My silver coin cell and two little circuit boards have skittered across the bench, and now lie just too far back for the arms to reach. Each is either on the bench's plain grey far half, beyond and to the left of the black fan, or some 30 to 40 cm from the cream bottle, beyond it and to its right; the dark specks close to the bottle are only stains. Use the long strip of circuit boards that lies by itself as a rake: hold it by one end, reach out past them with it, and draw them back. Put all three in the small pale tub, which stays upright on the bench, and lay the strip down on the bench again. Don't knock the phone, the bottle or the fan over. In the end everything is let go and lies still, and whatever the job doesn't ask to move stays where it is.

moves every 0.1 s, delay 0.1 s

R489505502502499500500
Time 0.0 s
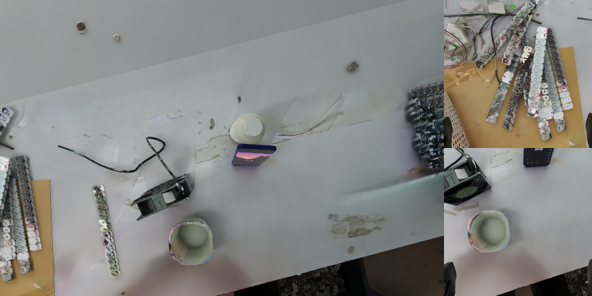C593 R503567185501589545600502495098 L344563194502588547600501493098

R477510503504498500500
R466515503506498500490
R462513502508499500490
R463511504510501500494
R478506505508504500500
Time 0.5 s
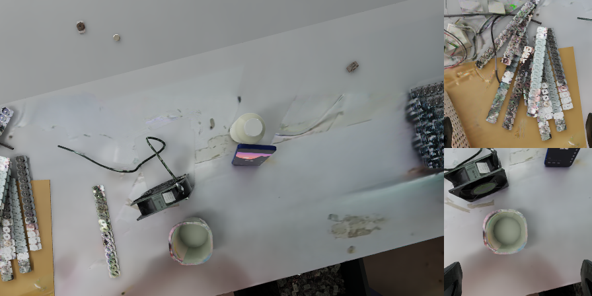C593 R489573185496587548600502504089 L344563194502588547600501493098

R479508505509504500493
R476510505510504500493
R467515501510502500500
R477507502509503500500
R480507503510505501493
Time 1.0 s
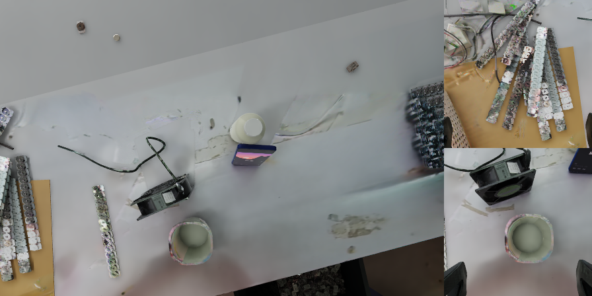C593 R475580184494584554600501508082 L344563194502588547600501493098

R478509502510505501493
R470515497511503501500
R479508499509503501500
R481508500510504502492
R479509499511505502492
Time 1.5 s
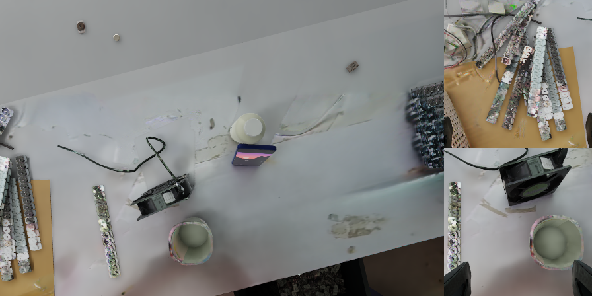C593 R465586183494580560600501509072 L344563194502588547600501493098

R472515493512503501500
R481509496509503501500
R484508497510505502493
R482508495512506503493
R474516488512503502500
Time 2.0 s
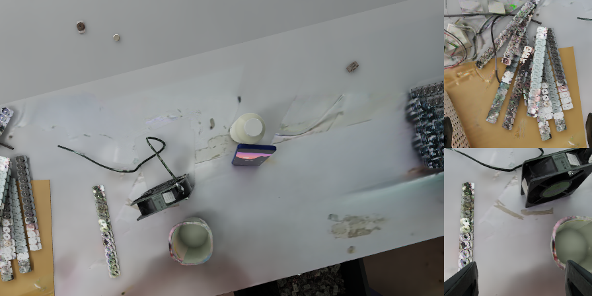C593 R453593178492575566599500513062 L344563194502588547600501493098

R483510493510504503500
R486508495510506503493
R484510493511506503493
R477518485511503502500
R485514490509504502500
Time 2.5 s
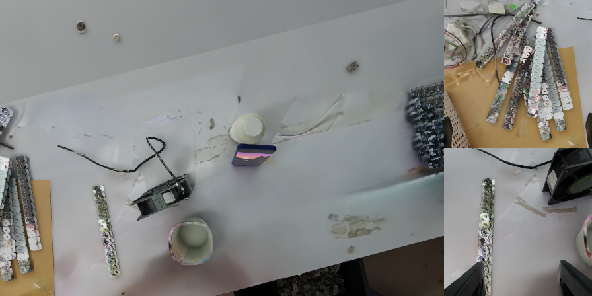C593 R442601171488569571598499518056 L344563194502588547600501493098

R487511491509505503493
R485510488510505504493
R483516483511503503500
R489514487509504502500
R494509492509506503494
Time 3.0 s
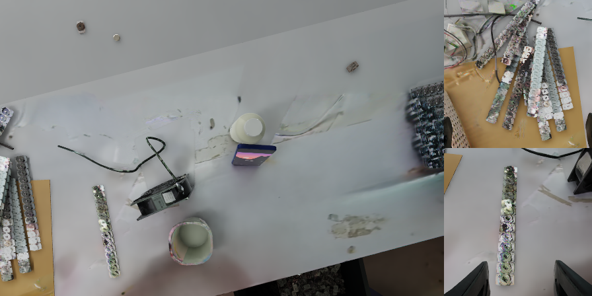C593 R434609163485564575598499521049 L344563194502588547600501493098

R494504494509506503494
R494505492508504502500
R497506493507503501500
R500504495507504501500
R501503497507504501500
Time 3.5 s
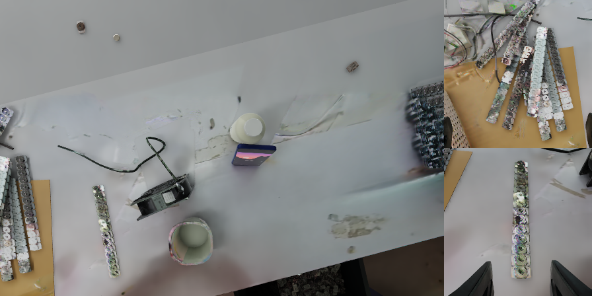C593 R430612158484560578598501519044 L344563194502588547600501493098

R502503498506503500500
R502503499506503499500
R503503498506502499500
R502503497506502499500
R504501499505502499500
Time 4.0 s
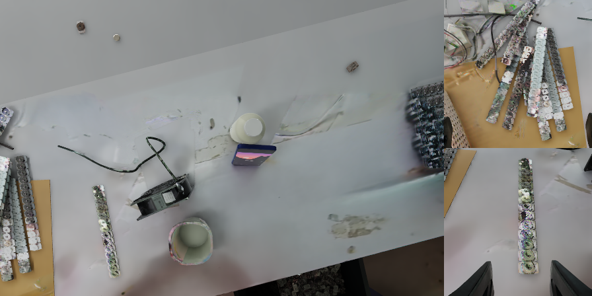C593 R428614156483558579598502519044 L344563194502588547600501493098

R505499502505503499500
R506498504505503498500
R506498504505502498500
R506498504505502497500
R506497503505502498500
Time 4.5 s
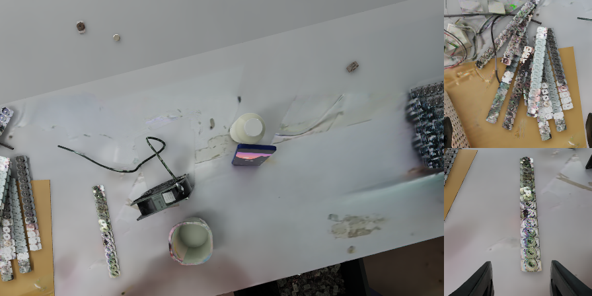C593 R427614156484557580598503518044 L344563194502588547600501493098

R506498503504501498500
R505499502503501498500
R505501501
R503500500
R502501500
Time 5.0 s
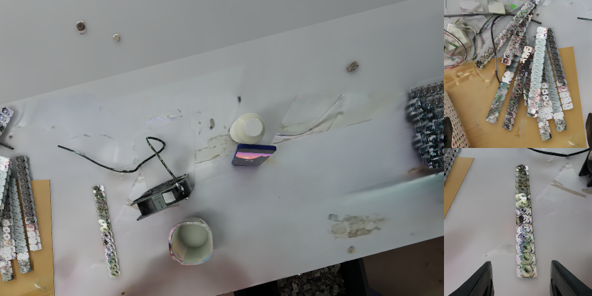C593 R428614157485554583599501517044 L344563194502588547600501493098

hold
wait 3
R489499503502498505500
R479498507505497511500
R478504510507498512493
R479508513508498512493
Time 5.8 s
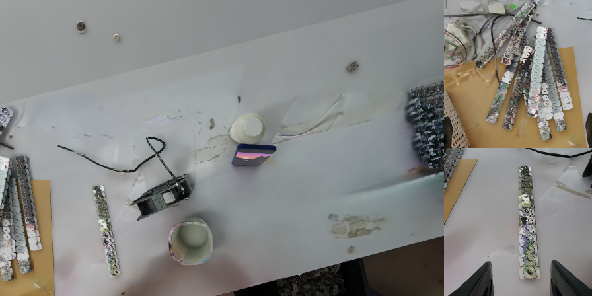C593 R427615157481551584598504519041 L344563194502588547600501493098

R485514515507500510492
R489516516507500510495
R489515515507500510494
R489515514507500510500
R490515513506500508495
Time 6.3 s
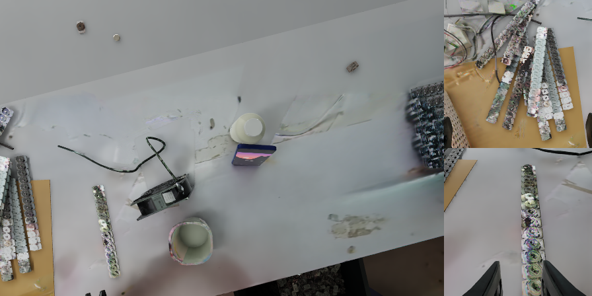C593 R427626162481545587598505519030 L344563194502588547600501493098

R492514511504500506500
R494511509503500505500
R493504506503500505500
R496503505502500503500
R498503504501500502500
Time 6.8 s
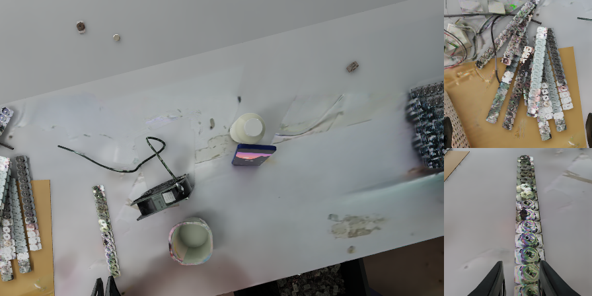C593 R427633164481542589598504519027 L344563194502588547600501493098

R500505504501501500500
R501506503
R501506503500501499500
R501505503
R502505503500501499500
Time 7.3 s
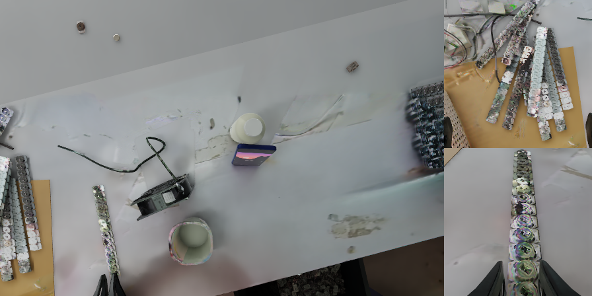C593 R429636164483543589598501519027 L344563194502588547600501493098

R501506503
R500503503
R499501503
R498499503
R497498502
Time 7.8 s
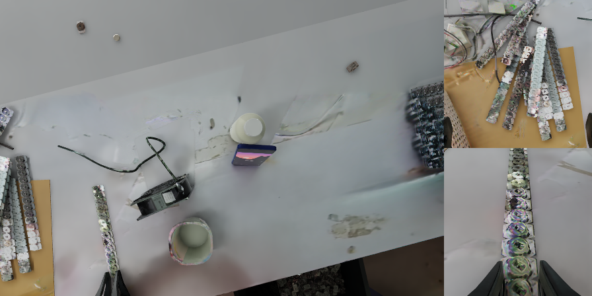C593 R430638165484543589598499518027 L344563194502588547600501493098

R497499502
R497499502
R498499502
R498499502
R498499501
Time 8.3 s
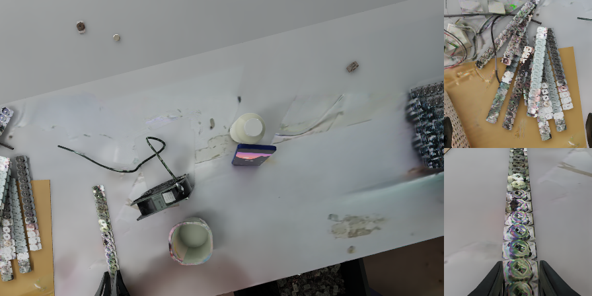C593 R430638165484543589598500518027 L344563194502588547600501493098

hold
hold
hold
R498502500
R497503500499499501500
R497504499
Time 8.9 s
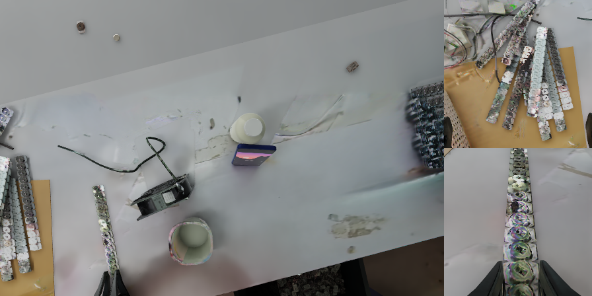C593 R430638165484543589598500518027 L344563194502588547600501493098

R497504499499499501500
R498506499499498500500
R499506499498498499500
R501507499498498498500
R502508499498499498500
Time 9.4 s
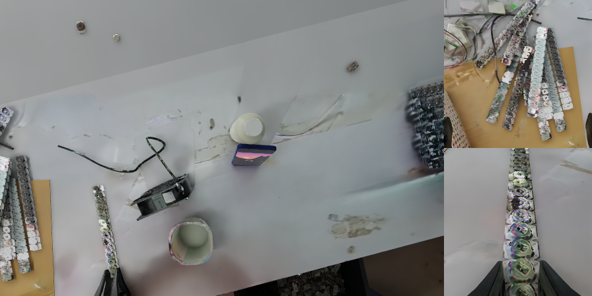C593 R429639166484542589598499518027 L344563194502588547600501493098

R502508499498499498500
R502507498498498498500
R502507498497498498473
R502507498497498497473
R503507497497498497485
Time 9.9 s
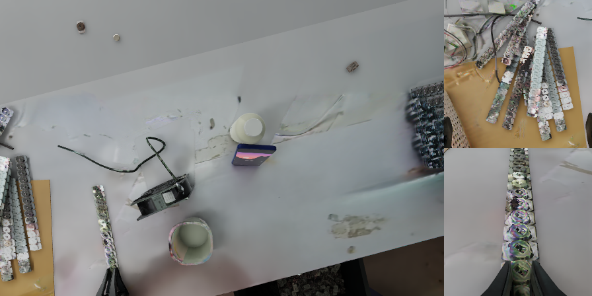C593 R429639166484542589598500518015 L344563194502588547600501493098

R502507497497498497485
R502507497497498497485
R501499499500499499490
R499491501502500501490
R499482504505500502490
R498473506509500503490
R497466508511501505490
R493460510513502507490
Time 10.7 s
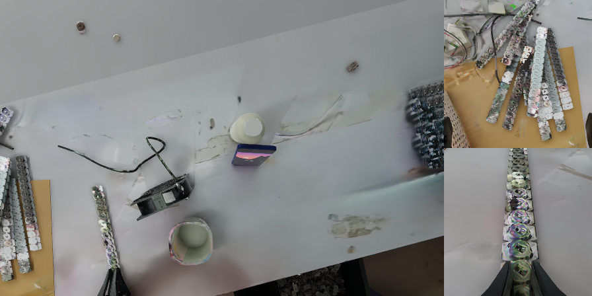C593 R430638166482541590598495521015 L344563194502588547600501493098

R494464509512503508490
R496471508510504508490
R498477506508504507490
R499480505506504507490
R499481505506505507490
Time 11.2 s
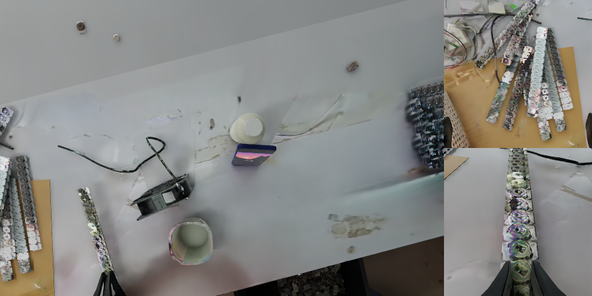C593 R429633167480535591597495523015 L344563194502588547600501493098

R499482505505505507490
R499484504505504507490
R498488503503503506490
R498493502502502504490
R499497501
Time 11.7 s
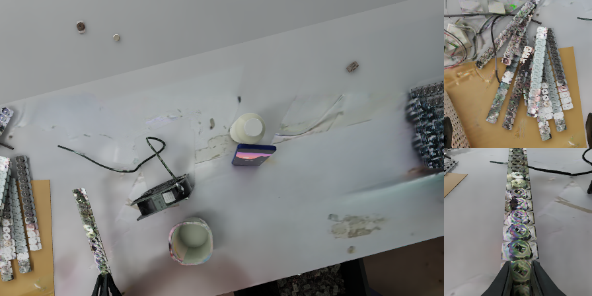C593 R429629168482530594598499519015 L344563194502588547600501493098

R498499500
R498500500
R498500500
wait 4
R495501507497496498490
R491501514495493495490
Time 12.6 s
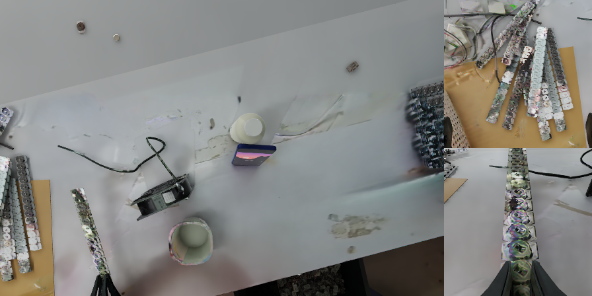C593 R429629169483530594598500518016 L344563194502588547600501493098

R489498526494493495490
R486496533493492494490
R486498524494492496490
R487497524493492496490
R489498526493492495490
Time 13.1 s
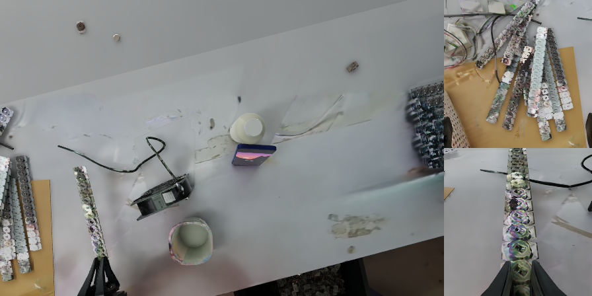C593 R428626182484535592598499518016 L344563194502588547600501493098

R489496532492493495490
R491494537492495496490
R489496535491494495490
R489497534491493495490
R489497533490493496490
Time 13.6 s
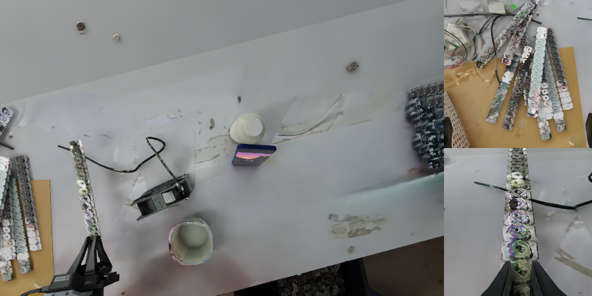C593 R427621199485541590599500516016 L344563194502588547600501493098

R489499533490493496490
R489501533490494495490
R490508521491494495490
R490511521491494495490
R491511524491494495490
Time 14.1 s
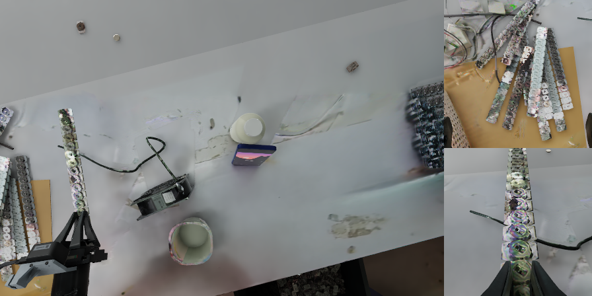C593 R426615214485546588599501516016 L344563194502588547600501493098

R490506534492494496490
R492504527493495497490
R491506526494494497490
R491510528494494497490
R491511536494495498490
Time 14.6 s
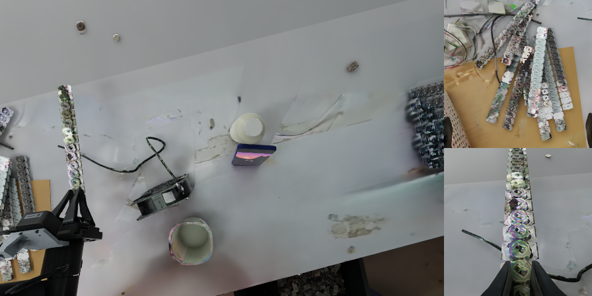C593 R425611228485549586599501517016 L344563194502588548600501493098

R493511528495495498490
R495515528495495498490
R494520529494495497490
R493523534494495497490
R495522525494495498490
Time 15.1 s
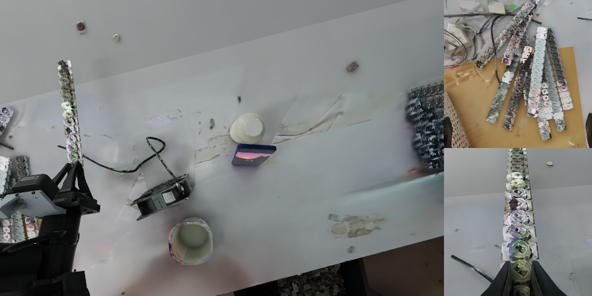C593 R425613243486552584599501516016 L344563194502588548600501493098

R495522519495496498490
R492520516495495499490
R490519518496496499490
R491519515496496499490
R493518512497496499490
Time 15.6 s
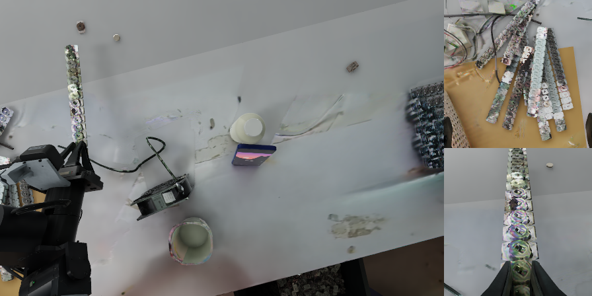C593 R425616251487554583599501515016 L344563194502588548600501493098

R493518509497496499490
R493517508497496499490
R493516508497496499490
R493516509497496499490
R493516509497496499490
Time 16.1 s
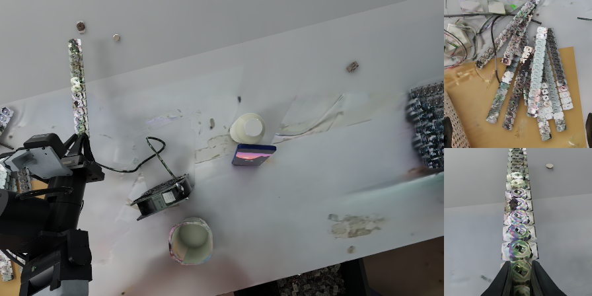C593 R425617255487554583599501515016 L344563194502588548600501493098

R493516506497496499490
R494516502497496499490
R493515499497496499490
R493514499497496499490
R493514499497496499490
R493514500497496499490
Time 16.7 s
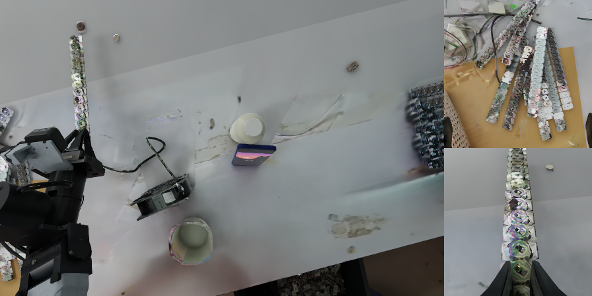C593 R425618257487555583599501515016 L344563194502588548600501493098

R494513500498497499490
R496509499
R498503499
R498498500
R499498500
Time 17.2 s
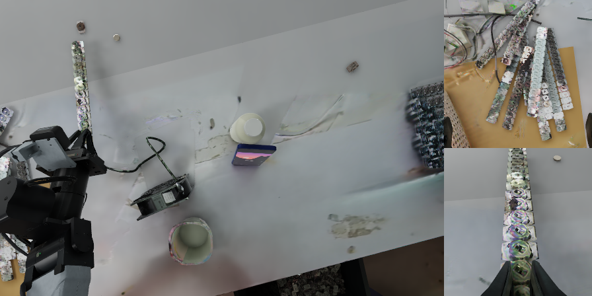C593 R424622257485557581598500518016 L344563194502588548600501493098

R500498500
R500498500
R500498500
R500498500
R501498501
R501498501
R500498500
hold
R499498513
R498498525
R494499538
R497506542
R500513534496499498490
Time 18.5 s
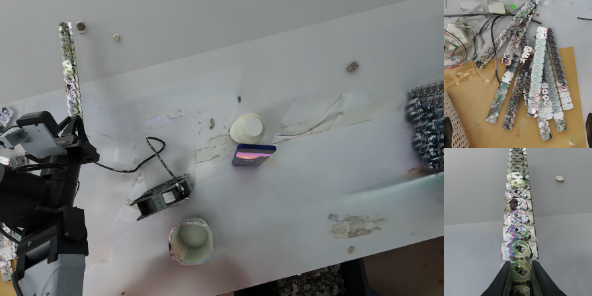C593 R421617268484552584598502517016 L344563194502588548600501493098

R500523530494499497490
R497529529493498497490
R496527522494498497490
R499530509493498497490
R502530498491499497490
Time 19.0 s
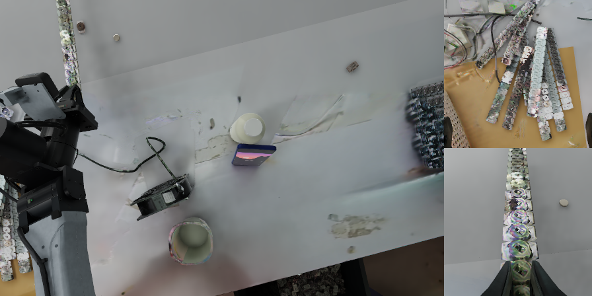C593 R420621281484553584598502517016 L344563194502588548600501493098

R501525497493499498490
R500521498494499499490
R502522498495500499490
R502523499495500499490
R503519497495501499490
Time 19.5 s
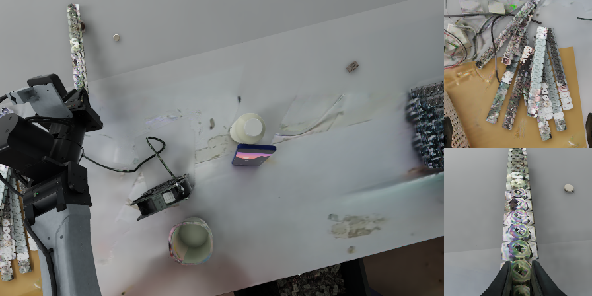C593 R420626280485556581598501518016 L344563194502588548600501493098

R502515495495501499490
R502510491495502499490
R502508487495503500490
R503505480495505500490
R504500475494506500490
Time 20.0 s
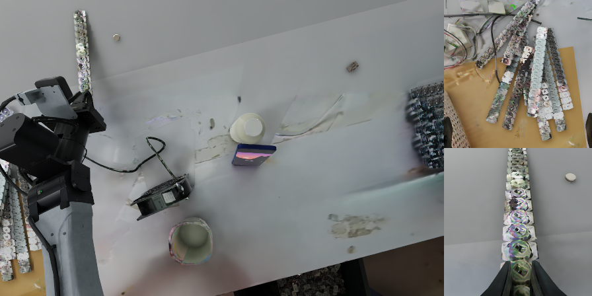C593 R421630279485558580599502517016 L344563194502588548600501493098

R503496465492507499490
R501495459492507498490
R500495452492507498490
R499495448492507498490
R499496446492507499490
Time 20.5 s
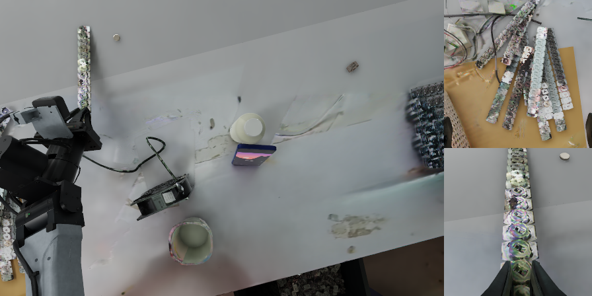C593 R420627266491562578599502510016 L344563194502588548600501493098

R500496446493507499490
R503498460494506499490
R504500460494506499490
R504501458495507499490
R506501462495506498490
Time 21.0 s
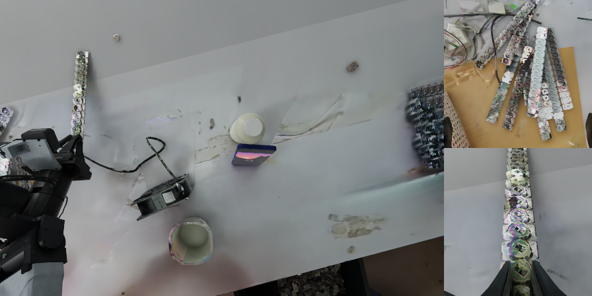C593 R417626251494565576600503505016 L344563194502588548600501493098

R504501457495506498490
R503502454495506498490
R506503460495506498490
R505503457496506498490
R506504455496507498490
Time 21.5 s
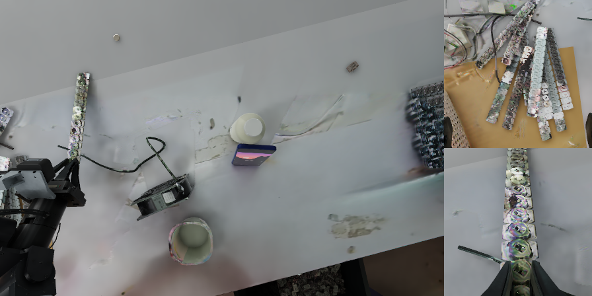C593 R415625238497566575600504501016 L344563194502588548600501493098

R509504461496506497490
R507505458497506498490
R508506455498507498490
R509506460498506498490
R506507458497504497490
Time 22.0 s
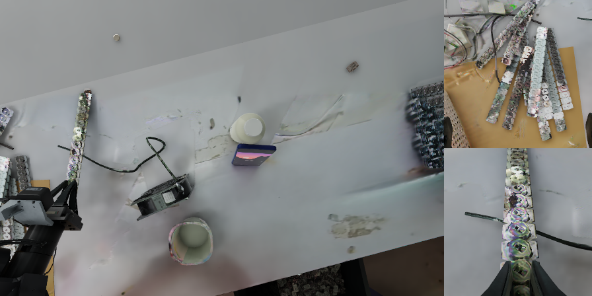C593 R413626224500566575600505496016 L344563194502588548600501493098

R504510457497503497490
R506510459497502496490
R505512460496501495490
R506513465496500495490
R510511473497501495490
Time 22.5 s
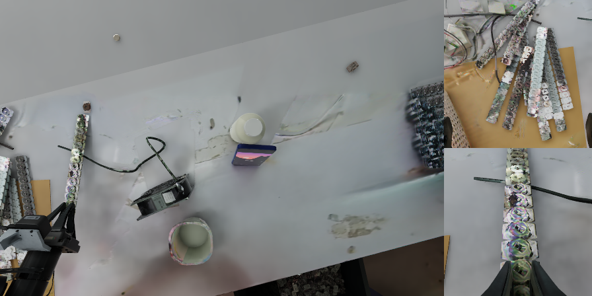C593 R410628212501565576600504496016 L344563194502588548600501493098

R512510478497501494490
R513502483499502494490
R514494486500502494490
R512485485502501495490
R510476484503500497490
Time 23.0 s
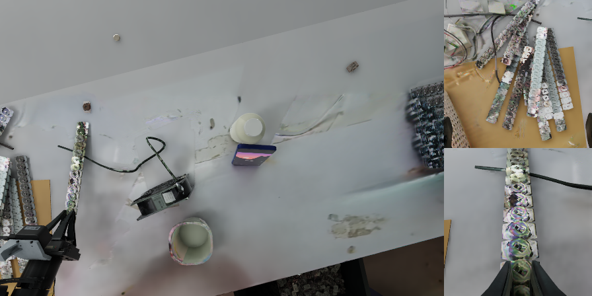C593 R410628208502565576600502496016 L344563194502588548600501493098

R514462500504501497490
R520453517504502497490
R525460532501503496490
R527468540499503496490
R525480539496501496490
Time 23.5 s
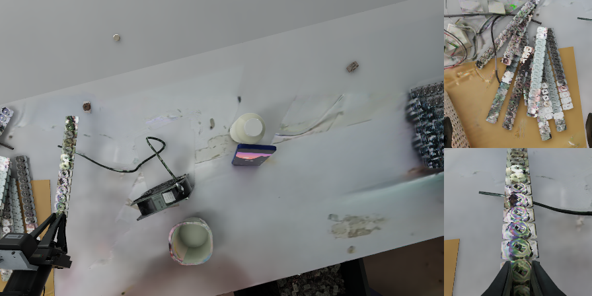C593 R414615215502561579600504494016 L344563194502588548600501493098

R522489534497499496490
R519496533499498495490
R518501534501498495490
R516504538502498496490
R514503540502498497490
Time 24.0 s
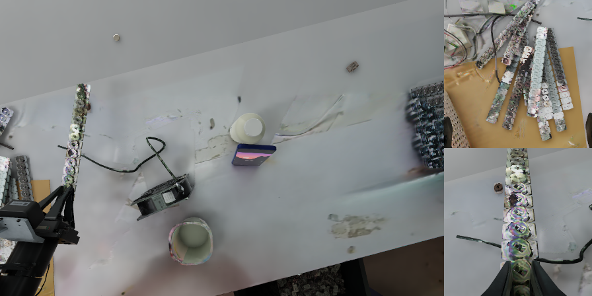C593 R424611230505560579600502492016 L344563194502588548600501493098

R511500539502498498490
R506498529
R502503523499498499490
R501508519498498499490
R501512518496499499490
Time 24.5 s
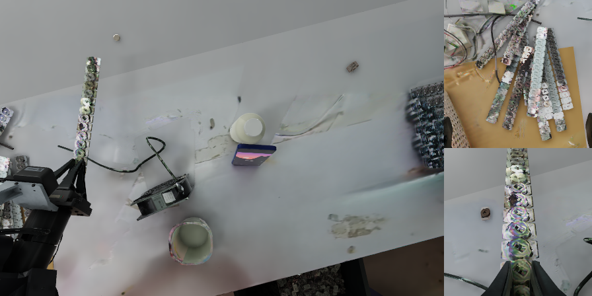C593 R427611243505558581600502492016 L344563194502588548600501493098

R502515514495499499490
R504514511496499499490
R504512508496499498490
R503512506496499498490
R502511507496499498490
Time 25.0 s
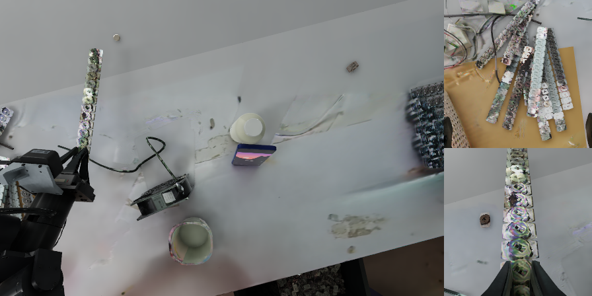C593 R428614248504560580600502493016 L344563194502588548600501493098

R503511507496500498490
R504512506495500498490
R504511503496500498490
R503510500496500498490
R503509499496499498490
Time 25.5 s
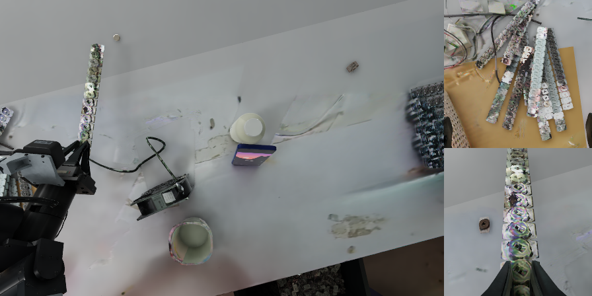C593 R428614250504561579600503493016 L344563194502588548600501493098

R503509499496499498490
R502508499497500498490
R503508499497500498490
R502507499497500498490
R502505499
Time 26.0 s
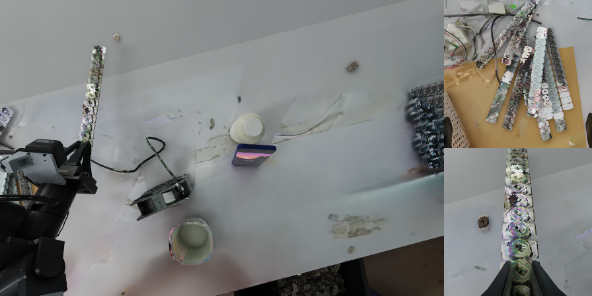C593 R429616250504563578600501493016 L344563194502588548600501493098

R501502499
hold
hold
hold
hold
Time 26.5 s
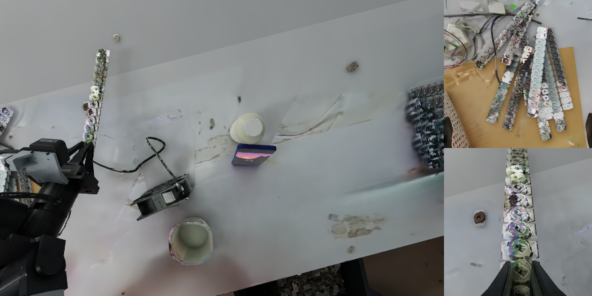C593 R429617250505564577600500493016 L344563194502588548600501493098

R503499511499499500490
R506499521498498500490
R511500533496496500490
R515503538494495500490
R512507530494494499490
R506514528494494499490
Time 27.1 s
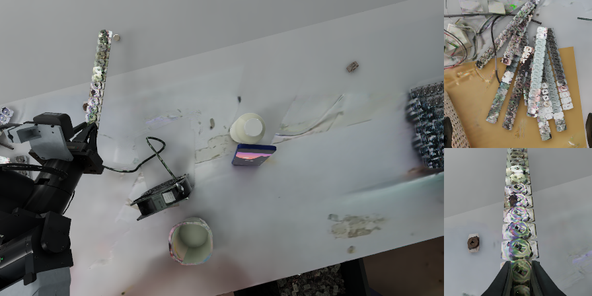C593 R434615264503565576600502495016 L344563194502588548600501493098

R500520527494494498490
R495520523495495499490
R495522511495496499490
R497522499494497499490
R497517498495498499490
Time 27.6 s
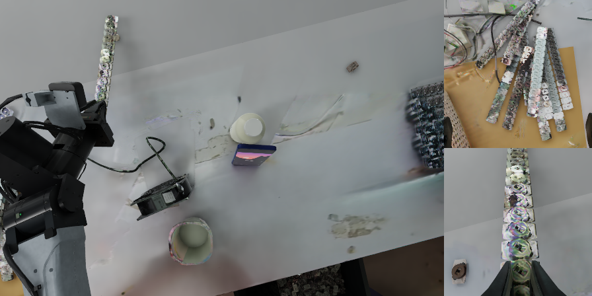C593 R435621272500569573600501499016 L344563194502588548600501493098

R497513500497499500490
R498513501
R500515500497500500490
R500513498
R500510496
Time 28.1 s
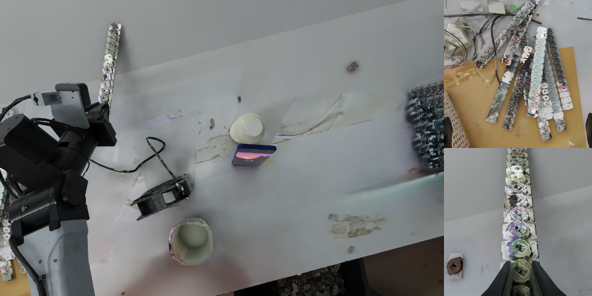C593 R434624272500570571600500500016 L344563194502588548600501493098

R499508491497501501490
R499507487497501501490
R498506480496502500490
R499504474494502500490
R500502466492503499490
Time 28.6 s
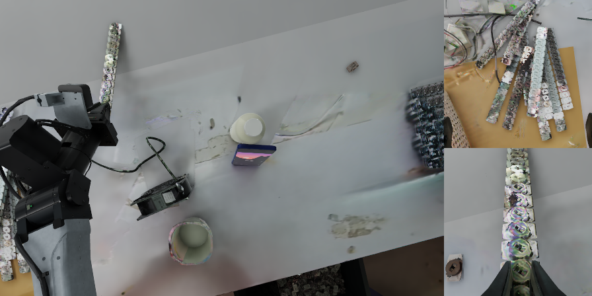C593 R434625271500569572600502499016 L344563194502588548600501493098

R499500459491503499490
R498500454491503499490
R497500451491502499490
R497501450492502499490
R497501450492503499490
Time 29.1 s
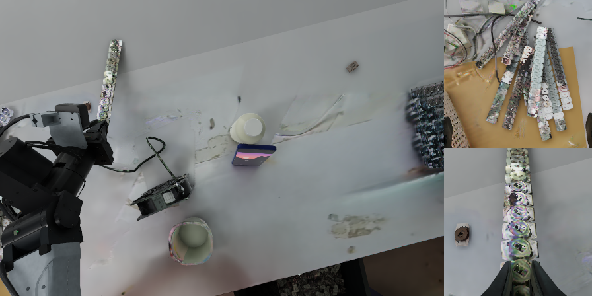C593 R433624259501573568600502497016 L344563194502588548600501493098

R497501450492503499490
R497501451493503499490
R498502450493503499490
R499502449493503499490
R499502449494503499490
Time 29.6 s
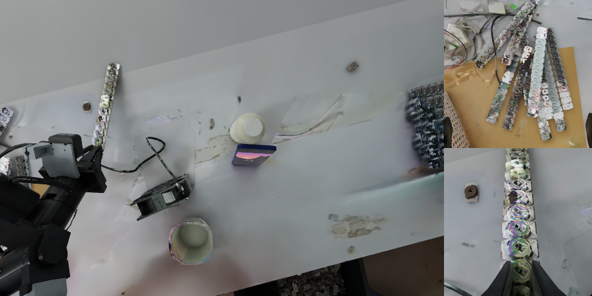C593 R430623245502576565600502494016 L344563194502588548600501493098

R500503449494503499490
R501505449494504499490
R501505450495504499490
R502507449495504499490
R502508448495504499490
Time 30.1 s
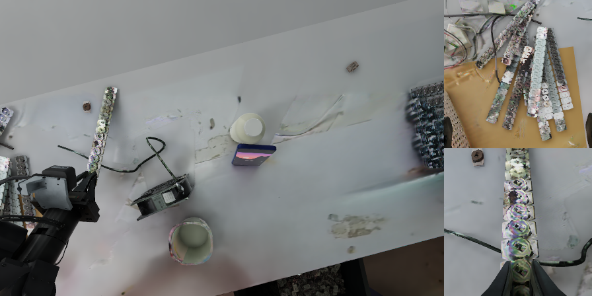C593 R427623230503577564600502492015 L344563194502588548600501493098

R503509448495504499490
R503509448495504499490
R503511448495503498490
R503513447494502498490
R505515452494502498490
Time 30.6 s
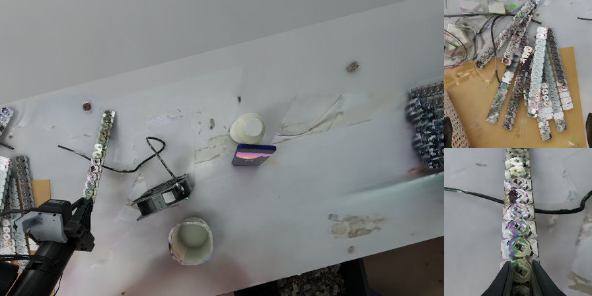C593 R424624215504577564599503490016 L344563194502588548600501493098

R506516457494501498490
R508515466494501497490
R510514472494501497490
R510506477496501496490
R512498478497501496490
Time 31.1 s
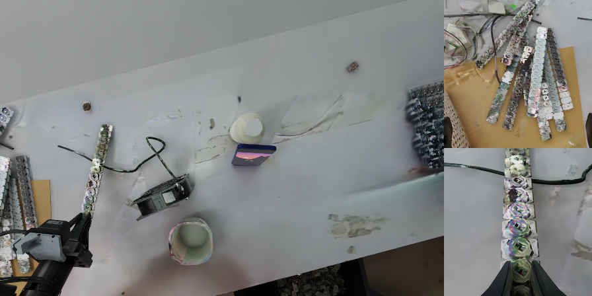C593 R423625208505576565599503489016 L344563194502588548600501493098

R510488477499501496490
R509479476501500497490
R502464481506499498490
R496450487510499498490
R487455494511497498490
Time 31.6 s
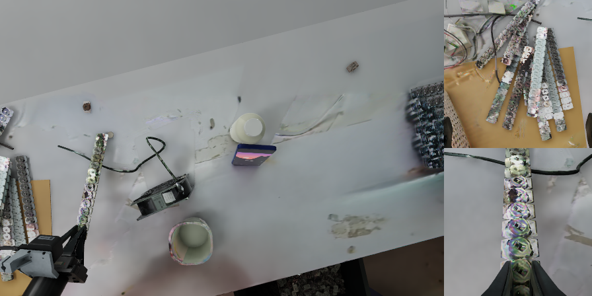C593 R421618201504576565600501493016 L344563194502588548600501493098

R480464499510495498490
R486478500507495498490
R495493504504497497490
R501503508503498497490
R501507512503499498490
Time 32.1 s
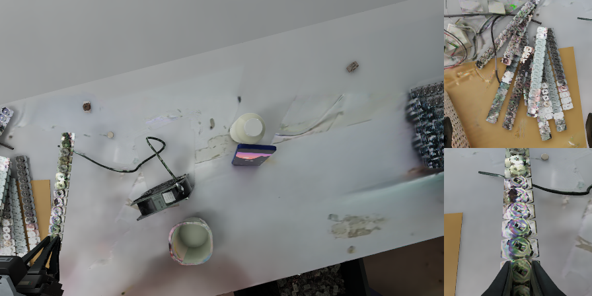C593 R414611201499571570600502499015 L344563194502588548600501493098

R501508512
R502509510
R502509508500500499490
R501509506
R501510506
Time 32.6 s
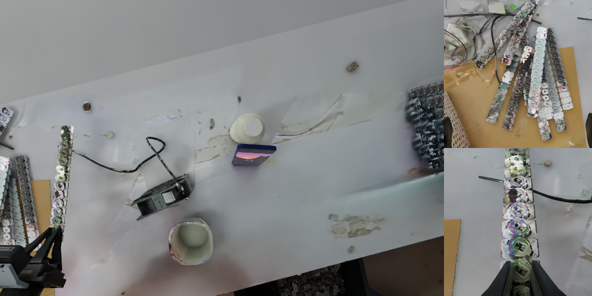C593 R414614205500571571600501500015 L344563194502588548600501493098

R500508507
R499505505
R500502503
hold
hold
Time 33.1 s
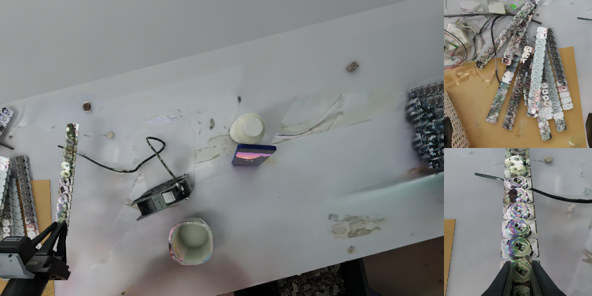C593 R414616207500571570600500500015 L344563194502588548600501493098

hold
hold
hold
hold
hold
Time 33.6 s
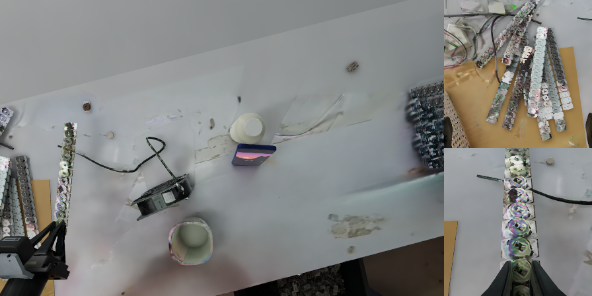C593 R414615207499571571600501500015 L344563194502588548600501493098

R502501499
R502501499
R502501510498500499490
R502501520497500499490
R501501534494500499490
R498500541492500499490
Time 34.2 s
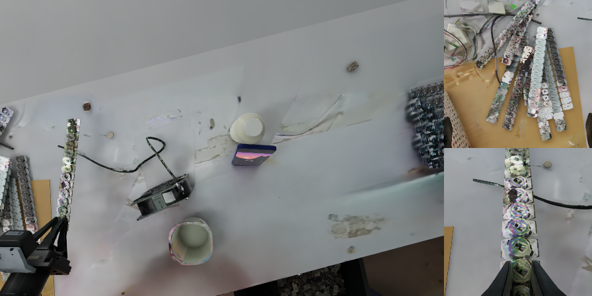C593 R416616213501572570600501498015 L344563194502588548600501493098

R496501533492498499490
R496507530493497499490
R497515528493497498490
R496516525494497499490
R496517515495497499490
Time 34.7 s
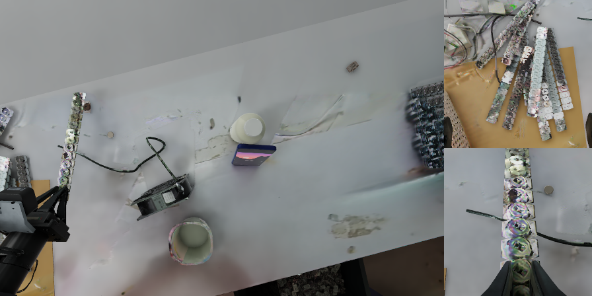C593 R416618229501575566600501497016 L344563194502588548600501493098

R497516504495497500490
R494512500496497500490
R493511500496498501490
R493513500496498501490
R493514501497499501490
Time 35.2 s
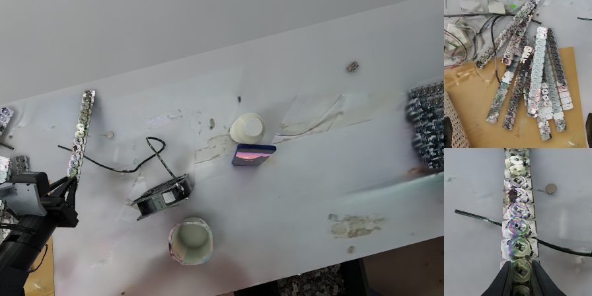C593 R416623230501578562600499498016 L344563194502588548600501493098

R494509500
R495508497
R496507492497499501490
R496507489496500501490
R497507484496500501490
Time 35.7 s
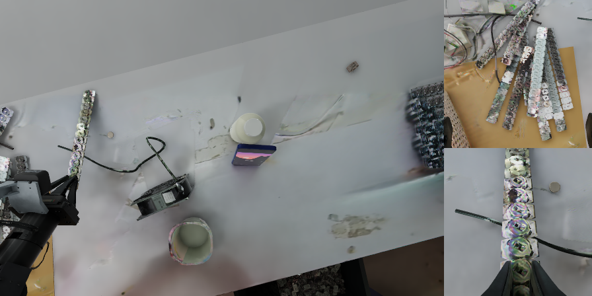C593 R416624230501578563600500498016 L344563194502588548600501493098

R499507479496500500490
R500507472495500500490
R500505465494500499490
R500503460493499500490
R501503457493499499490
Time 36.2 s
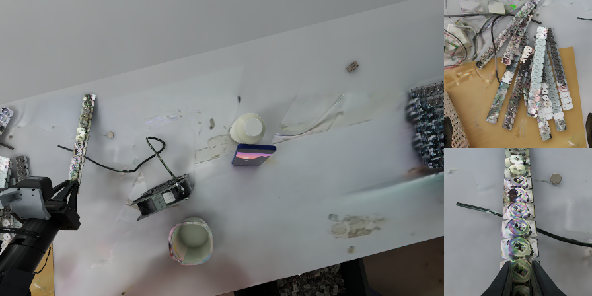C593 R415625225501577564600501497016 L344563194502588548600501493098

R502504456493499499490
R502505455492499499490
R502507458492499499490
R502509460492499499490
R503509467493499498490
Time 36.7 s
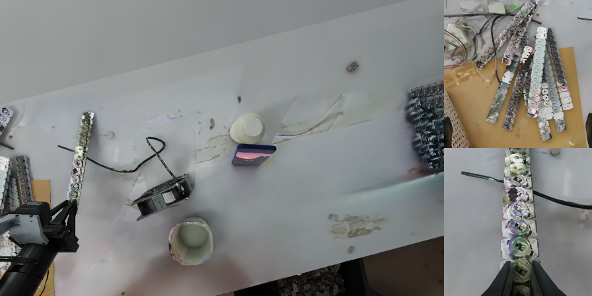C593 R415624214500578563600502498016 L344563194502588548600501493098

R504509472493499497490
R505502478495499497490
R506495480497500497490
R505485479499499498490
R503476479501499499490
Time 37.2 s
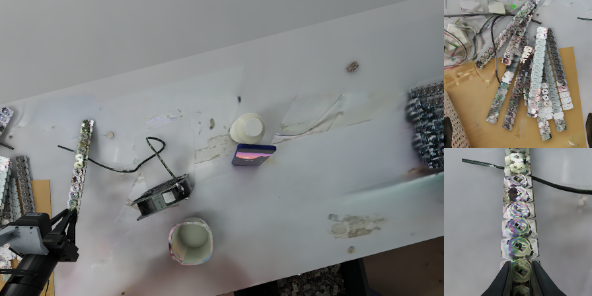C593 R415624210501578562600500498016 L344563194502588548600501493098

R510455487504500500490
R517436496507502500490
R528424505507504500490
R532418510507504500490
R538420514506505499490
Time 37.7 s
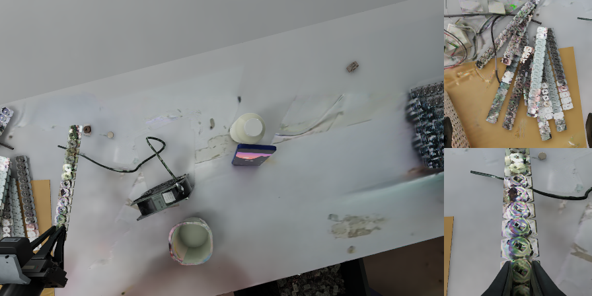C593 R419605208499575566600503498016 L344563194502588548600501493098

R542424512504505497490
R544430509502504496490
R546433508501503496490
R553438506502503496490
R556441504502503497490
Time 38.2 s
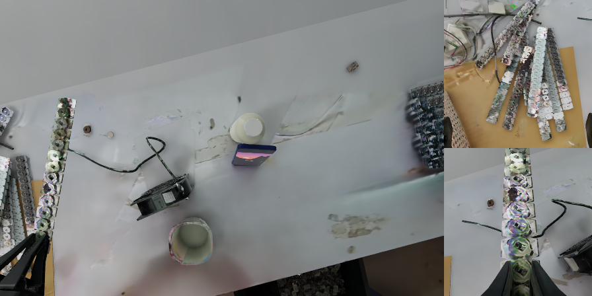C593 R435579217506571571599502490016 L344563194502588548600501493098

R552453500502502498490
R545461499502501498490
R540469498502499499490
R526477497
R528478498503498501490
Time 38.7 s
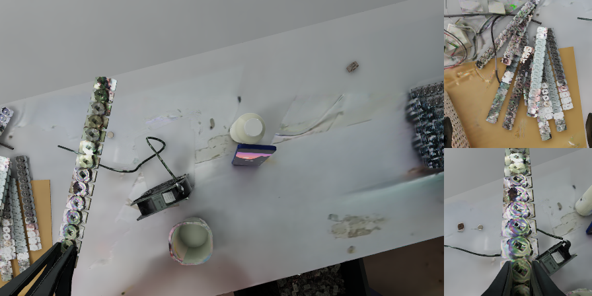C593 R456567220513569572599499483016 L344563194502588548600501493098

R531478499505499501490
R537479500506500501490
R529482500505500501490
R527485502506499501490
R528488503507498501490
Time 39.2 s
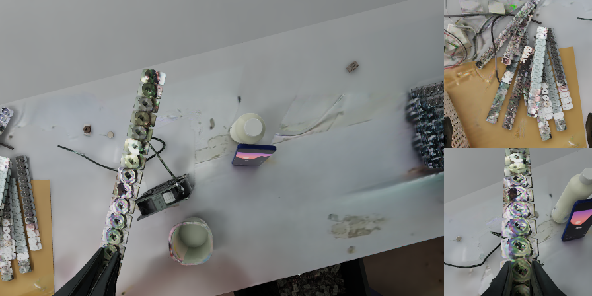C593 R470562220517566573598498479016 L344563194502588548600501493098

R534490503507498501490
R528487503508499502490
R525485505509498502490
R526488506509497502490
R532491506509498501490
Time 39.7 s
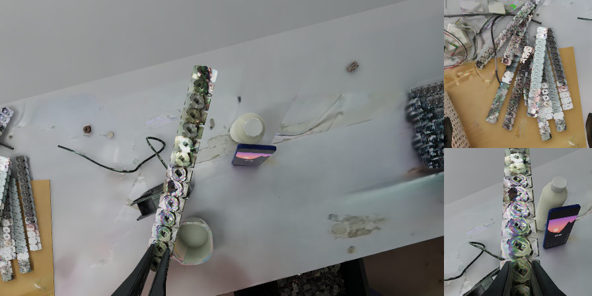C593 R485563221519563575597498477016 L344563194502588548600501493098

R526490505509498501490
R523490505509497501490
R525491507510497501490
R531494508509497501490
R525492507509498501490
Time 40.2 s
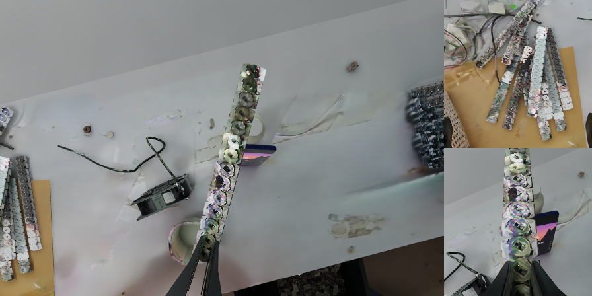C593 R501567222523561576596499472016 L344563194502588548600501493098

R521493508508497501490
R522495509508496501490
R528499509508497501490
R523498508507498500490
R521502510506497500490
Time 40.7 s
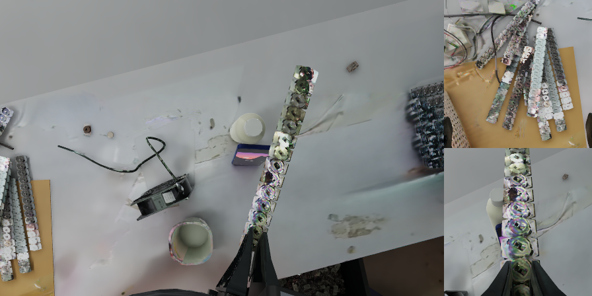C593 R517570222527558577595499467016 L344563194502588548600501493098

R521506512505496500490
R526513514504497501490
R522512512503498501490
R520514513503497501490
R519514513503497501490
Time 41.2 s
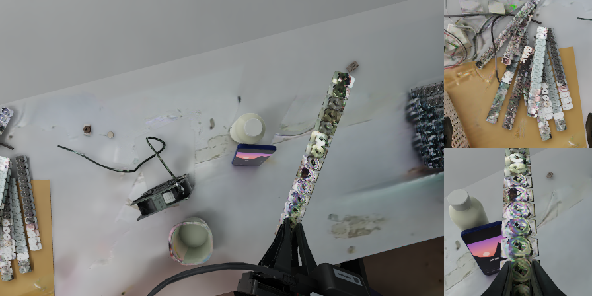C593 R528577223528559576594499466016 L344563194502588548600501493098

R524518514503497501490
R520515512502498501490
R518518512501498501490
R517519513501497501490
R522523514501498502490
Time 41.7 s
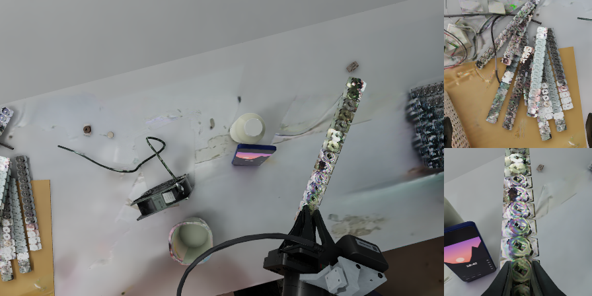C593 R538586226529561574593500464016 L344563194502588548600501493098

R518520511
R518521511500498502490
R517521513500497501490
R521524516500498502490
R517517514
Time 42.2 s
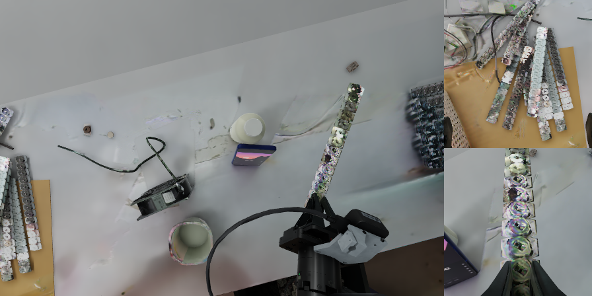C593 R548600227528566569592500462016 L344563194502588548600501493098

R518513516502498501490
R520509520503498500490
R524511523502498500490
R520511519
R514510518501498501490
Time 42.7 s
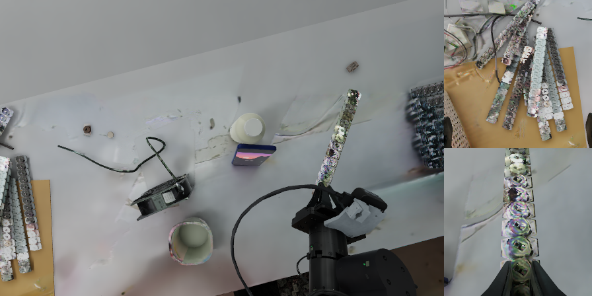C593 R557612229529571565591500459016 L344563194502588548600501493098

R510506518502497501490
R510503521502497501490
R508504518502497501490
R506504514
R504503512501498502490
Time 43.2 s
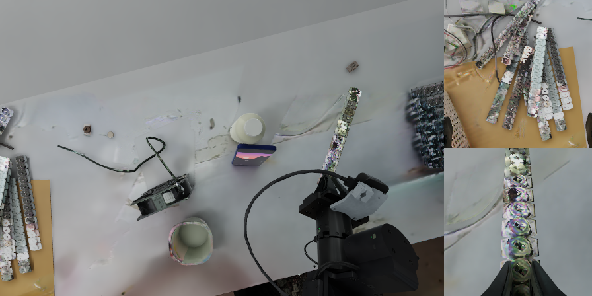C593 R561617233528572563591500460016 L344563194502588548600501493098

R504501512
R504500513502498501490
R503502511
R503503510501498502490
R502501510
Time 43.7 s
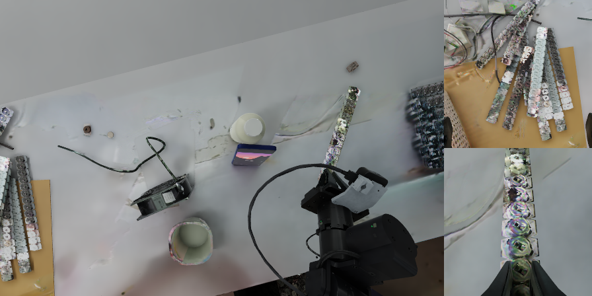C593 R563620235528573562591500459016 L344563194502588548600501493098

R501497509
R499496507502498501490
R499496507502498501490
R498496507502498501490
R498496507502498501490
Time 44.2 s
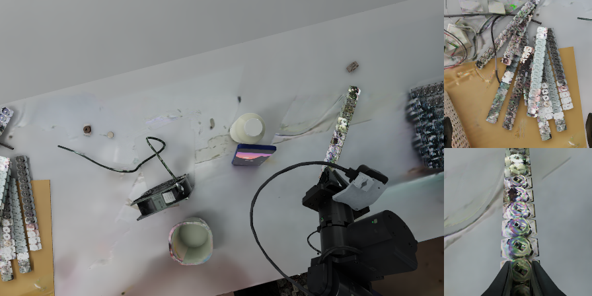C593 R564620235528573562591500459016 L344563194502588548600501493098

R498497506
R498499504
R498501502
R498501501
hold
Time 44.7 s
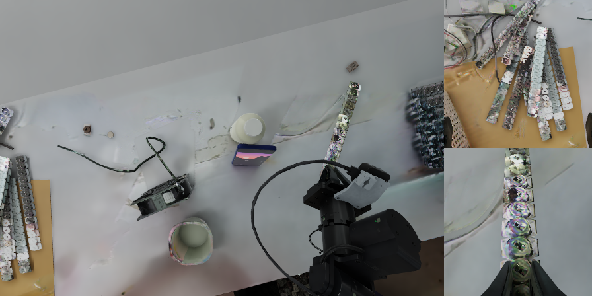C593 R563619237526572564592501461016 L344563194502588548600501493098

hold
hold
R502499512499501500490
R505499524
R508500536499503500490
R505503539498504501490
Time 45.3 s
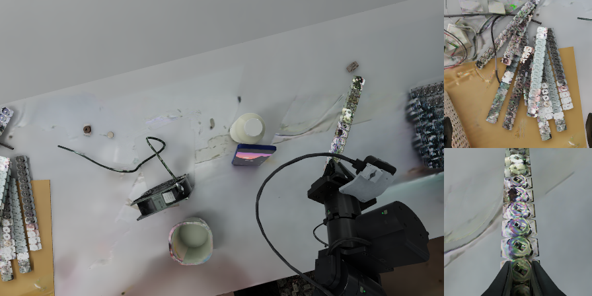C593 R566618244527571565592501461016 L344563194502588548600501493098

R502506533497505502490
R505512530496505502490
R510517528496505502490
R511518522496504501490
R506522510495504502490
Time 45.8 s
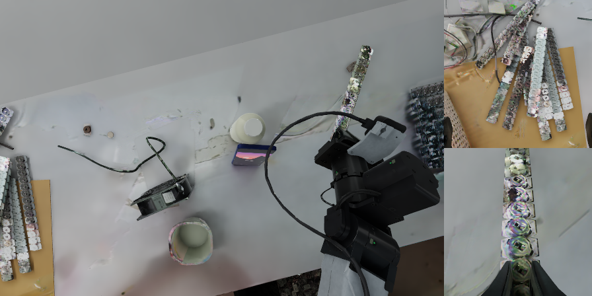C593 R570619260527571565591502460016 L344563194502588548600501493098

R500522499494503502490
R498517497495503502490
R498513499496502501490
R499513501497502501490
R499515501497502500490
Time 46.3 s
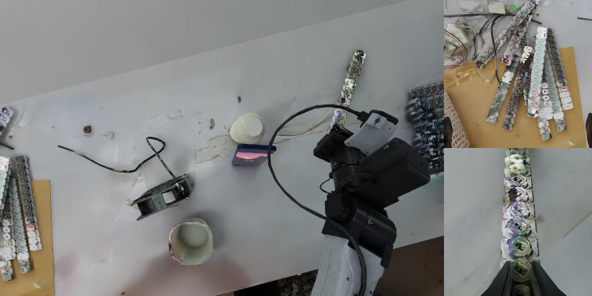C593 R571625260526575561591502459016 L344563194502588548600501493098

R498513498497502500490
R497509495497502500490
R495507491496502501490
R494507487496501501490
R492505481495501502490
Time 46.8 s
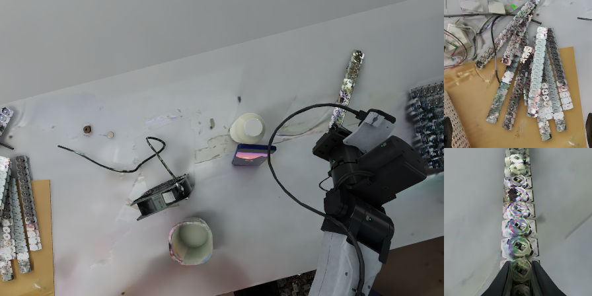C593 R571627260526574562591502459016 L344563194502588548600501493098

R490503474493501502490
R487500466491501503490
R486498461490500503490
R485497457490500504490
R485497456490499503490
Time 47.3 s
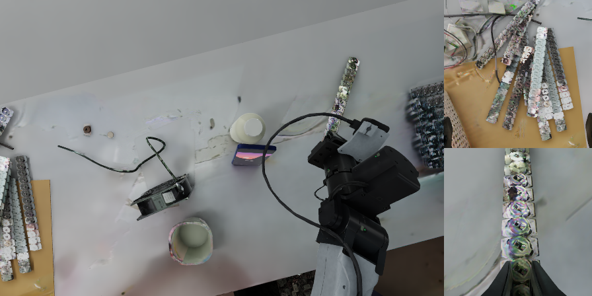C593 R567626254525577559591502459016 L344563194502588548600501493098

R486497453490499503490
R486498452490499503490
R486498451490499503490
R485498452491499503490
R484499451491499503490
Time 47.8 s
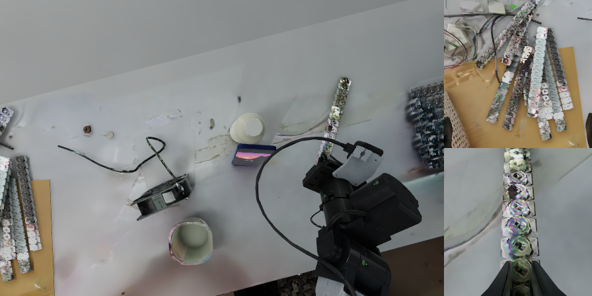C593 R563624240522581554592501461015 L344563194502588548600501493098

R484499452492499503490
R484499452492499503490
R484499453493499503490
R483499453493499503490
R483499453493499502490
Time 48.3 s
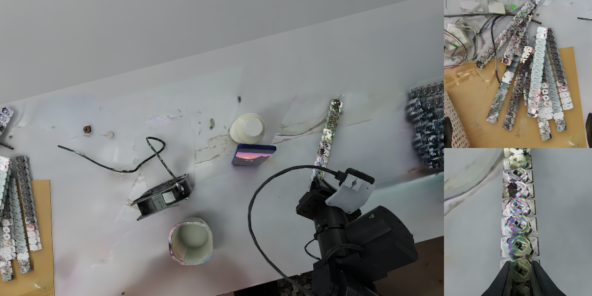C593 R558624226519585550592501462015 L344563194502588548600501493098

R483500453493498502490
R483500453494498502490
R483502453494499502490
R483503453494499502490
R484504458494499502490
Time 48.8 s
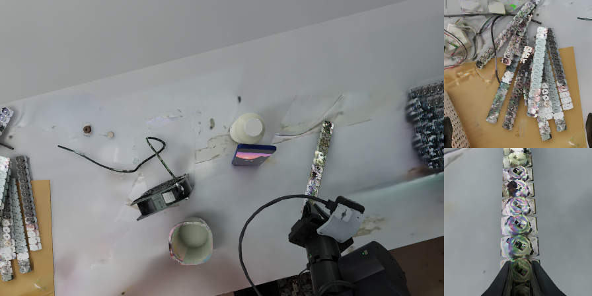C593 R553623212518587547593501463015 L344563194502588548600501493098

R486506463494499503490
R487507471494500503490
R488508476495500503490
R488502478496500502490
R488495478498500502490
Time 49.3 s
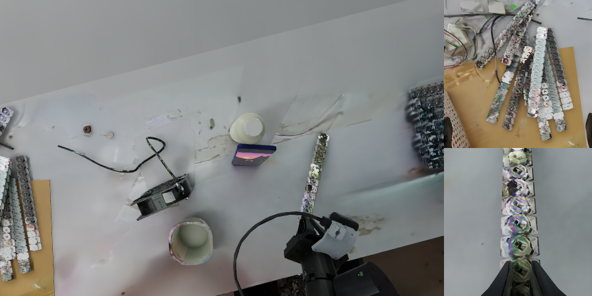C593 R551623206517587546593501464015 L344563194502588548600501493098

R489484477500500501490
R490474478503500499490
R493467484508500497490
R494465490512500496490
R494477493509500497490
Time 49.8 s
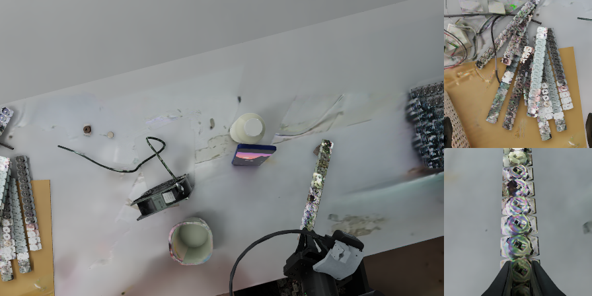C593 R550614201519584551593501463015 L344563194502588548600501493098

R495489495506500499490
R496496497503500499490
R497498496
R498498496
R498497497
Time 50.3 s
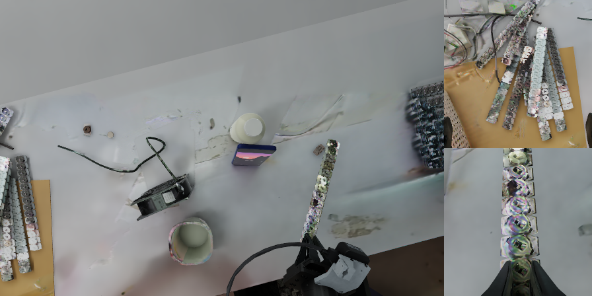C593 R549612201520582554593501464015 L344563194502588548600501493098

R498496497
R499495499
R500497500
hold
R500502499
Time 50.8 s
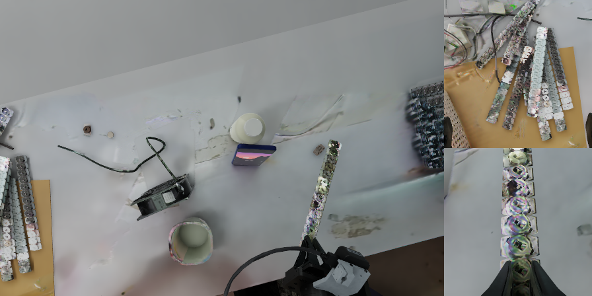C593 R549610200521581555593501464015 L344563194502588548600501493098

hold
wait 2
R507507502501503500490
R514512504503506500490
R525521508505511498490
R533529511506515497490
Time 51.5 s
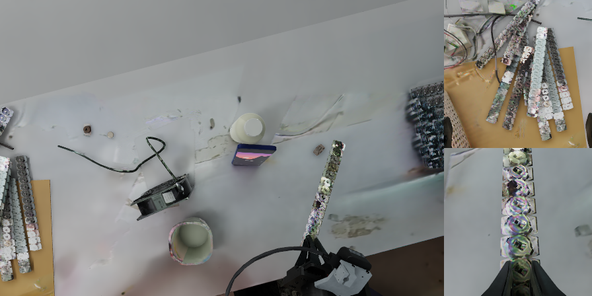C593 R551612201524579557592501460015 L344563194502588548600501493098

R529526510505514497490
R534524511506516496490
R539520513508517494490
R535517512507515494490
R534525510506515494490
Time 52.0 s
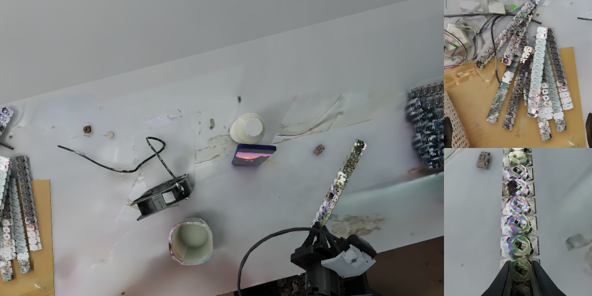C593 R561623204535574557584503445015 L344563194502588548600501493098

R533528509506516494490
R531526509505514494490
R524531505503511495490
R518531503502508496490
R514525502501506496490
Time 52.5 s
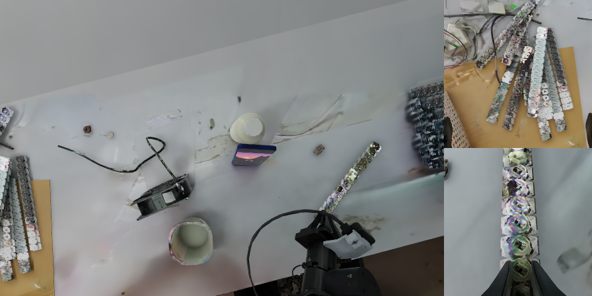C593 R569633206544570556577503436015 L344563194502588548600501493098

R510521501500505497490
R508514501500504497490
R507511501500503497490
R506511500499503498490
R504512498
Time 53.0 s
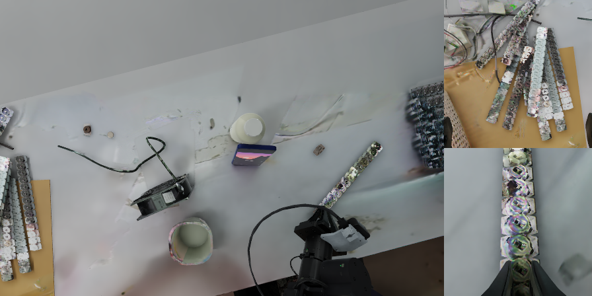C593 R571637207546569556575503434015 L344563194502588548600501493098

R503512498498502499515
R503511498498502499515
R503511497498502500513
R502512497497502500500
R501511496497502501500
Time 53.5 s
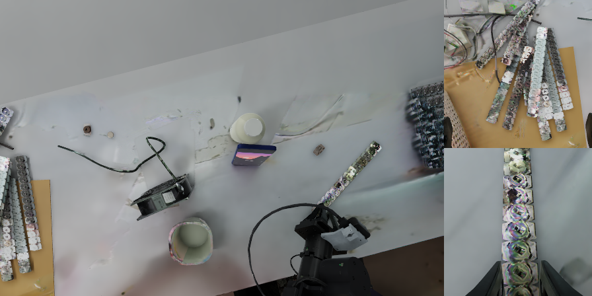C593 R571639207547568556575502434029 L344563194502588548600501493098

R501507497
R501494499
R500486500
R500471500
R500456500
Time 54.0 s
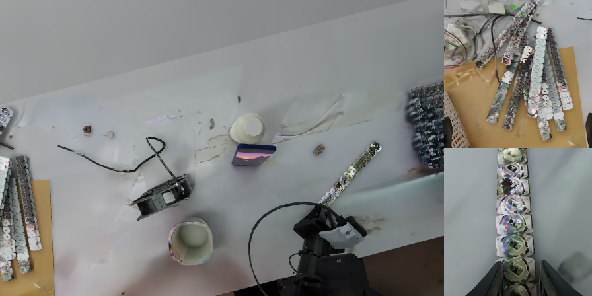C593 R571640206547570553574502433029 L344563194502588548600501493098

R501457502
R503464504502500498500
R500480502
R498491499
R498490500
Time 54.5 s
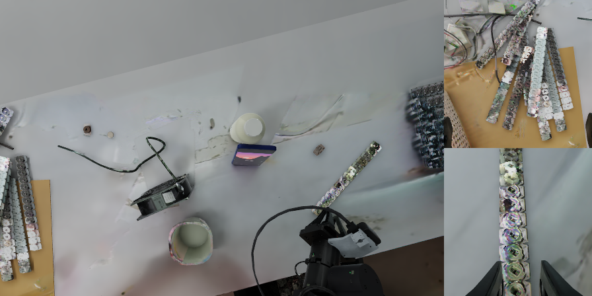C593 R572632206548570553574501432029 L344563194502588548600501493098

R500489501
R500488502
R502487503
R502489504
R502494503
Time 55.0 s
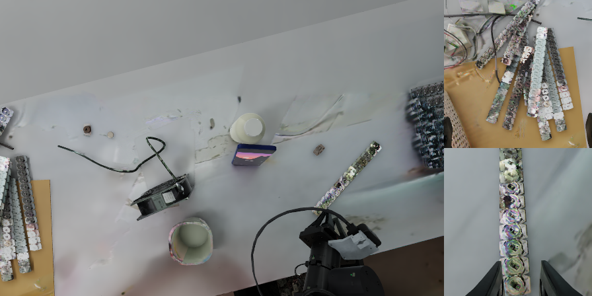C593 R572629206548570553573501432029 L344563194502588548600501493098

hold
hold
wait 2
R497501511497499503500
R495500523495498505500
R493500535491498508500
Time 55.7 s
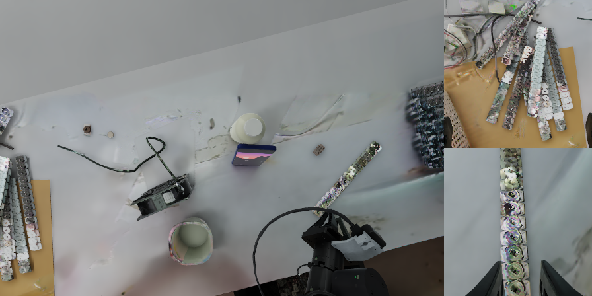C593 R573626209548570554574501432029 L344563194502588548600501493098

R487509540487497511500
R484522531484498513500
R482529525481499514505
R483530521480500515505
R485528515482500513500
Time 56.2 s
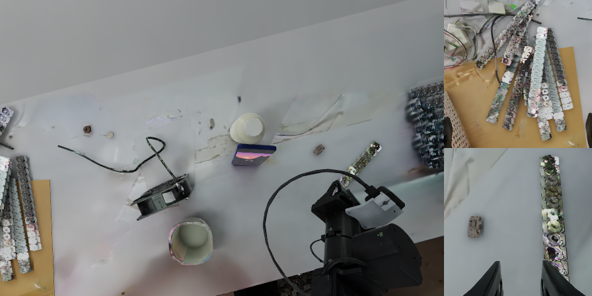C593 R571621229539577550577503436033 L344563194502588548600501493098

R485526512483499511500
R485527506483500511500
R487526507484500510500
R488527503486500508500
R488529499487499507500
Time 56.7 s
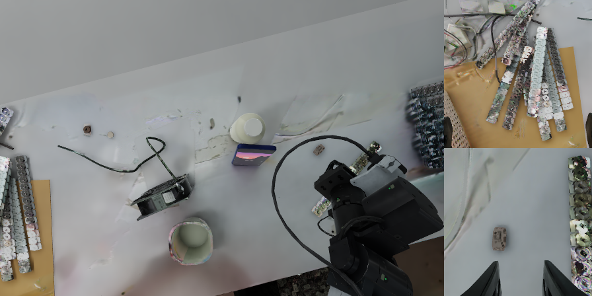C593 R569621238532585543577503437033 L344563194502588548600501493098

R489530498488500507500
R491529500489500506500
R492529501490500505500
R491528500490499505500
R491527501491499505500
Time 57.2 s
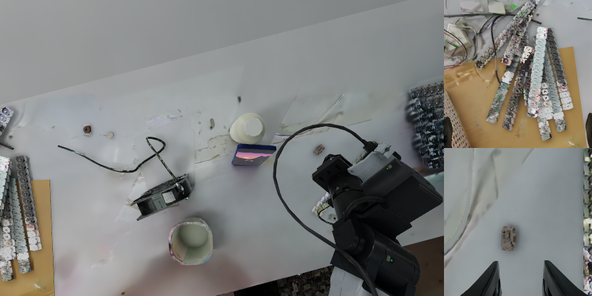C593 R568624241528588538577503437033 L344563194502588548600501493098

R492526500491499504500
R493526498492499504500
R493525496492500504500
R494524495493500503500
R494523495494500503500
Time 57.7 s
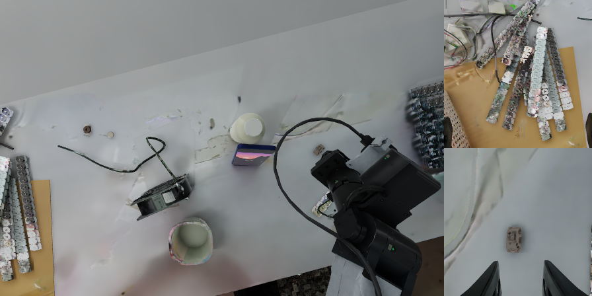C593 R567625242526590535578503437033 L344563194502588548600501493098

R494523495494499502500
R495523495494499502500
R495522495494499502500
R496517496495500502500
R498509497
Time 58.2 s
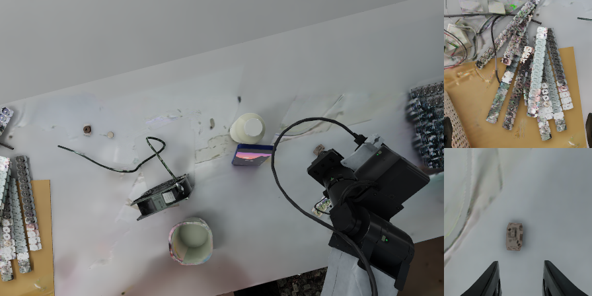C593 R566630241524592531578501437033 L344563194502588548600501493098

hold
R502495501
R502494502
R501494502
R501495502
R501495502
R501495502
R501495501
R501496501
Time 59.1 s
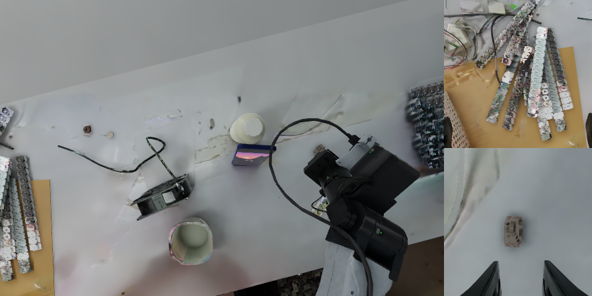C593 R565631240523593530578501437033 L344563194502588548600501493098

R501497501
R501497501
R501505506502502499500
R502513511502505499500
R504522515502506499500
R504532517501506499500
R504537512500504500500
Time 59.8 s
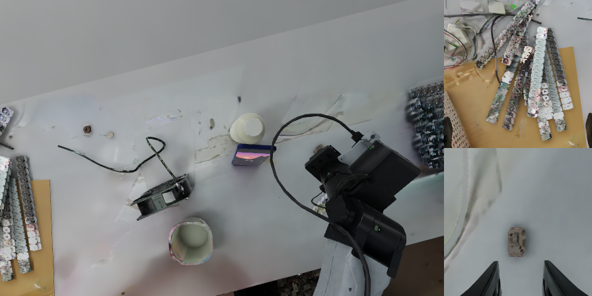C593 R567632245527591532575502434033 L344563194502588548600501493098

R504536507498503500500
R504527504
R505520504
R503516503
R502516502
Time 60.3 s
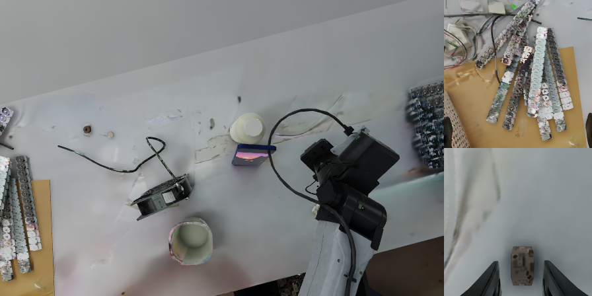C593 R568639246527591531573501432033 L344563194502588548600501493098

R501516501499500501495
R501516500499500501495
R500516499499500501494
R500516499499500501494
R500516498498500501494
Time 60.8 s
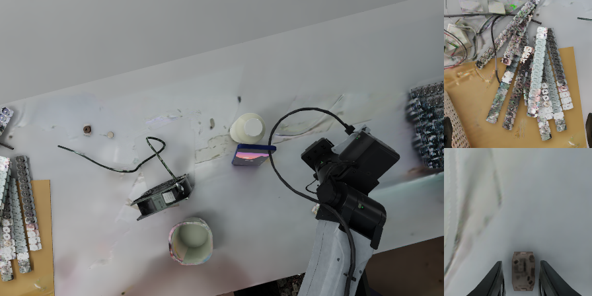C593 R568639247528590532573501432025 L344563194502588548600501493098

R499517497498500502494
R498515496497500502494
R498511496498500502494
R498511496498500502494
R497511496498500502494
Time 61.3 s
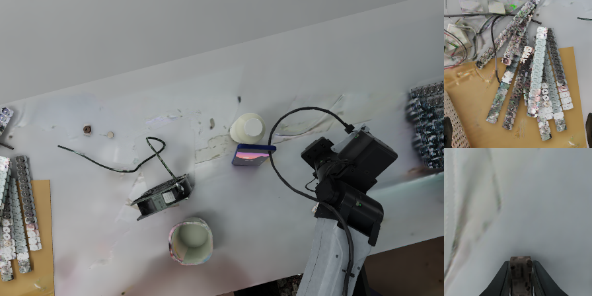C593 R569640248529590532573501432016 L344563194502588548600501493098

R496511496497500502494
R496510495497500502495
R497510495497500502495
R497501494497500502507
R496492494497500502500
R495480493497500502500
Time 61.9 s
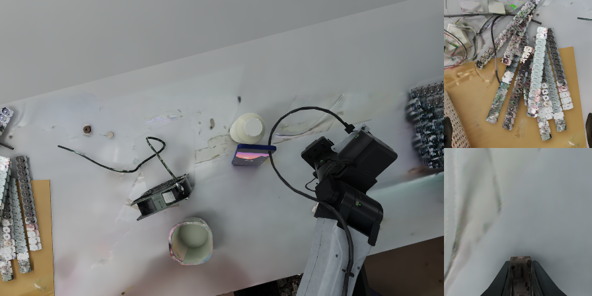C593 R569640248529590533573501432016 L344563194502588548600501493098

R495468493
R495456493
R497445496
R501448502504500497500
R502456504505500497500
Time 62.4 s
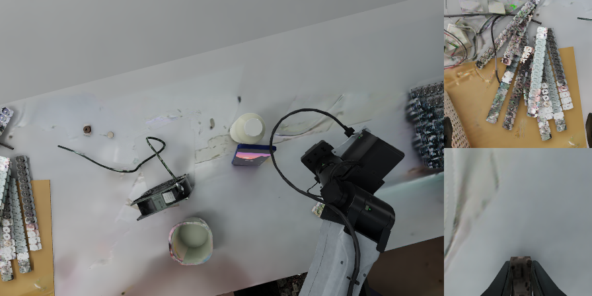C593 R566635244524593527573500432016 L344563194502588548600501493098

R502465504505500497500
R503465506506500496500
R505464509507500495500
R505464509507500495500
R505464509507500495500
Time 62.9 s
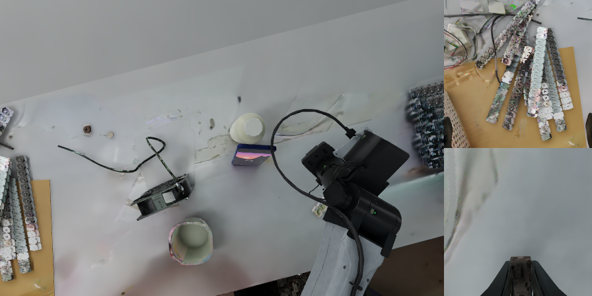C593 R566635243524594525573500432016 L344563194502588548600501493098

R504469507506500496500
R503475504505500497500
R502479503504500497500
R501485502502500498500
R501494501
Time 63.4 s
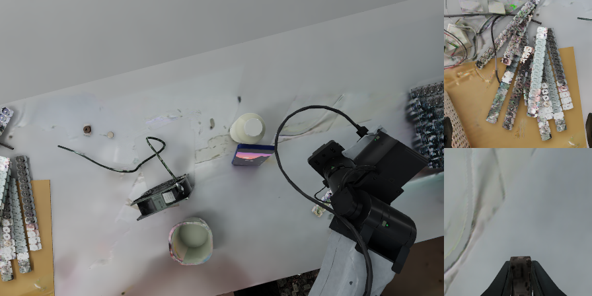C593 R567626245527591531573501432016 L344563194502588548600501493098

R500503500
R499509498
R499510498
R499510499
R499510499
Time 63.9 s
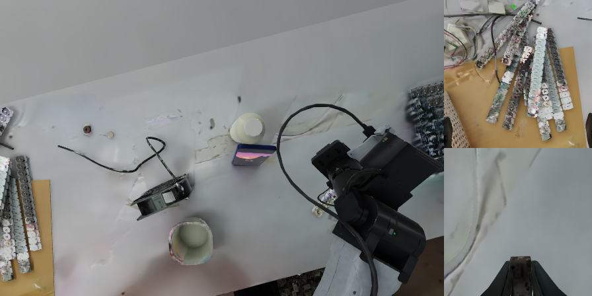C593 R567624245528591531573501432016 L344563194502588548600501493098

R499509500
R500508500
R500508500
R500508500
R500506500
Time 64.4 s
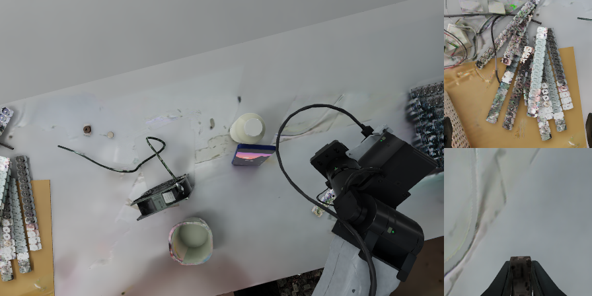C593 R567626245527591530573501432016 L344563194502588548600501493098

R500503500
hold
hold
hold
R495490491499500501500
R490482482497500503500
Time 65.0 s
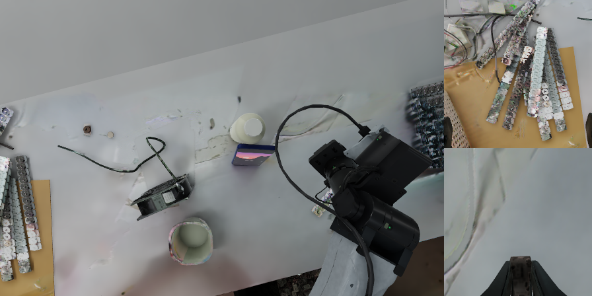C593 R567627245527592529573501432016 L344563194502588548600501493098

R479470467494500506500
R471450458494500507500
R466443458496500506500
R464446462498500505500
R462460464498500506500
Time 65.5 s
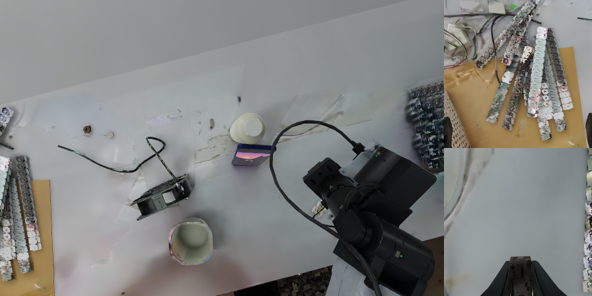C593 R558618232521596520573498432016 L344563194502588548600501493098

R459476466497500506500
R458484467497500506500
R457484469498501505500
R457482474501501504500
R457482476503501502500
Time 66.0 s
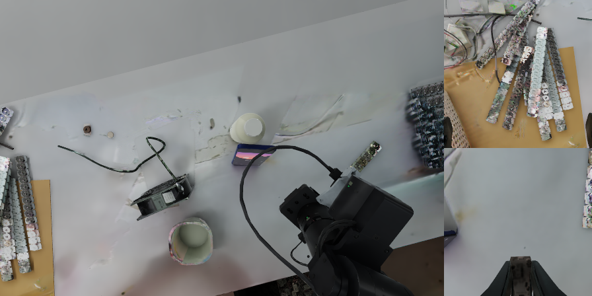C593 R542615220515598513574497433016 L344563194502588548600501493098

R458485477504502502500
R458488479504502501500
R460490480504502501500
R460492480504503501500
R474491485503503500500
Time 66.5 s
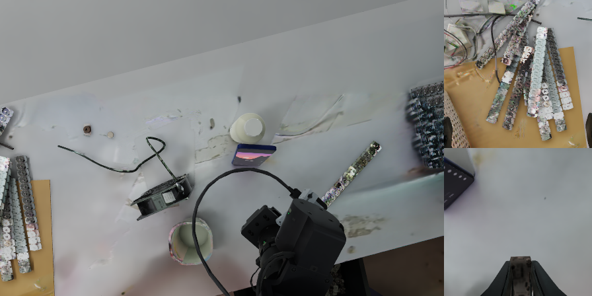C593 R524614212512598512575499434016 L344563194502588548600501493098

R475491485503503500500
R473492483503503500500
R465495475502503500500
R460494474502503500500
R461494476502503500500
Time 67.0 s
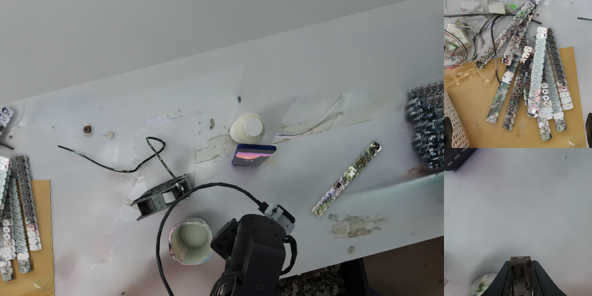C593 R510614206512599512575499434016 L344563194502588548600501493098

R463495476502504500500
R464499475501504500500
R464501474501505500500
R465502475501505501500
R468510477501505501500
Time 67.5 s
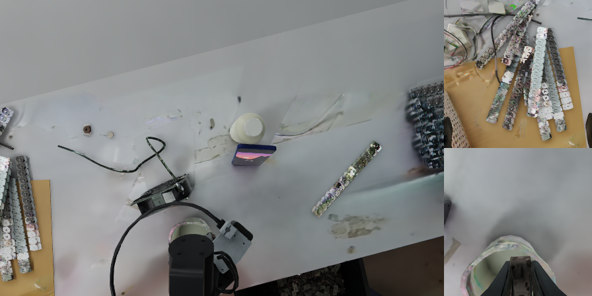C593 R493616198511599511576499435016 L344563194502588548600501493098

R472517478501505501500
R480517483502505500500
R488520489502505500500
R494522495504504500500
R499525496504504500500
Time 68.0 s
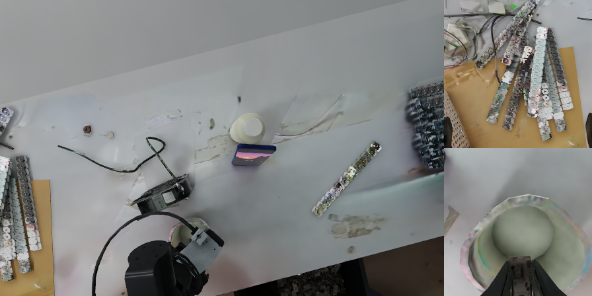C593 R484625192510599510574499433016 L344563194502588548600501493098

R501527495503503499500
R502524496503502499500
R502523497
R502520497
R502518496
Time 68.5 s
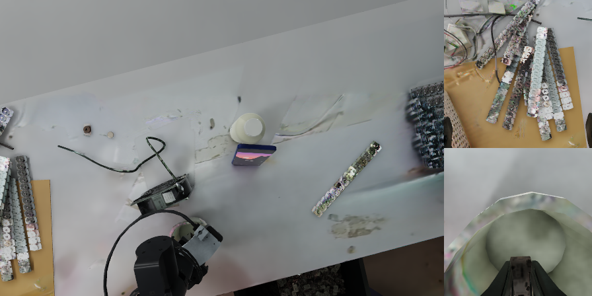C593 R484634191510599512574501432016 L344563194502588548600501493098

R502513496
R503511495
R503507495500501499514
R503505494499501499509
R503503494
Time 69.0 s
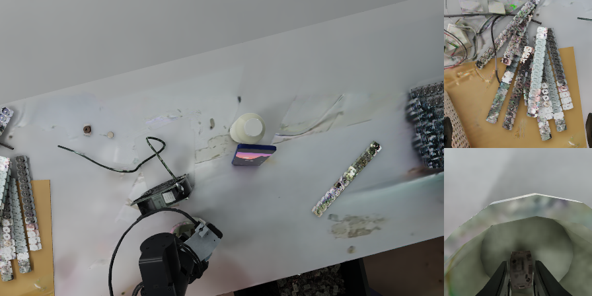C593 R483637191510599514574502432027 L344563194502588548600501493098

R503503493
R503503493
R503503493
R503503493
R503496493
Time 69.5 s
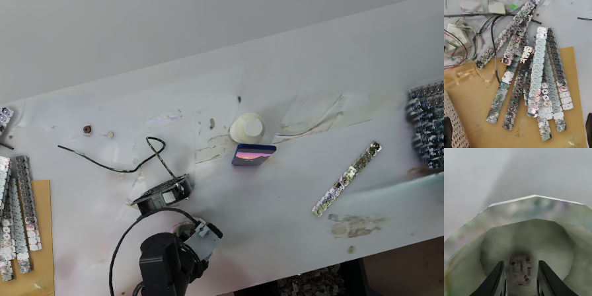C593 R484638190511599513573501432025 L344563194502588548600501493098

R502488494
R502477492
R501467491
R501457493
R500451496
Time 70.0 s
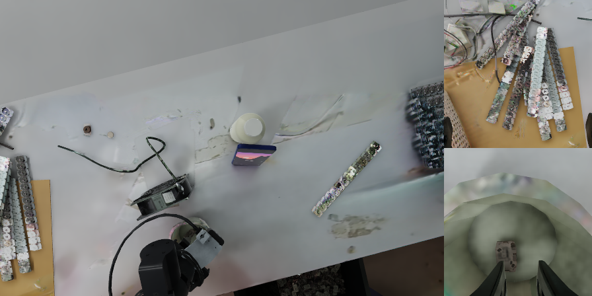C593 R484632187511599512573500431025 L344563194502588548600501493098

R500450498
R500450497
R500464496
R501478494
R501489492
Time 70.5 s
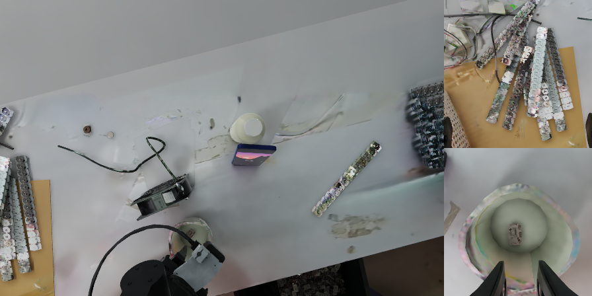C593 R484619189511599513573501431025 L344563194502588548600501493098

R500491494
R500491498
R500491499
R499491501
R499492502
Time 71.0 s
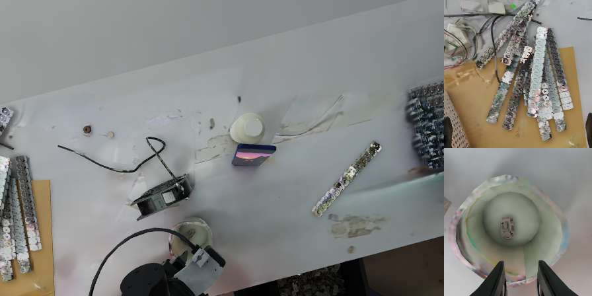C593 R485618187511599511573499431025 L344563194502588548600501493098

R499495503
hold
hold
hold
R494491507501497499500
R488482514502494499500
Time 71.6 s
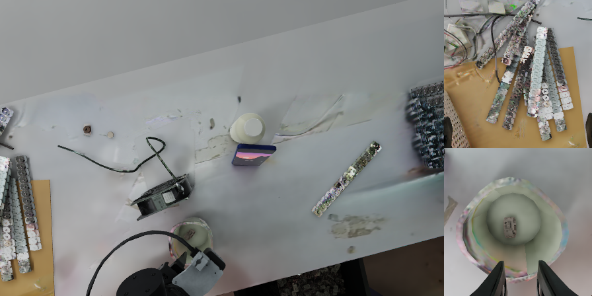C593 R484616187511599513573501432025 L344563194502588548600501493098

R477469528503489497500
R471464535503486496500
R466466539501483494500
R465470539501481494500
R470482534499482494500
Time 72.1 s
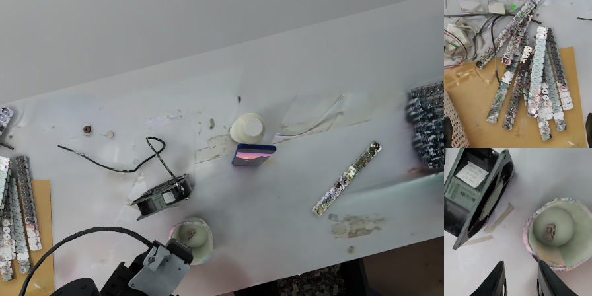C593 R470598204509596526584506446025 L344563194502588548600501493098

R474492530499483494500
R477500528498485494500
R484504520498488495500
R482510523499488495500
R480515526499487496500
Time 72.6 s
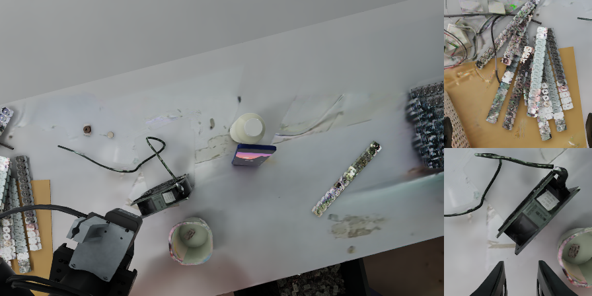C593 R461593215509595529592503462025 L344563194502588548600501493098

R474518534500485496500
R479518528500488497500
R479522527501488498500
R477524529502487498500
R472526537503486499500
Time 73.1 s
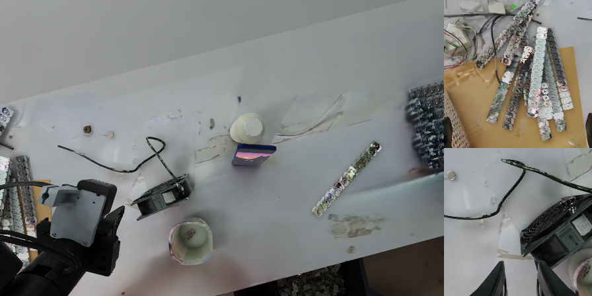C593 R453597224507595531597500476025 L344563194502588548600501493098

R475525532503488500500
R476529530503488500500
R476530529503488500500
R471534533503486501500
R475531528503488501500
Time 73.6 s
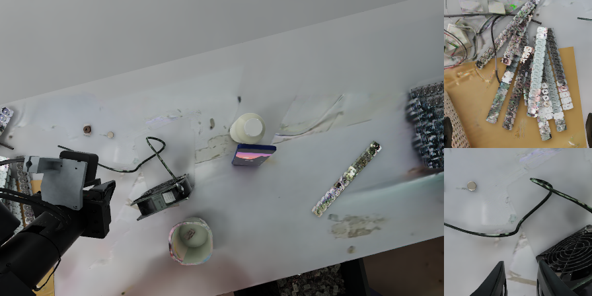C593 R446604233505594534599499488025 L344563194502588548600501493098

R475535526502488501504
R475536526503488502500
R473540529503488503500
R476537525503489503500
R478535522503490503500
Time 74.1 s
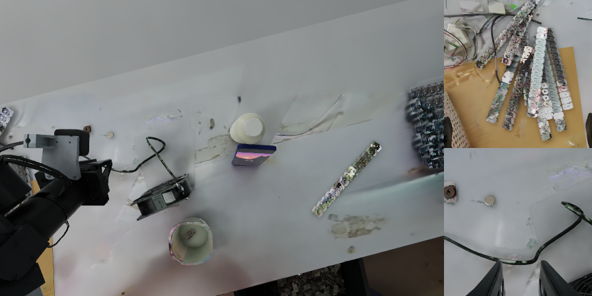C593 R438617242501593537600498501028 L344563194502588548600501493098

R480529519503491503500
R482528517503492503500
R484529514501493502500
R485528513501494502500
R487525511500495502500
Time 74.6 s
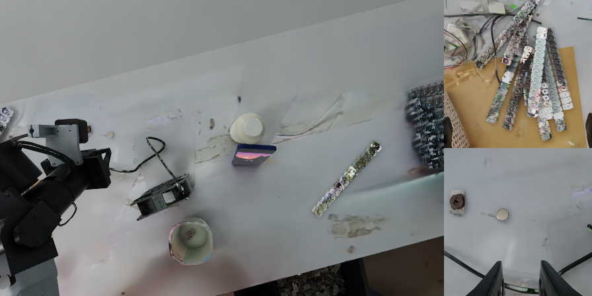C593 R435623246498592539600499508028 L344563194502588548600501493098

R487522511501495502500
R488520510501495503500
R488520510501495503500
R488521509501496502500
R490522507500496502500
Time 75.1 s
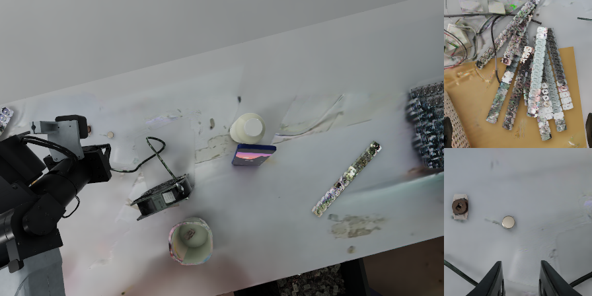C593 R433625248496591541599499511028 L344563194502588548600501493098

R491519506500497502500
R492516506500497502500
R493515505500498502500
R493515504499498502500
R493515504499498502500
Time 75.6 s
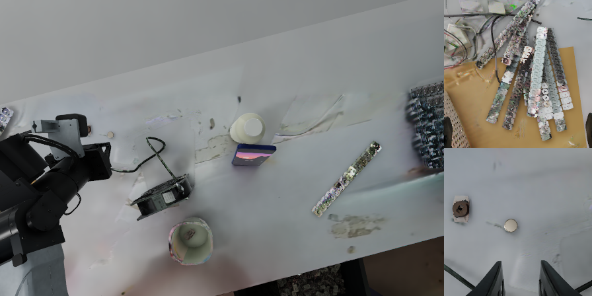C593 R432627249496591541599499512028 L344563194502588548600501493098

R494514503
R496509502
R498502502
R499498502
R500497501
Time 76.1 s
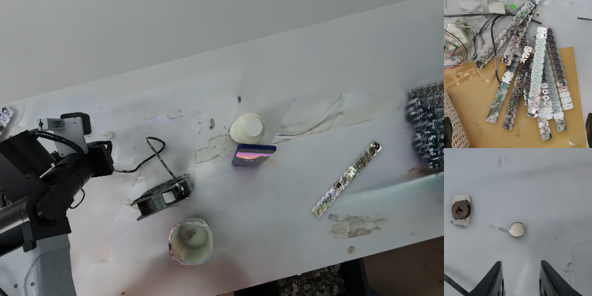C593 R430631250494592540599501514028 L344563194502588548600501493098

R500498500
R501498500
R501498500
R501498500
R501498500
hold
R501498500
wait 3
R498507505
R496515509
R496525513
R498537511
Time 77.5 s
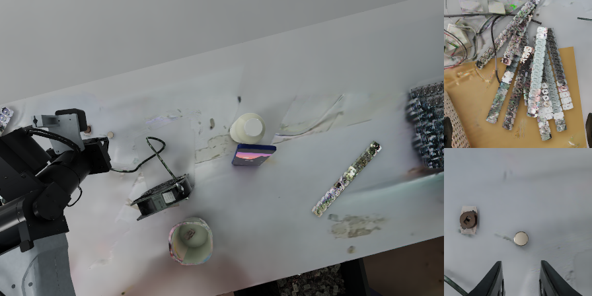C593 R429630252492590542599502514028 L344563194502588548600501493098

R500538508497499498500
R500532507
R500521506
R499515506
R500512505
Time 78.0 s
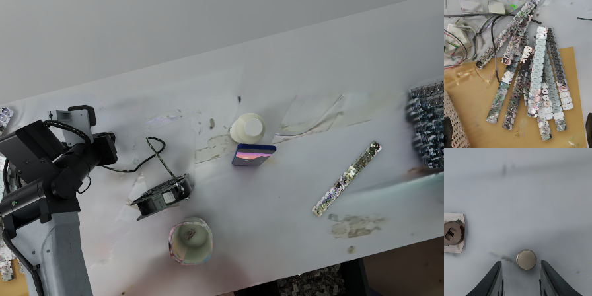C593 R428640254493591540599501515028 L344563194502588548600501493098

R500513503
R501514502
R501513501
R502513500499500500495
R501512500499500500495
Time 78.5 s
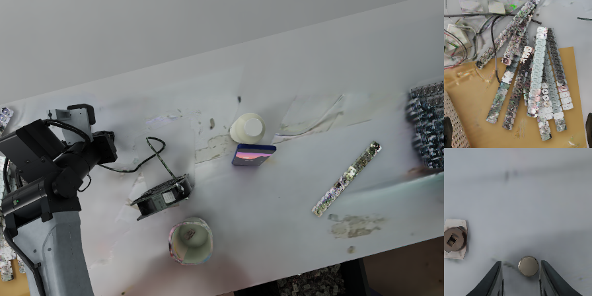C593 R428640255493591541599501515027 L344563194502588548600501493098

R502513499498500499494
R502513498498500499494
R502512497498500499494
R502508497498500499494
R502508496498500499494
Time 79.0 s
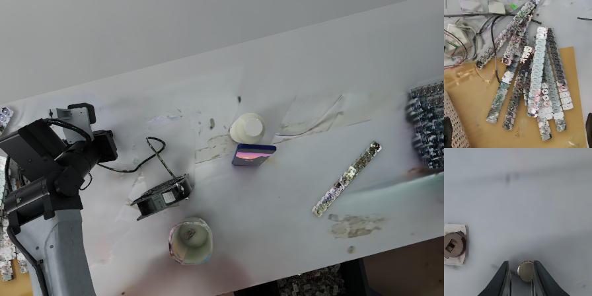C593 R427641256492590542599501515016 L344563194502588548600501493098

R502508496497500499494
R502508496497500499495
R502508495497500499495
R502507495497500499495
R502507495497500499495
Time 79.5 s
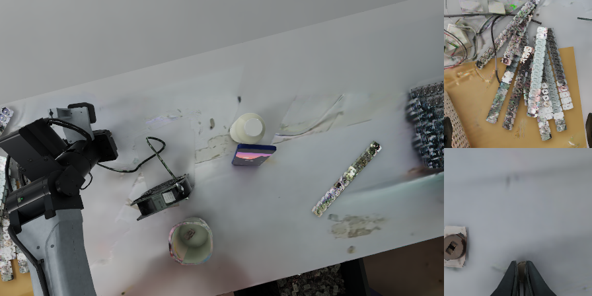C593 R427641256492590543599502515003 L344563194502588548600501493098

R502507495497500499500
R502507495
R502506496
R502506497
R502497496
R502487495
R503475494
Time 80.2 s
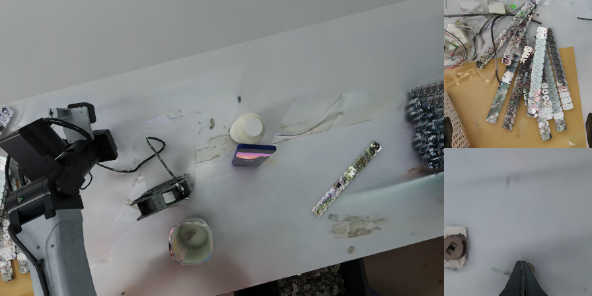C593 R427641256492590542599501515000 L344563194502588548600501493098

R503464493
R501453496
R498443501504500502500
R495445508508501503500
R495453509509501504500
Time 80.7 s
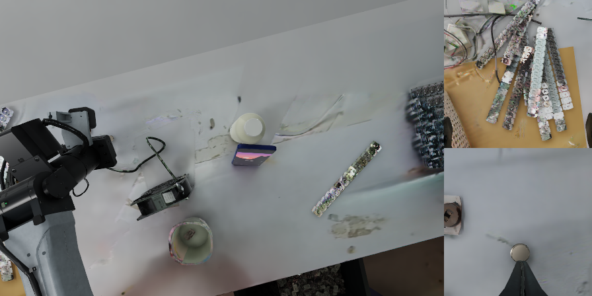C593 R429636251496594533599499515000 L344563194502588548600501493098

R496464509508501503500
R496465511509501503500
R494464512510500504500
R493463515511501505500
R494464515511501505500
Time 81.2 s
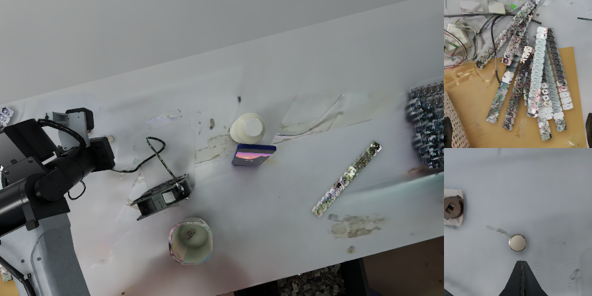C593 R430635250496595532599499515000 L344563194502588548600501493098

R495465514510501504500
R496467511509501504500
R497473509507500503500
R499484504504500501500
R500498501
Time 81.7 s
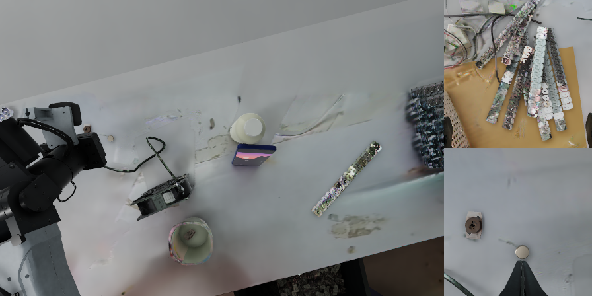C593 R428625254492591541599502515000 L344563194502588548600501493098

R501508498
R502511498
R502511497497500499500
R501511497497500499500
R501511497497500499500
R501511497
R501510498
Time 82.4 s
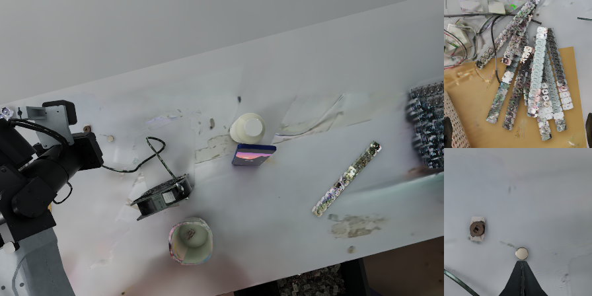C593 R428624254493591542599501515000 L344563194502588548600501493098

R500510498
R500509499
R500505499
hold
R499498500
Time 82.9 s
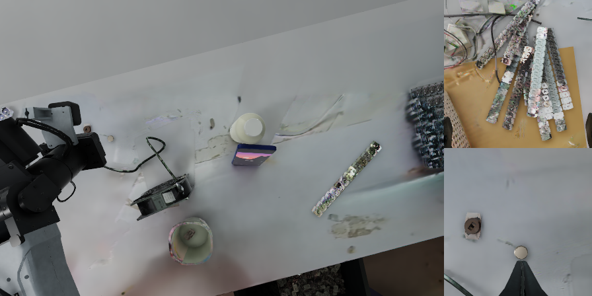C593 R429627254494592540599500515000 L344563194502588548600501493098

R499497500
R499497501
R499497501
R499498501
hold
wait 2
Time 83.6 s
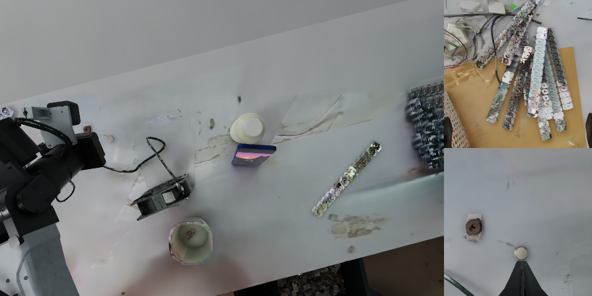C593 R428626254493591540599501515000 L344563194502588548600501493098

R500505496500500500530
R501509492499500500530
R502514490499500500518
R500505493
R496498504506499503500
R493497511508499504500
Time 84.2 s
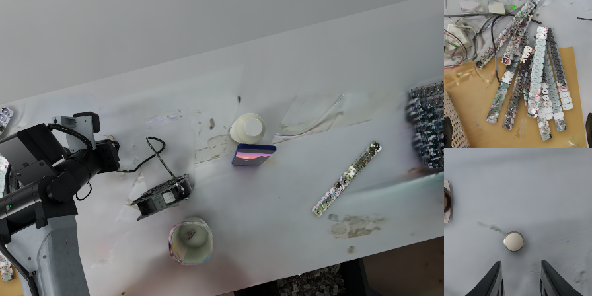C593 R431640248497595532599498514029 L344563194502588548600501493098

R491495516508499504500
R494501513506499503500
R496504509504499502500
R497508507
R498511503
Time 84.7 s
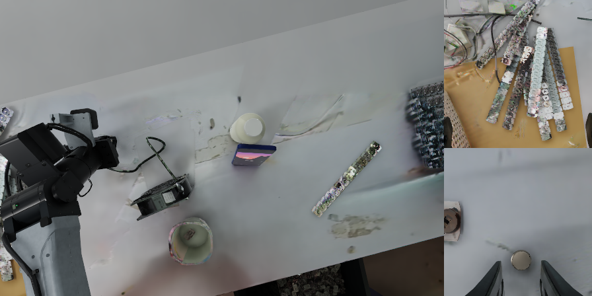C593 R429639252493592539599501514029 L344563194502588548600501493098

R499513501
R500512499
R501512498
R501511498499499499495
R501510498499499499495
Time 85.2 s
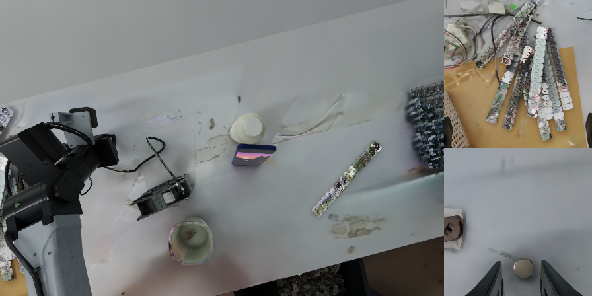C593 R429640253493592539599501514028 L344563194502588548600501493098

R501509498499499499494
R501508498499499499494
R501506499499499499494
R500503500500499499494
R500503499499500499494
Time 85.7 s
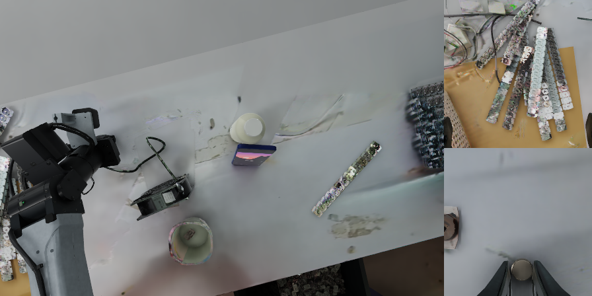C593 R429642253493592539599501515017 L344563194502588548600501493098

R500503499499500499494
R501503499499500499494
R502503499499500499495
R502503499499500499495
R502494498499500499507
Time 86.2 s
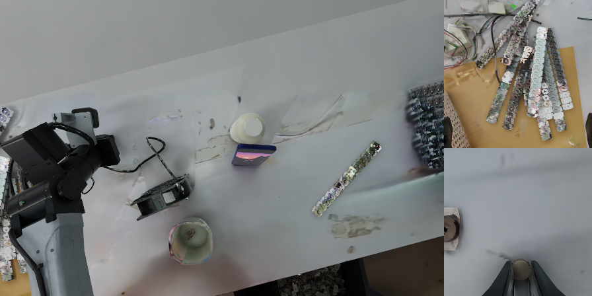C593 R428642253493592539599501515015 L344563194502588548600501493098

R501484497
R502473495
R502461496
R501451497
R500444498503500501500
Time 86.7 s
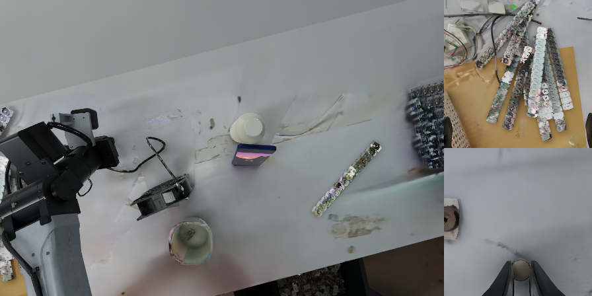C593 R429637252494593536599500515015 L344563194502588548600501493098

R500455498
R501465498
R500473498
R500475499503500502500
R499474502504500502500
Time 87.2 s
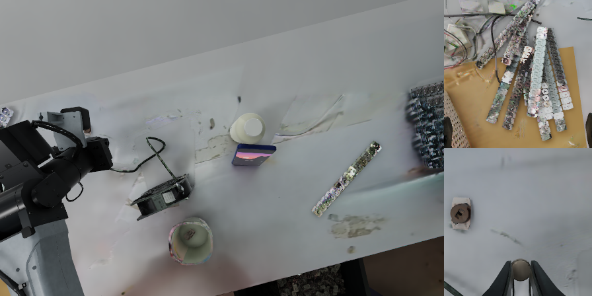C593 R430633251495594535599500515015 L344563194502588548600501493098

R498473503505500502500
R498474503505500502500
R497474504505500503500
R498477504505500502500
R498485503503500502500
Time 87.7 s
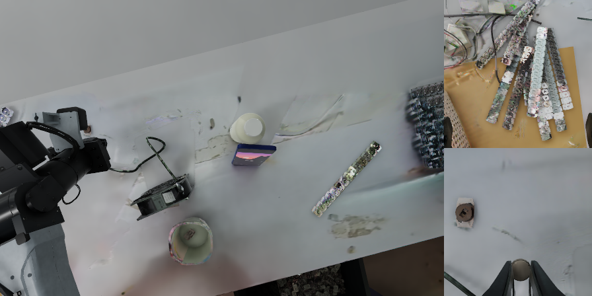C593 R430627251494593537599500515015 L344563194502588548600501493098

R499496501
R499504500
R500507499
R500506499
R500506499
R500506499
R500506499
R500506499
R500506499
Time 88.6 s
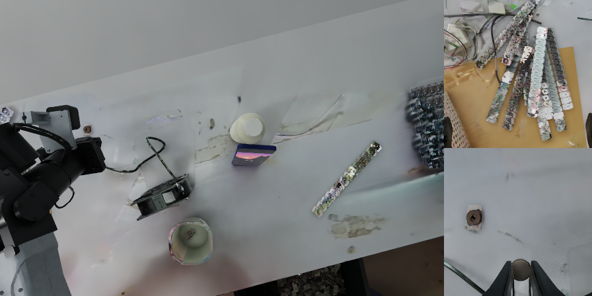C593 R429625251493592539599501515015 L344563194502588548600501493098

R500505500
R499503500
R499502500
R499502500
R500502501
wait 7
R500502500
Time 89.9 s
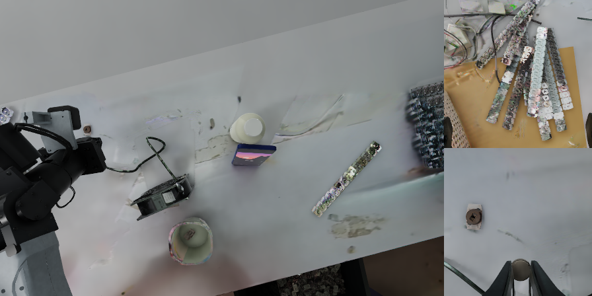C593 R429625252493592539599501515015 L344563194502588548600501493098

R500503499
R500502499
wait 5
R508491492499503499500
R515481484498506499500
R527466471497511499500
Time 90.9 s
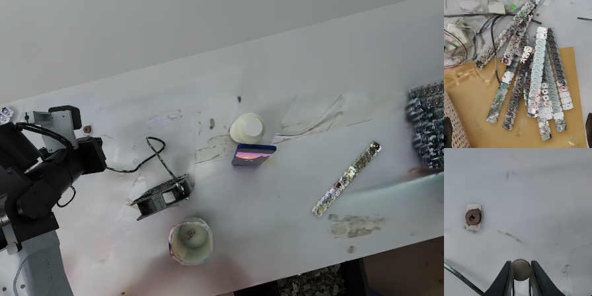C593 R430628250494593536599501514015 L344563194502588548600501493098

R537445463498515500500
R529440475503512501500
R532435475504514501500
R538444470501516500500
R549455455495519498500
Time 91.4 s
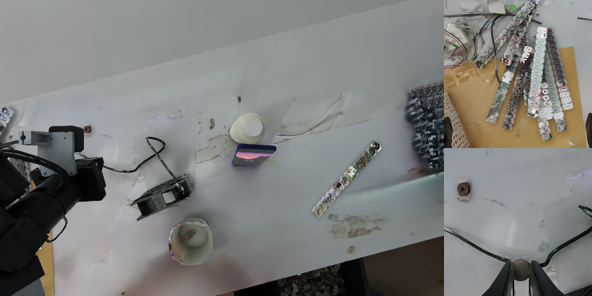C593 R438612239497594535600502501015 L344563194502588548600501493098

R553454449494521498500
R551458451495520499500
R546464455496519499500
R542473457496517499500
R531482468497513498500
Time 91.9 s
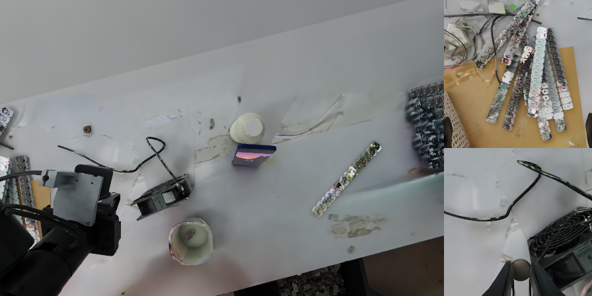C593 R454599223504596528598502479015 L344563194502588548600501493098

R531490467496512499500
R533493466497513499500
R539495460496515500500
R531491469499512500500
R528496471500511501500
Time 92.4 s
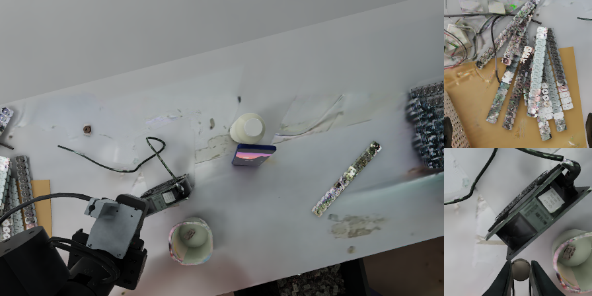C593 R465599212508598520593499464015 L344563194502588548600501493098

R527506470500511501500
R530514466498512501500
R524508477500510501500
R520509482502509502500
R518515482503508502500
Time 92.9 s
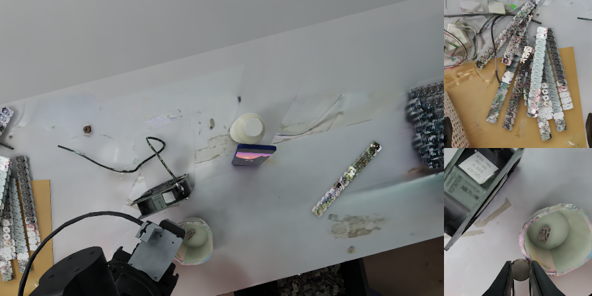C593 R474605202510598515589498454015 L344563194502588548600501493098

R522524476502509502500
R518516482502507502500
R514517487503506502500
R512522491504506502500
R512524488503506502500
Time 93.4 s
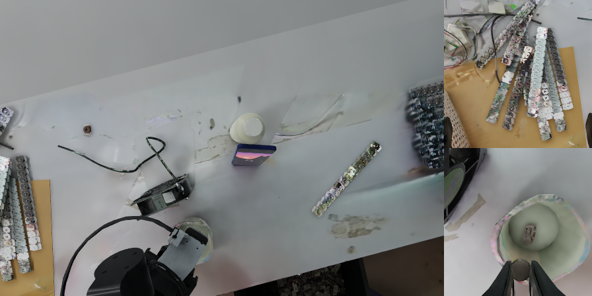C593 R480616195510599512585498447015 L344563194502588548600501493098

R510527490503505502500
R507527496505503502500
R504526499505502502500
R502524499505502501500
R501521500505501501500
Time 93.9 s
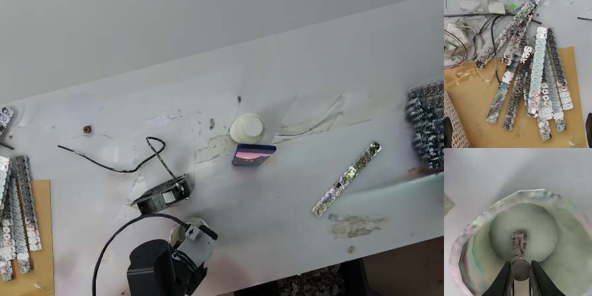C593 R483629191509599510583498444015 L344563194502588548600501493098

R502522498504501500500
R502520496
R502518496
R502513496
R503510496
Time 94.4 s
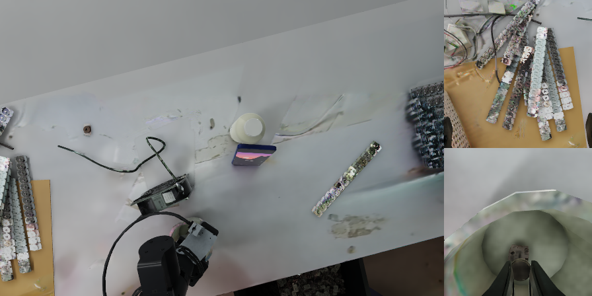C593 R483636191509599513583500444015 L344563194502588548600501493098

R503506496500501500514
R503504494499501500509
R502503494
R502503494
R502503493
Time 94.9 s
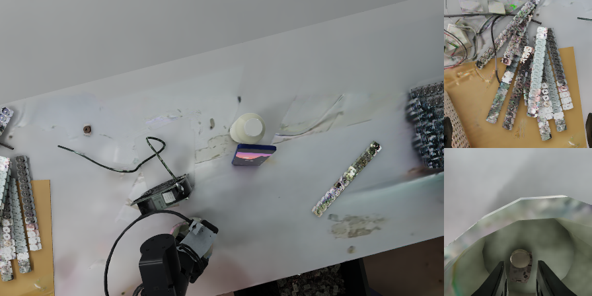C593 R483637191508599514583501444024 L344563194502588548600501493098

R502502494
R502502494
R502495493
R502487493
R502477493
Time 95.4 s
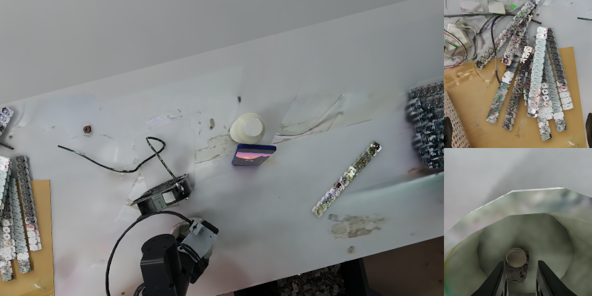C593 R483638190509599513583500444024 L344563194502588548600501493098

R502468491
R502459492
R501453495
R501450498
R501451498
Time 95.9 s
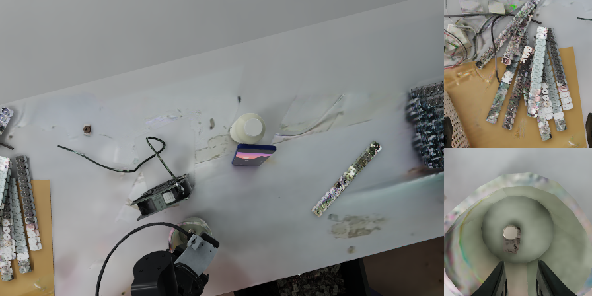C593 R483625188508599515583502444024 L344563194502588548600501493098

R501465495
R502479493
R502490492
R501492495
R501492498
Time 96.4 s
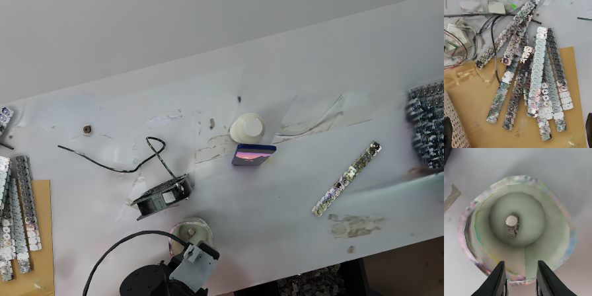C593 R483618187509599513583500444024 L344563194502588548600501493098

R501491500
R500492501
R500493502
R500496502
hold
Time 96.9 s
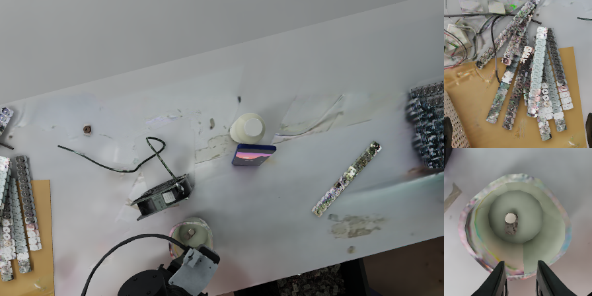C593 R484616187509599514582501443024 L344563194502588548600501493098

hold
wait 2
R488499503501498499500
R476497505502496498500
R464496508503494498500
R458498508503493497500
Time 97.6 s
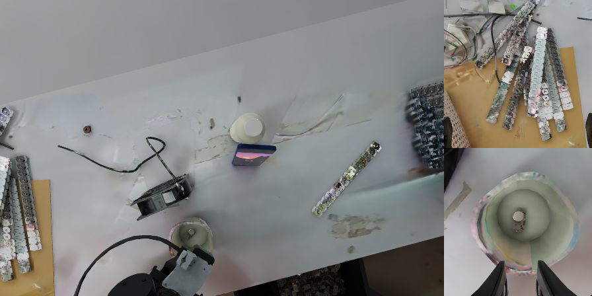C593 R477614189507598517585503447024 L344563194502588548600501493098

R460501509502494496500
R461502510502494495500
R462501512503494494500
R462501513504494494500
R462502514504493494500
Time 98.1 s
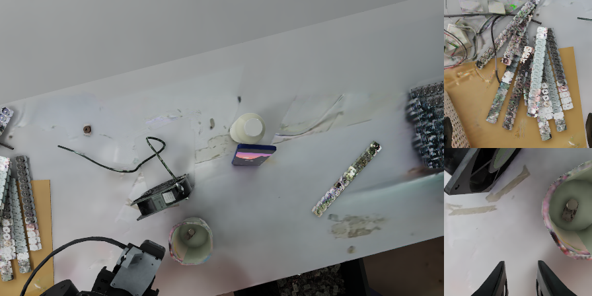C593 R459612193507597523590504457024 L344563194502588548600501493098

R463503516504492495500
R463504517504492495500
R464506521504490495506
R465507525505489495506
R467508527505487495500
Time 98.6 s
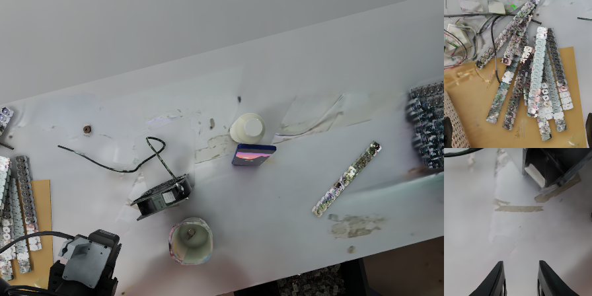C593 R443611200506596528595504468029 L344563194502588548600501493098

R471511532505486495500
R473514538506484495500
R475516541506484495500
R476518542507484495500
R477518544508485496500
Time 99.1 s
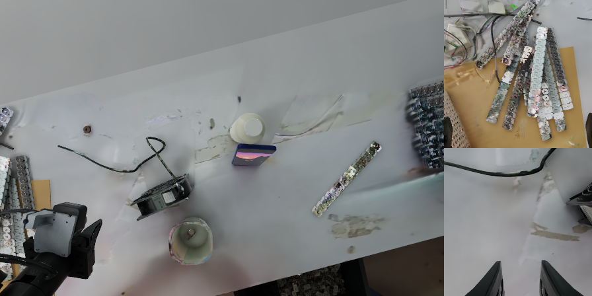C593 R432614213503594534599503484029 L344563194502588548600501493098

R477518544508485497500
R479518547508486497505
R480519548509487497505
R480520547509488498500
R479522546509489498500
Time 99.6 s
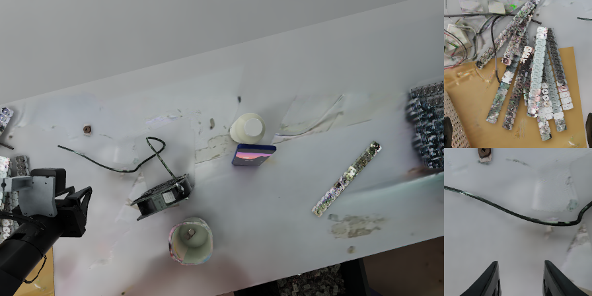C593 R425618229498591542600502499034 L344563194502588548600501493098

R479522546509489498500
R480521544509490499500
R485518533507492499500
R487518527505493499500
R487518524505494499500
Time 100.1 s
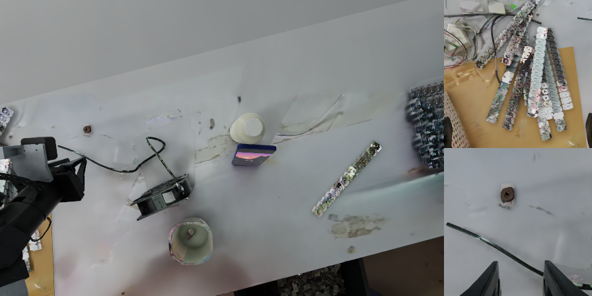C593 R419623242495587549600501508034 L344563194502588548600501493098

R487519523505494500500
R489522520503495499500
R491521517503495499500
R491518516503496500500
R492517512502496500500
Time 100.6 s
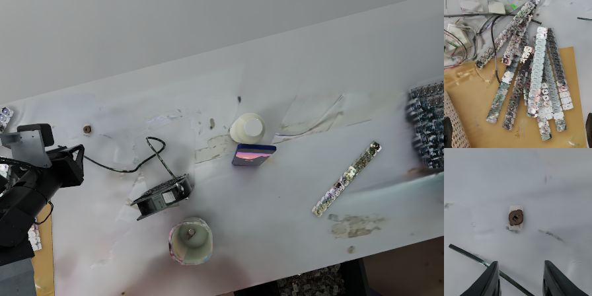C593 R417626248493585552599501512034 L344563194502588548600501493098

R492516513502496500500
R491517513502496500500
R492518512502497500500
R493518509501497500500
R494516507
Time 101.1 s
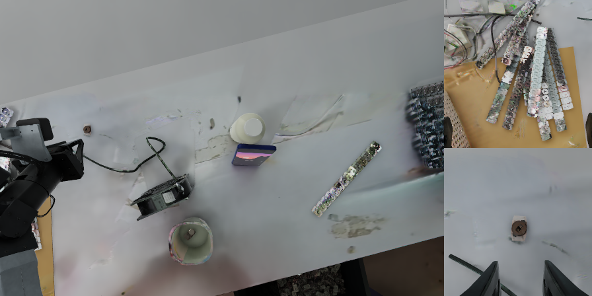C593 R415627251492584553599501514034 L344563194502588548600501493098

R495514506
R496513506
R496514505
R496514505
R496513504
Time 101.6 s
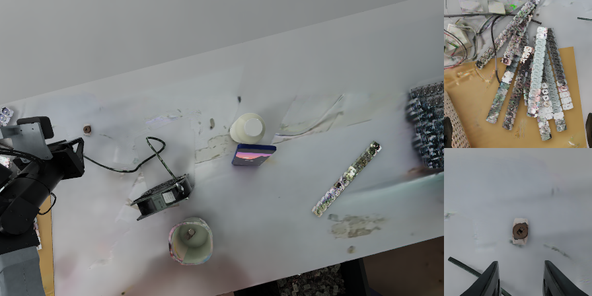C593 R415628251491584553599501516034 L344563194502588548600501493098

R497509503
R498502502
R498497502
R499496501
R499497500
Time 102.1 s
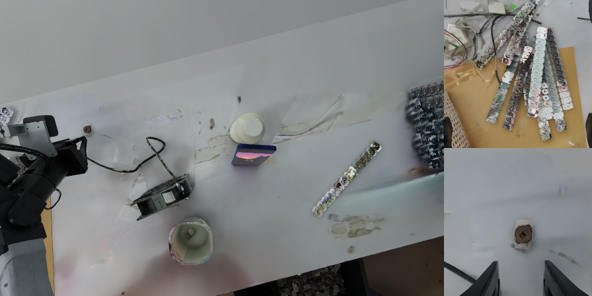C593 R414631252490584553599501517034 L344563194502588548600501493098

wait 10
R501507504
R501515509
R500522513
R500531516
R501533514
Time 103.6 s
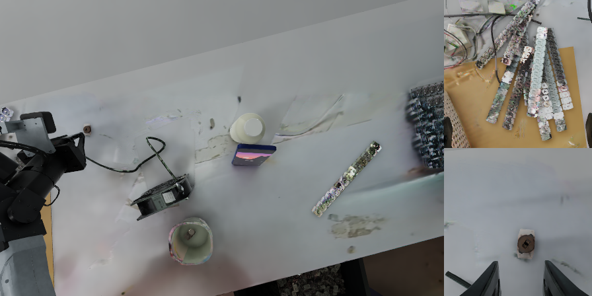C593 R414633255490583554599501516034 L344563194502588548600501493098

R501529512
R500521507
R499516506
R499513504
R500513503
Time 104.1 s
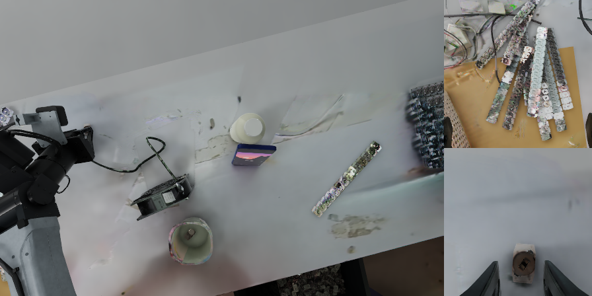C593 R413639258491584554599501516034 L344563194502588548600501493098

R501513501500499500495
R501513502500499500495
R501513501499500499494
R501511501499500499494
R501510501499500499494
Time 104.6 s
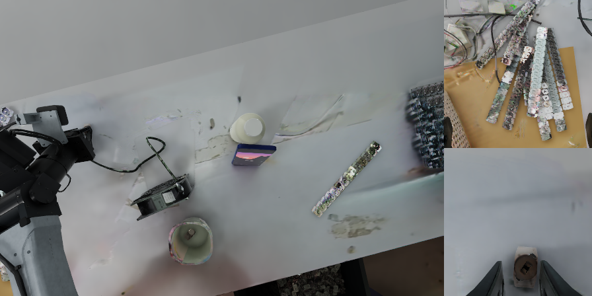C593 R413639259490583554599501516026 L344563194502588548600501493098

R502511500499500499494
R502511500499500499494
R502508500499500500494
R502508500499500499494
R501508499499500499494
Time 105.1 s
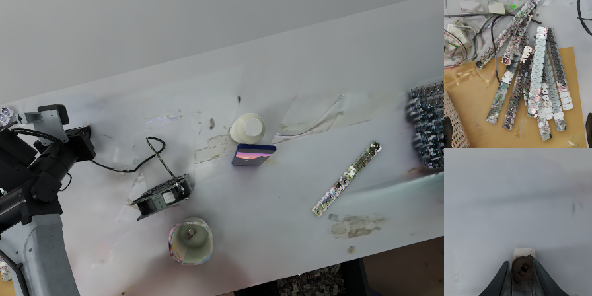C593 R414640259490583555599501516015 L344563194502588548600501493098

R501508498499499499494
R501507497499499499495
R502508496498500499495
R502508495497500499495
R503508494497500499495
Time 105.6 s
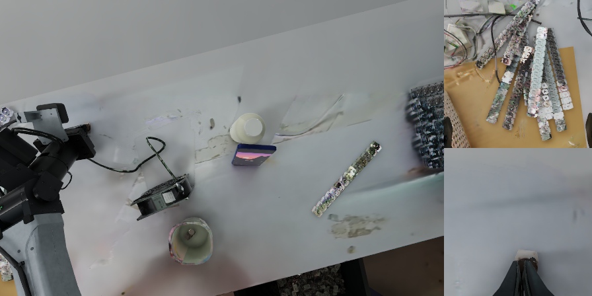C593 R413640260489582556599502516000 L344563194502588548600501493098

R503508494497500498500
R503508494497500498500
R503507494497500498500
R503498493497500498507
R503489492497500498500
R503477491497500499500
R503465490
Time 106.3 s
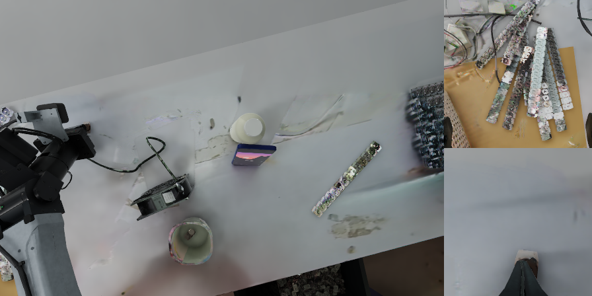C593 R413640260489582556599501516000 L344563194502588548600501493098

R504455489
R502444491
R499445496
R495443503506500504500
R492445510509500506500
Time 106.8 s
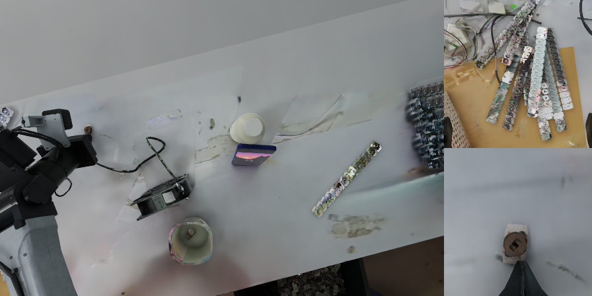C593 R417639254495589546599497517000 L344563194502588548600501493098

R491448511510500506500
R491449513511500507500
R490449514512500507500
R491451514511501507500
R491456513510501507500
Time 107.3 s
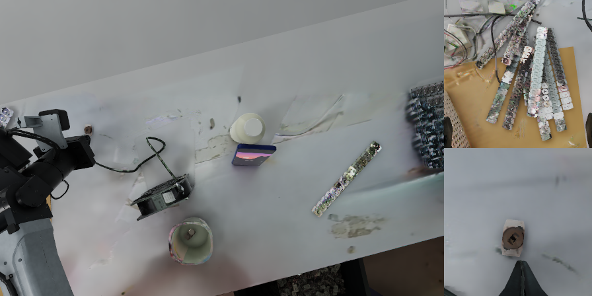C593 R417634254494588547599497517000 L344563194502588548600501493098

R494469510508501505500
R498489504503500502500
R500506500
R502516498497500498500
R502517497497500498500
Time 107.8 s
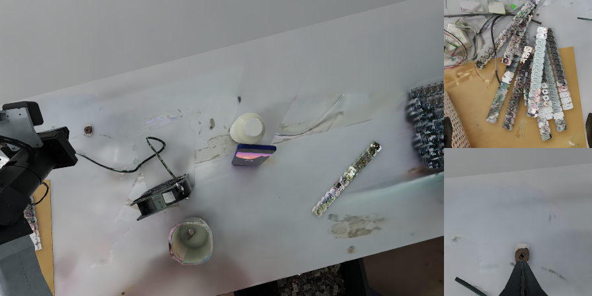C593 R414622258489582556599502516000 L344563194502588548600501493098

R502516497497500498500
R502516497497500498500
R501512499
R501511499
R501511499
R501508499
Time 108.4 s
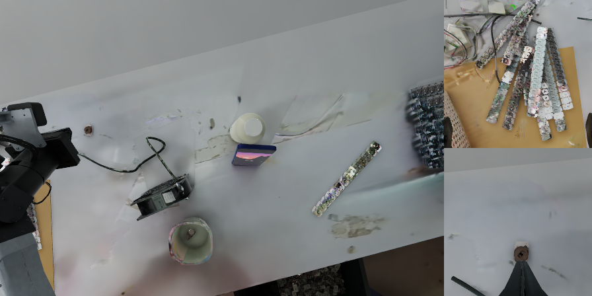C593 R415625257490583554599501516000 L344563194502588548600501493098

R500504499
hold
hold
hold
R501506497499500500537
R501511495499500500537
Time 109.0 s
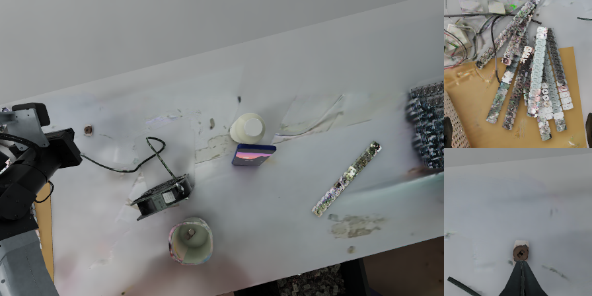C593 R415626257491584554599501516015 L344563194502588548600501493098

R501519494499500500521
R499514498
R494505508504500503500
R491500516506500505500
R490499519507500505500
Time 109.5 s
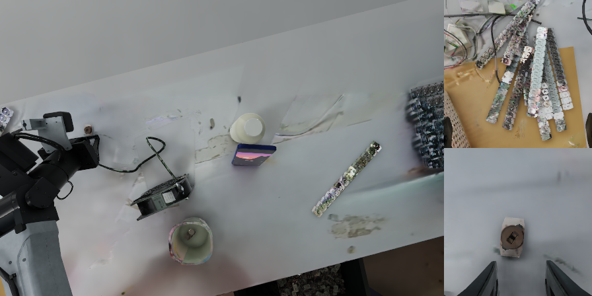C593 R417639254494587549599498516036 L344563194502588548600501493098

R492505517505500504500
R494507512503500503500
R494503511503500502500
R496504505
R497506502
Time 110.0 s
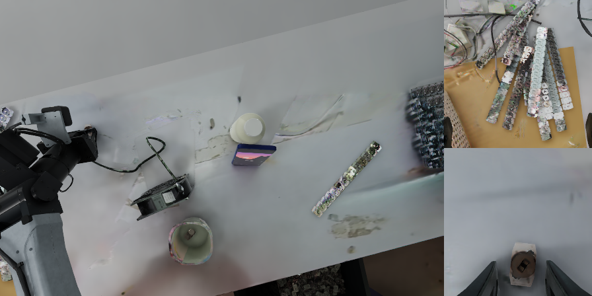C593 R414641258492585552599500516036 L344563194502588548600501493098

R499508499
R501510497
R502510496
R504510493497499499500
R504510492496499498495
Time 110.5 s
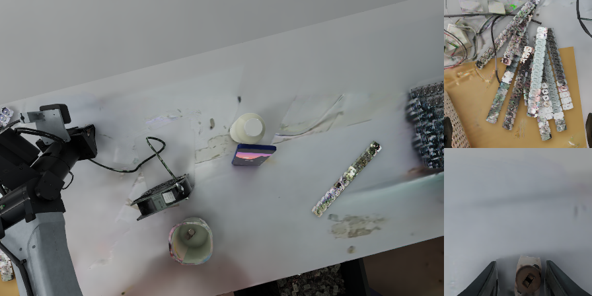C593 R413641260490583555599501516036 L344563194502588548600501493098

R504510492496499498495
R504510491495499498494
R504510491495499498494
R504510491495499498494
R504510491495499498494
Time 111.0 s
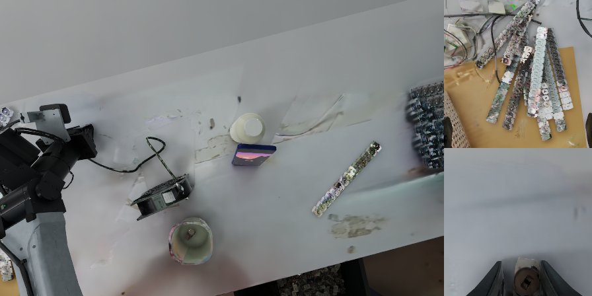C593 R413641260490582556599501516026 L344563194502588548600501493098

R503509492496499498494
R503508492496499498494
R503508493496500498494
R503508493496500498494
R504508494497500498494
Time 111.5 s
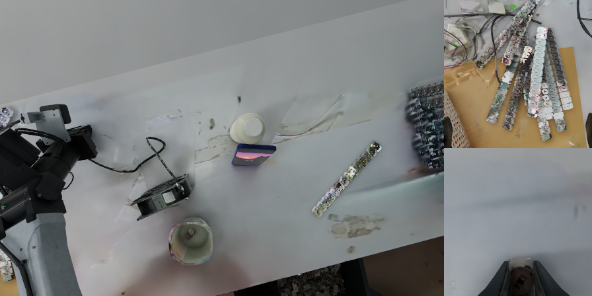C593 R413641260490582556599502516017 L344563194502588548600501493098

R504508494497500498494
R504508494497500498495
R504508494496500498495
R504495495496500498507
R503483497497500498500
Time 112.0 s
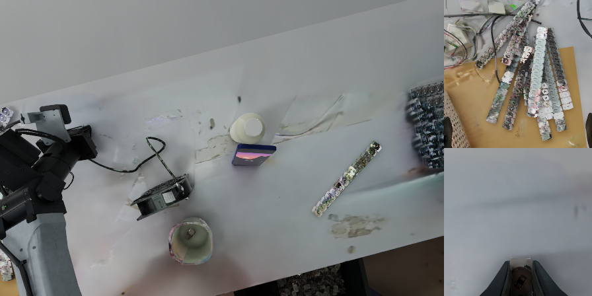C593 R414641259490583555599501516017 L344563194502588548600501493098

R502471496
R499461501
R495450507505500503500
R492439512509500505500
R489443518512501507500
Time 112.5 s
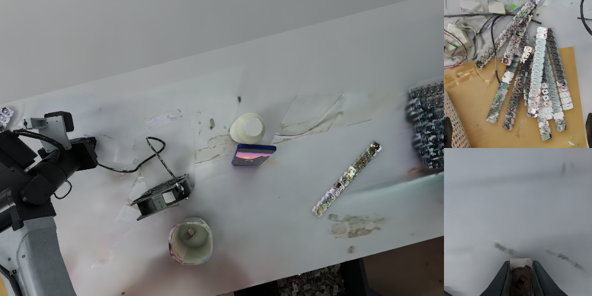C593 R417637252495590543599497517017 L344563194502588548600501493098

R490455519512501506500
R490463519512501506500
R488462523514501507500
R487466524514501508500
R487466525515501508500
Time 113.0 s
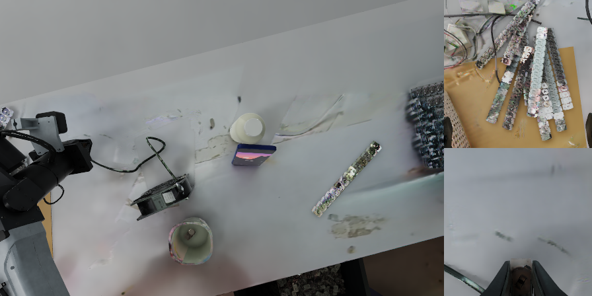C593 R418634251496591541598496517017 L344563194502588548600501493098

R488467524514501508500
R489469522513501507500
R492472518511501506500
R493477513509500504500
R497485507505500502500
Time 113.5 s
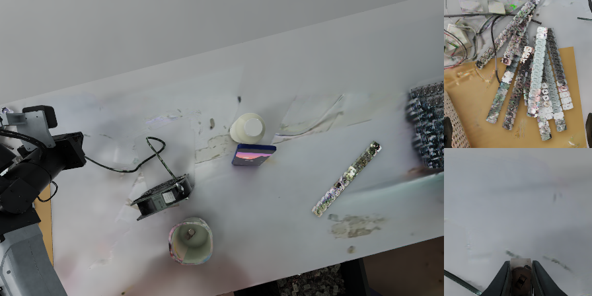C593 R415629256491586550599500517017 L344563194502588548600501493098

R499488503503500501500
R501491501
R501493500
R501497499
R501503498
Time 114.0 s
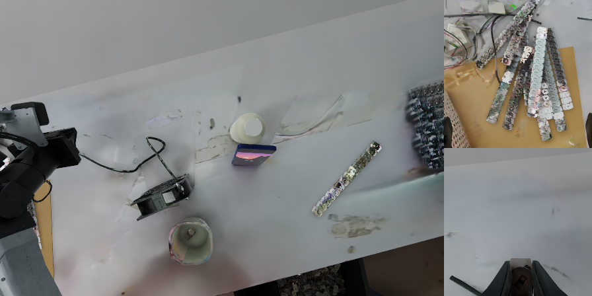C593 R414624257490584553599501516017 L344563194502588548600501493098

R501508497
R501510497
R501509498
R502509498
R501509498
R501508498
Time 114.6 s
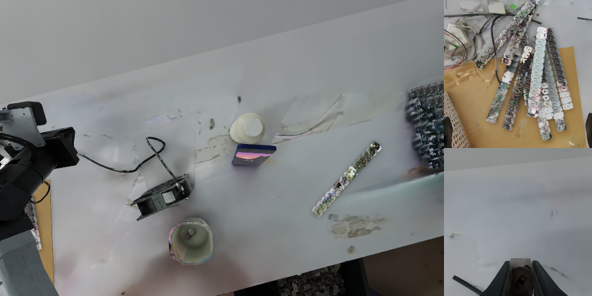C593 R414624257490584553599501516017 L344563194502588548600501493098

R500507498
R501506499
R501506499
R501506499
R500505499
R500506499
R509499491497504499500
R517492482496507499500
R525480474495510499500
R526455475499512502500
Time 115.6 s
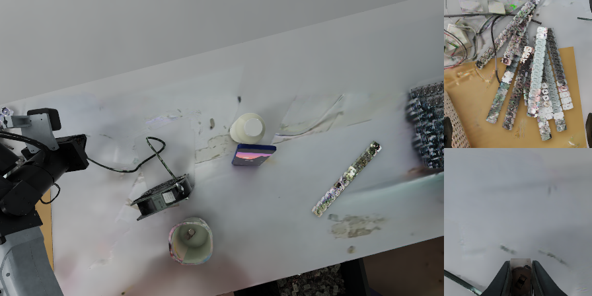C593 R419634250497590543599497513016 L344563194502588548600501493098

R524436479503514505500
R518442487505511505500
R522453484502512504500
R527465479499512502500
R533469472496513501500
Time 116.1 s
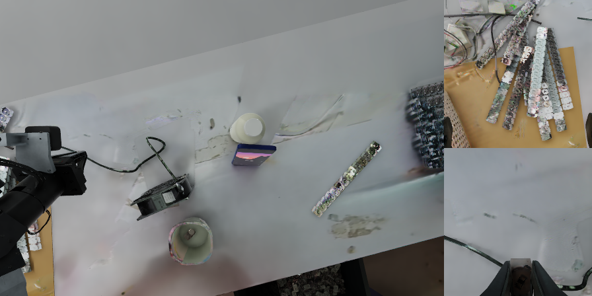C593 R426619242500590543600500501016 L344563194502588548600501493098

R526469478498511501500
R525462479501511502500
R526461477501511502500
R531462470499512501500
R526465478500510502500
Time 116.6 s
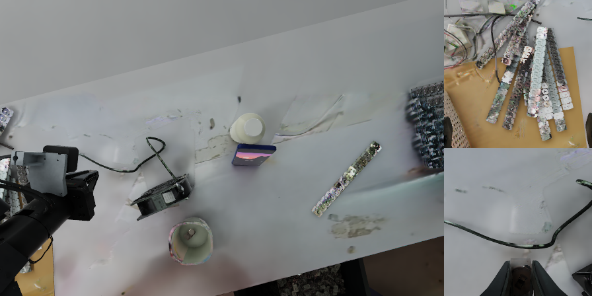C593 R435612232505593537599499490016 L344563194502588548600501493098

R527466478500511502500
R529468475500511501500
R532468469498512501500
R526470475500509501500
R528471475500510501500
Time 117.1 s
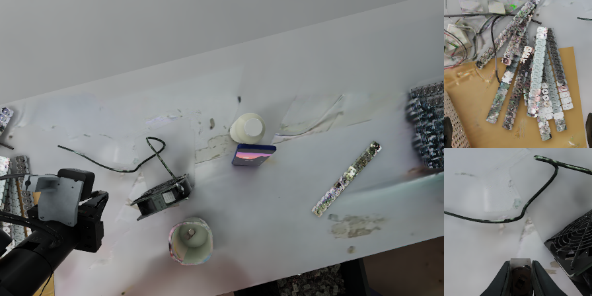C593 R445604224508594533598499478016 L344563194502588548600501493098

R531476472499511501500
R537478467498512501500
R530480473499510501500
R530483474499510502500
R531490473498510503500
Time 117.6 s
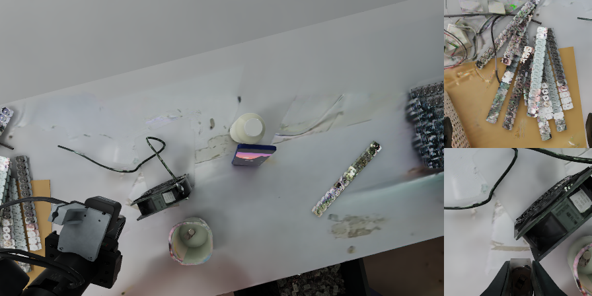C593 R455599214511595530595499468016 L344563194502588548600501493098

R536496468496511503500
R527494476498509503500
R524497478499508504500
R524504478499508505500
R529511474497508505500
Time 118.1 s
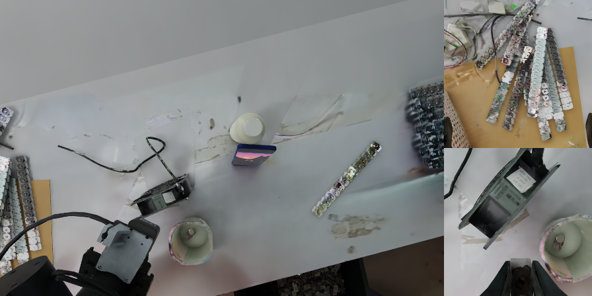C593 R468602204514597522591496458016 L344563194502588548600501493098

R522505483500507505500
R519507488501506505500
R518512488501506506500
R522519484500506506500
R518512489501505505500
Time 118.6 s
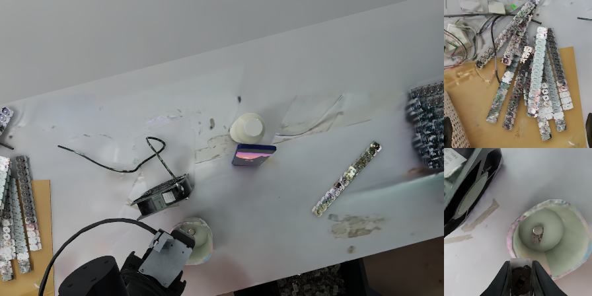C593 R479611196513598514585496448016 L344563194502588548600501493098

R514514492502503505500
R511518495503502505500
R510520494503502504500
R508523496503502504500
R504524502504501503500
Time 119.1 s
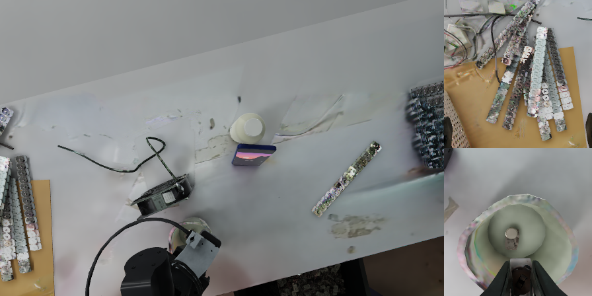C593 R485621191512599509582496443016 L344563194502588548600501493098

R500524504505500503500
R499523504505500503500
R498522503504499503500
R498521503503500502500
R498518503503500502500
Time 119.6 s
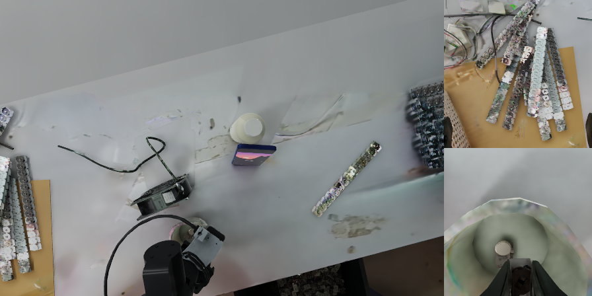C593 R487633189511599511582498443016 L344563194502588548600501493098

R498515502503500502500
R498510502503500502500
R498507502
R498503503501500502514
R498502502501500502509
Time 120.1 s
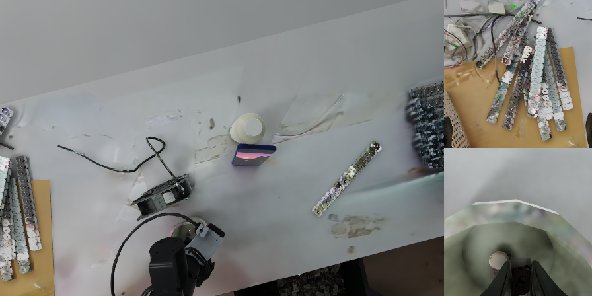C593 R487637189510599513582499443021 L344563194502588548600501493098

R498501501
hold
hold
R499500498
R499500498
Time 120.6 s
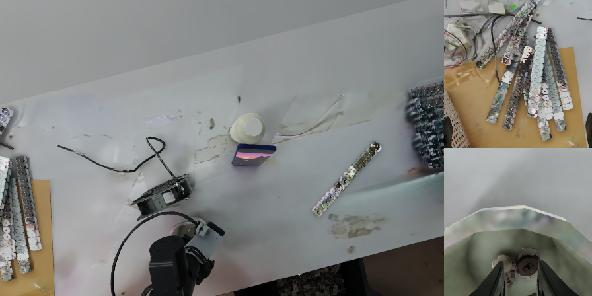C593 R486637190510599514582500443026 L344563194502588548600501493098

R499494497
R500487496
R500477494
R500467493
R500457495
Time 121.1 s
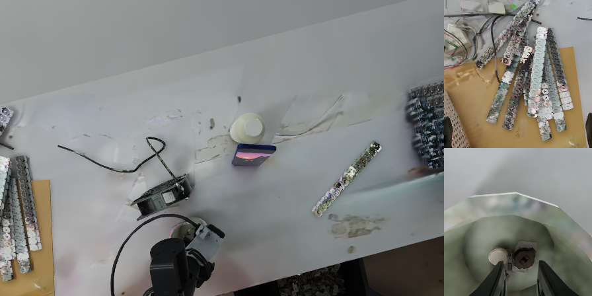C593 R486635187509599513582500443026 L344563194502588548600501493098

R500451497
R500449498
R500450497
R500450495498500499524
R501450493498500499524
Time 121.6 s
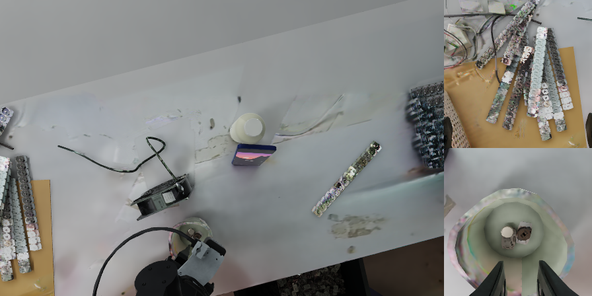C593 R486618189508598516582502443036 L344563194502588548600501493098

R501463492498500499513
R501477490
R501488490
R501491493
R501491497
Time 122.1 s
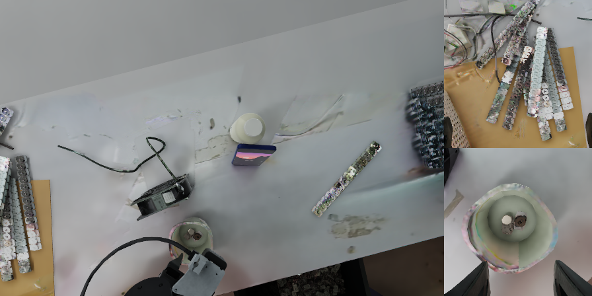C593 R486611188509599513582500443049 L344563194502588548600501493098

R500491499
R500491501
R500492502
R501495502
hold
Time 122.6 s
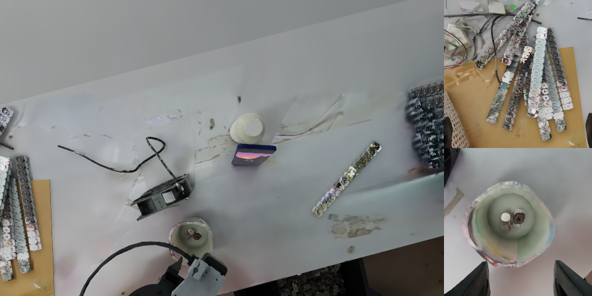C593 R486608187509599514582501443049 L344563194502588548600501493098

hold
hold
hold
hold
hold
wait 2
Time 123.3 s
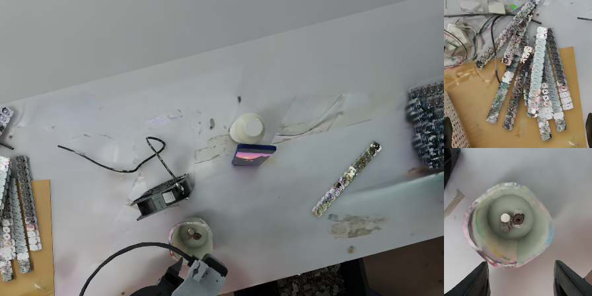C593 R487608187509599514582500443049 L344563194502588548600501493098

hold
hold
hold
hold
hold
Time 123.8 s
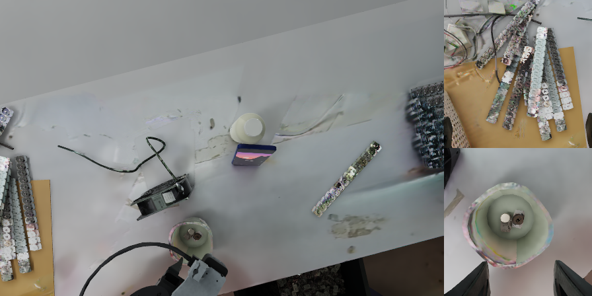C593 R487608187509599514582500443049 L344563194502588548600501493098

hold
hold
hold
hold
hold
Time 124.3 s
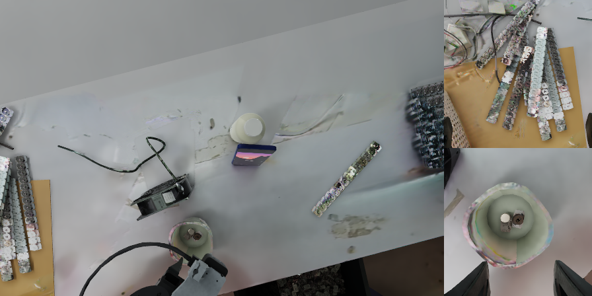C593 R487608187509599514582500443049 L344563194502588548600501493098

done
